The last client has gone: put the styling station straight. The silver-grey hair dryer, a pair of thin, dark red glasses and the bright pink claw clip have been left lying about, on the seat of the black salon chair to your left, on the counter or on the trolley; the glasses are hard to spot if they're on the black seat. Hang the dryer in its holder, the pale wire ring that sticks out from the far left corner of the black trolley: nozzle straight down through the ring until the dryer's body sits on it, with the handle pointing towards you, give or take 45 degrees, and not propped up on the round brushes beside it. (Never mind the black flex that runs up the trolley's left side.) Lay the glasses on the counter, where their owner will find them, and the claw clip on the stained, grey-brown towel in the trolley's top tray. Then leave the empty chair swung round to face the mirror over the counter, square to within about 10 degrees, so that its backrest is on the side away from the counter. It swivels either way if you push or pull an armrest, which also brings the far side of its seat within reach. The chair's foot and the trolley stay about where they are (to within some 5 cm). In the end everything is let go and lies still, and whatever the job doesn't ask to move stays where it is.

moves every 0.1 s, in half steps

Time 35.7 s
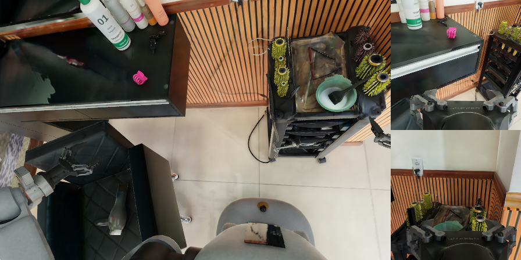C567 R587680311482528594598502519102e590688157 L358681301546559567583497445102e369650175

R494504511499502506460
R486508522498504510460
R473516540497504518460e529506531
R465522555496506526470e538508543
R468524547494504521482
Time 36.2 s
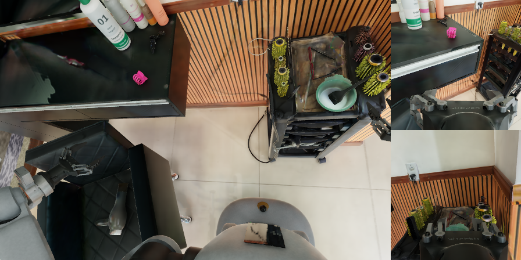C567 R582683320482528594598517513049e594691164 L358681301546559567583497445102e369650175

R466520549495502519492
R464518557494506521500e523522560
R460518556494506523500e528514561
R459522554488500514500
R460522558482500509500
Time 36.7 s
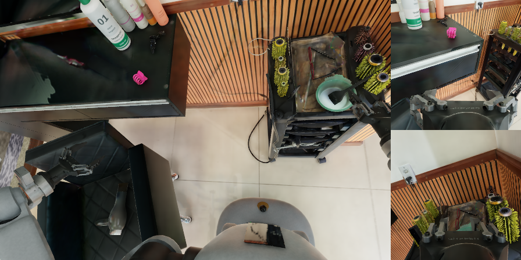C567 R574689334481533592594534507044e599696181 L358681301546559567583497445102e369650175

R460514558483500505500e551496596
R463522555476498496500e597452603
R469532552470496485500
R476532549467496478500
R474534548467496480500e576408642
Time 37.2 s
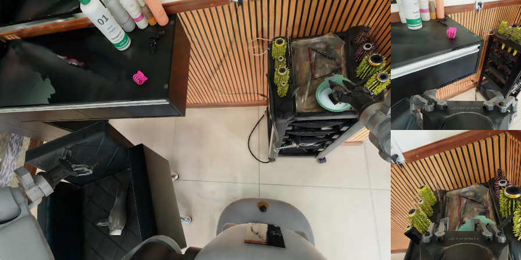C567 R564697347483557580596529499044e617685211 L358681301546559567583497445102e369650175

R480532549467496478500e556404643
R484534550467498478500
R484530550469498479500
R478528547471498481500e499408630
R491516533482498487500e498430585
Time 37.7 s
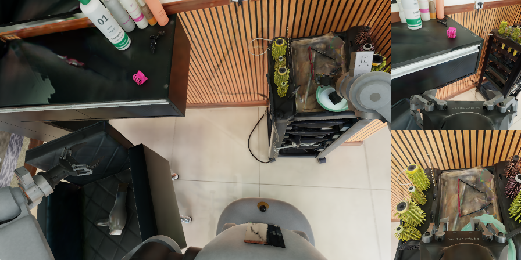C567 R558706358493580560599513495044e622664244 L358681301546559567583497445102e369650175

R497512530486498488500
R494518523482500489500
R486514524485500491500
R494512521489500492500
R495512515491498494500e490452539
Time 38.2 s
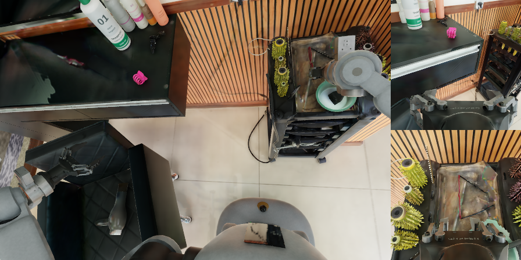C567 R556710363498587549600505495044e618654258 L358681301546559567583497445102e369650175

R498508514491500494500e491454533
R500506512491500492500
R496508513493500495500
R494510511493500495500
R497506508495500495500e490460523
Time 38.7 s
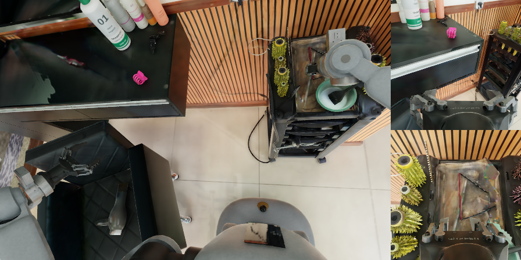C567 R555712365502590543600500495044e615646265 L358681301546559567583497445102e369650175

R499502506e496468512
R504500503
hold
hold
hold
R500510512
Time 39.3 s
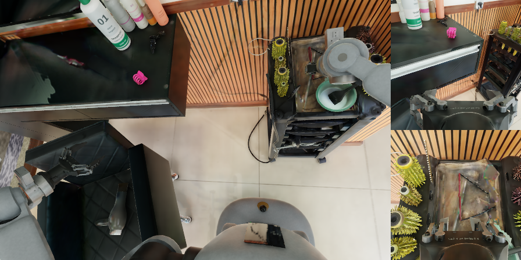C567 R555712366503590543600499495044e614643267 L358681301546559567583497445102e369650175

R504522525
R510540538
R512550540e480482525
R511544534498500500500e482474523
R516534529
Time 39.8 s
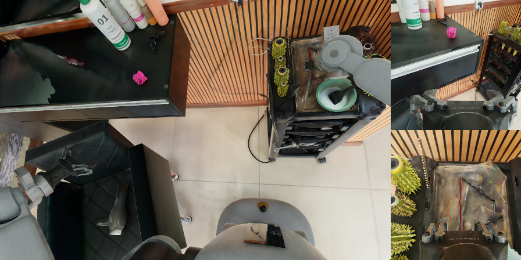C567 R556721375502590543600500496044e610641271 L358681301546559567583497445102e369650175

R509530520
R504530511
R502524511e490474514
R503520509e490462514
R509510508
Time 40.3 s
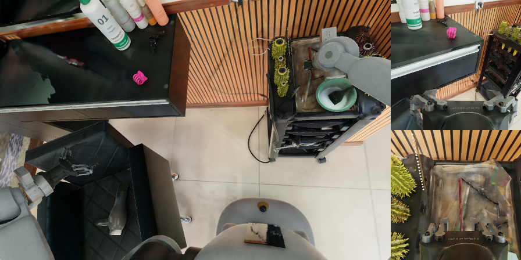C567 R557727378502591542600500496044e607638275 L358681301546559567583497445102e369650175

R505510505
R501512506
R501516506e488474512
R503516505e488468514
R507504505
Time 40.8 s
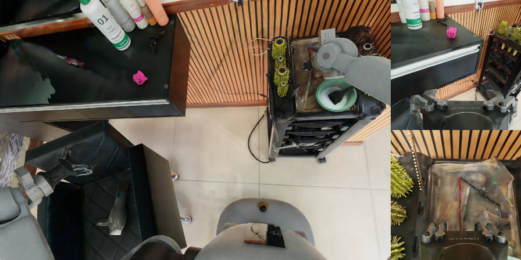C567 R557730379502591542600499496044e605634276 L358681301546559567583497445102e369650175

R504502503
hold
hold
hold
R500500500500500500460
R500500500500500500460
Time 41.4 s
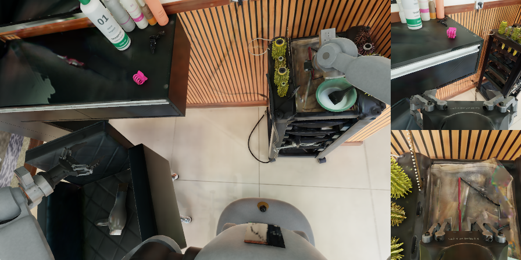C567 R557730380503591542600499495023e605634277 L358681301546559567583497445102e369650175

R500500500500500500468
R500500500500500500487
hold
hold
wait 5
R500478500 L513496508501504504460
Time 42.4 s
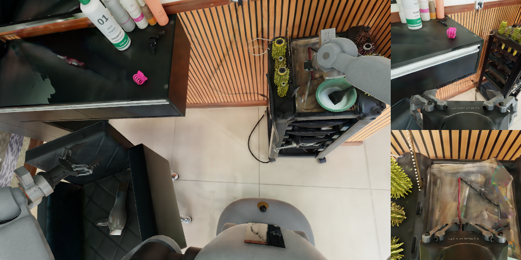C567 R557730380503591542600499495005e605634277 L358681301546559567583497445102e369650175

R500454500 L526492514501508508460
R498432498504496501496 L544486527504514515460e487462506
R497426491506492499496e521446483 L553482533503516517470e485454508
R494426485506490499496e519440481 L562484530501518518482
R492432476509484497496 L563482535503518519492
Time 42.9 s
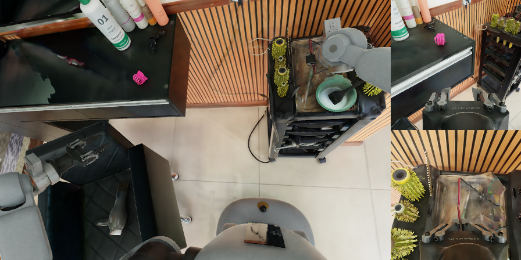C567 R555713377500589546600499502005e609623273 L369677308546563562575510435045e366643178

R489438468511480496496 L563482535505518519500
R486442461513478496496 L563480535505518519500e482468525
R488464474508486499496e518458475 L541488521502512512500e488466514
R485466477508486499496e512452478 L543488521502512512500
R484456475511480496496 L550484530503514517500
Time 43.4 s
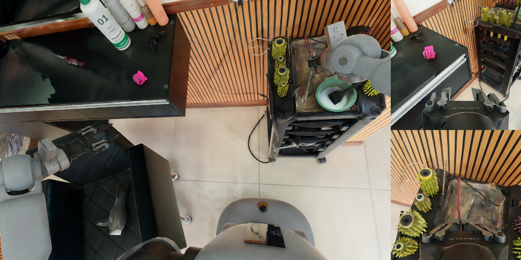C567 R552701371494584554598495518005e615614266 L382673316544568559564522427044e362638184

R479446470513478496496 L567480535503520519500
R489468480507488497496 L541488521502512511500
R476474484506488499496e500462488 L539488523502510512500
R466468486511482498496e496456489 L548486530503514517500e485478542
R460462485513476494496 L567480535505520519500e483476556
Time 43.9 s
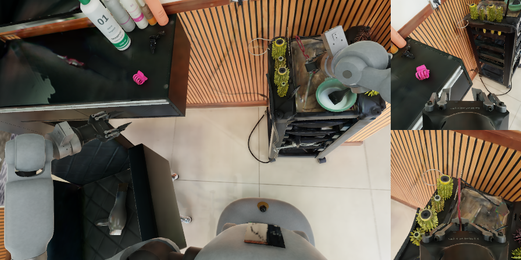C567 R545692366487579560594490533005e617607261 L395669324541573555551532420044e358635194

R473478490509486497496 L539490521502512512500
R468484495508488499496 L541488521502512511500
R453480500511482498496e483468505 L548484530503514517500
R439478498513478496496e476462510 L565480535503518519500
R464486498509486495496 L541488519502512511500
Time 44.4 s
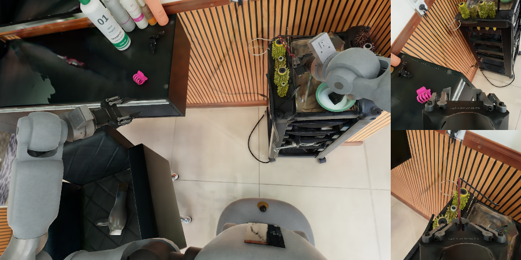C567 R535687366480574565588485544005e615602261 L406666331538576552537539416044e355632207

R460492499507486497496 L540490519502512511500
R444488507511482498496 L548486528503514517500
R430486507512478498496e472484522 L565480535503518519500
R457492503509486497496e477480515 L539488521502512512500
R459492503509488497496 L539488521502512511500
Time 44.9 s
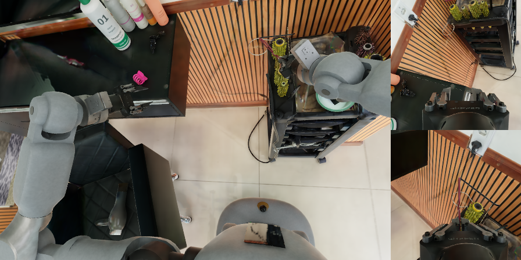C567 R521684367472568567580479556005e610599266 L418662338534580550520546413044e355630224

R444488505511482498496 L548486530503514517500
R430488505511478496496 L563480537503518519500
R459490505509488497496 L537484522502510511500
R457490505508486499496 L535484524503510509500
R442488507511480498496 L545482532504514515500
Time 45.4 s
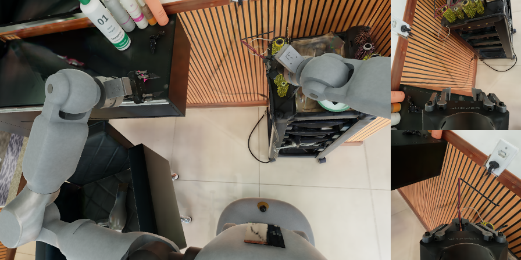C567 R508681368462563568570471565005e605598270 L430659345529583548503549413044e358627241

R432486507513480496496 L561476536505518519500
R457490505509488497496 L535484522502510511500
R457490501506486499496 L537488522502510511500
R444484505511482498496 L547486532503514517500e531456560
R432480505512480498496e480514521 L563480535503518519500e540444567
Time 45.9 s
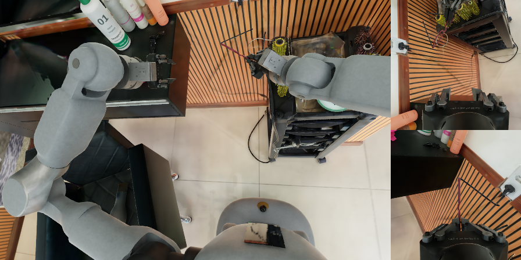C567 R493678369453558567558463573005e599597275 L443654352523585547484551415044e364621258

R457488501508486499496e492516513 L531486523502508511500
R464488500508488499495 L529488523500508510500
R455482501511486498495 L536486528502512514500
R452482498509486497495 L544484527504514513500e535450536
R462482500506488499495 L531490521502508511500e527448521
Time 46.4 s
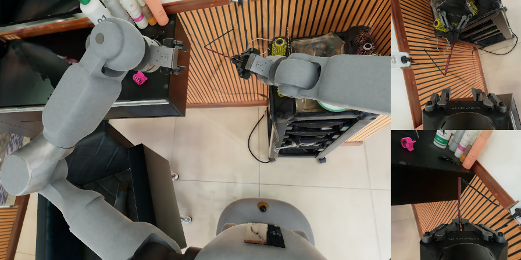C567 R482675368446554565548457576005e594598278 L453651358518587547470550419044e372611268

R471484501506490499495e495508507 L519490519503506509500
R479488503506492499495e497510506 L518492515501506506500
R482492501504494501495 L514494512501504504500
R484494501 L513494510501504504500e516462503
R486494500502496498495 L509496508e513456496
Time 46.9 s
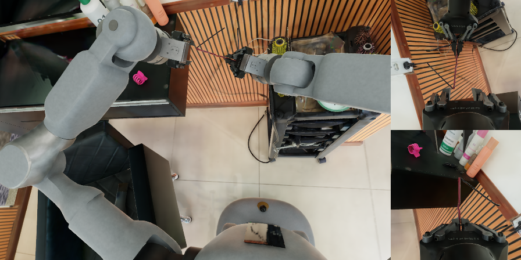C567 R477673368442552563543453577005e593599279 L458650361517587547464549421044e377604271

R488494500 L507492509501502504500
R490492500502496500495 L507496507
R490492500504496501495 L509496508501502504500
R491492503 L507496507e514468498
R494496501 L506498503e509472495
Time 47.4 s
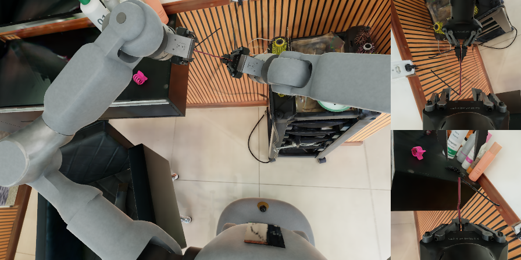C567 R475672368441551562540452578005e592599280 L460649362515587547461549422044e380599272

R498496502 L497496504
hold
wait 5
L504526513500502502500
L506550523
L502544514
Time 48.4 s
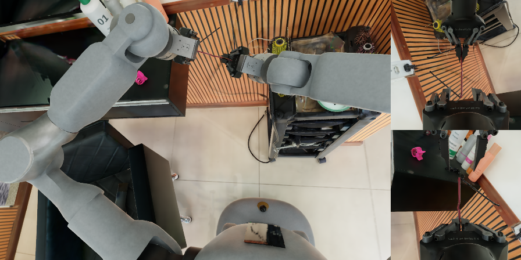C567 R474671368441551563541452578005e591599280 L461654365514587547460549422044e381598273

L502534512
L507532517e509492506
L506540515e511490506
L500528514
L502522511
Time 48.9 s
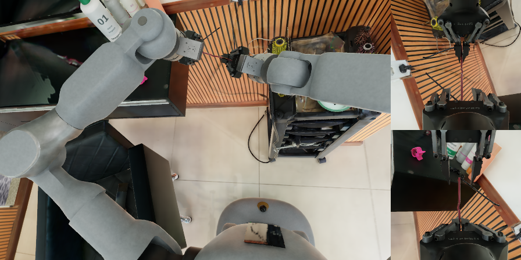C567 R474671368441551563541452578005e591599280 L462661370514587547460549422044e383598275

L501518504
L501516504
L501514506
L501516504
L501514504
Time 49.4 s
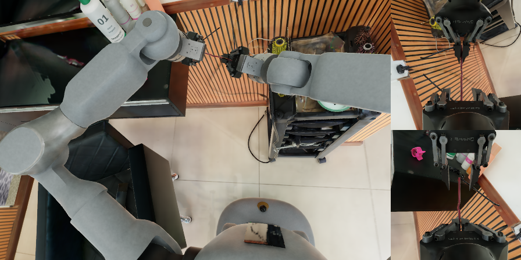C567 R474671368441551563541452578005e591599280 L463664371514587547460549422044e383599276

L501514506
L501514506
L499510504
L500506500
L500504500e502492498
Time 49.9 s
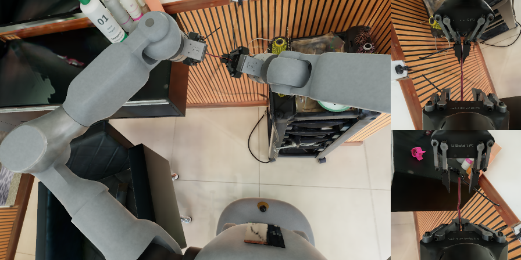C567 R474671368441551563541452578005e591599280 L463666372514587547460549422044e384600277

L500504500e502492498
hold
hold
L500502498498500500460
L498502498498500500460
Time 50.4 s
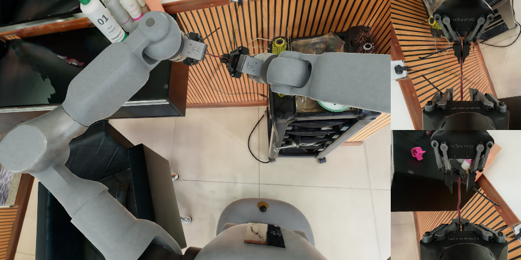C567 R474671368441551563541452578005e591599280 L463666372514587547460548422023e384599277

L500502500500500500467
L500502500500500500486
L500502500500500500495
L500502498500500500495
L500502500500500500495
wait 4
R500500500500498500529
R500500500500498500529
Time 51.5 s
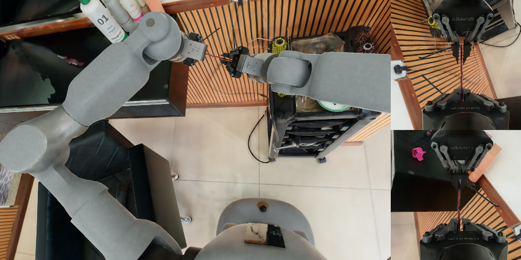C567 R474671368440550562540452578010e591599280 L463667372514587547460548422005e384599277

R502502500500500498523
R500502498500500498507
R498502498
R498504498
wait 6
R510492491 L486500500498496498495
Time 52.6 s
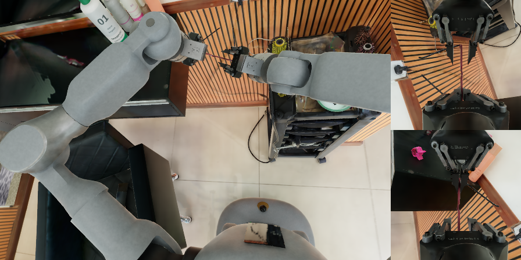C567 R475671367441551562540451578033e592598279 L463667372515587547461548422005e384599276

R517484481 L474502500497490495495
R533470469 L451504500493482491495
R543464460 L439504500494480489495
R543462460 L435504501493478491495
R534470465e545498463 L435506500492478489495
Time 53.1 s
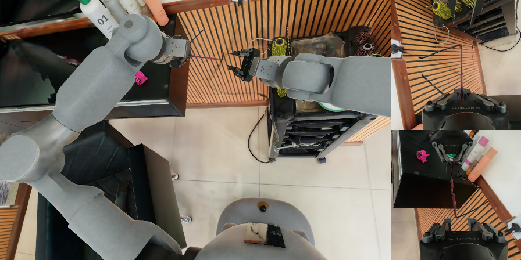C567 R482665360441551562540451578033e600594272 L452668372515588545475547415005e378602272

R527476470e539504470 L429504501492476487495
R520478477 L431504503492476489495
R510484487 L435504501491476490495
R504490499 L427504500492474489495
R502496500 L431502501494476489495
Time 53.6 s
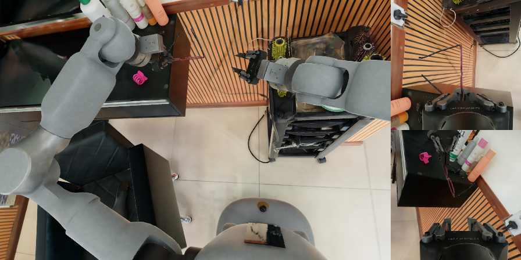C567 R486662355441551562539451578033e605594267 L433669372515590541500542409005e372606266

R502496502 L431502501494476489495
R502496502 L429502501492476487495e484498475
R502496502 L431502501492476489495e488496476
R502496502 L428498504493476491495
L427500500492474487495
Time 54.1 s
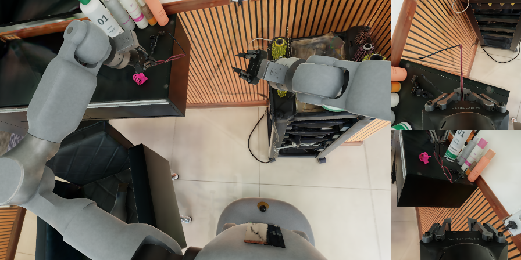C567 R486661355441551562540451578033e606595267 L416670372517591538523534409005e368608260

L429500503494476487495
L431502501494476489495
L429502501492474489495
L431502501494476489495e494494487
L429504501494476489495e496492487
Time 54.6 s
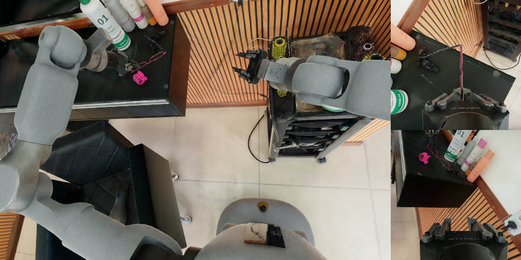C567 R486661355441551562540451578033e606595267 L399671372519591537545525414005e366609257

L423504502492474489495
L429504501492476489495
L429506501494476487495
L425512498492474487495
L427512498492476489495
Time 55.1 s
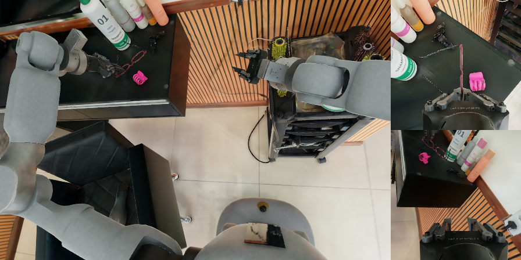C567 R486661356441551562540451578033e606595267 L382672372521591535564514424005e365610256

L431510499494476489495e504488503
L427510500494474487495e507484505
L427506502493476491495
L433514501493478491495
L445522499495482491495
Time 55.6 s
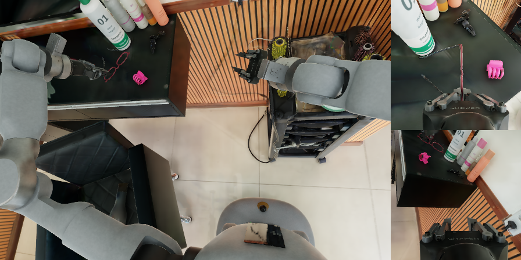C567 R486661356441551562540451578033e606595267 L366676372523591534578503438005e367608258

L456520497497486493495
L478522498497492495495
L490528500e505494505
L494528499e504492503
L490520498500498502495
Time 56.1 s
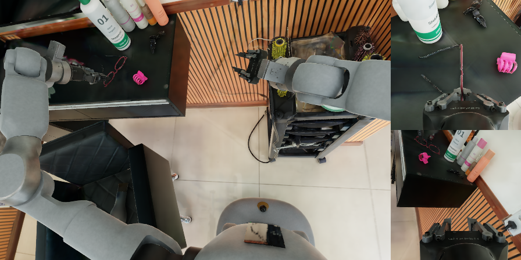C567 R486661356441551562540451578033e606595267 L362682372524591534581500442005e367609260

L496512499
L498514498
L500514498
L500512498
L502512500e504488503
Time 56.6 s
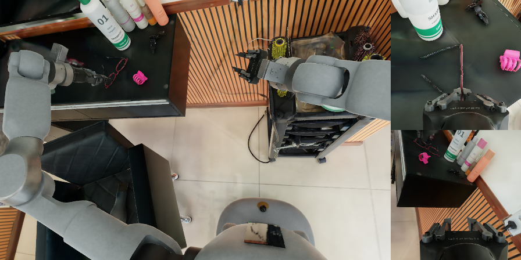C567 R486661356441551562540451578033e606595267 L361686372524591534582500442005e367610259

L500514500e506486503
L496508497
hold
hold
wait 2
L500498500500498500525
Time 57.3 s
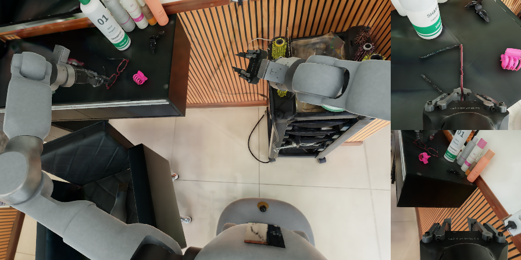C567 R486661356441551562540451578033e606595267 L361687372524591534582500442007e368608260

L500498500500498500525
L500500500500500500520
L498502500500500500507
hold
hold
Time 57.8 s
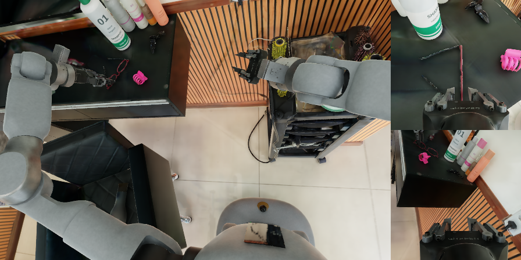C567 R486661356441551562540451578033e606595267 L361687372524591534582500442029e367608259

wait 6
L499484496
L497468493
L496434489
L494412485
L527428486497506504500e511454492
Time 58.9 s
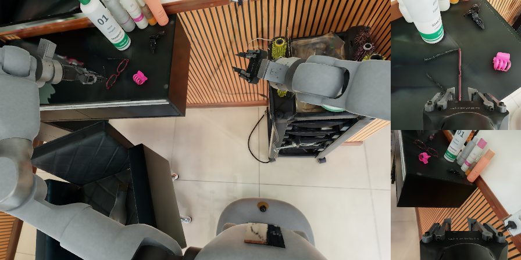C567 R486661356441551562540451578033e606595267 L360674369524591534582500443029e367604257

L555460487493510507500e516450499
L561480486491510507500
L561486486491510507540
L559490485493510507540
L558488489493510507539e524456504
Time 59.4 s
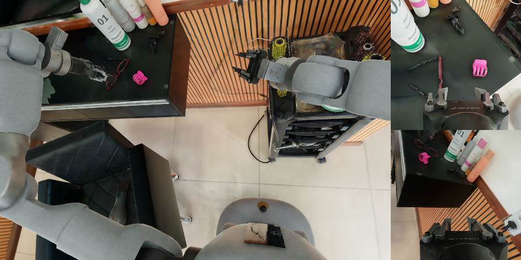C567 R486661356441551562540451578033e606595267 L373669366521594526578500437058e370596257

L544492491495508505521e529452509
L527494494497506506510
L519498493497504506500
L523496496497504504500
L523492498497504504500e525466508
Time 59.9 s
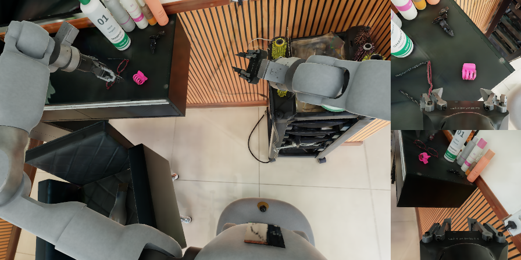C567 R486661356441551562540451578033e606595267 L382668364519596521575500434079e375588258

L517494497e529462509
L511494496499504504500
L509500495
L514496498498504502500
L514494498e533468511
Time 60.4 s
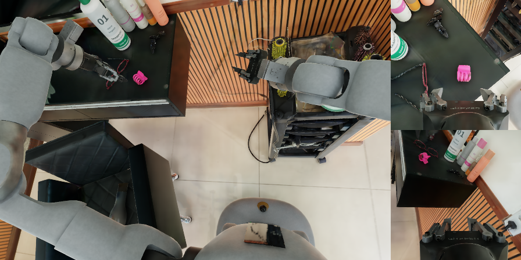C567 R486661356441551562540451578033e606595267 L385668363519596519574499432079e379583259

L510496500e535464510
L496498497
hold
hold
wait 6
L507514505500502502500
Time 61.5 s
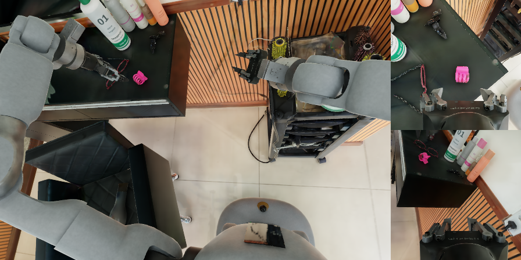C567 R486661356441551562540451578033e606595267 L386668363517597519573500432079e384579261

L516528511
L528548515498504500500
L530556517e529502535
L524550516e533496534
L509542508498502502500
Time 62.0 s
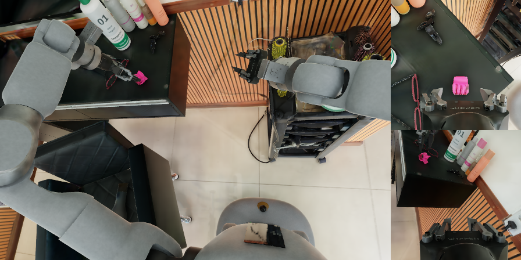C567 R486661356441551562540451578033e606595267 L392678367518597519572500430079e388580267

L503538505
L505530505
L505524505e518496515
L504522503e524490516
L496518499
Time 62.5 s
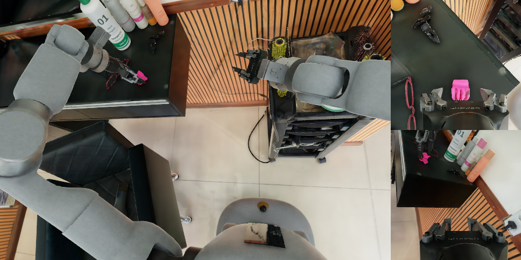C567 R486661356441551562540451578033e606595267 L394685369518597518571500430079e391580270

L498514500
L500512502
L502514502
L504514503e520492511
L504512503e524490514
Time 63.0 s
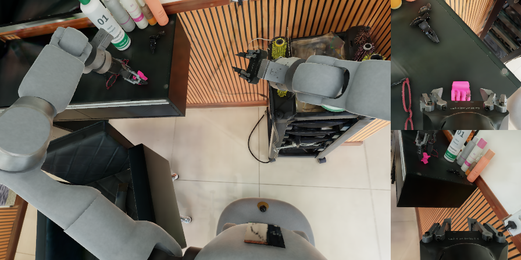C567 R486661356441551562540451578033e606595267 L394687369519597518571500430079e393580272

L494510497
L494506497
hold
hold
hold
L500502500500500500460
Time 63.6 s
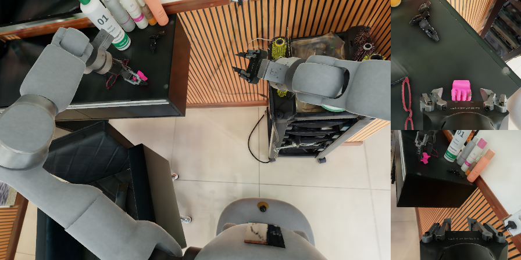C567 R486661356441551562540451578033e606595267 L394688369518597518571500430079e394580273

L500502500500500500460
L500500500500500500460
L500500500500500500460
L500500500500500500461
L500500500500500500464
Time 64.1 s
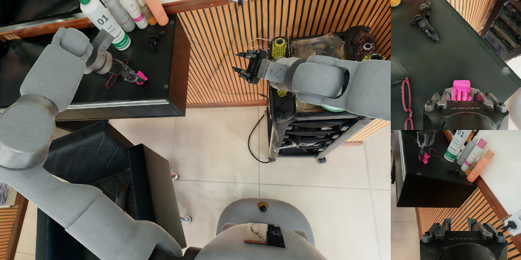C567 R486661356441551562540451578033e606594267 L394688369518597518571500430036e394580273

L500500500500500500464
L500500500500500500464
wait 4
R502500500500498500540 L500478500
R504500501500498498540 L500454500
R508500503501498496540 L513434504504498499490
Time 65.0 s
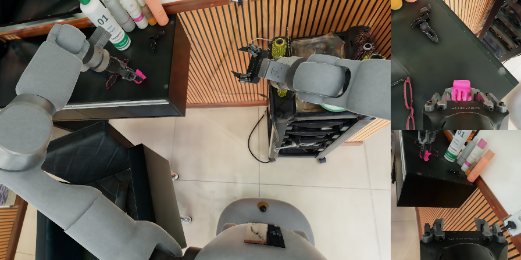C567 R487661356440551562539451578068e606594267 L394683369518597518572499430036e395577271

R508502501501494496523 L528432505509494495490
R508502503501494496511 L532444501507494495490
R511502506501494496500 L547460498509492493490e519460473
R512500504501492494500 L565470500512488490490e518458466
R515500507501494494500 L568474493512490490490
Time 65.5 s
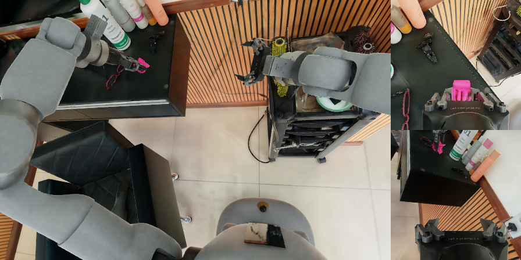C567 R489661356439553559532449580085e606593266 L406670371523593530578501437036e397569263

R509498506 L544488491507494493490
R510502504501494496500 L550484492508492491490e516472476
R512502502501490492500 L561478498512488490490e523466471
R517500509501492492500 L568472495514490490490
R511500506501494494500 L546486491507494493490
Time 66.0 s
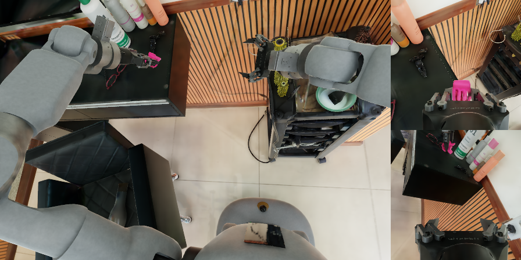C567 R492661357438556555525447581085e606592265 L419665370527587541583501444036e398562255

R511502506501492494500 L552488492508492491490e519476481
R513502504501490492500 L563482496512488488490e524472476
R517502507501490492500 L570482491512490488490
R515502507501490492500 L569494487510488486490
R517502509502490490500 L577498486511488484490
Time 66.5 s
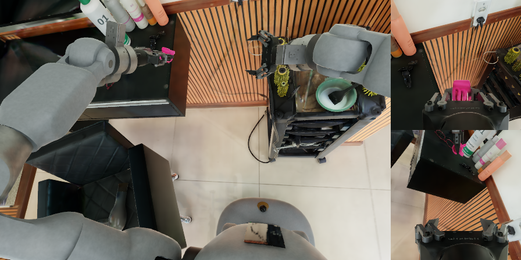C567 R496662359437559551514445582085e606590264 L435660371531578554589496455036e400558250

R513500506502490490500 L570504483509492483490
R513500506501490492500e500504502 L566514480509494483490
R515502507501488492500e502506502 L566520482511490482490
R515502507501490494500 L564522480507492483490
R517502507501492492500 L561532475505496481490
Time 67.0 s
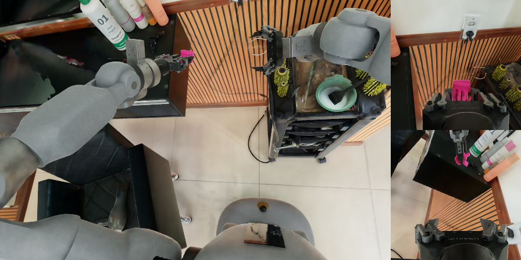C567 R499662360437563546503443582085e606590264 L450663368537568563591487461036e397560248

R517504505502490490500 L558542479508494479490
R513500506502490490500 L557550473505494481490
R515502507501490492500 L557550471503496480490e462548532
R513502506501490492500 L553552474504496478490e459556538
R517504507501490492500 L553556474504496476490
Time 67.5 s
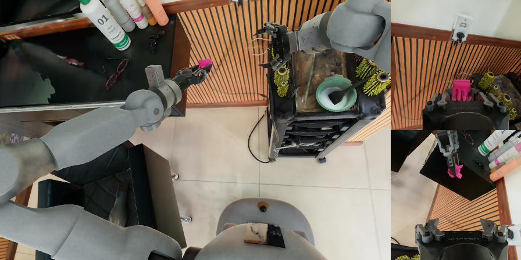C567 R503662361438567541491442581085e604589265 L465675364546553571589470465036e388571257

R508502503501492494500 L538538480502498486490
R511502506501494492500 L539534484502498486490
R513502504502490490500 L556530493506496477490
R515502507501490492500 L551542486502496478490
R517504507501488492500 L558528495500496476490e486570546
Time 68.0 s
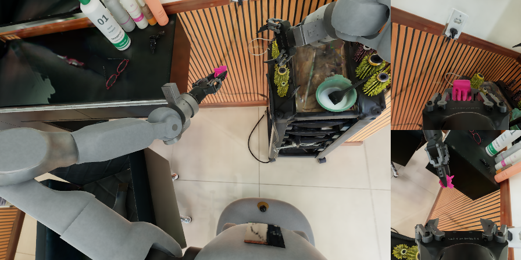C567 R506662363439570537481442579085e603588266 L477683361552542574583456467036e387583269

R519504505500486488500 L568514505501496470490e484584550
R515504507500492490500 L549510508502496478490
R513502508501492492500e497508508 L546498518502496478490
R515504505502488490500e499510508 L558484528501496472490e495568532
R513502506501490494500 L552486527500498478490e490570525
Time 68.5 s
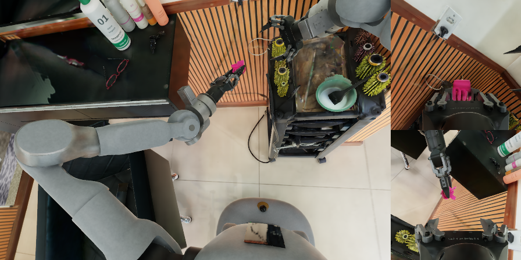C567 R511662364442575532469443576085e601588267 L491684365558529576572438469036e385600278

R511502506501492494500 L542484529499496480490
R510504504501494494500 L542482529499496480490
R508504501501494496500 L541482523501498482490e501552516
R506504499499496496500 L531486519500498486490e492556509
R506506501499496496500 L519492517498498489490
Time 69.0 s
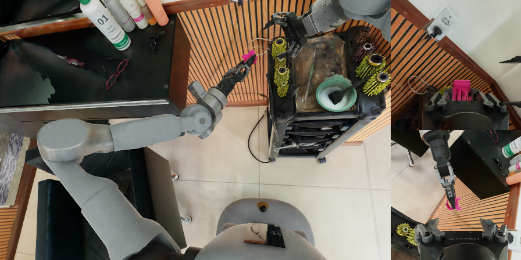C567 R513662365442576529464444574085e600589268 L501680371560521578562427472036e385613283

R502504500 L518490515499498492490
R504504501 L516490511501500492490e497534504
R502506498 L515494507501500494490e492538501
R502506498501498496500 L507498509499498494490
R502506498 L511492508
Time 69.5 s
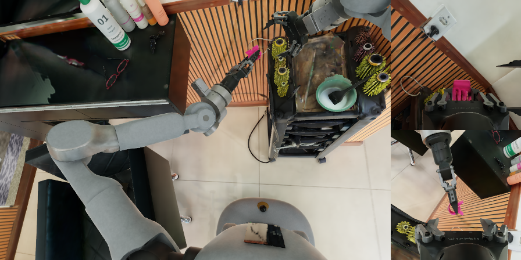C567 R514662366443577529462444574085e600589269 L504679373560517578558424472036e385620284

R501504496 L511494508501500496490
R501502496 L511494506499500494490e498526502
R500502498 L508498503e494526499
hold
hold
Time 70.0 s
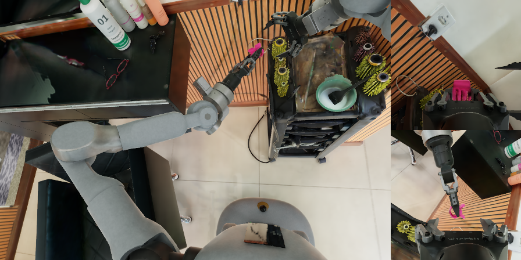C567 R514663365443577529462444574085e599589269 L506678374561516578556422472036e385623284

hold
hold
R485524508
R471544516
R478538509
R482530509
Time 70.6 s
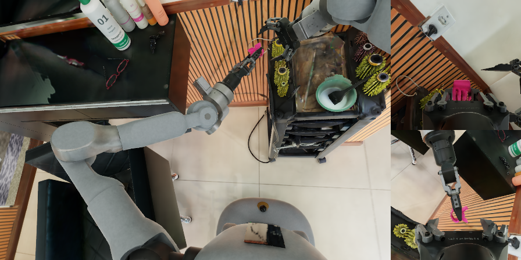C567 R509669367444577529461444573085e596591272 L506678374561516578556422472036e385623284

R481528515
R478534509498500498500
R484526510
R486518510e493520515
R493512507e500518510
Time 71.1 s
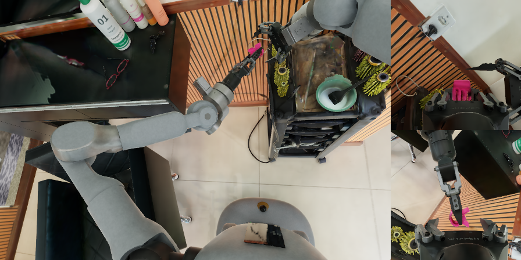C567 R505675370445578529460445574085e593594276 L506678374561516578556422472036e385623284

R491508503
R493508505
R489512504
R489512504
R491512507
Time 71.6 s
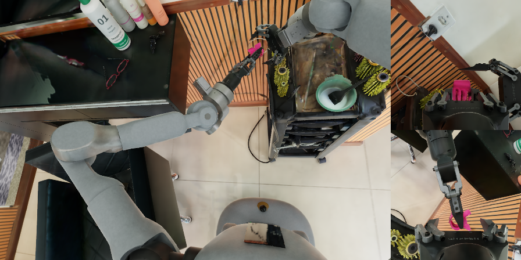C567 R503678370444578528461445574085e592596278 L506678374561516578556422472036e385623284

R493508505
R498502502
hold
hold
hold
R500500502500500502460
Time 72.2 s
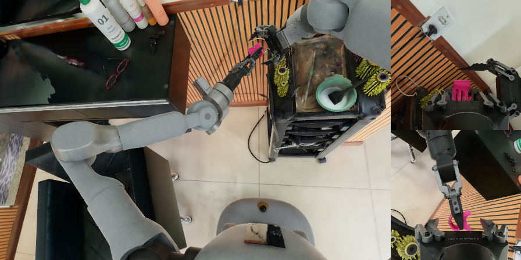C567 R503679371444578528461445574079e592596278 L506678374561516578556422472036e385623284

R500500502500500502460
R500500502500500500460
R500498500500500500460
R500498500500500500460
R500498500500500500464
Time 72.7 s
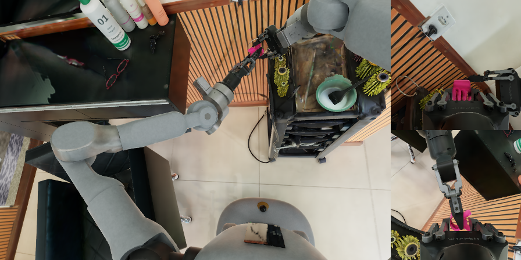C567 R503679371444578528461445574037e592596279 L506678374561516578556422472036e385623284

R500498500500500500464
R500498500500500500464
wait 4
L500500500500500500526
L500500500500500500526
L500500500500500500523
L500500500500500500508
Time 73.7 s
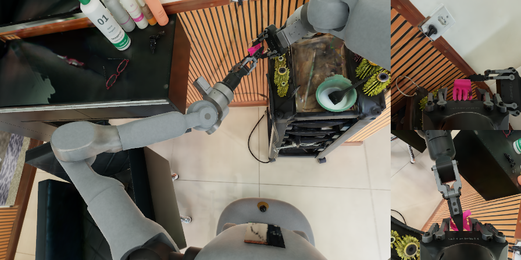C567 R503678371444578528461445574037e592596278 L506678374561516578556422472060e384623284

hold
hold
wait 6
L492498489
L482496477
R510502504 L471490457
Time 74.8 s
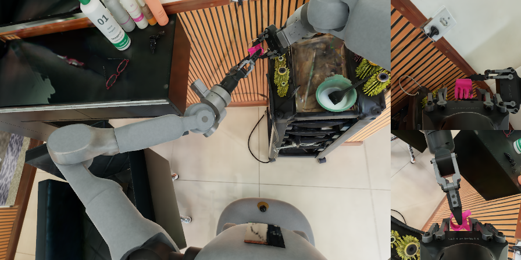C567 R503678371444578528461445574037e592596278 L503677371560516578556422473060e382623281

R519502507500500498490 L465486444
R525502508 L465488442
R542500515503500494490 L475490453e462510457
R564502521506500491490 L480490462e468514462
R567500523506502491490 L483492467
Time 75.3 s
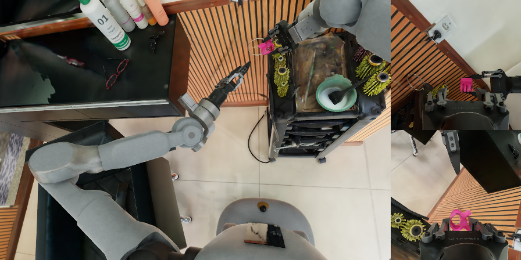C567 R513679374448580530458445572037e594597277 L494675360560516578556422472060e372623271

R565504521504500490490e517512495 L493494481
R565512521502500488490e514518498 L501496492
R565514523502502490490 L502496498
R560524518500500488490 L502496498
R560536516499500484490 L502496498
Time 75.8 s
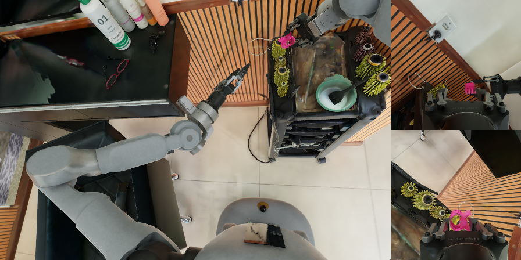C567 R530684380457585532452449572037e596599277 L494675358560516578556422473060e371623269

R557542513497500483490
R547548510497500483490
R547552512497500481490
R545556509495500481490
R527534506496500487490e494522513 Le498510498
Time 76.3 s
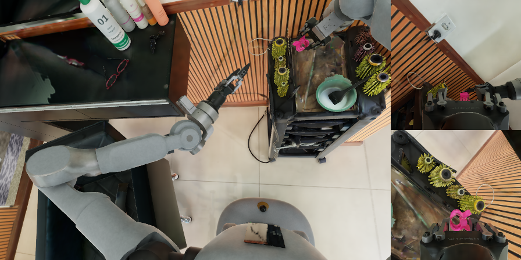C567 R543696382471591529445460573037e592602281 L494674358561516578556422472060e371623269

R530536505498500488490e494524511 Le498510498
R535542510498500486490 L500504498
R545554509495500481490
R526536504496500487490
R530534505496500487490
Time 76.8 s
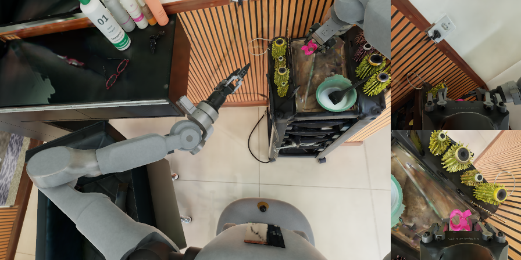C567 R551706384482595526441468574037e589607284 L494675358561516578556422472060e370624268

R543544509497500481490
R547556508495500479490
R526534504496500487490e492530511
R526532502496500487490e494532509
R528536503496500489490
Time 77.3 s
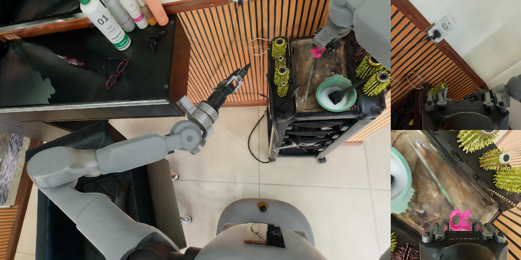C567 R562717385497597523437480575037e585614287 L494675358561516578556422472060e370624268

R529538499494500487490
R512534498497500491490
R500530500
R498528500
R498522502
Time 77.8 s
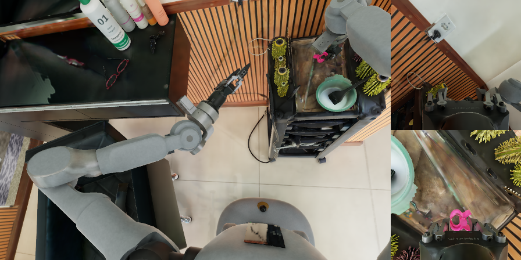C567 R565724385502598521436485575037e583619289 L494675358561516578556422472060e370624268

R496518501e504522501
R496510499e508518499
R494508499
R498508500
R498512500
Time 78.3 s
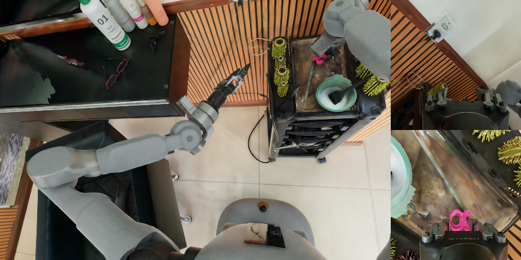C567 R565728385502598521436485575037e583623289 L494675358561516578556422472060e370624268

R498512500
R498510502
R496506501
R496502501
R496500501
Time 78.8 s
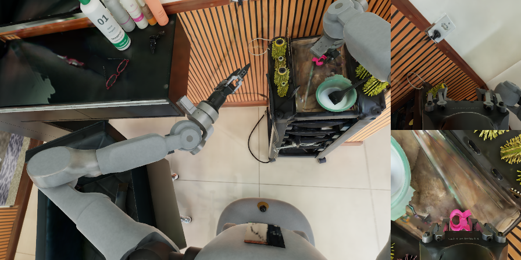C567 R565730385502598521436485575037e583624290 L494675358561516578556422472060e370624268

hold
R496500499
hold
hold
R500500500500500500532
R500498500500500500532
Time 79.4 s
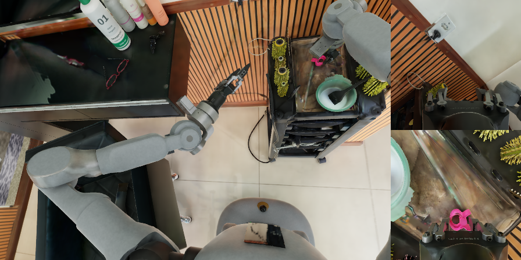C567 R565730385502598521436485575048e583624290 L494675358561516578556422472060e370624268

R500498500500500500528
R500500500500500500510
hold
hold
hold
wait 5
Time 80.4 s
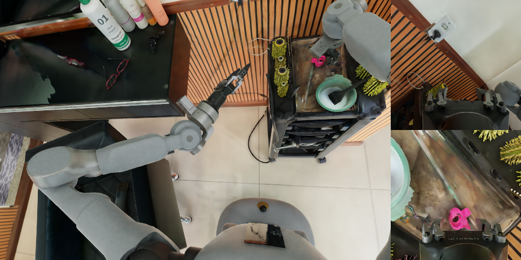C567 R565730385502598521436485575067e583623289 L494675358561516578556422472060e370624268

R500484498 L503506496501500506540
R499468496 L504512490504502511540
R501442496 L511516484506506515529
R501428496 L511524480507508521511
R499426496 L514522478507508521500
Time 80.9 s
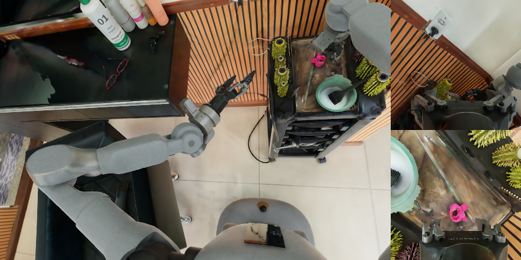C567 R565719384502598521436485575067e585617288 L495679355561520577565432467100e371623269

R497426495e527472484 L512524478507508521500
R497426493e525476484 L512524478506508523500e503502505
R495424495 L512526478506508523500e503504505
R498450498 L509514485504504511500
R498450498 L509518485504504513500
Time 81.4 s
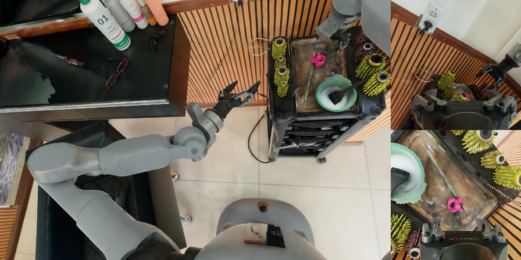C567 R564703382502598521436485575067e589610285 L497684350561527575574446459100e373622271

R499440492 L509524481507508521500
R499422496 L514526476506510523500
R500450498 L509514485504504513500
R498450498 L507514485504504513500e505502507
R499438492 L505518485507506519500e507500507
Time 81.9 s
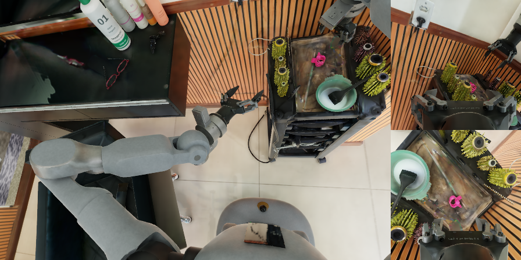C567 R564689380502598520436486575067e590604282 L499690346560533573579462453100e375620274

R499420496 L509522479509508522500
R500450498 L507514485506506515500
R500460498 L503516484507508519500
R501456494 L499520482514510529500
R500462500 L495522479515512533500
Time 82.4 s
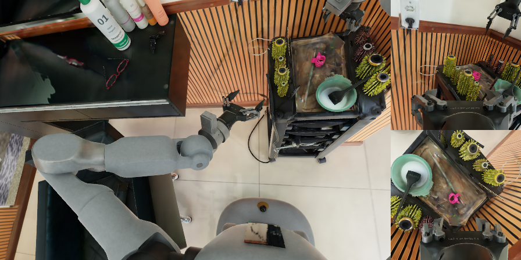C567 R564676379502598521436485575067e590598280 L499694342557539572581484444100e378617276

R500484502 L493520479517512533500
Re490482496 L486514486519510532500
Re488478496 L482514485517512531500
R504496503 L475508490519512530500
L471504493521512530500e492488489
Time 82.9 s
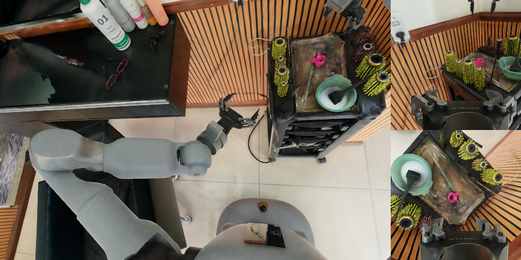C567 R564675379502598521436485575067e589596280 L494697339553542574574519436100e379612277

L467506493519512530500e486490484
L464502494520512528500
L463504492520514528500
Re490482496 L461508490519514530500
Re488480496 L462514484518516529500
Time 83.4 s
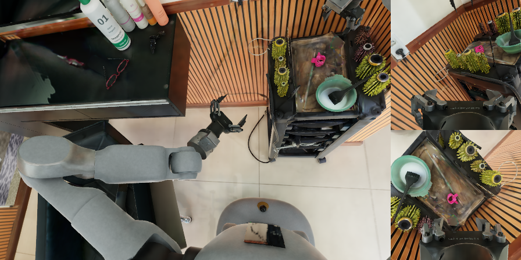C567 R564675379501598521436485575067e588594280 L485698337552541575556550434100e376609272

R506498501 L462514482516518529500
L459518477514520529500
L459516475514520529500e471488453
L456522471510522528500e470488448
L459524467508524526500
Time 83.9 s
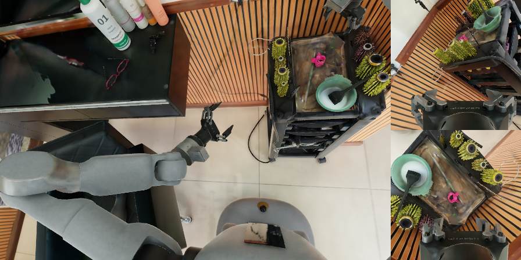C567 R564675379502598521436485575067e587593280 L476702330556546569526569433100e370604261

L453528464508522528500
Re492486497 L448532459506522527500
Re492486497 L451532453502522525500
R504500499 L451532453498522522500
L465524466499516516500e509466485
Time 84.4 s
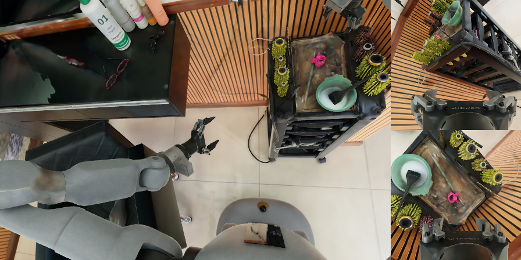C567 R564675379502598521436485575067e586592279 L465710318558556559497574433100e371593255

L461526467497514516500e510470489
L456530456495516517500
L454532458497516518500
L456532456495514515500
L455532456493514515500
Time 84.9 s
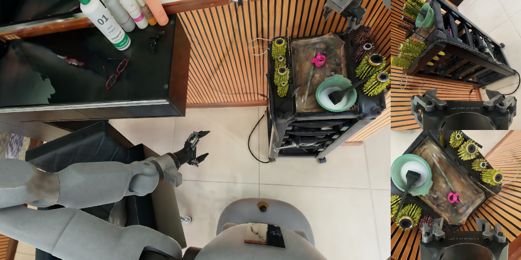C567 R564675379502598521436485575067e586592279 L456717306558566548477570433100e375585254

L455532454493516517500
L466522472496510512500
Re492490499 L466522470496510512500
Re492490499 L460528457494514513500
L453532450491514515500e513486504
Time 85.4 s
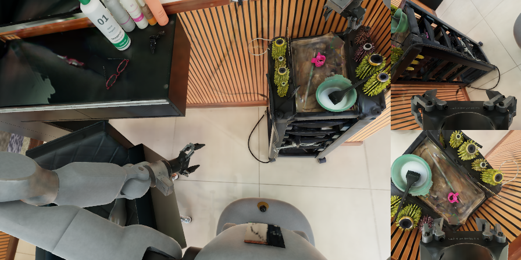C567 R564675379502598521436485575067e585591279 L448724295556574537460563433100e380580257

L465522466494510511500e506492501
L465518468496510512500
L456522456494514513500
L450526449492514513500
L465518468494508509500
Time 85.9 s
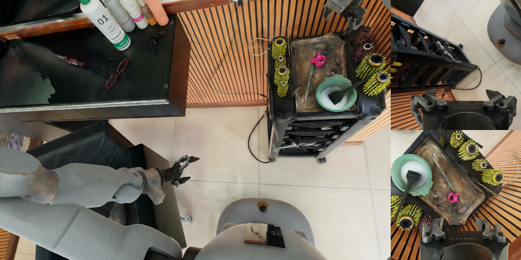C567 R564675379502598521436485575067e585591279 L439730284552581527447555436100e383578259

L463516466494508509500
L455518452492514513500
L448520447490514514500
L463512466494510509500
L461510463494510509500
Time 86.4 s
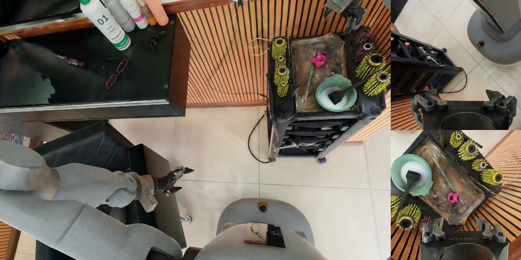C567 R564675379502598521436485575067e585591279 L431733274547586518437547439100e386576261

L455512452492512511500
L448514447490514513500
L463508466493508507500
L461506465495508507500e504496499
L453506452492512511500e508494501
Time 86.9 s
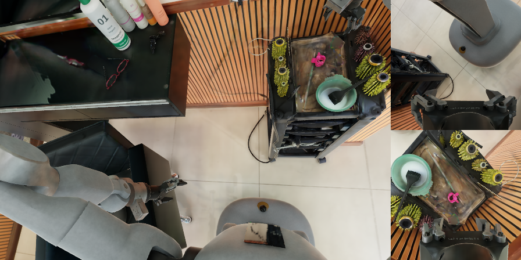C567 R564675379502598521436485575067e585591279 L421736261542591506426537444100e389575264

L446506449490512513500
L461502465493508507500
L459502463493508507500
L451502451492512509500
L446502447490514511500
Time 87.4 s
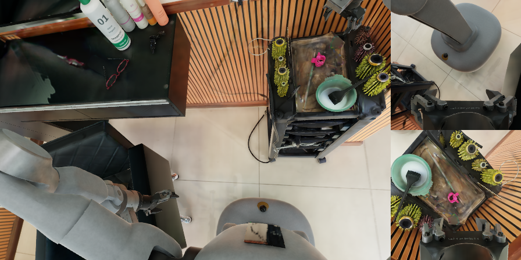C567 R564675379502598521436485575067e585591279 L410737249535593495418528450100e391575266

L461502463492508509500
L459502463492508509500
L452502450490512509500
L442502446490514511500
Re494492499 L457500465494508509500
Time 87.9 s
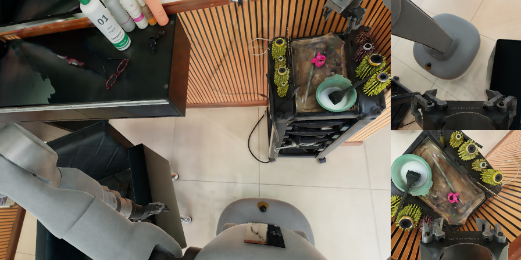C567 R564675379502598521436485575067e585590279 L401737237528595485412519457100e393577269

Re494492499 L459500463492508509500
L452500450490512509500
L444502444490514511500
L457502463492508509500
L461500463492508509500
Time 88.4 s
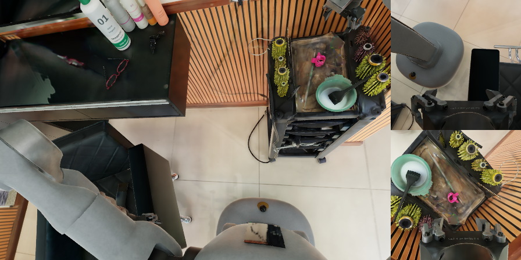C567 R564675379502598521436485575067e584590279 L391737226520595476407510464100e393579272

L456500456492510509500
L458500457493510507500
L465500466493508507500
L470502475495506507500
L475502480497504506500
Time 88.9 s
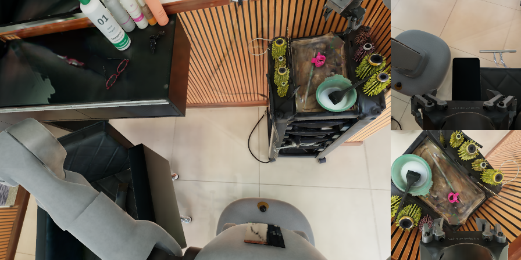C567 R564675379502598521436485575067e584590279 L384738217513594469404504471100e392583274

L479500482497504504500
L480498485
L484500489497502504500
L486500490
L487500492498504502500
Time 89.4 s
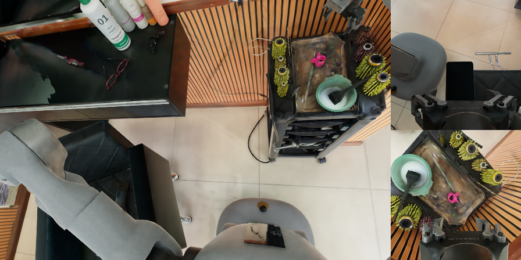C567 R564675379502598521436485575067e584590279 L381738213511594467404502473100e391584274

L485500491
L485500491497502504500
L487500494
L492500499
L494500501
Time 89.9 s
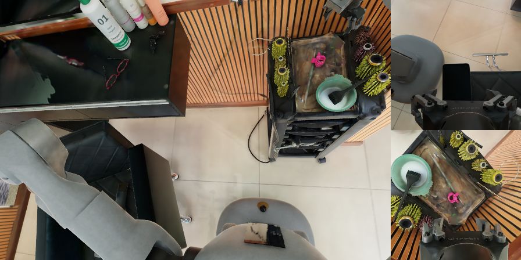C567 R564675379502598521436485575067e584590279 L379738212510593466403501474100e391585275

L496500501
L496500501
L496500501
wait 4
L508518491
L517538484
L526552478500496498500
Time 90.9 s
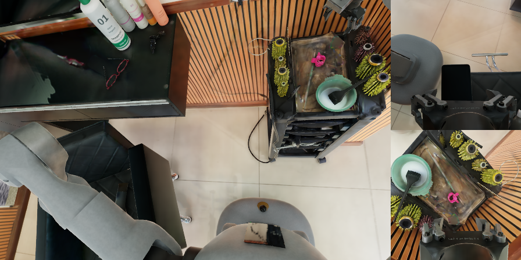C567 R564675379502598521436485575067e584590279 L381743210509593466403500474100e387589273

L526560476
L519550481
L513546484
L507552483
L507550485
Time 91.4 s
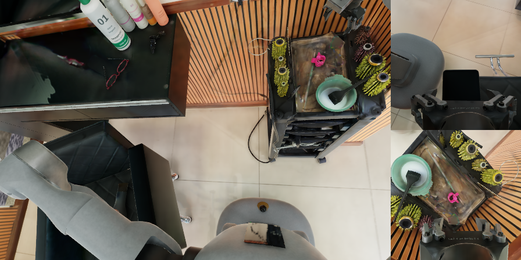C567 R564675379502598521436485575067e584590279 L384756204510593466404500473100e376601268

L507546493502498500500
L507528505502496500488
L508510515502494500488
L508504526502494500491
L511502532502492500500
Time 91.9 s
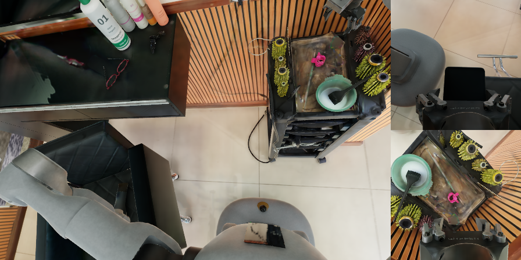C567 R564675379502598521436485575067e584590279 L385761205510593466405499468089e372604265

L517502547504490499500
L521502556506488499500
L524504567506486499500
L525502571506484499500
L522502579508482499500
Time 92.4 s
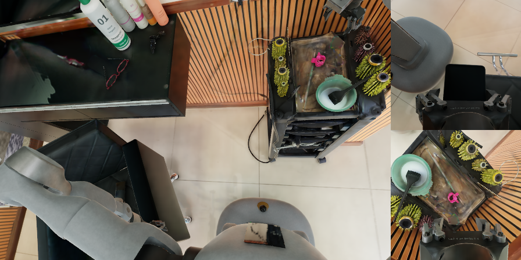C567 R564675379502598521436485575067e584590279 L389761218513594470411498455089e373601265

L519502582508482499500
L515502583508482501500
L510502585508480501500
L508502564506486501500
L503502565506488501500
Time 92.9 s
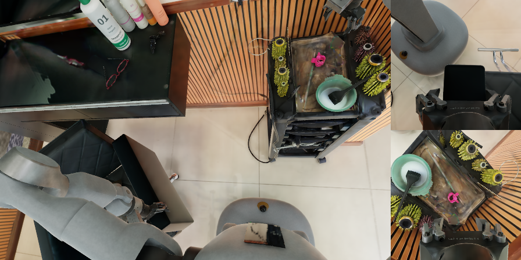C567 R564675379502598521436485575067e584590279 L392761236517596476419500441089e374597264

L501500571506482503500
L496502562506486503500
L497502566508488503500
L494500576508482503500
L496500564508486503500
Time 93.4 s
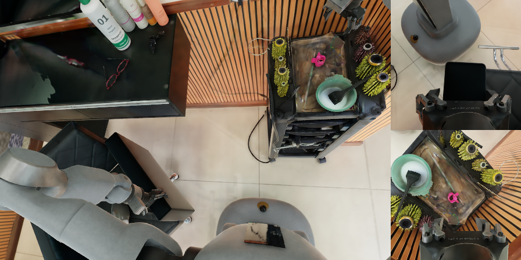C567 R564675379502598521436485575067e584590279 L391761250517597482430499429089e374596263

L493500570508486503500
L490500575507482505500
L490500563507488505500
L487500567509486506500
L484500574507480505500
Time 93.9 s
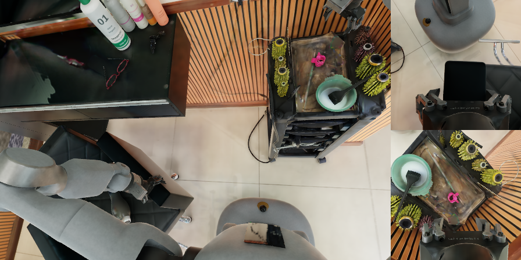C567 R564675379502598521436485575067e584590279 L388762265514598488441499419089e374596262

L486500563507486505500
L481500568509488506500
L476500571507482507500
L478500557505486507500
L475500569509486508500
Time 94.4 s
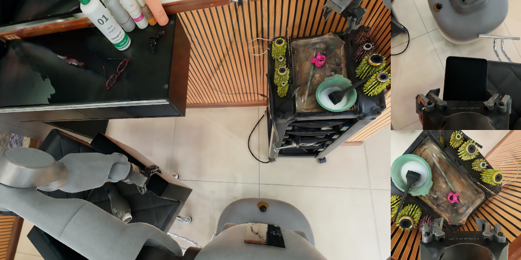C567 R564675379502598521436485575067e584590279 L383762275510599490453496412089e373597262

L467498590513480510500
L471496592515486509500e491508490
L470492609519488509500e491508490
L468490620520484511500
L469488627521486509507
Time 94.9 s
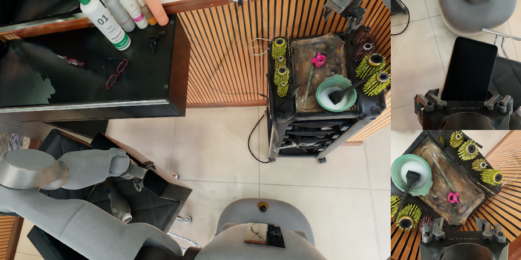C567 R564675379502598521436485575067e584590279 L375764278503599489467490406092e372600262

L500500500500500500500
L500500500500500500500
L508498499
L506500503
L507498505
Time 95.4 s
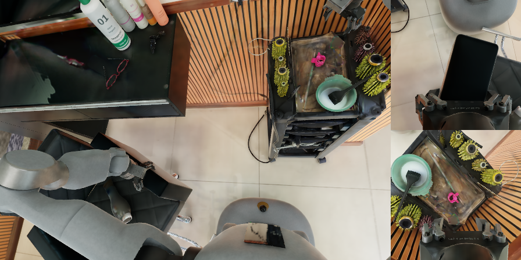C567 R564675379502598521436485575067e584590279 L375764278502599489468490406090e371600261

L505498505
L505498505
L505500505
L505500505
L505500505
L508498503502506498514
L508498503505510497500
L510496500509520495500
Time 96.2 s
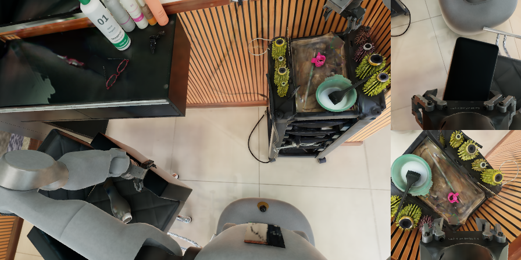C567 R564675379502598521436485575067e584590279 L376763279504600492462494408099e371599261

L507494493511528496495
L510494486507528495493
L509496481505526495494
L509498479501516496492
L510500475497508495494
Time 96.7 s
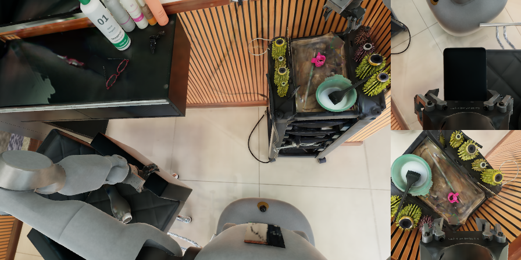C567 R564675379502598521436485575067e584590279 L380762277508600496443501418091e372596261

L508500473495506495500
L507500469495506495500
L508500461493510495500
L510500453491512492500
L511500445489514490500
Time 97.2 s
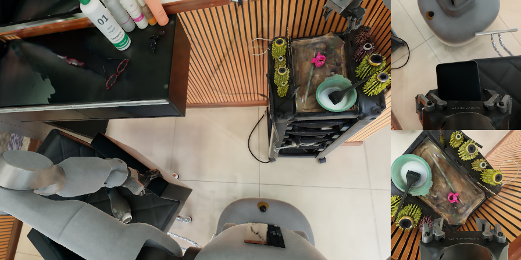C567 R564675379502598521436485575067e584590279 L385762271515599492436504423090e373596261

L510502429486516490500
L507502408479518491500
L507504386475518490500
L507504361469520489500e489520494
L500500500500500500500
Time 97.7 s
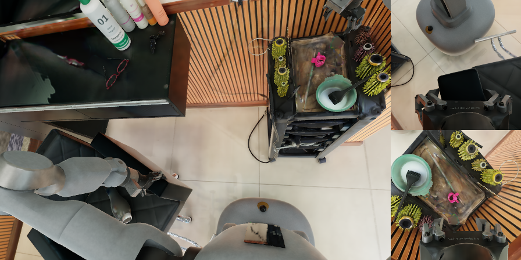C567 R564675379502598521436485575067e584590279 L389761270521597490429508430091e372597261

L500500500500500500500
L503500492498508498500
L499502496
L496502499
L496502499
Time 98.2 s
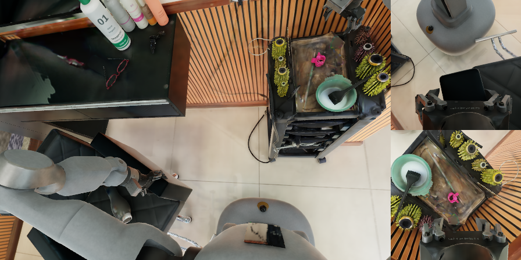C567 R564675379502598521436485575067e584590279 L390761270522597490428509431090e373596261

L496502499
L496502499
L496500499
L496500499
L494484499500500500511
L492468501500500500511
L488436500502500500508
L482414497
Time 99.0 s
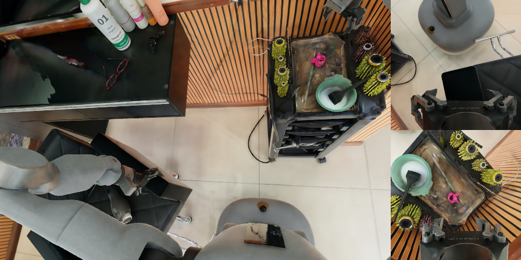C567 R564675379502598521436485575067e584590279 L388754271522597491428509431100e376589261

L461436488503498496500
L443468478505496495500
L439484476504494499500
L438494482507494497500
L435502479507494495500
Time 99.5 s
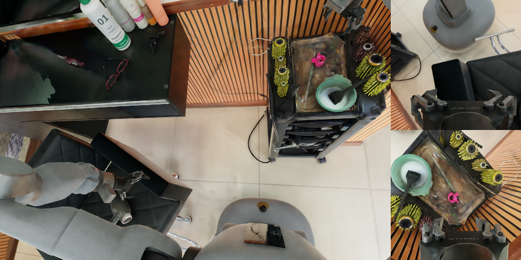C567 R564675379502598521436485575067e584590279 L375744267526596497431516430100e377583255

L423504475507494497500
L448502485506496499500
L446508483506496501500
L440512480508498499500
L426516472508496501500
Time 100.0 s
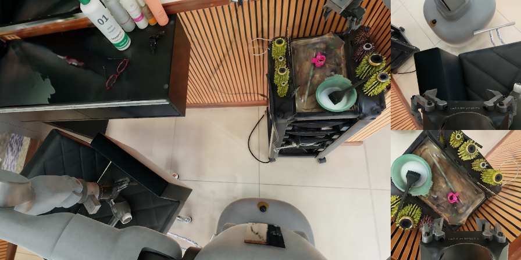C567 R564675379502598521436485575067e584590279 L361746263528596503433522429100e372587251

L450510484506496503500
L452514482505498505500e489522502
L445522479508498503500e484532497
L431530460505498505500
L451518476503498505500
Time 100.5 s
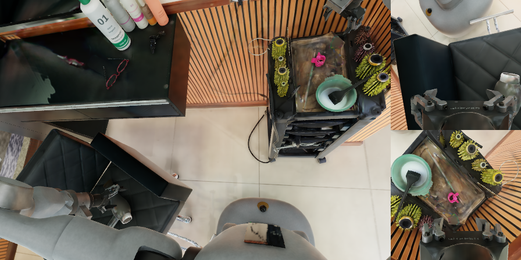C567 R564675379502598521436485575067e584590279 L347750258526596511435525429100e367594248

L455520478505498505500
L447528477509498508500
L437534461507498507500
L455520476503500505500
L453522476505500509500
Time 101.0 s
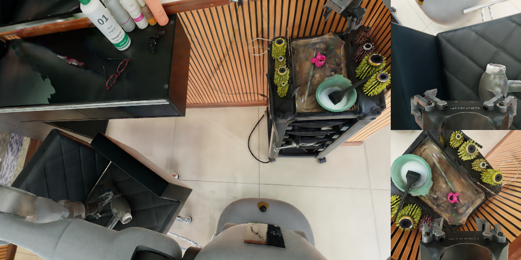C567 R564675379502598521436485575067e584590279 L334757253520596518434526430100e362603244

L445530477509500510500
L441538464507498509500
L455524476505498509500
L457524481504500511500
L455530480506500511500
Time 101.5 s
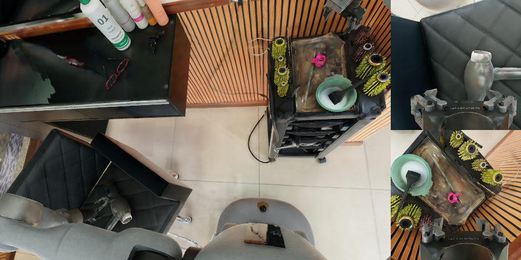C567 R564675379502598521436485575067e584590279 L322765248511596524432526431100e359612240

L458532475506500511500
L465524480505500509500
L472518485503500507500
L476514488503500507500
L482512489503500507500
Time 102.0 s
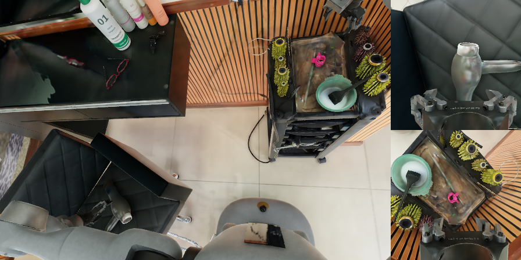C567 R564675379502598521436485575067e584590279 L315770246505596529431524432100e357619236

L486512488
L490510488500500502500
L490508488502502502500
L491508490
L492510487499500504500
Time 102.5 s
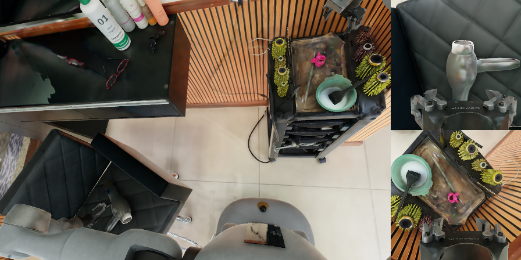C567 R564675379502598521436485575067e584590279 L311772244502595531430523433100e356622234

L489508490
L498506489
L499502492
L499500494
L501500494
L501500494
L501502494
L501500494
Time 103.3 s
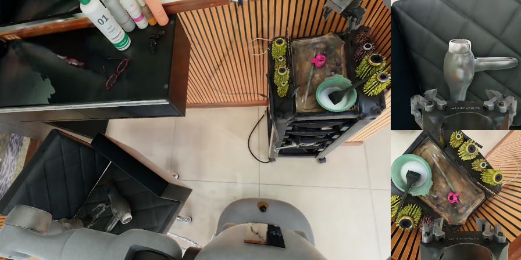C567 R564675379502598521436485575067e584590279 L310773244501595531429522433100e356623234

L501500496
hold
hold
hold
L505524509500502500500
L506548515
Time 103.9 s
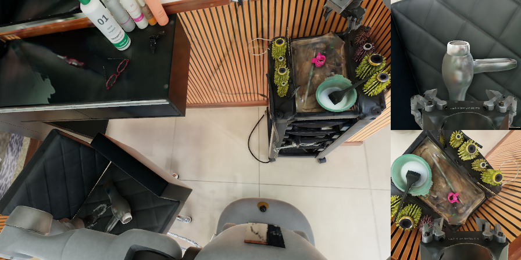C567 R564675379502598521436485575067e584590279 L311776243502596530429522433100e356625233

L506562525502502500500
L497562528
L495548528
L492540523
L492536521
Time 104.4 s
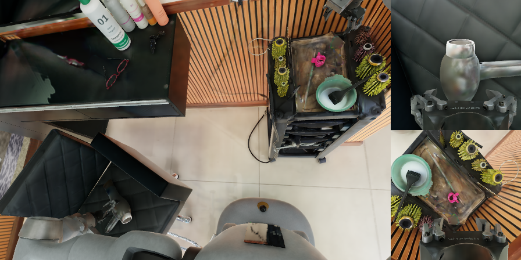C567 R564675379502598521436485575067e584590279 L313790248502595530428522434100e355637226

L495534517
L493526515
L494520513
L494512511
L494510509
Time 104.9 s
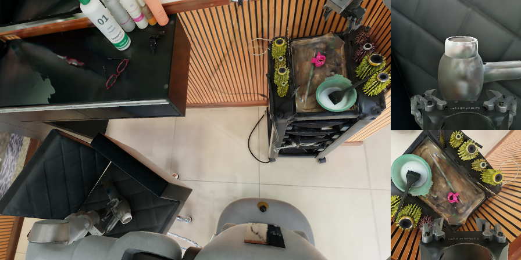C567 R564675379502598521436485575067e584590279 L313795250502595530428522434100e356643224

L495510507
L497512508
L497512508
L496512510
L497510508
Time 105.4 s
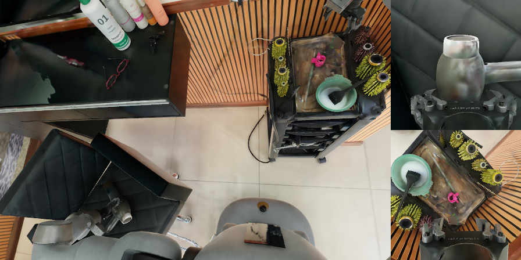C567 R564675379502598521436485575067e584590279 L312799251502595530428522434100e356646223

L497506508
L497502504
L497500504
L497500504
L497500504
L497500504
hold
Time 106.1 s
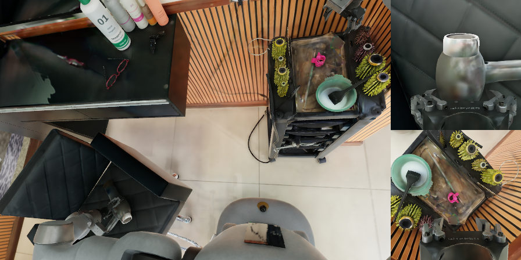C567 R564675379502598521436485575067e584590279 L312799251502595530428522434100e356647223

hold
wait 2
L500500500500500500460
L500500500500500500460
L500500500500500500460
L504500503502500498460
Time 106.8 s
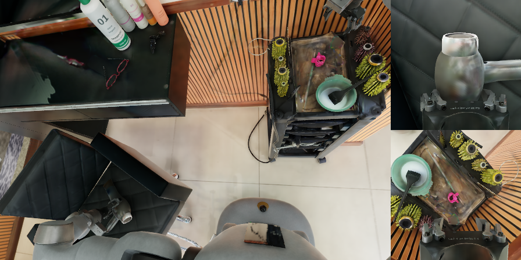C567 R564675379502598521436485575067e584590279 L312799251501595530428522434078e356647223

L504500503502500498460
L502500502500500500460
hold
hold
hold
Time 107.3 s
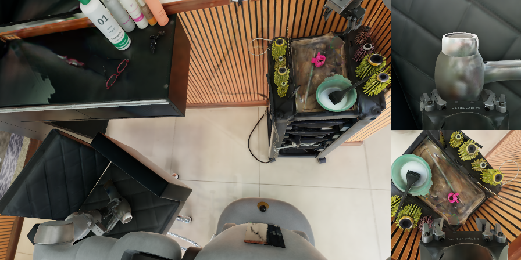C567 R564675379502598521436485575067e584590279 L312799251501595530428522434078e356646223

hold
L502478500
L502456500
L502438498498500502490
L506430499493498503490
L514432498491496503490
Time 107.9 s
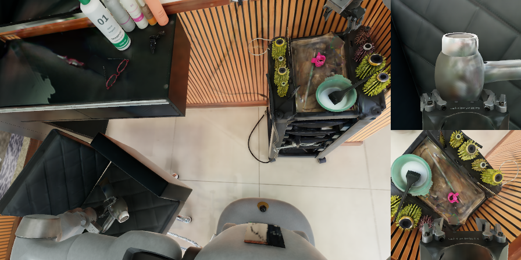C567 R564675379502598521436485575067e584590279 L314786254501596529429521432078e355632229

L528438503489494502490
L538442504485490504490
L543444509486490502490
L531464507492494501490
L527464508491494503490
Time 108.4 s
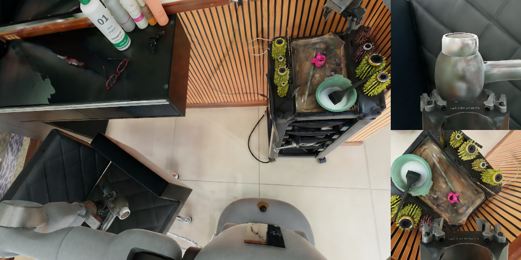C567 R564675379502598521436485575067e584590279 L322773256497598520435513425078e358613237

L529452507485490504490
L537438522487490504490e529428543
L526460514493494503490e523454532
L526466500489494502490
L529454499485490506490
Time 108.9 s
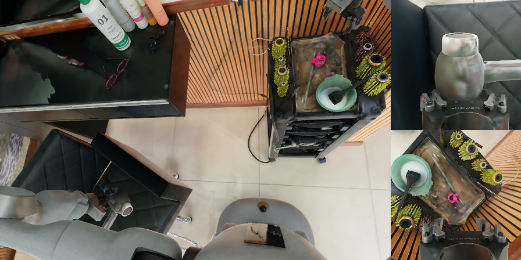C567 R564675379502598521436485575067e584590279 L331762258493599509442504419078e363600244

L533438520487490506490
L526460514491494503490
L525464506490494500490
L529454507488490502490
L535442524489492504490
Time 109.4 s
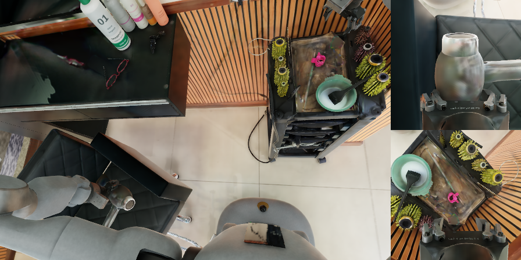C567 R564675379502598521436485575067e584590279 L339750262491600499449495414078e371587248

L524464514493496503490
R498498500500500502534 L527466510494494501490
R496498499500500502534 L531456509490490500490
R496498497500500502524 L540446527492492501490
R498500498500502502508 L522466514494494501490e526474514
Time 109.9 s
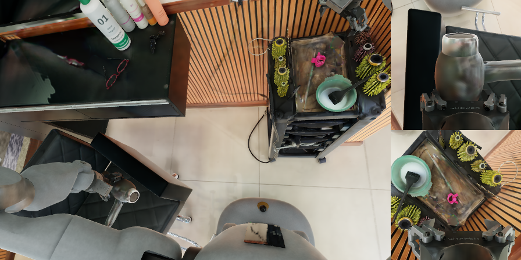C567 R564675379501598521436485575100e584590279 L348741267492599493456490411078e377579250

R495498495499502504500 L524470512494494499490
R491494492499502506500 L533462511494490499490
R489494492497504506500 L544454526494492499490
R495496495 L524470514496496499490
R490494496499502504500 L524474514498496498490
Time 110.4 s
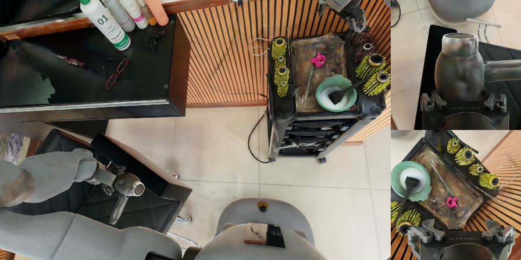C567 R561674378498598520438483577101e585589279 L359732271496599488462488408078e384572251

R481494491499504508500 L536466518496490497490
R480492487496506510500 L548458528497490495490
R491494490497504506500 L525474518
R489492492499502506500 L526478516500494498490
R482490489498504510500 L539470521501490496490
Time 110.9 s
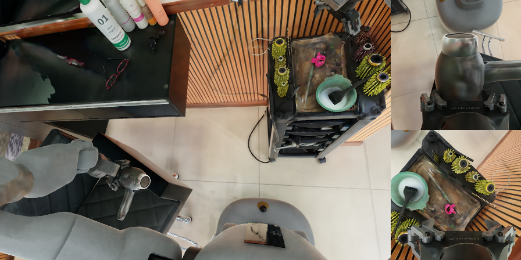C567 R557673375492598518442481579101e586589278 L370725276501599487470488405078e388567251

R476490486496506512500 L551464533501492494490
R486494490497504508500 L528478517
R487492492497504508500 L530480517501494496490e502490486
R482490487496506510500e501488494 L543474523501490492490e503488482
R478490486498506510500e501486492 L555468535506490491490
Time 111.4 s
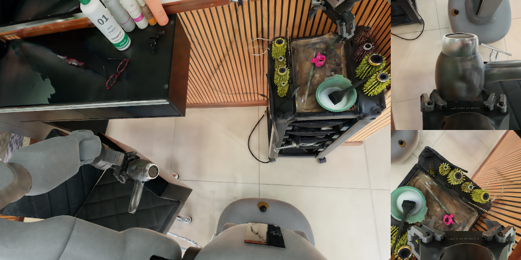C567 R552671373485598515447479582101e587588277 L381719282508599489476491403078e391564248

R489494490499504504500 L529478521503494496490
R486494490497504508500 L529480519501496496490
R482492489496506510500 L543474523501492494490
R480490487496506510500 L555468535506490491490
R486494490497502508500 L531480519503494494490
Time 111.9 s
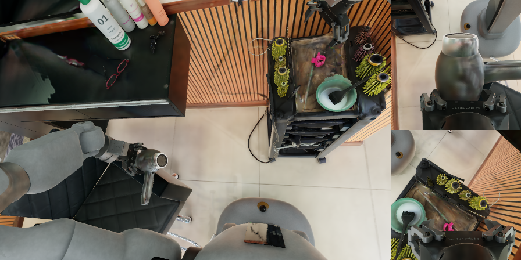C567 R547669370479597514452477585101e588587275 L395713290517598494484497401078e393561246

R486492490497504508500 L530480517501494496490
R482492489496506510500 L544474526501490494490
R478490486496506512500 L557468536506492491490e497496481
R486492490499504508500e501488492 L531480521503496494490e492500485
R487492490499504508500e501486492 L533482520501494494490
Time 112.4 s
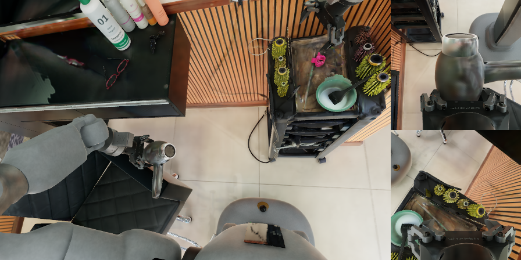C567 R542667367471595512458476587101e589586274 L406707295523597497491499400078e394560243

R484492487497504508500 L546476526501490492490
R478492486496504510500 L555468533506490491490
R486494490497504506500 L533478522503494496490
R486492490499504508500 L533480520501494496490
R478490488498504510500 L546476526503492492490e491502490
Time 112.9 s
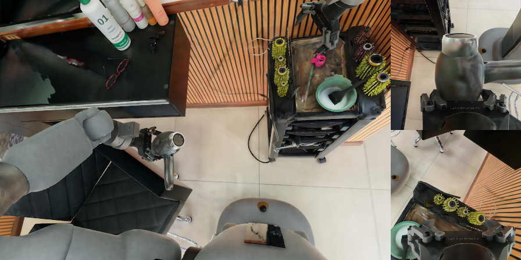C567 R538665364466593511462476589101e590585273 L416702301529596501499501400078e395558242

R478488486496506512500 L555470533506492491490e490504488
R483492491497504508500 L537480522503494492490
R487492492499504508500 L537480522501494492490
R480490487496506510500 L548476528502490490490
R476488484496506512500e506492491 L557470536506490491490
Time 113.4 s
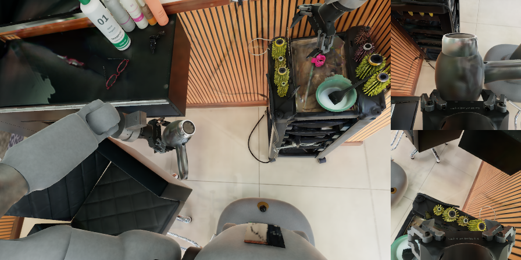C567 R532663361458590510469475592101e593585271 L430695309537592507509504400078e393559241

R483492491499502508500 L533482524503494494490
R489496490497504506500 L537482522503496492490
R482492487496506510500 L547478532506490489490
R478488486496506512500 L558476540506490487490e482514501
R476488486496506512500 L557480536506492487490e475520504
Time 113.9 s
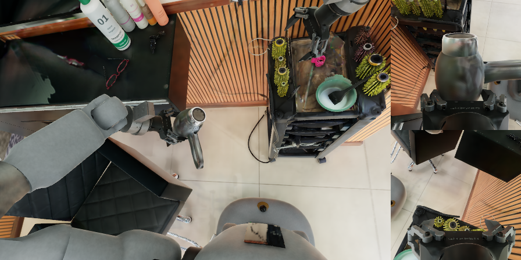C567 R527661358452587509475476594101e595584270 L443691316544588514517507402078e392560241

R474488486498506512500 L560480540509492483490
R474488484498506512500 L555482537507492485490
R474488484496506512500 L555486535507492483490
R474488484496506512500 L558486542509492481490
R476488484496504512500 L553488537507492483490
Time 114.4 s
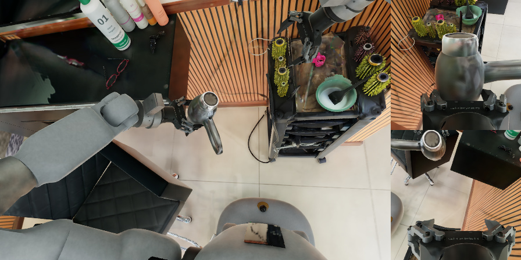C567 R520658354444582510482477596101e598585267 L457687325555580524526511404078e387566245

R476488484496506512500 L554490539509492481490
R474488486496508512500 L558492544512492478490e468544525
R476490484496504510500 L551494535509494479490e469544525
R474488484496504512500 L551496537511496480490
R472488483496508513500 L557496546514494476490
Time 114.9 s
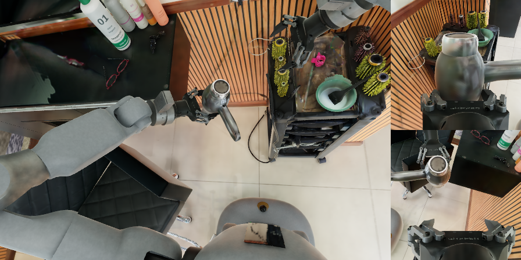C567 R513656351436576510490479597101e601586266 L471686335567566535535514407078e382575252

R478492484496506512500 L546498540510494477490
R477490482496504512500 L546498542510494477490
R472488483496506512500 L552496551514492474490
R476490484496506510500e519518493 L545496544514494478490e491552541
R482492487496504510500e519518495 L539498537511496482490e494548538
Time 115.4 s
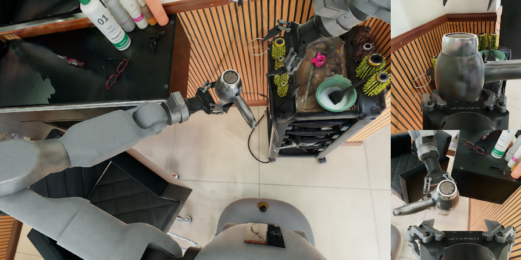C567 R507653347430570511497481598101e605588264 L483688345576548545543515411078e380587263

R485494491499502508500 L536494538511496482490
R489496492499502506500 L533494534509496483490
R489494492497502506500 L526496529508496487490
R493496495 L522494524508498489490
R496498497500502502500 L512492516505500495490
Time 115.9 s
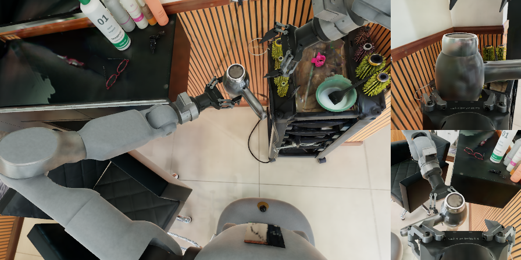C567 R505652346427568511499483598101e606589263 L490688350579537549547515413078e381594271

R498498498 L510492514505500495490
R498496498500502502500 L512490516505498495490
R498496500 L514492514505498495490e493522507
R498496498 L514490514505500493490e491526505
R498496500499502504500 L510492516503500492490
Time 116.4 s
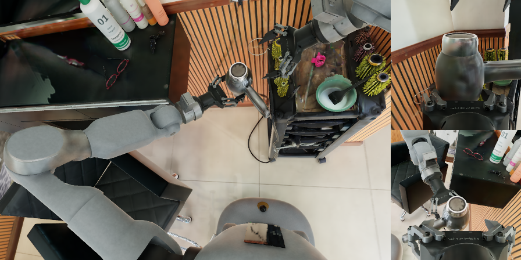C567 R504652345427567512500483599101e607589263 L492688352580533551549515414078e381598273

R498496500 L508490515505498495490
R498498498 L510488514505498495490
L509490508e494516501
L503490507e492512497
L499490508
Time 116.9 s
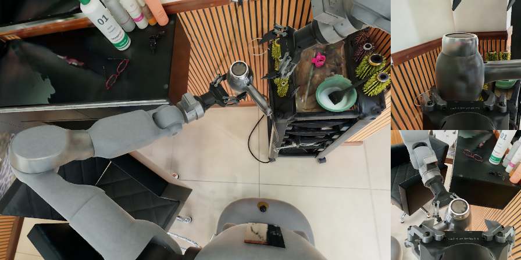C567 R503652345426566512501483599101e607589263 L494688353580530552550515415078e381601274

L501490506
L501490506
L501490506
L501492504
L502494502
hold
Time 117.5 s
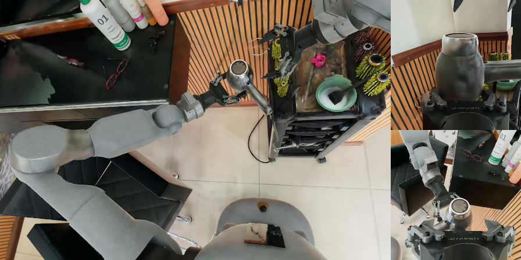C567 R504652345426566512501483599101e607590263 L494687354580530552550515415078e381601274

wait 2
R485512506498496502500
R468526509497492504500
R452542508497490504500
R446544507497490504500
R454538507498492502500
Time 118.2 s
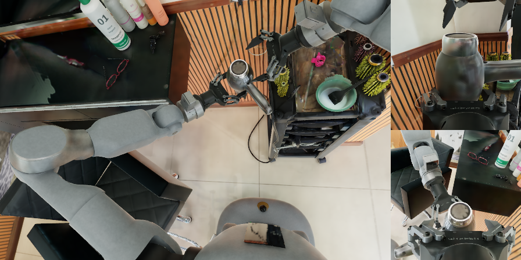C567 R494659347423564506495485599101e601594270 L494687354580529552550515415078e381601274

R463532504
R469526505e489524520
R472524499e493524517
R476520500
R482516499
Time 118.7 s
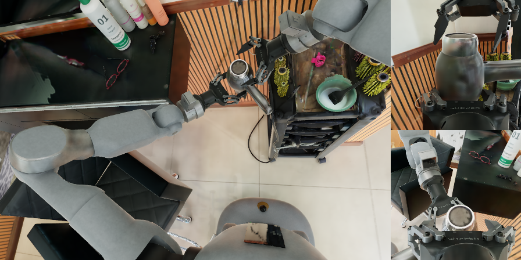C567 R488664348423564506495485599101e598598275 L494687354580529552550515415078e381601274

R488512498
R490510500
R488512500
R486512500
R488512500
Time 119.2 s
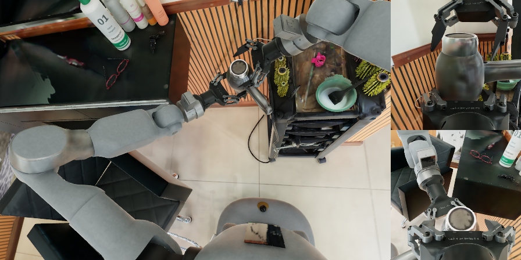C567 R485666348423564505494485599101e597598276 L494687354580529552550515415078e381601274

R490510500
R494508499
R496504499
R498504500
R498504500
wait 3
R500500500500500500460
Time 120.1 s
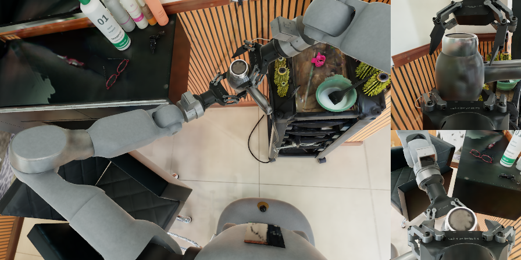C567 R484667348423564505494485599096e596599277 L494687354580529552550515415078e381601274

R500500500500500500460
R500500500500500500460
R500500500500500500460
R500500500500500500460
R500500500500500500460
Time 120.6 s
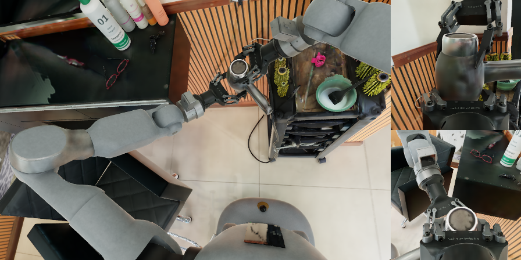C567 R484667348423564505494485599065e596599277 L494687354580529552550515415078e381601274

R500500500500500500460
hold
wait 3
L500500500500500500524
L500500500500500500524
L498504500500500502521
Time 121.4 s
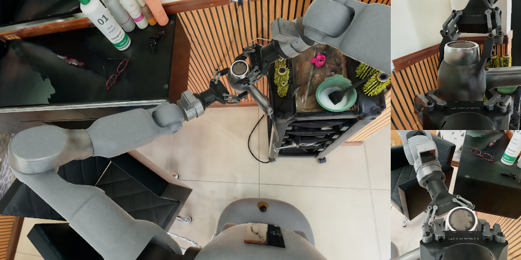C567 R484669347424565505494486599065e596599277 L495685355581528552550516415093e381600274

R496490501 L494518497497500504508
R496490501 L494514497
R496492501 L496510497
R498494502 L498508498
L500504498
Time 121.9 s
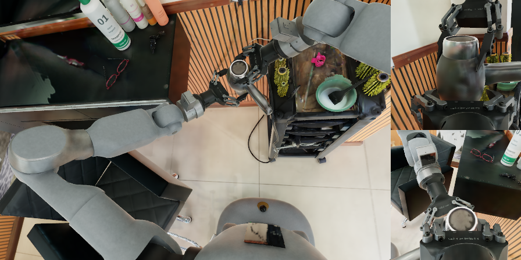C567 R484668347423564505494485599065e596599277 L494687354580529552550516415100e381601274

hold
hold
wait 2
L491498494
L484494489
L463484476
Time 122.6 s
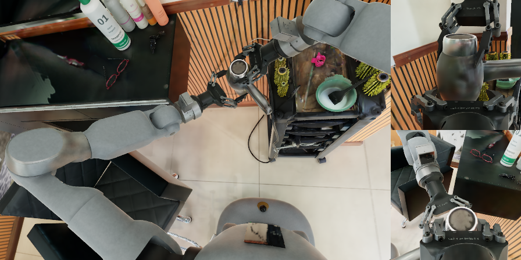C567 R484668348423564505494485599065e596599277 L491686353580530552549516415100e378601271

L449478465e439514427
L465486476e454516446
L468482474
L455476464
L453480468
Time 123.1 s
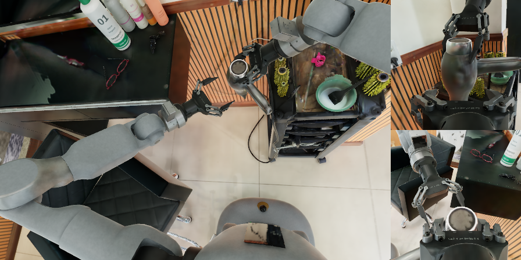C567 R484668348423564505494485599065e596599277 L479683345580530552549516415100e366605254

R504500513500506500490 L466490458492496499500
R510498528500512500490 L471502443486492502500
R508498524500508500490 L489500456490496500500e467548430
R514498539500514498490 L502500464490496498500e478544452
R521498560500522498490 L498506465488494500500
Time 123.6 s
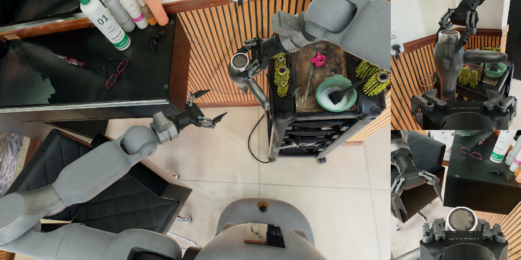C567 R486667355424564513504485599065e596599277 L473684335576537553554508416100e358613237

R522498566502524498490 L501508460488494500500
R523500569503524496490e501516506 L502502478494496499500
R522502566501524496490e501520508 L505498493
R521496570502526500490 L502496500
R513496545502516500490
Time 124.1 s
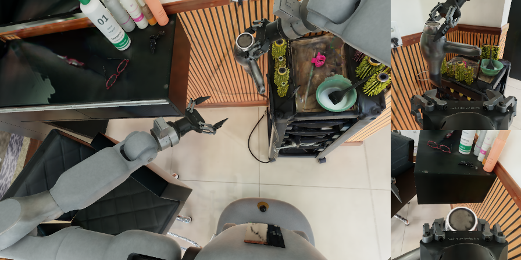C567 R491666372430565530525483595065e595602279 L473686331575540553556505417100e357612234

R513500543500516498490
R517500557500522498490 L502496502
R523498573503526496490 L502496502
R517500545500516498490
R513498543500514498490e490512511
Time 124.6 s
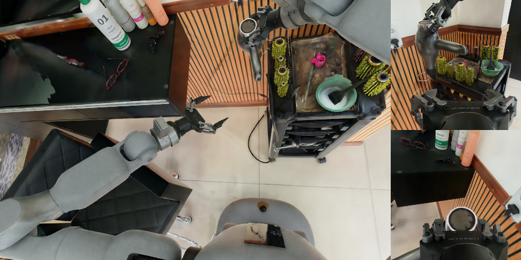C567 R495665385437566541540483590065e591602281 L473685331575539553556505417100e357612234

R519498560500522498490
R522496575504526499490
R515498545502516498490
R514500539500514498490
R514500549500518498490
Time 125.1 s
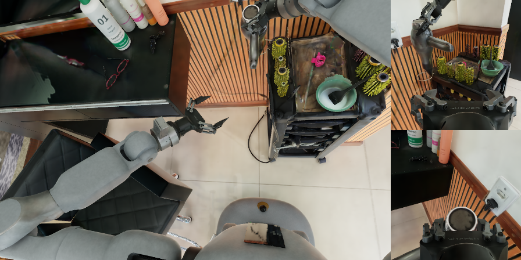C567 R498664398446566552555481582065e587604284 L473685331575539553556505417100e357612234

R518498554502518498490
R516498541502514498490
R513500533500512498490e477492506
R510500528500510498490e477488506
R512500524503508496490
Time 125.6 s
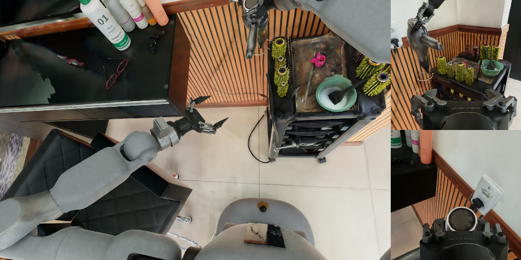C567 R500664407452566558563481575065e581604287 L473685331575539553556505417100e357612234

R515500521503508496490
R512502516500506498490
R506502513500504498490
R508504513
R510502514500506498490e486488502
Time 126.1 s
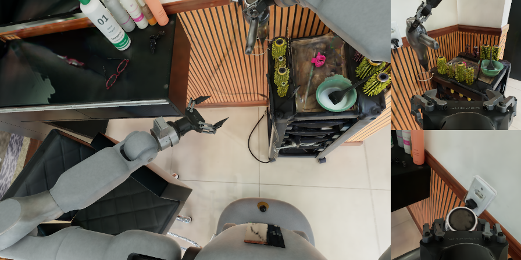C567 R502663410455566560567480572065e579604287 L473685331575539553556505417100e357612234

R510504514500506498490e486486500
R509502510
R507500505
R508500503
R506500503
R506500503
R506500503
R506500503
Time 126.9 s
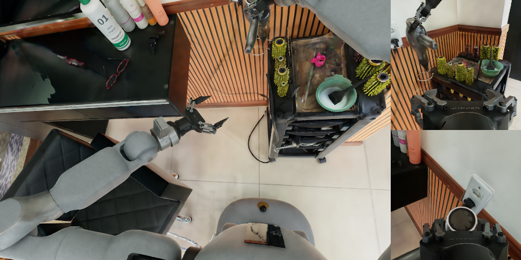C567 R502663411456566561568480571065e577603287 L473685331575539553556505417100e357612234

R504500501
hold
hold
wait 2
R500506500500498502490
R500512502
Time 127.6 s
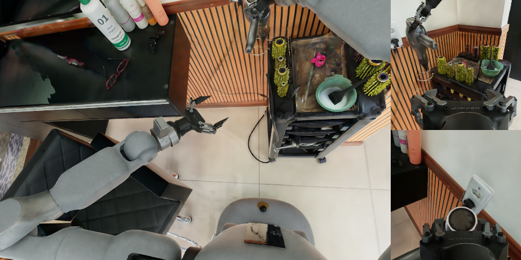C567 R502664411455566561567480571065e578603288 L473685331575539553556505417100e357612234

R498528502501496504490
R496540501503492509490
R498548498499494506490
R502548498497496504490
R498540500
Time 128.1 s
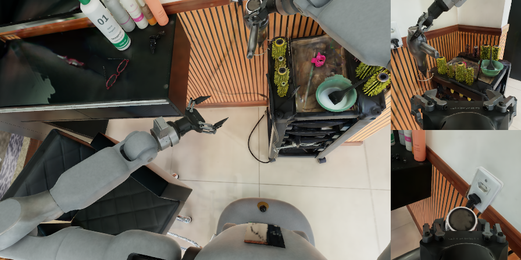C567 R501673412450563559564482574065e579609289 L473685331575539553556505417100e357612234

R500542500
R500552500
R500560500
R498572498
R496576497e505556507
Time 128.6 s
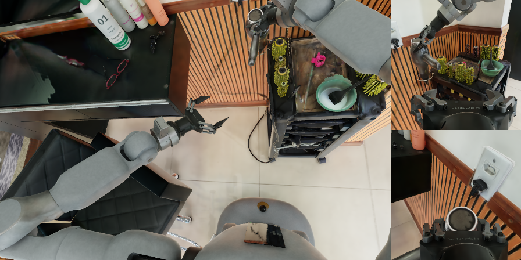C567 R502687412450563559564481574065e579616290 L473685331575539553556505417100e357612234

R494552497e506546503
R494544497
R498542502
R500552500
R494532497
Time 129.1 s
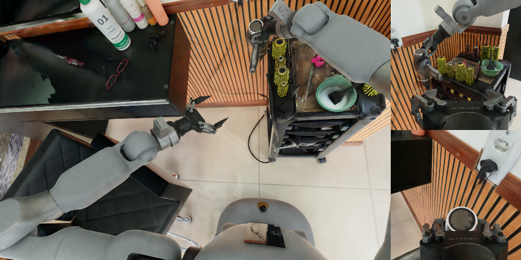C567 R502698412450563559564482574065e579625291 L473685331575539553556505417100e357612234

R494524497
R494524499e502528500
R494530497e502532500
R494522497
R498516500
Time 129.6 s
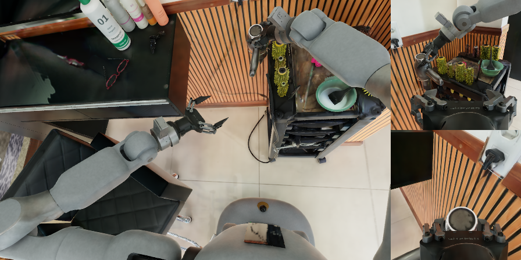C567 R502704412450563559564482574065e578630291 L473685331575539553556505417100e357612234

R496512499
R494514499
R494514499
R494516499
R494512497
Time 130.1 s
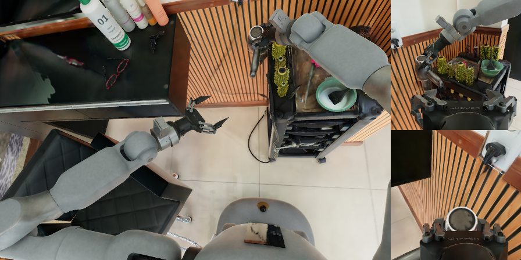C567 R503707412450563559565482574065e578632291 L473685331575539553556505417100e357612234

R492508497e502514498
R492504497e502512498
R494500497
hold
R496502497
R496502497
R496500497
hold
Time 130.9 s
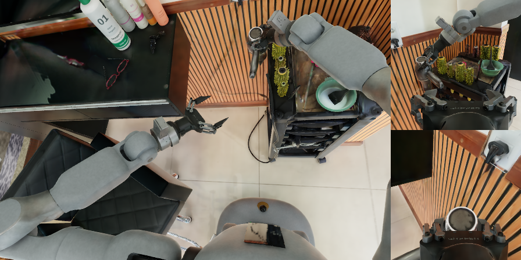C567 R502707412449563559564482575065e578634291 L473685331575539553556505417100e357612234

hold
hold
hold
R500500500500500500528
R500500500500500500528
R502504500500500500524
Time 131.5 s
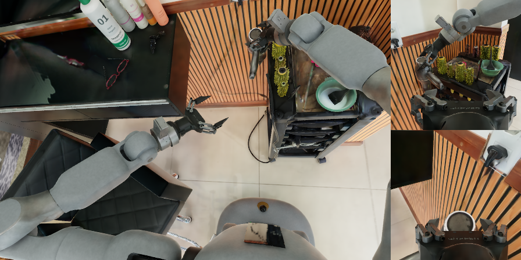C567 R501706412449562559564482574087e578633291 L473685331575539553556505417100e357612234

R505510497500500498508
R503510496
R501508496
R500504498
hold
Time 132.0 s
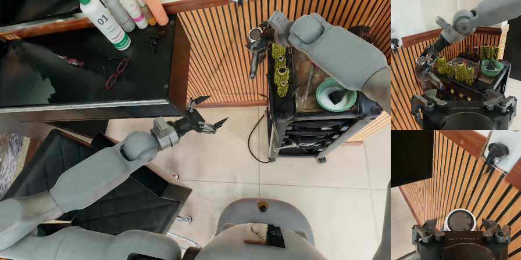C567 R501707412449563559564482574091e579633291 L473685331575539553556505417100e358611234

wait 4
R505490497 L491510490501502504500
R510480491 L481520481503504509500
R514458486 L471534469504508513500
R515446480 L464542462505508517500
R513440480 L460546459507508517500
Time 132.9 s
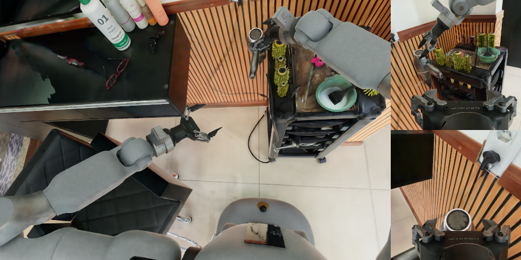C567 R505701409450563559564481574091e584629289 L467692326574544551552512415100e360602235

R514442476 L462542457507510517500
R516442474e544478479 L458546457505508517500
R519440473e544478477 L460544459505508517500
R509456481 L473530469502506511500
R514462476 L473528469504506511500
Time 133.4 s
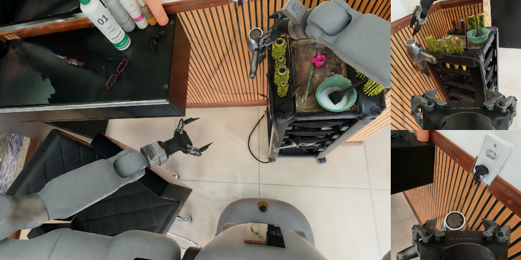C567 R510688402450563559564481574091e595622284 L456703316571552548542525413100e364592235

R522464465 L464536462506508515500
R530456464 L459542455505508517500
R516466474 L473528469502506511500
R509478481 L473526465501506508500
R509482481e514474486 L463530455504508513500
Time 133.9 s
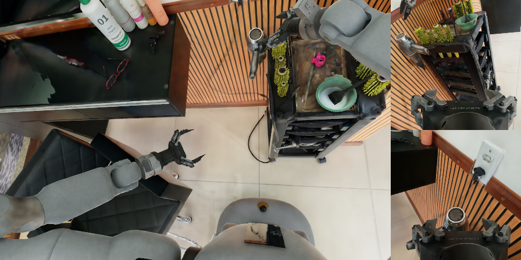C567 R515681395449563559564482574091e602618278 L448711306567558546532534412100e366588236

R513480482e515470484 L453538452503506517500
R510486487 L473524467502506511500
R503494494 L474520463501506508500
L461524453502508511500
L454528446502508512500e504488490
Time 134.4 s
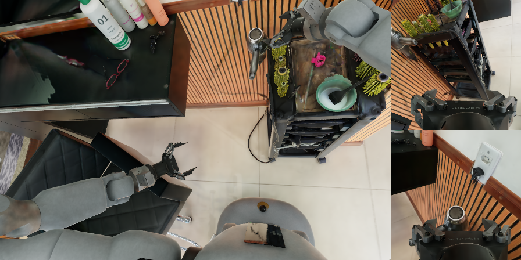C567 R517679393450563559564481574091e604615276 L439718295564563544522539411100e368584236

Re494482501 L469518467501504508500e500496488
Re494480501 L469514469501504508500
L461516455502508511500
L454520446502508511500
L467514466501504508500
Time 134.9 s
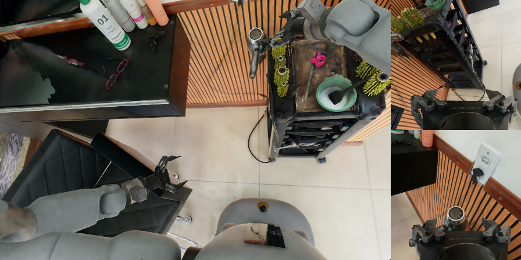C567 R517679393449563559564481574091e604613276 L430723284561568541513542410100e370582235

L467512464501504508500
L461512453503508509500
Re494482501 L452516444500506510500
Re492480501 L465510464499504508500
L465510464499504508500
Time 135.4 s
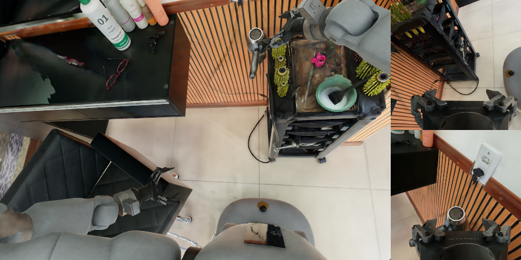C567 R517679393449563559564481574091e603611276 L421726273558572538505543410100e371580235

L459510453501508508500
L451514443500506510500
L465510464501504508500
L465510464499504508500
L459508455501506508500
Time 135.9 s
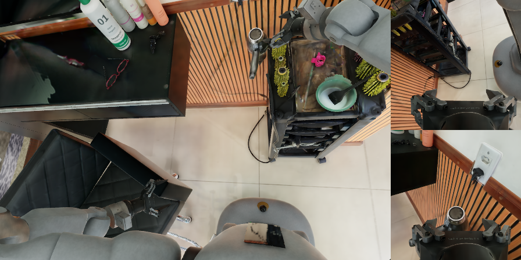C567 R517679393449563559564481574091e603610276 L413728263556575535497544410100e371579234

L450512445500506510500
Re494486501 L464508462499504508500
Re494486501 L466508462499504508500
L459510453500506510500
L451512443498504510500
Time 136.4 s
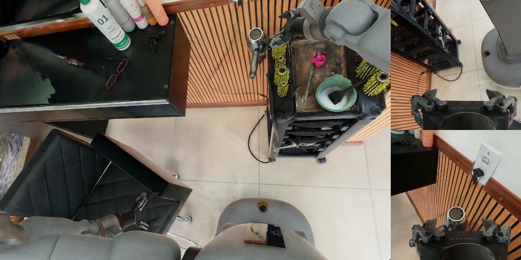C567 R517679393449563559564481574091e602609276 L402731249551580532488543410100e371579235

L466508460499502506500
L464508460499504508500
L459510451498506510500e497508516
L451512443496504510500e495512517
L466508458497504506500
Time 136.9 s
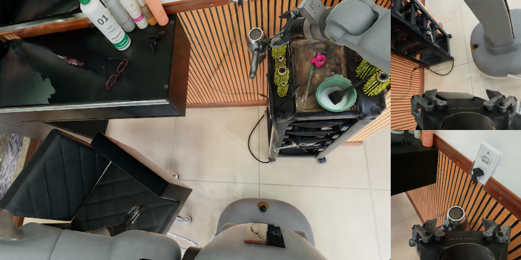C567 R517679393449563559564481574091e602608276 L392734238546584529482541411100e370582236

L464506460499504508500
L457508452498504510500
L449510443496504512500
Re494490501 L464506462499504508500
Re494488501 L464506462499504508500
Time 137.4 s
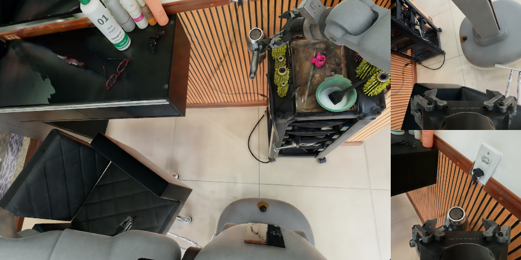C567 R517679393449563559564482574091e602608276 L382736227541587527475538411100e369584237

L455508452498504510500
L447510443496504512500
L462506461497504508500
L461506463499504508500e492520511
L453506456498504510500e488526510
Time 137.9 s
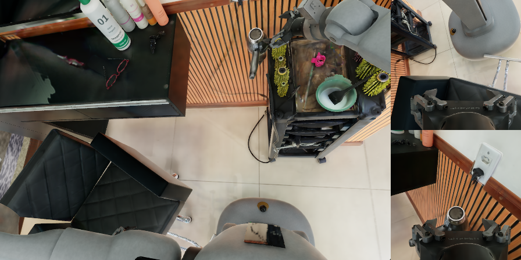C567 R517679393449563559564481574091e601607276 L371738217534591524469535412100e366589237

L447508443496504512500
L461504463498504510500
L462504461499504508500
L453506456498504510500
L444508446496504512500
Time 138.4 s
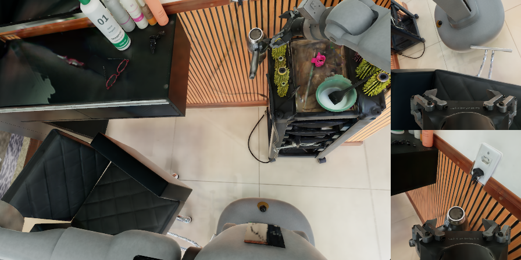C567 R517679393449563559564481574091e601607276 L360740205526594522463531412100e363595237

L461504463497504508500
L462504461496504510500
L453504454498504512500
L448504445498504512500
L461502463497504508500
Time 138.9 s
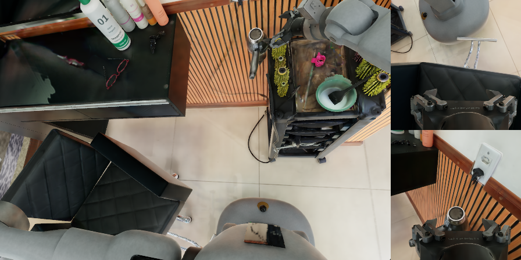C567 R517679393449563559564481574091e601607276 L349741195519596519457526413100e361601236

L461502463497502508500e491528505
L453502454496502512500e489540502
L451502441494504511500
L464500460497504508500
L464500460496504510500
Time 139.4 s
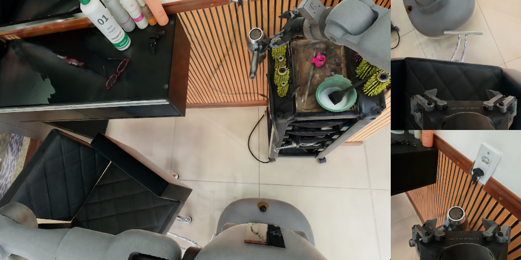C567 R517679393449563559564481574091e601607276 L339742185512598517454520414100e358609236

L455500452496504512500
L451500443496504512500
L464498460497502508500
L464498458497502508500
L455498450496504512500
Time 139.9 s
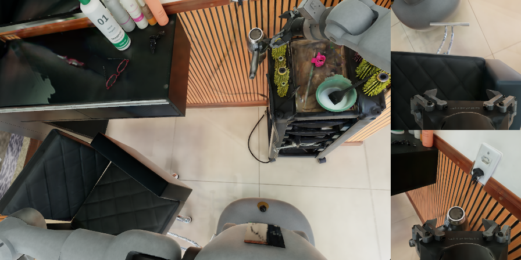C567 R517679393449563559564481574091e601607276 L328742173502599514450513414100e356619233

L453498440494504511500
L464496460497502508500
L466498460495504507500
L460498457494504509500
L467498456495504507500
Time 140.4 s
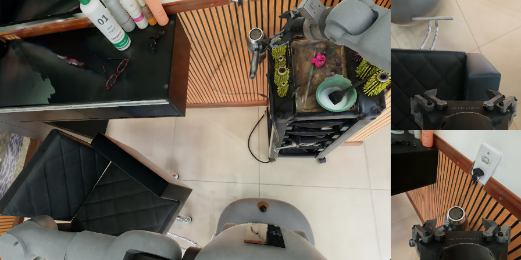C567 R517679393449563559564481574091e601607276 L318743162494599511447506415100e355630230

L471496465497504506500
Re496490501 L476498472497502506500
Re496490501 L480498476
L485498481499502504500
L486498484
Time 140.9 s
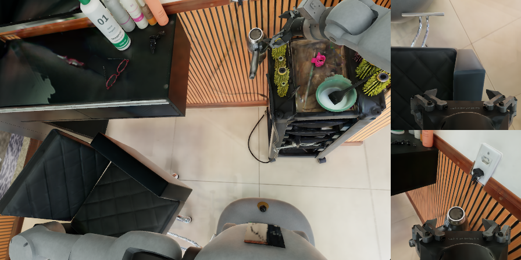C567 R517679393449563559564481574091e601606276 L313743156490599510446503416100e355637226

L492498489
L491498490498500502500e499496494
L490498488e499494494
L489498492499502504500
L491498492
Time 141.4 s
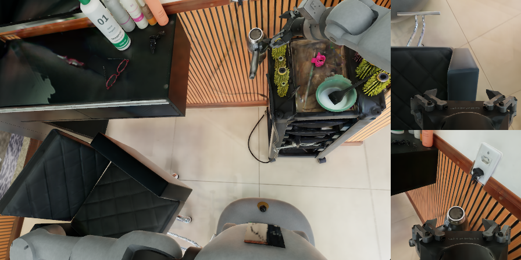C567 R517679393449563559564481574091e601606276 L310742153488599509445501417100e355638224

L497500493
hold
hold
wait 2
L498506500498500498500
L498514500497500495500
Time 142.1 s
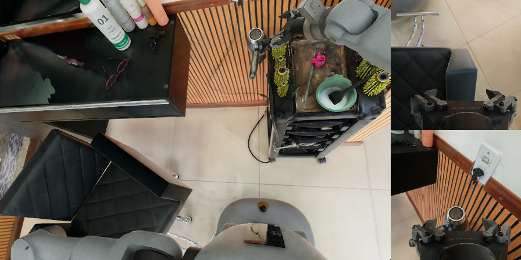C567 R517679393449563559564481574091e601606276 L310743152489599508445501416100e355639224

L498532502493500491500
L498548502492500487500
L493556507492502487500
L491558507490502486500
L489560508490502484500
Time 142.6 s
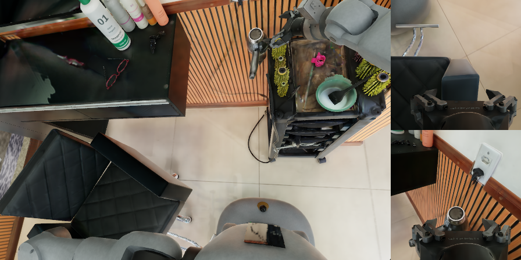C567 R517679393449563559564481574091e601606276 L310755151502600499446500416100e356643221

L489556508492502485500
L490536509495504491500e503514484
L491522507497504495500e500504488
L491520503495500495500
L496516501496500497461
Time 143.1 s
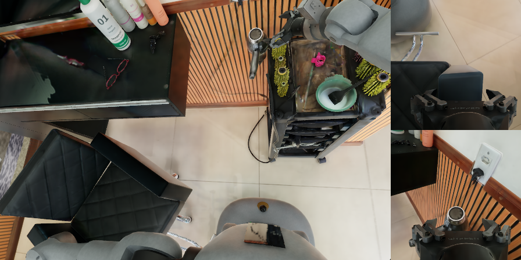C567 R517679393449563559564481574091e601606276 L309763152510599494446500416100e357648217

L495508505500502500461
L497502504500502500471
L496502499500502500484
L496502499500500500484
L496502499500500502484
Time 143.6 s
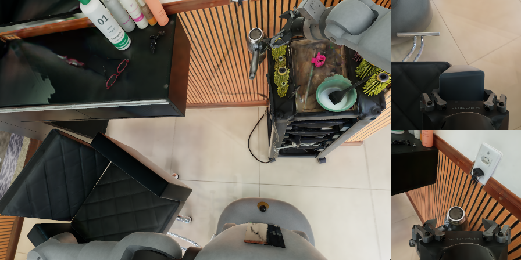C567 R517679393449563559564481574091e601606276 L309764152511599495445501416078e357649217

L494500499
L492500499
L486500498500504502490
L480498499
L474496498498506502490
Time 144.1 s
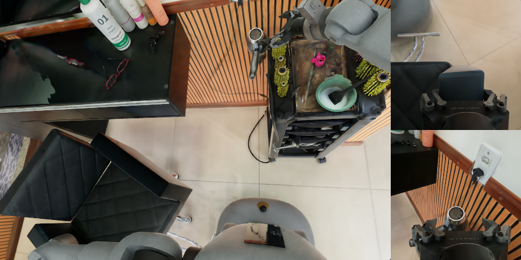C567 R517679393449563559564481574091e601606276 L308764152511599495444502417079e357650216

L468494497497508504490
L478496498500506502490
L484496499
L486494500500504500490
L486494500
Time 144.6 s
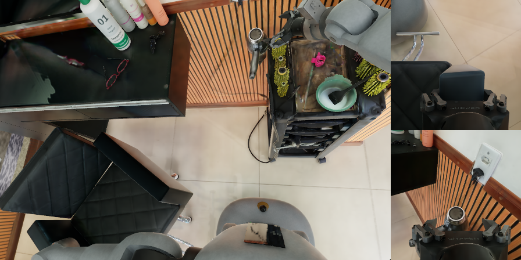C567 R517679393449563559564481574091e601606276 L304764152510599494441501419078e357651213

L490494500
L490494500500502502490
L488494500
L488494500
L492494501
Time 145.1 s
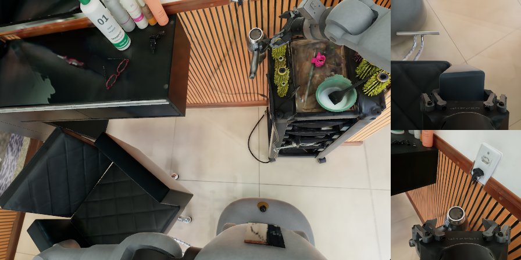C567 R517679393449563559564481574091e601606276 L303764152510599494440501420078e358652212

L494494499
L494494499
L494494499
L494494499
L494494499
L496494499
L496494499
L496494499
L496494499
L496496499
L496496499
L496496499
L496496499
L496496499
L496496499
L496496499
L496494499498502500524
L496494499498502500524
L500476500500502500518
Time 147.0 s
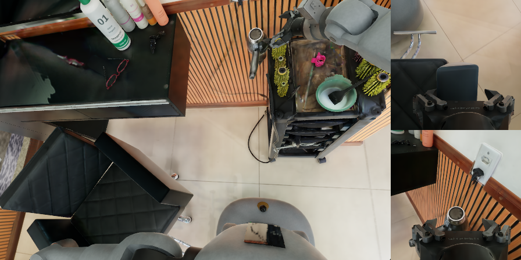C567 R517679393449563559564481574091e601606276 L300760152508599493439499421098e357649214

L520472501503500496506
L520440513501496496500
L524424524501492494500
L540450543502488490500
L550482551502486488500
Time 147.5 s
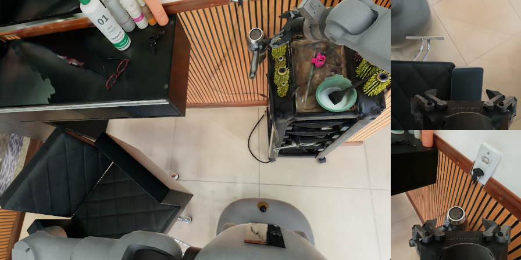C567 R517679393449563559564481574091e601606276 L305744158513599493443502418100e355638224

L550496563504484488500
L536502538501490492500
L535506544503492492500
L548506554504490488500
L548502569504490488500
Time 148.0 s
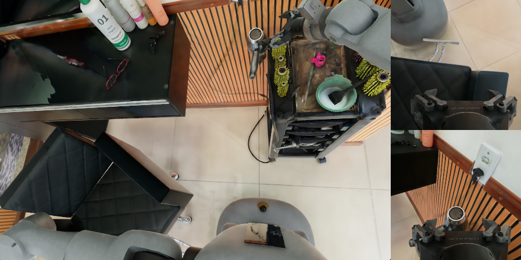C567 R517679393449563559564481574091e601606276 L312741169521598494450505413100e355628231

L537506547503494492500
L538512551505496493500
L549512557504496490500
L551510573506496491500e510466528
L541512549503496492500e507486521
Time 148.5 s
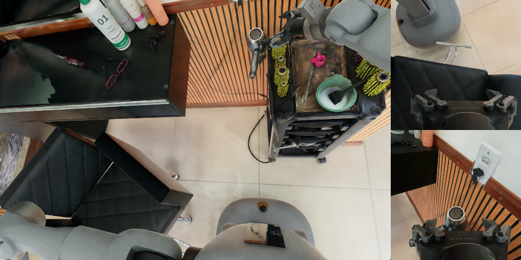C567 R517679393449563559564481574091e601606276 L321740183527596497455510411100e357616237

L542514543501498492500
L546514554503500492500
L549514571507500493500
L541514547505500493500
L539516549503502494500
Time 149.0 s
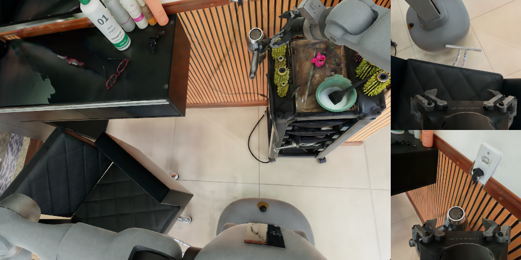C567 R517679393449563559564481574091e601606276 L329741194531595498456512411100e359609241

L543518560503504494500
L549520575507504495500
L539518549505502497500
L538518551505504497500e508490515
L543520562505506497500e511486520
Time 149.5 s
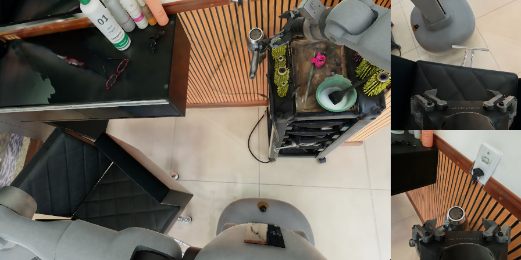C567 R517679393449563559564481574091e601606276 L336743208532595498453514413100e362603244

L547520573507506497500
L537516549504504499500
L537516549504504499500
L541518561506506501500
L546518576508506501500
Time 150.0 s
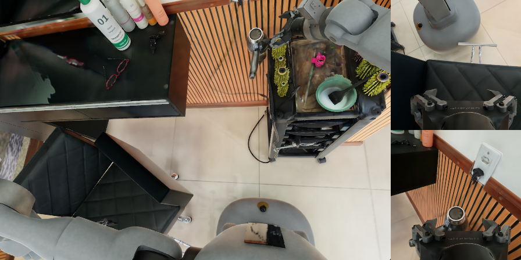C567 R517679393449563559564481574091e601606276 L343746221530596499449515416100e365598247

L538514553504504499500
L538512553504504501500e512490516
L538514563506506503500e515484519
L547516573506506503500
L537512547
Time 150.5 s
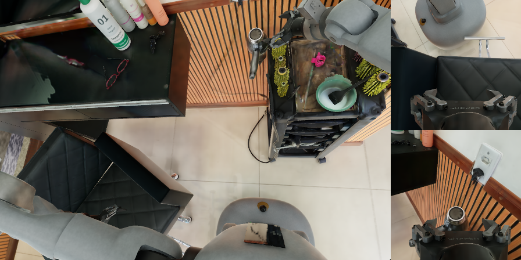C567 R517679393449563559564481574091e601606276 L350748235526597501445515418100e369593251

L541508549504504503500
L541508559503506507500
L552508575505506505500
L540506551
L545500546502504502500
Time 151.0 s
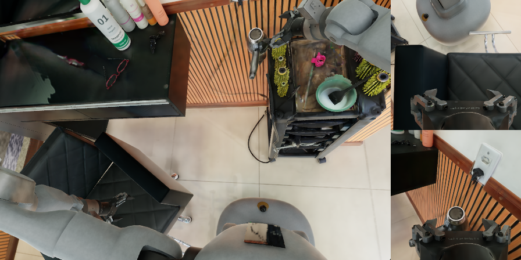C567 R517679393449563559564481574091e601606276 L357749247520598500442512420100e373588253

L548496554499504508500
L562494567501504506500
L546496540
L545492534499504504500
L544488538499502508500
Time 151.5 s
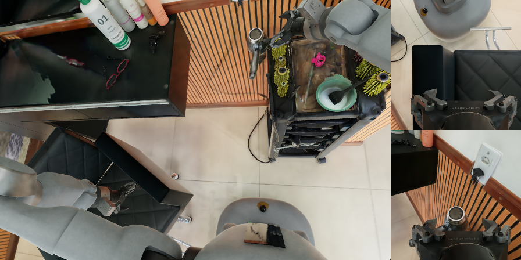C567 R517679393449563559564481574091e601606276 L366747258512599498440506420100e378582256

L555488546499502506500
L546492530497502504500
L538492528500504502500
L527494521499502504500
L525496520
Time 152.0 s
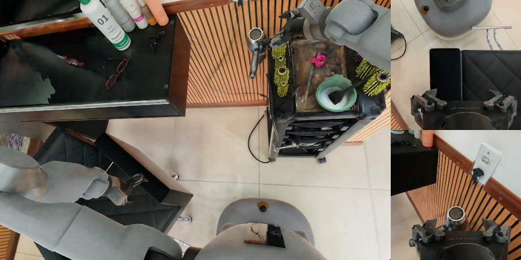C567 R517679393449563559564481574091e601606276 L374744264507600496439501421100e383578259

L524498516
L518498513500502502500
L516498513
L518498515
L516498513502500500500
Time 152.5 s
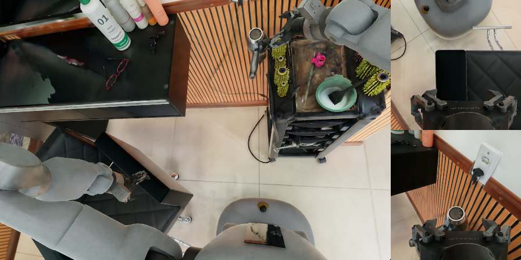C567 R517679393449563559564481574091e601606276 L376743267506600495439500421100e385577260

L516496513
L515498509
L509500508
L507500507
L507500507
L507500507
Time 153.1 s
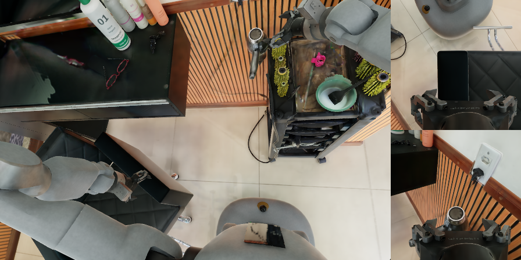C567 R517679393449563559564481574091e601606276 L377743267505600495439500421100e385577260

L507500507
L505502505
L504502503
hold
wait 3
L509526510500500502500
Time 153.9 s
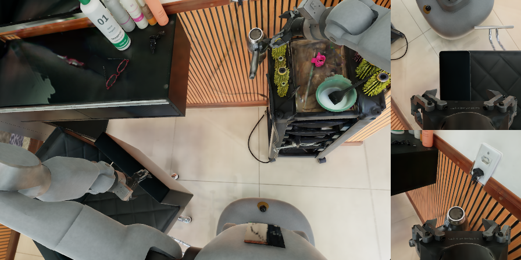C567 R517679393449563559564481574091e601606276 L378744268505600496439500421100e384578260

L513552520
L512564516
L500566512
L498560502
L496552499
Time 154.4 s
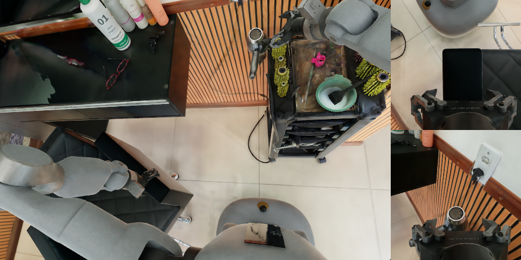C567 R517679393449563559564481574091e601606276 L381759271505600496439500421100e376591263

L500530490498502500488
L501512484496504497488
L506504477497506495491
L507502471497508495500
L511500457493510495500
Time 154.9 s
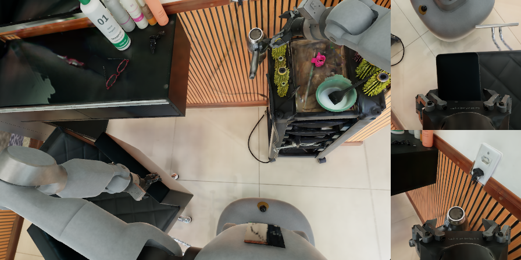C567 R517679393449563559564481574091e601606276 L383762267508600494434501425089e375595263

L513500445491512492500
L513500431487514492500e496502497
L513500421485516491500
L512498415485516491500
L510498414485516491500
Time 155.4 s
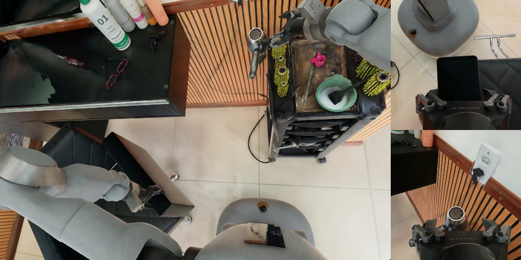C567 R517679393449563559564481574091e601606276 L387762252514598484423500436089e374596263

L506498416485518491500
L504498415485518491500
L502498427487516494500
L500498427485516493500
L498498423485516491500
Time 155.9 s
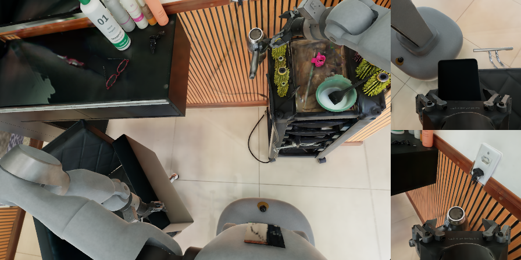C567 R517679393449563559564481574091e601606276 L388761233517594470414500450089e374598265

L495500430487514494500
L488498427487516496500
L484498422487518496500
L484498426486516498500
L480496426490516498500
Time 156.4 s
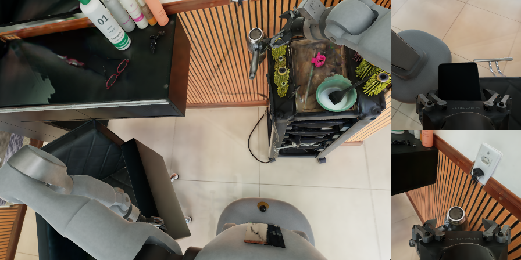C567 R517679393449563559564481574091e601606276 L386761216516590459407500464089e373603266

L478496425494518499500
L477496429494516499500
L473496427498516502500
L467498428504518503500
L469496430501518504500
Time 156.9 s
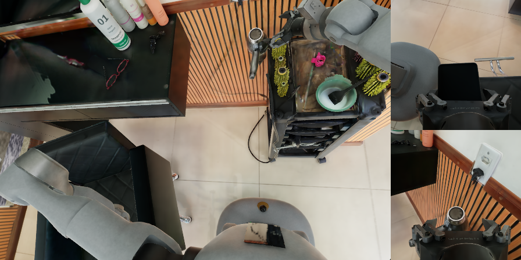C567 R517679393449563559564481574091e601606276 L381762201509590458402501481089e371607265

L463494427501518504500
L461494429506518503500
L462494435506516503500
L458492434504518503500
L454494434504520501500
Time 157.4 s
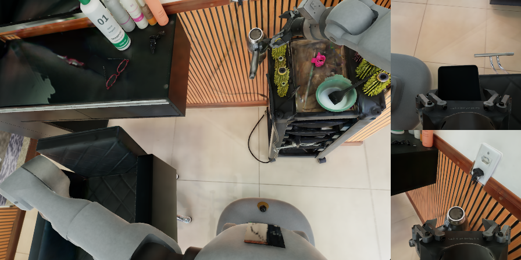C567 R517679393449563559564481574091e601606276 L372761186501593464400501498089e368613262

L455496440504516503500
L445494440506516503500
L439494441506520503500
L439494441503518505500
L434494445504518503500
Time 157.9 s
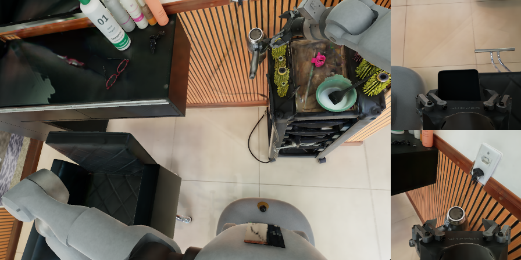C567 R517679393449563559564481574091e601606276 L362761173496595470401501515089e363619255

L433496449504520501500
L435494453502518502500
L430494454499520504500
L426496455499522504500
L428494460499518504500
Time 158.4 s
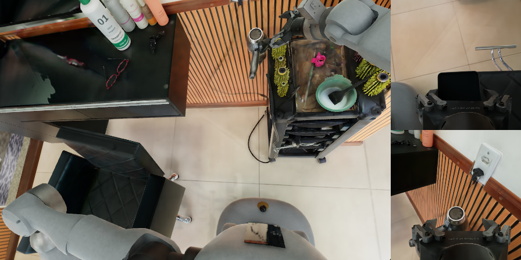C567 R517679393449563559564481574091e601606276 L349761162493596474405501532089e359624247

L425494463499520504500
L421494465497522504500
L424494467497520506500
L420494471497520506500
L417494472497522504500
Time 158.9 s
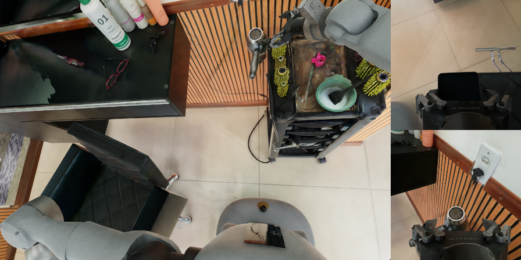C567 R517679393449563559564481574091e601606276 L333761154488596474412501548089e357627240

L421494477497520504500
L416494480499520506500
L414494482499522506500
L419494485497520506500
L417492488497520506500
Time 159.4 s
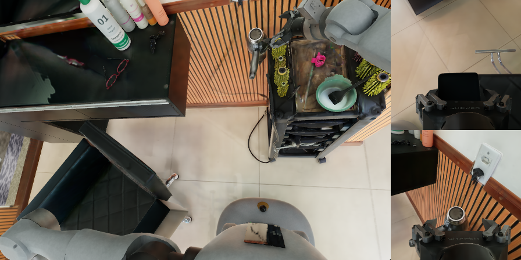C567 R517679393449563559564481574091e601606276 L318761149482595475421501561089e355629232

L414494492499522504500
L418494495499520504500
L415494498497520508500
L415496502495522507500
L420496505497522508500
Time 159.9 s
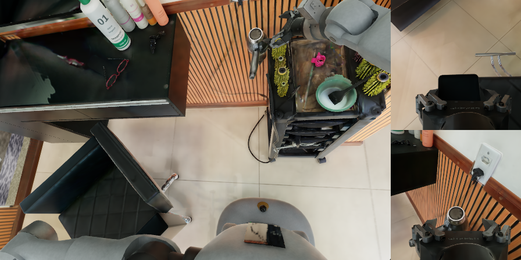C567 R517679393449563559564481574091e601606276 L301760146476594477432501574089e355630224

L417496509496522510500
L415496512494522511500
L421496513494520511500
L420496519496520512500
L417496523496522512500
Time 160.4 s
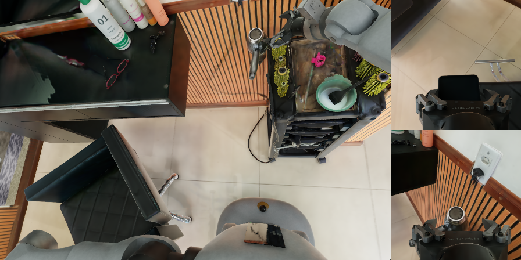C567 R517679393449563559564481574091e601606276 L282760147464591477448501586089e354633218

L421496524496520512500
L421494528498520514500
L418496531498522514500
L424496532498520512500
L423494538498520514500
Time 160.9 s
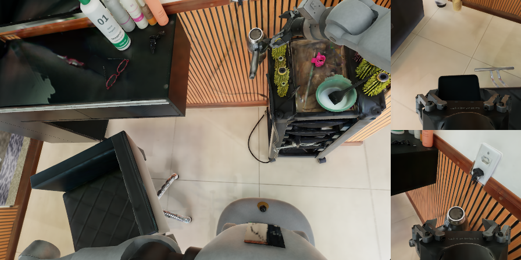C567 R517679393449563559564481574091e601606276 L265760150453586480464501593089e355637211

L423494540498520514500
L429492539500518512500
L452492531501512508500
L461492528501510506500
L462494524501510506500
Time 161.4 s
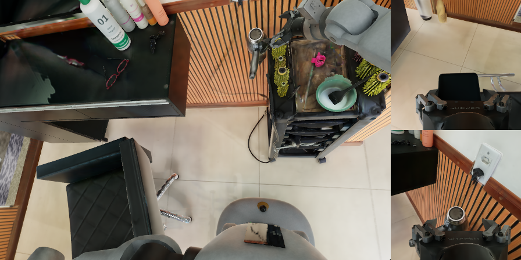C567 R517679393449563559564481574091e601606276 L253760156445582485475501597089e356641206

L464494522501510508500
L468494519499508506500
L473494518499506504500
L477494515501504504500
L482494513501504504500
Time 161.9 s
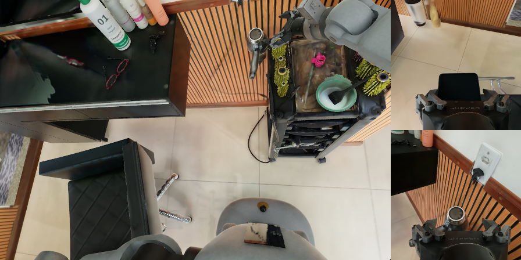C567 R517679393449563559564481574091e601606276 L248760158442580488480500598089e357645204

L482494513499506504500e503516509
L482494513499506504500e503518509
L482494513499506504500
L482494513
L486494510
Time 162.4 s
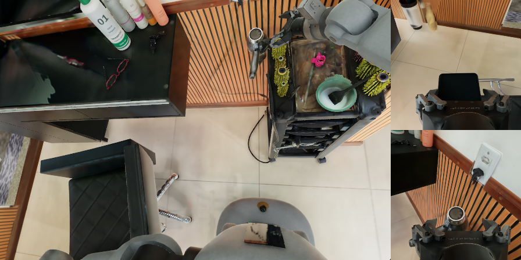C567 R517679393449563559564481574091e601606276 L246760160440579489483500599089e358648204

L490494509
L493494507
L495494507
L495494507
L495496505
L493496505
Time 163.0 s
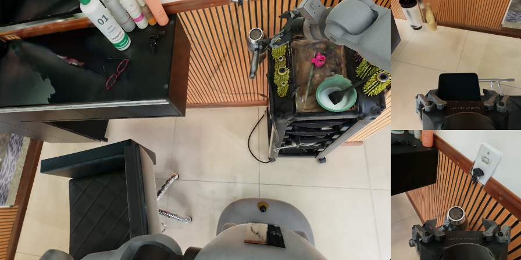C567 R517679393449563559564481574091e601606276 L245760160440579489483500599089e358648204

L495496505
L495496505
hold
hold
hold
hold
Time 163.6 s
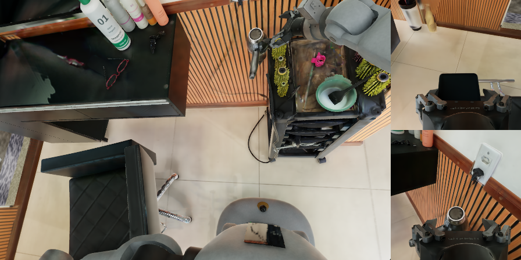C567 R517679393449563559564481574091e601606276 L245759160439579490483500599089e357647204

L500498500500500500512
L500498500500500500512
L510478500500500500509
L521458495
L532440501500496500500
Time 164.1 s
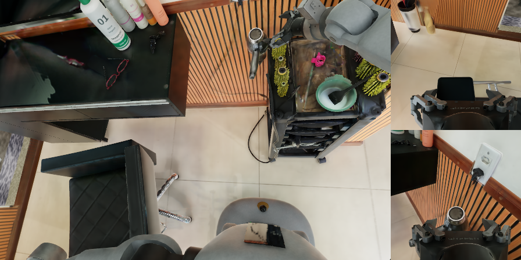C567 R517679393449563559564481574091e601606276 L245752163438578491484498599101e356641211

L539434508502492500500
L533460511506480503500
L520488511511470508500
L507500530514468512500
L500500538516468513500
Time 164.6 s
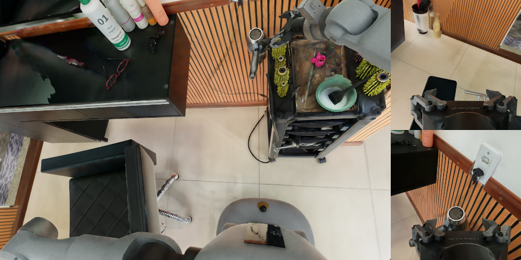C567 R517679393449563559564481574091e601606276 L247743173433573487465485593101e355631227

L499504542516470511500
L497502540516470513500
L501504543516468511500
L507506544517468509500
L509504544519470509500
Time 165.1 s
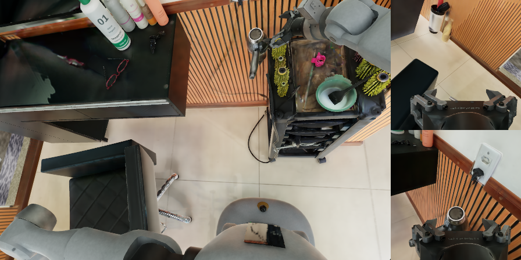C567 R517679393449563559564481574091e601606276 L245741187429567479445465575101e356626235

L513506543519468505500
L518508541520468503500
L519508548520470503500
L527512543520470501500
L529510543520470499500
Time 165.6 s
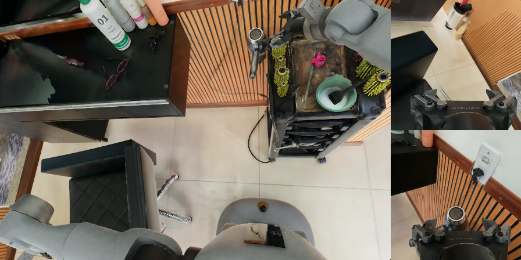C567 R517679393449563559564481574091e601606276 L248742200432568473429449548101e357621240

L534512542523470498500
L535512544523470496500
L540514543523470496500
L537510549523470496500
L539512549523470494500
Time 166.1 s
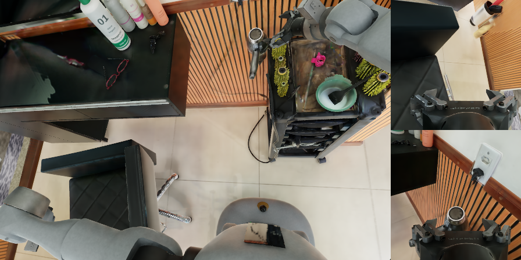C567 R517679393449563559564481574091e601606276 L256743214442576471419443514101e359616245

L535508556525472496500
L535508558525474496500e511484522
L537508561523474494500e511484522
L525504534513486494500
L520504536515486496500
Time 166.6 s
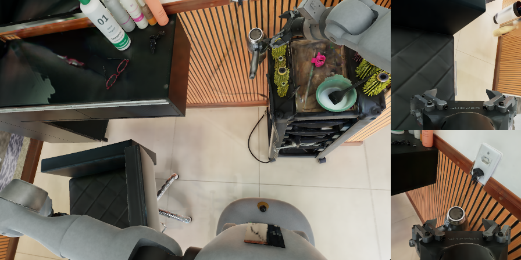C567 R517679393449563559564481574091e601606276 L262744229449583476418445486101e361611248

L527504547519480495500
L525502547517484495500
L522500548517486497500
L526502553519482495500
L524502553517484495500
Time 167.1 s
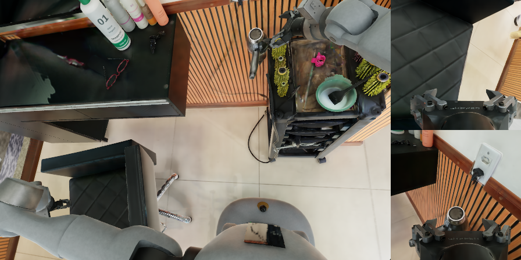C567 R517679393449563559564481574091e601606276 L267743244454587483420452464101e362608248

L521500556517484497500
L522498562519482497500
L521498560519486497500
L521498558519484495500
L525500561519482495500
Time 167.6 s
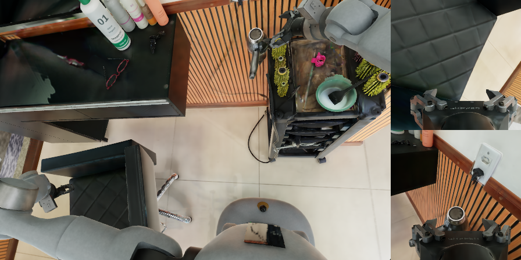C567 R517679393449563559564481574091e601606276 L271741260458591492427461444101e363605248

L521498560519484497500e505494507
L523498558517484497500e505494507
L523498558517482497500
L523500558517482495500
L523498558515482494500
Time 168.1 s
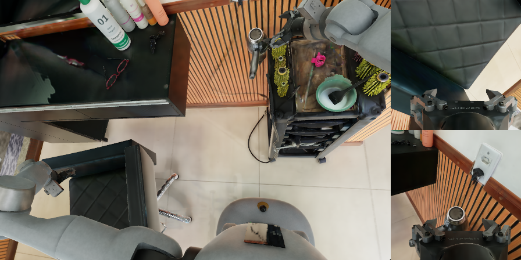C567 R517679393449563559564481574091e601606276 L276739277461592500437473427101e363604247

L523498560517480497500
L523500558515482496500
L527502557515480494500
L528500561515476494500
L523500555513480494500
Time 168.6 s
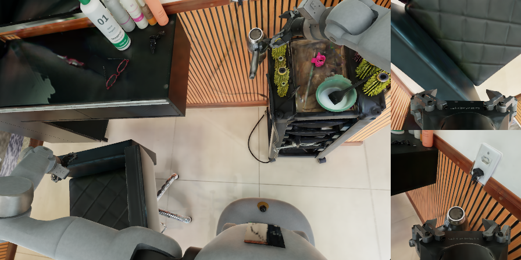C567 R517679393449563559564481574091e601606276 L281737294463593506452486413101e362605246

L530504552511480492500
L537510549511474492500e497516506
L532508542509482493500e499512506
L535510534505482493500
L546516538506474487500
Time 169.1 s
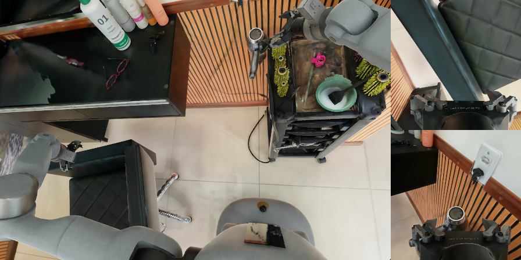C567 R517679393449563559564481574091e601606276 L290738306468595506471497404101e362608247

L538514528506482491500
L537516520504482490500
L556526519501476484500
L544520517502482488500
L540518513500482488500
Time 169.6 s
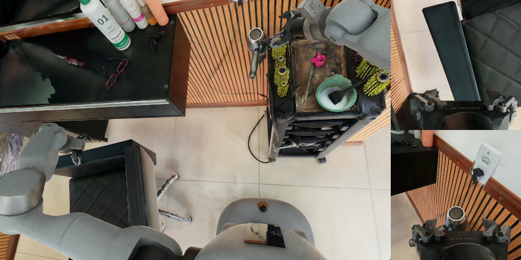C567 R517679393449563559564481574091e601606276 L301741312478597504489502401101e362613250

L557526513499476484500
L544520513500482488500
L535516508500486490500
L536518506498484489500
L533516507497486491500
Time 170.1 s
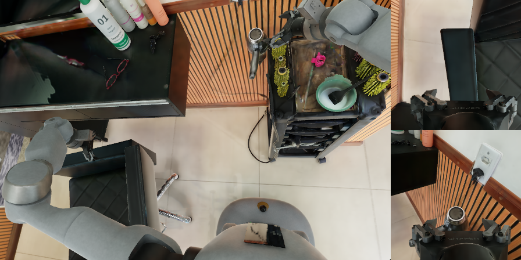C567 R517679393449563559564481574091e601606276 L313746316489599501506501400101e364616255

L523512506499488494500
L518512501499490494500
L514510500499494494500
L510508500501496496500
L510508500500496498500
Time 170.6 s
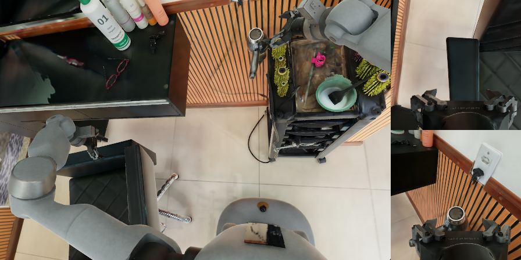C567 R517679393449563559564481574091e601606276 L317747318493600500513501401101e364617257

L512508498498494498500
L513510496499494496500
L510508500
L507506497500498498500
L505506497
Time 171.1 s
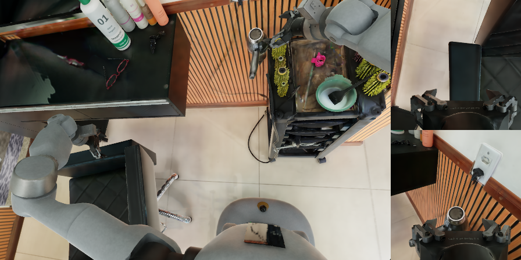C567 R517679393449563559564481574091e601606276 L320748319496600500517501401101e365618258

L503506494
L501506492
L501504494
L501504494
L499504496
L499502496
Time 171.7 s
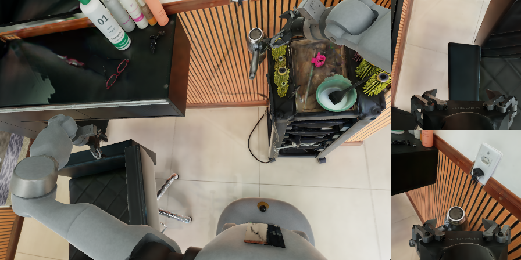C567 R517679393449563559564481574091e601606276 L320748318496600500517501401101e365618258

hold
hold
hold
hold
L516518501
L532536501500502500500
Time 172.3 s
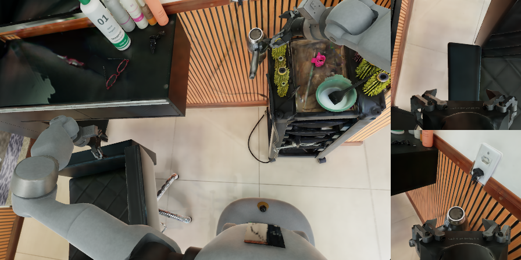C567 R517679393449563559564481574091e601606276 L321750318496600500517501402101e365618258

L543552499498504500500
L542560501498504500500
L533548499
L514548498
L504556501
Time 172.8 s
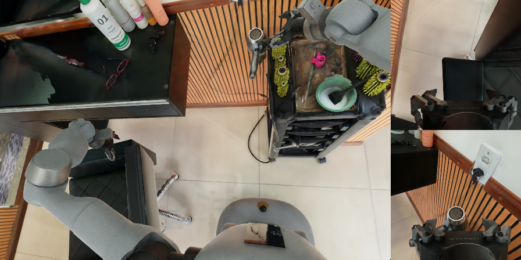C567 R517679393449563559564481574091e601606276 L329763318496600500515500401101e368622264

L503546496500504500500
L505530497500506502500
L515512494500508502490
L526504490500510502490
L537502484500512500492
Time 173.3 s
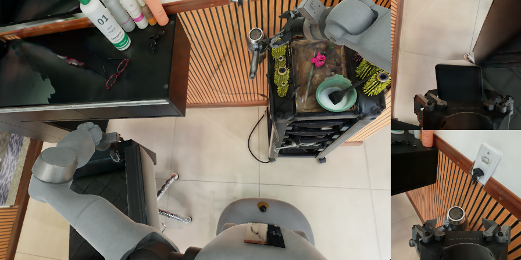C567 R517679393449563559564481574091e601606276 L332769317494600501508501400093e369624266

L547502475498514500500
L561506461496518499500
L569508452496520499500
L572508445496522499500e479478458
L572508441496524499500e477482456
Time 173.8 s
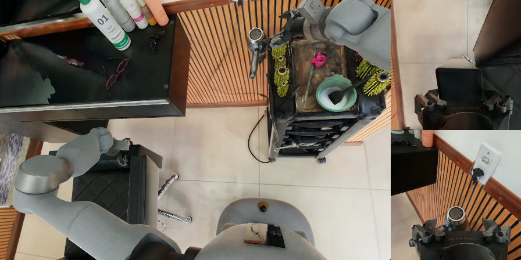C567 R517679393449563559564481574091e601606276 L345769311491600503490502401092e365618259

L552508454496514499500
L549506449496516499500
L549502447500522502500
L550504453498516500500
L552506444496518499500
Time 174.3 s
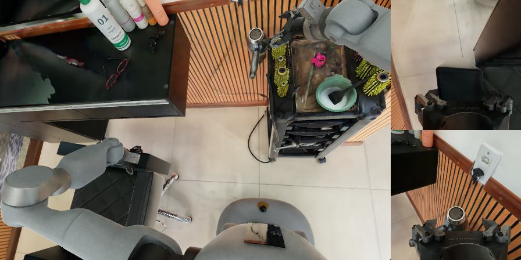C567 R517679393449563559564481574091e601606276 L356769300490599504474501404092e363614253

L548504441498522502500
L543504446498518500500
L545504438496518497500
L543502434498522500500
L536502441498518502500
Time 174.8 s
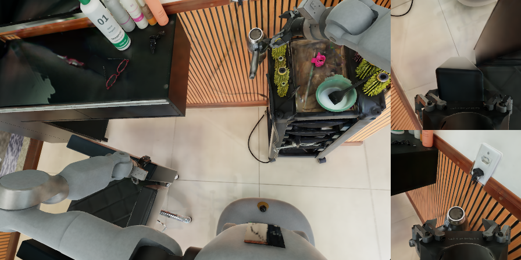C567 R517679393449563559564481574091e601606276 L366770288490599507456502410091e363609251

L535502435496518499500
L534502431498522500500
L528502440496518501500
L527502434494518499500
L526500429498522500500
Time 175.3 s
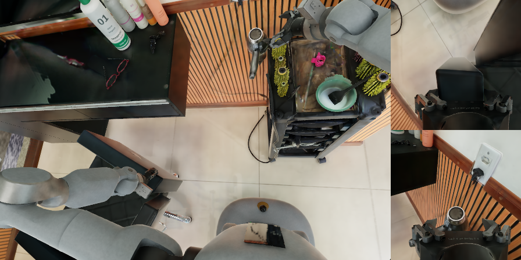C567 R517679393449563559564481574091e601606276 L374770275491599509440502420091e365605254

L521500436498516500500
L520502428494516499500
L517502424496522499500
L513502433496518499500
L510502425492516499500
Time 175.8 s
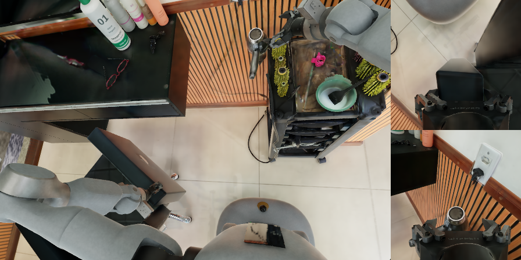C567 R517679393449563559564481574091e601606276 L379770260494599510427502431091e367605256

L509500420494520501500
L505500432496516501500
L502500425494516499500
L498500423494522499500
L497500435494518501500
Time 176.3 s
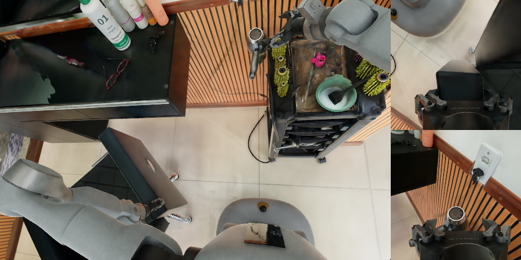C567 R517679393449563559564481574091e601606276 L381770245497600509416502446091e368607259

L494500428492516501500e494512497
L490500425494520499500e491516492
L491500434494516499500
L485500429494516501500
L481502428494520501500
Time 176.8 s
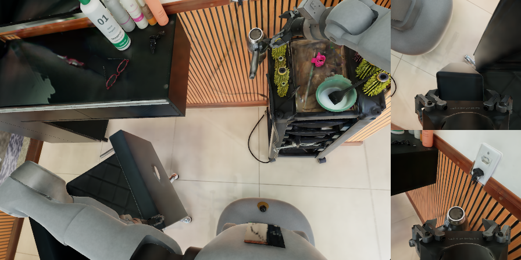C567 R517679393449563559564481574091e601606276 L381770229499600506408502462091e366610258

L482502436494516501500
L474500435494516501500
L471500430494522501500e487514480
L470500436492518501500e486508475
L464500435491516503500
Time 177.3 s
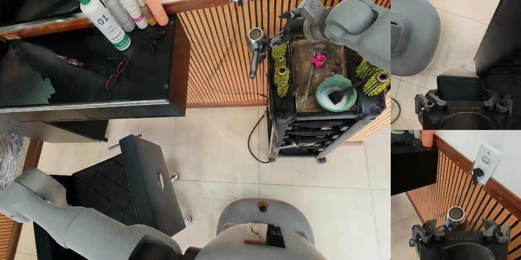C567 R517679393449563559564481574091e601606276 L378770213502600500402502478091e364615256

L460500437493520503500
L464500446495516503500
L457500440493518505500
L455500440491520503500
L456500446493516503500e490506476
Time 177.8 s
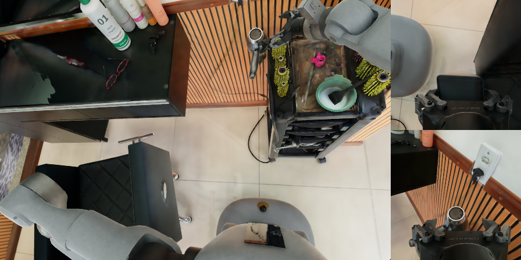C567 R517679393449563559564481574091e601606276 L372770201503600496400502494091e362618253

L457500454493514505500e488502474
L461500465495512505500
L469500477497510504500
L475500480498508502500
L479500482498506502500
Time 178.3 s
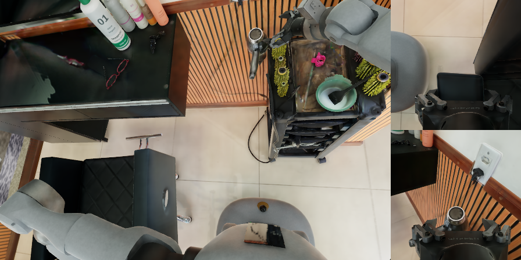C567 R517679393449563559564481574091e601606276 L366770192501600492400502505091e361619249

L480500487500504502500
L482500487499504504500
L482500487497506504500e496494487
L482500487498504502500e496494485
L481500491500504502500
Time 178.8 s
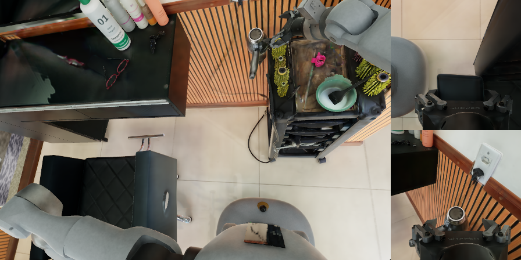C567 R517679393449563559564481574091e601606276 L364770189501600491400502508091e360619247

L481500491
L483500493
L487498496
L488498498
L488500500
L488500500
L488498500
L488500500
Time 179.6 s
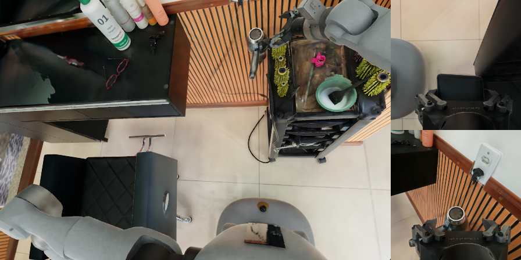C567 R517679393449563559564481574091e601606276 L363770188501600491400502509091e359620246

L490500500
L492500501
L491500503
L493500503
L493500503
L493500503
L493500503
L493500503
L493500503
L493500503
L493500503
L493500503
L495500503500500502510
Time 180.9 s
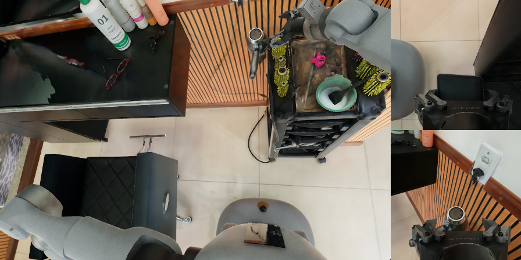C567 R517679393449563559564481574091e601606276 L363770187500600490400501509091e359620246

L495498503500500502510
L497486506498502502507
L503474507
L506440515492500501500
L509412520486498500500
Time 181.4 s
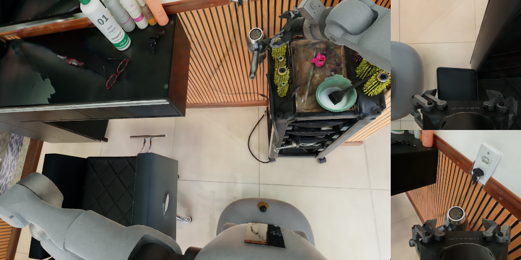C567 R517679393449563559564481574091e601606276 L360761191498599487401499511101e365613255

L512410538480498501500e566412582
L533420548474498498500e577406573
L536426565474498498500
L536430565472498497500
L532448550480498497500
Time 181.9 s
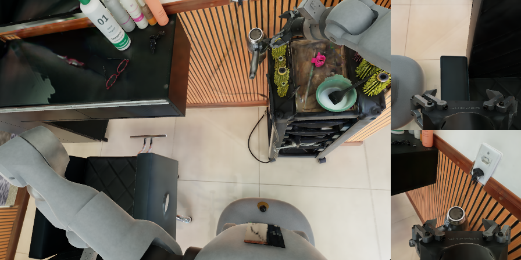C567 R517679393449563559564481574091e601606276 L361741205495593465401498510101e386593275

L527464533487500496500
L525482508491498494500
L520498501
L517500493
L517500493
L517500493
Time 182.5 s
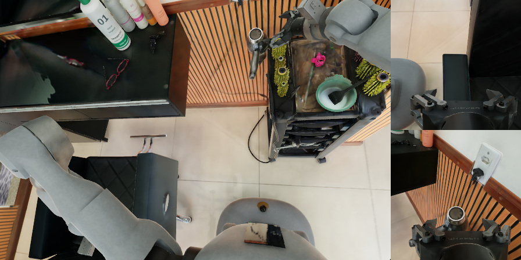C567 R517679393449563559564481574091e601606276 L362737209495592461401499510101e392589278

L517500493
L513502494
L509502495
L507500497
L504500499
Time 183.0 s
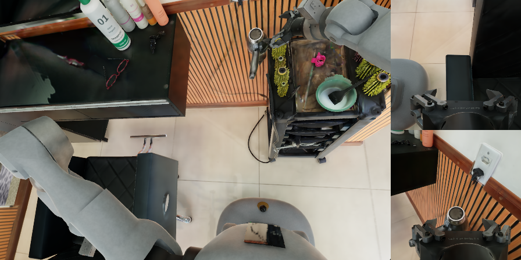C567 R517679393449563559564481574091e601606276 L364738208497592460400501509101e391589278

hold
hold
hold
hold
hold
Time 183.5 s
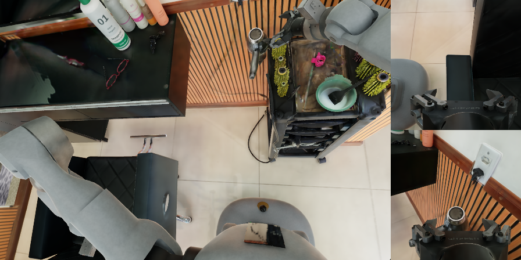C567 R517679393449563559564481574091e601606276 L364738208497592460400501509101e391589278

hold
hold
hold
hold
hold
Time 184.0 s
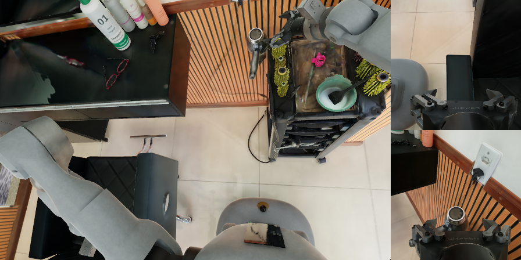C567 R517679393449563559564481574091e601606276 L364738208497592460400501509101e391589278

hold
hold
hold
hold
hold
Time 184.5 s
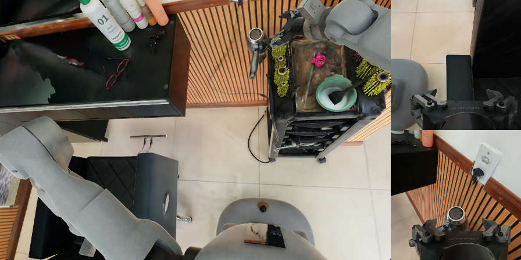C567 R517679393449563559564481574091e601606276 L364738208497592460400501509101e391589278

done
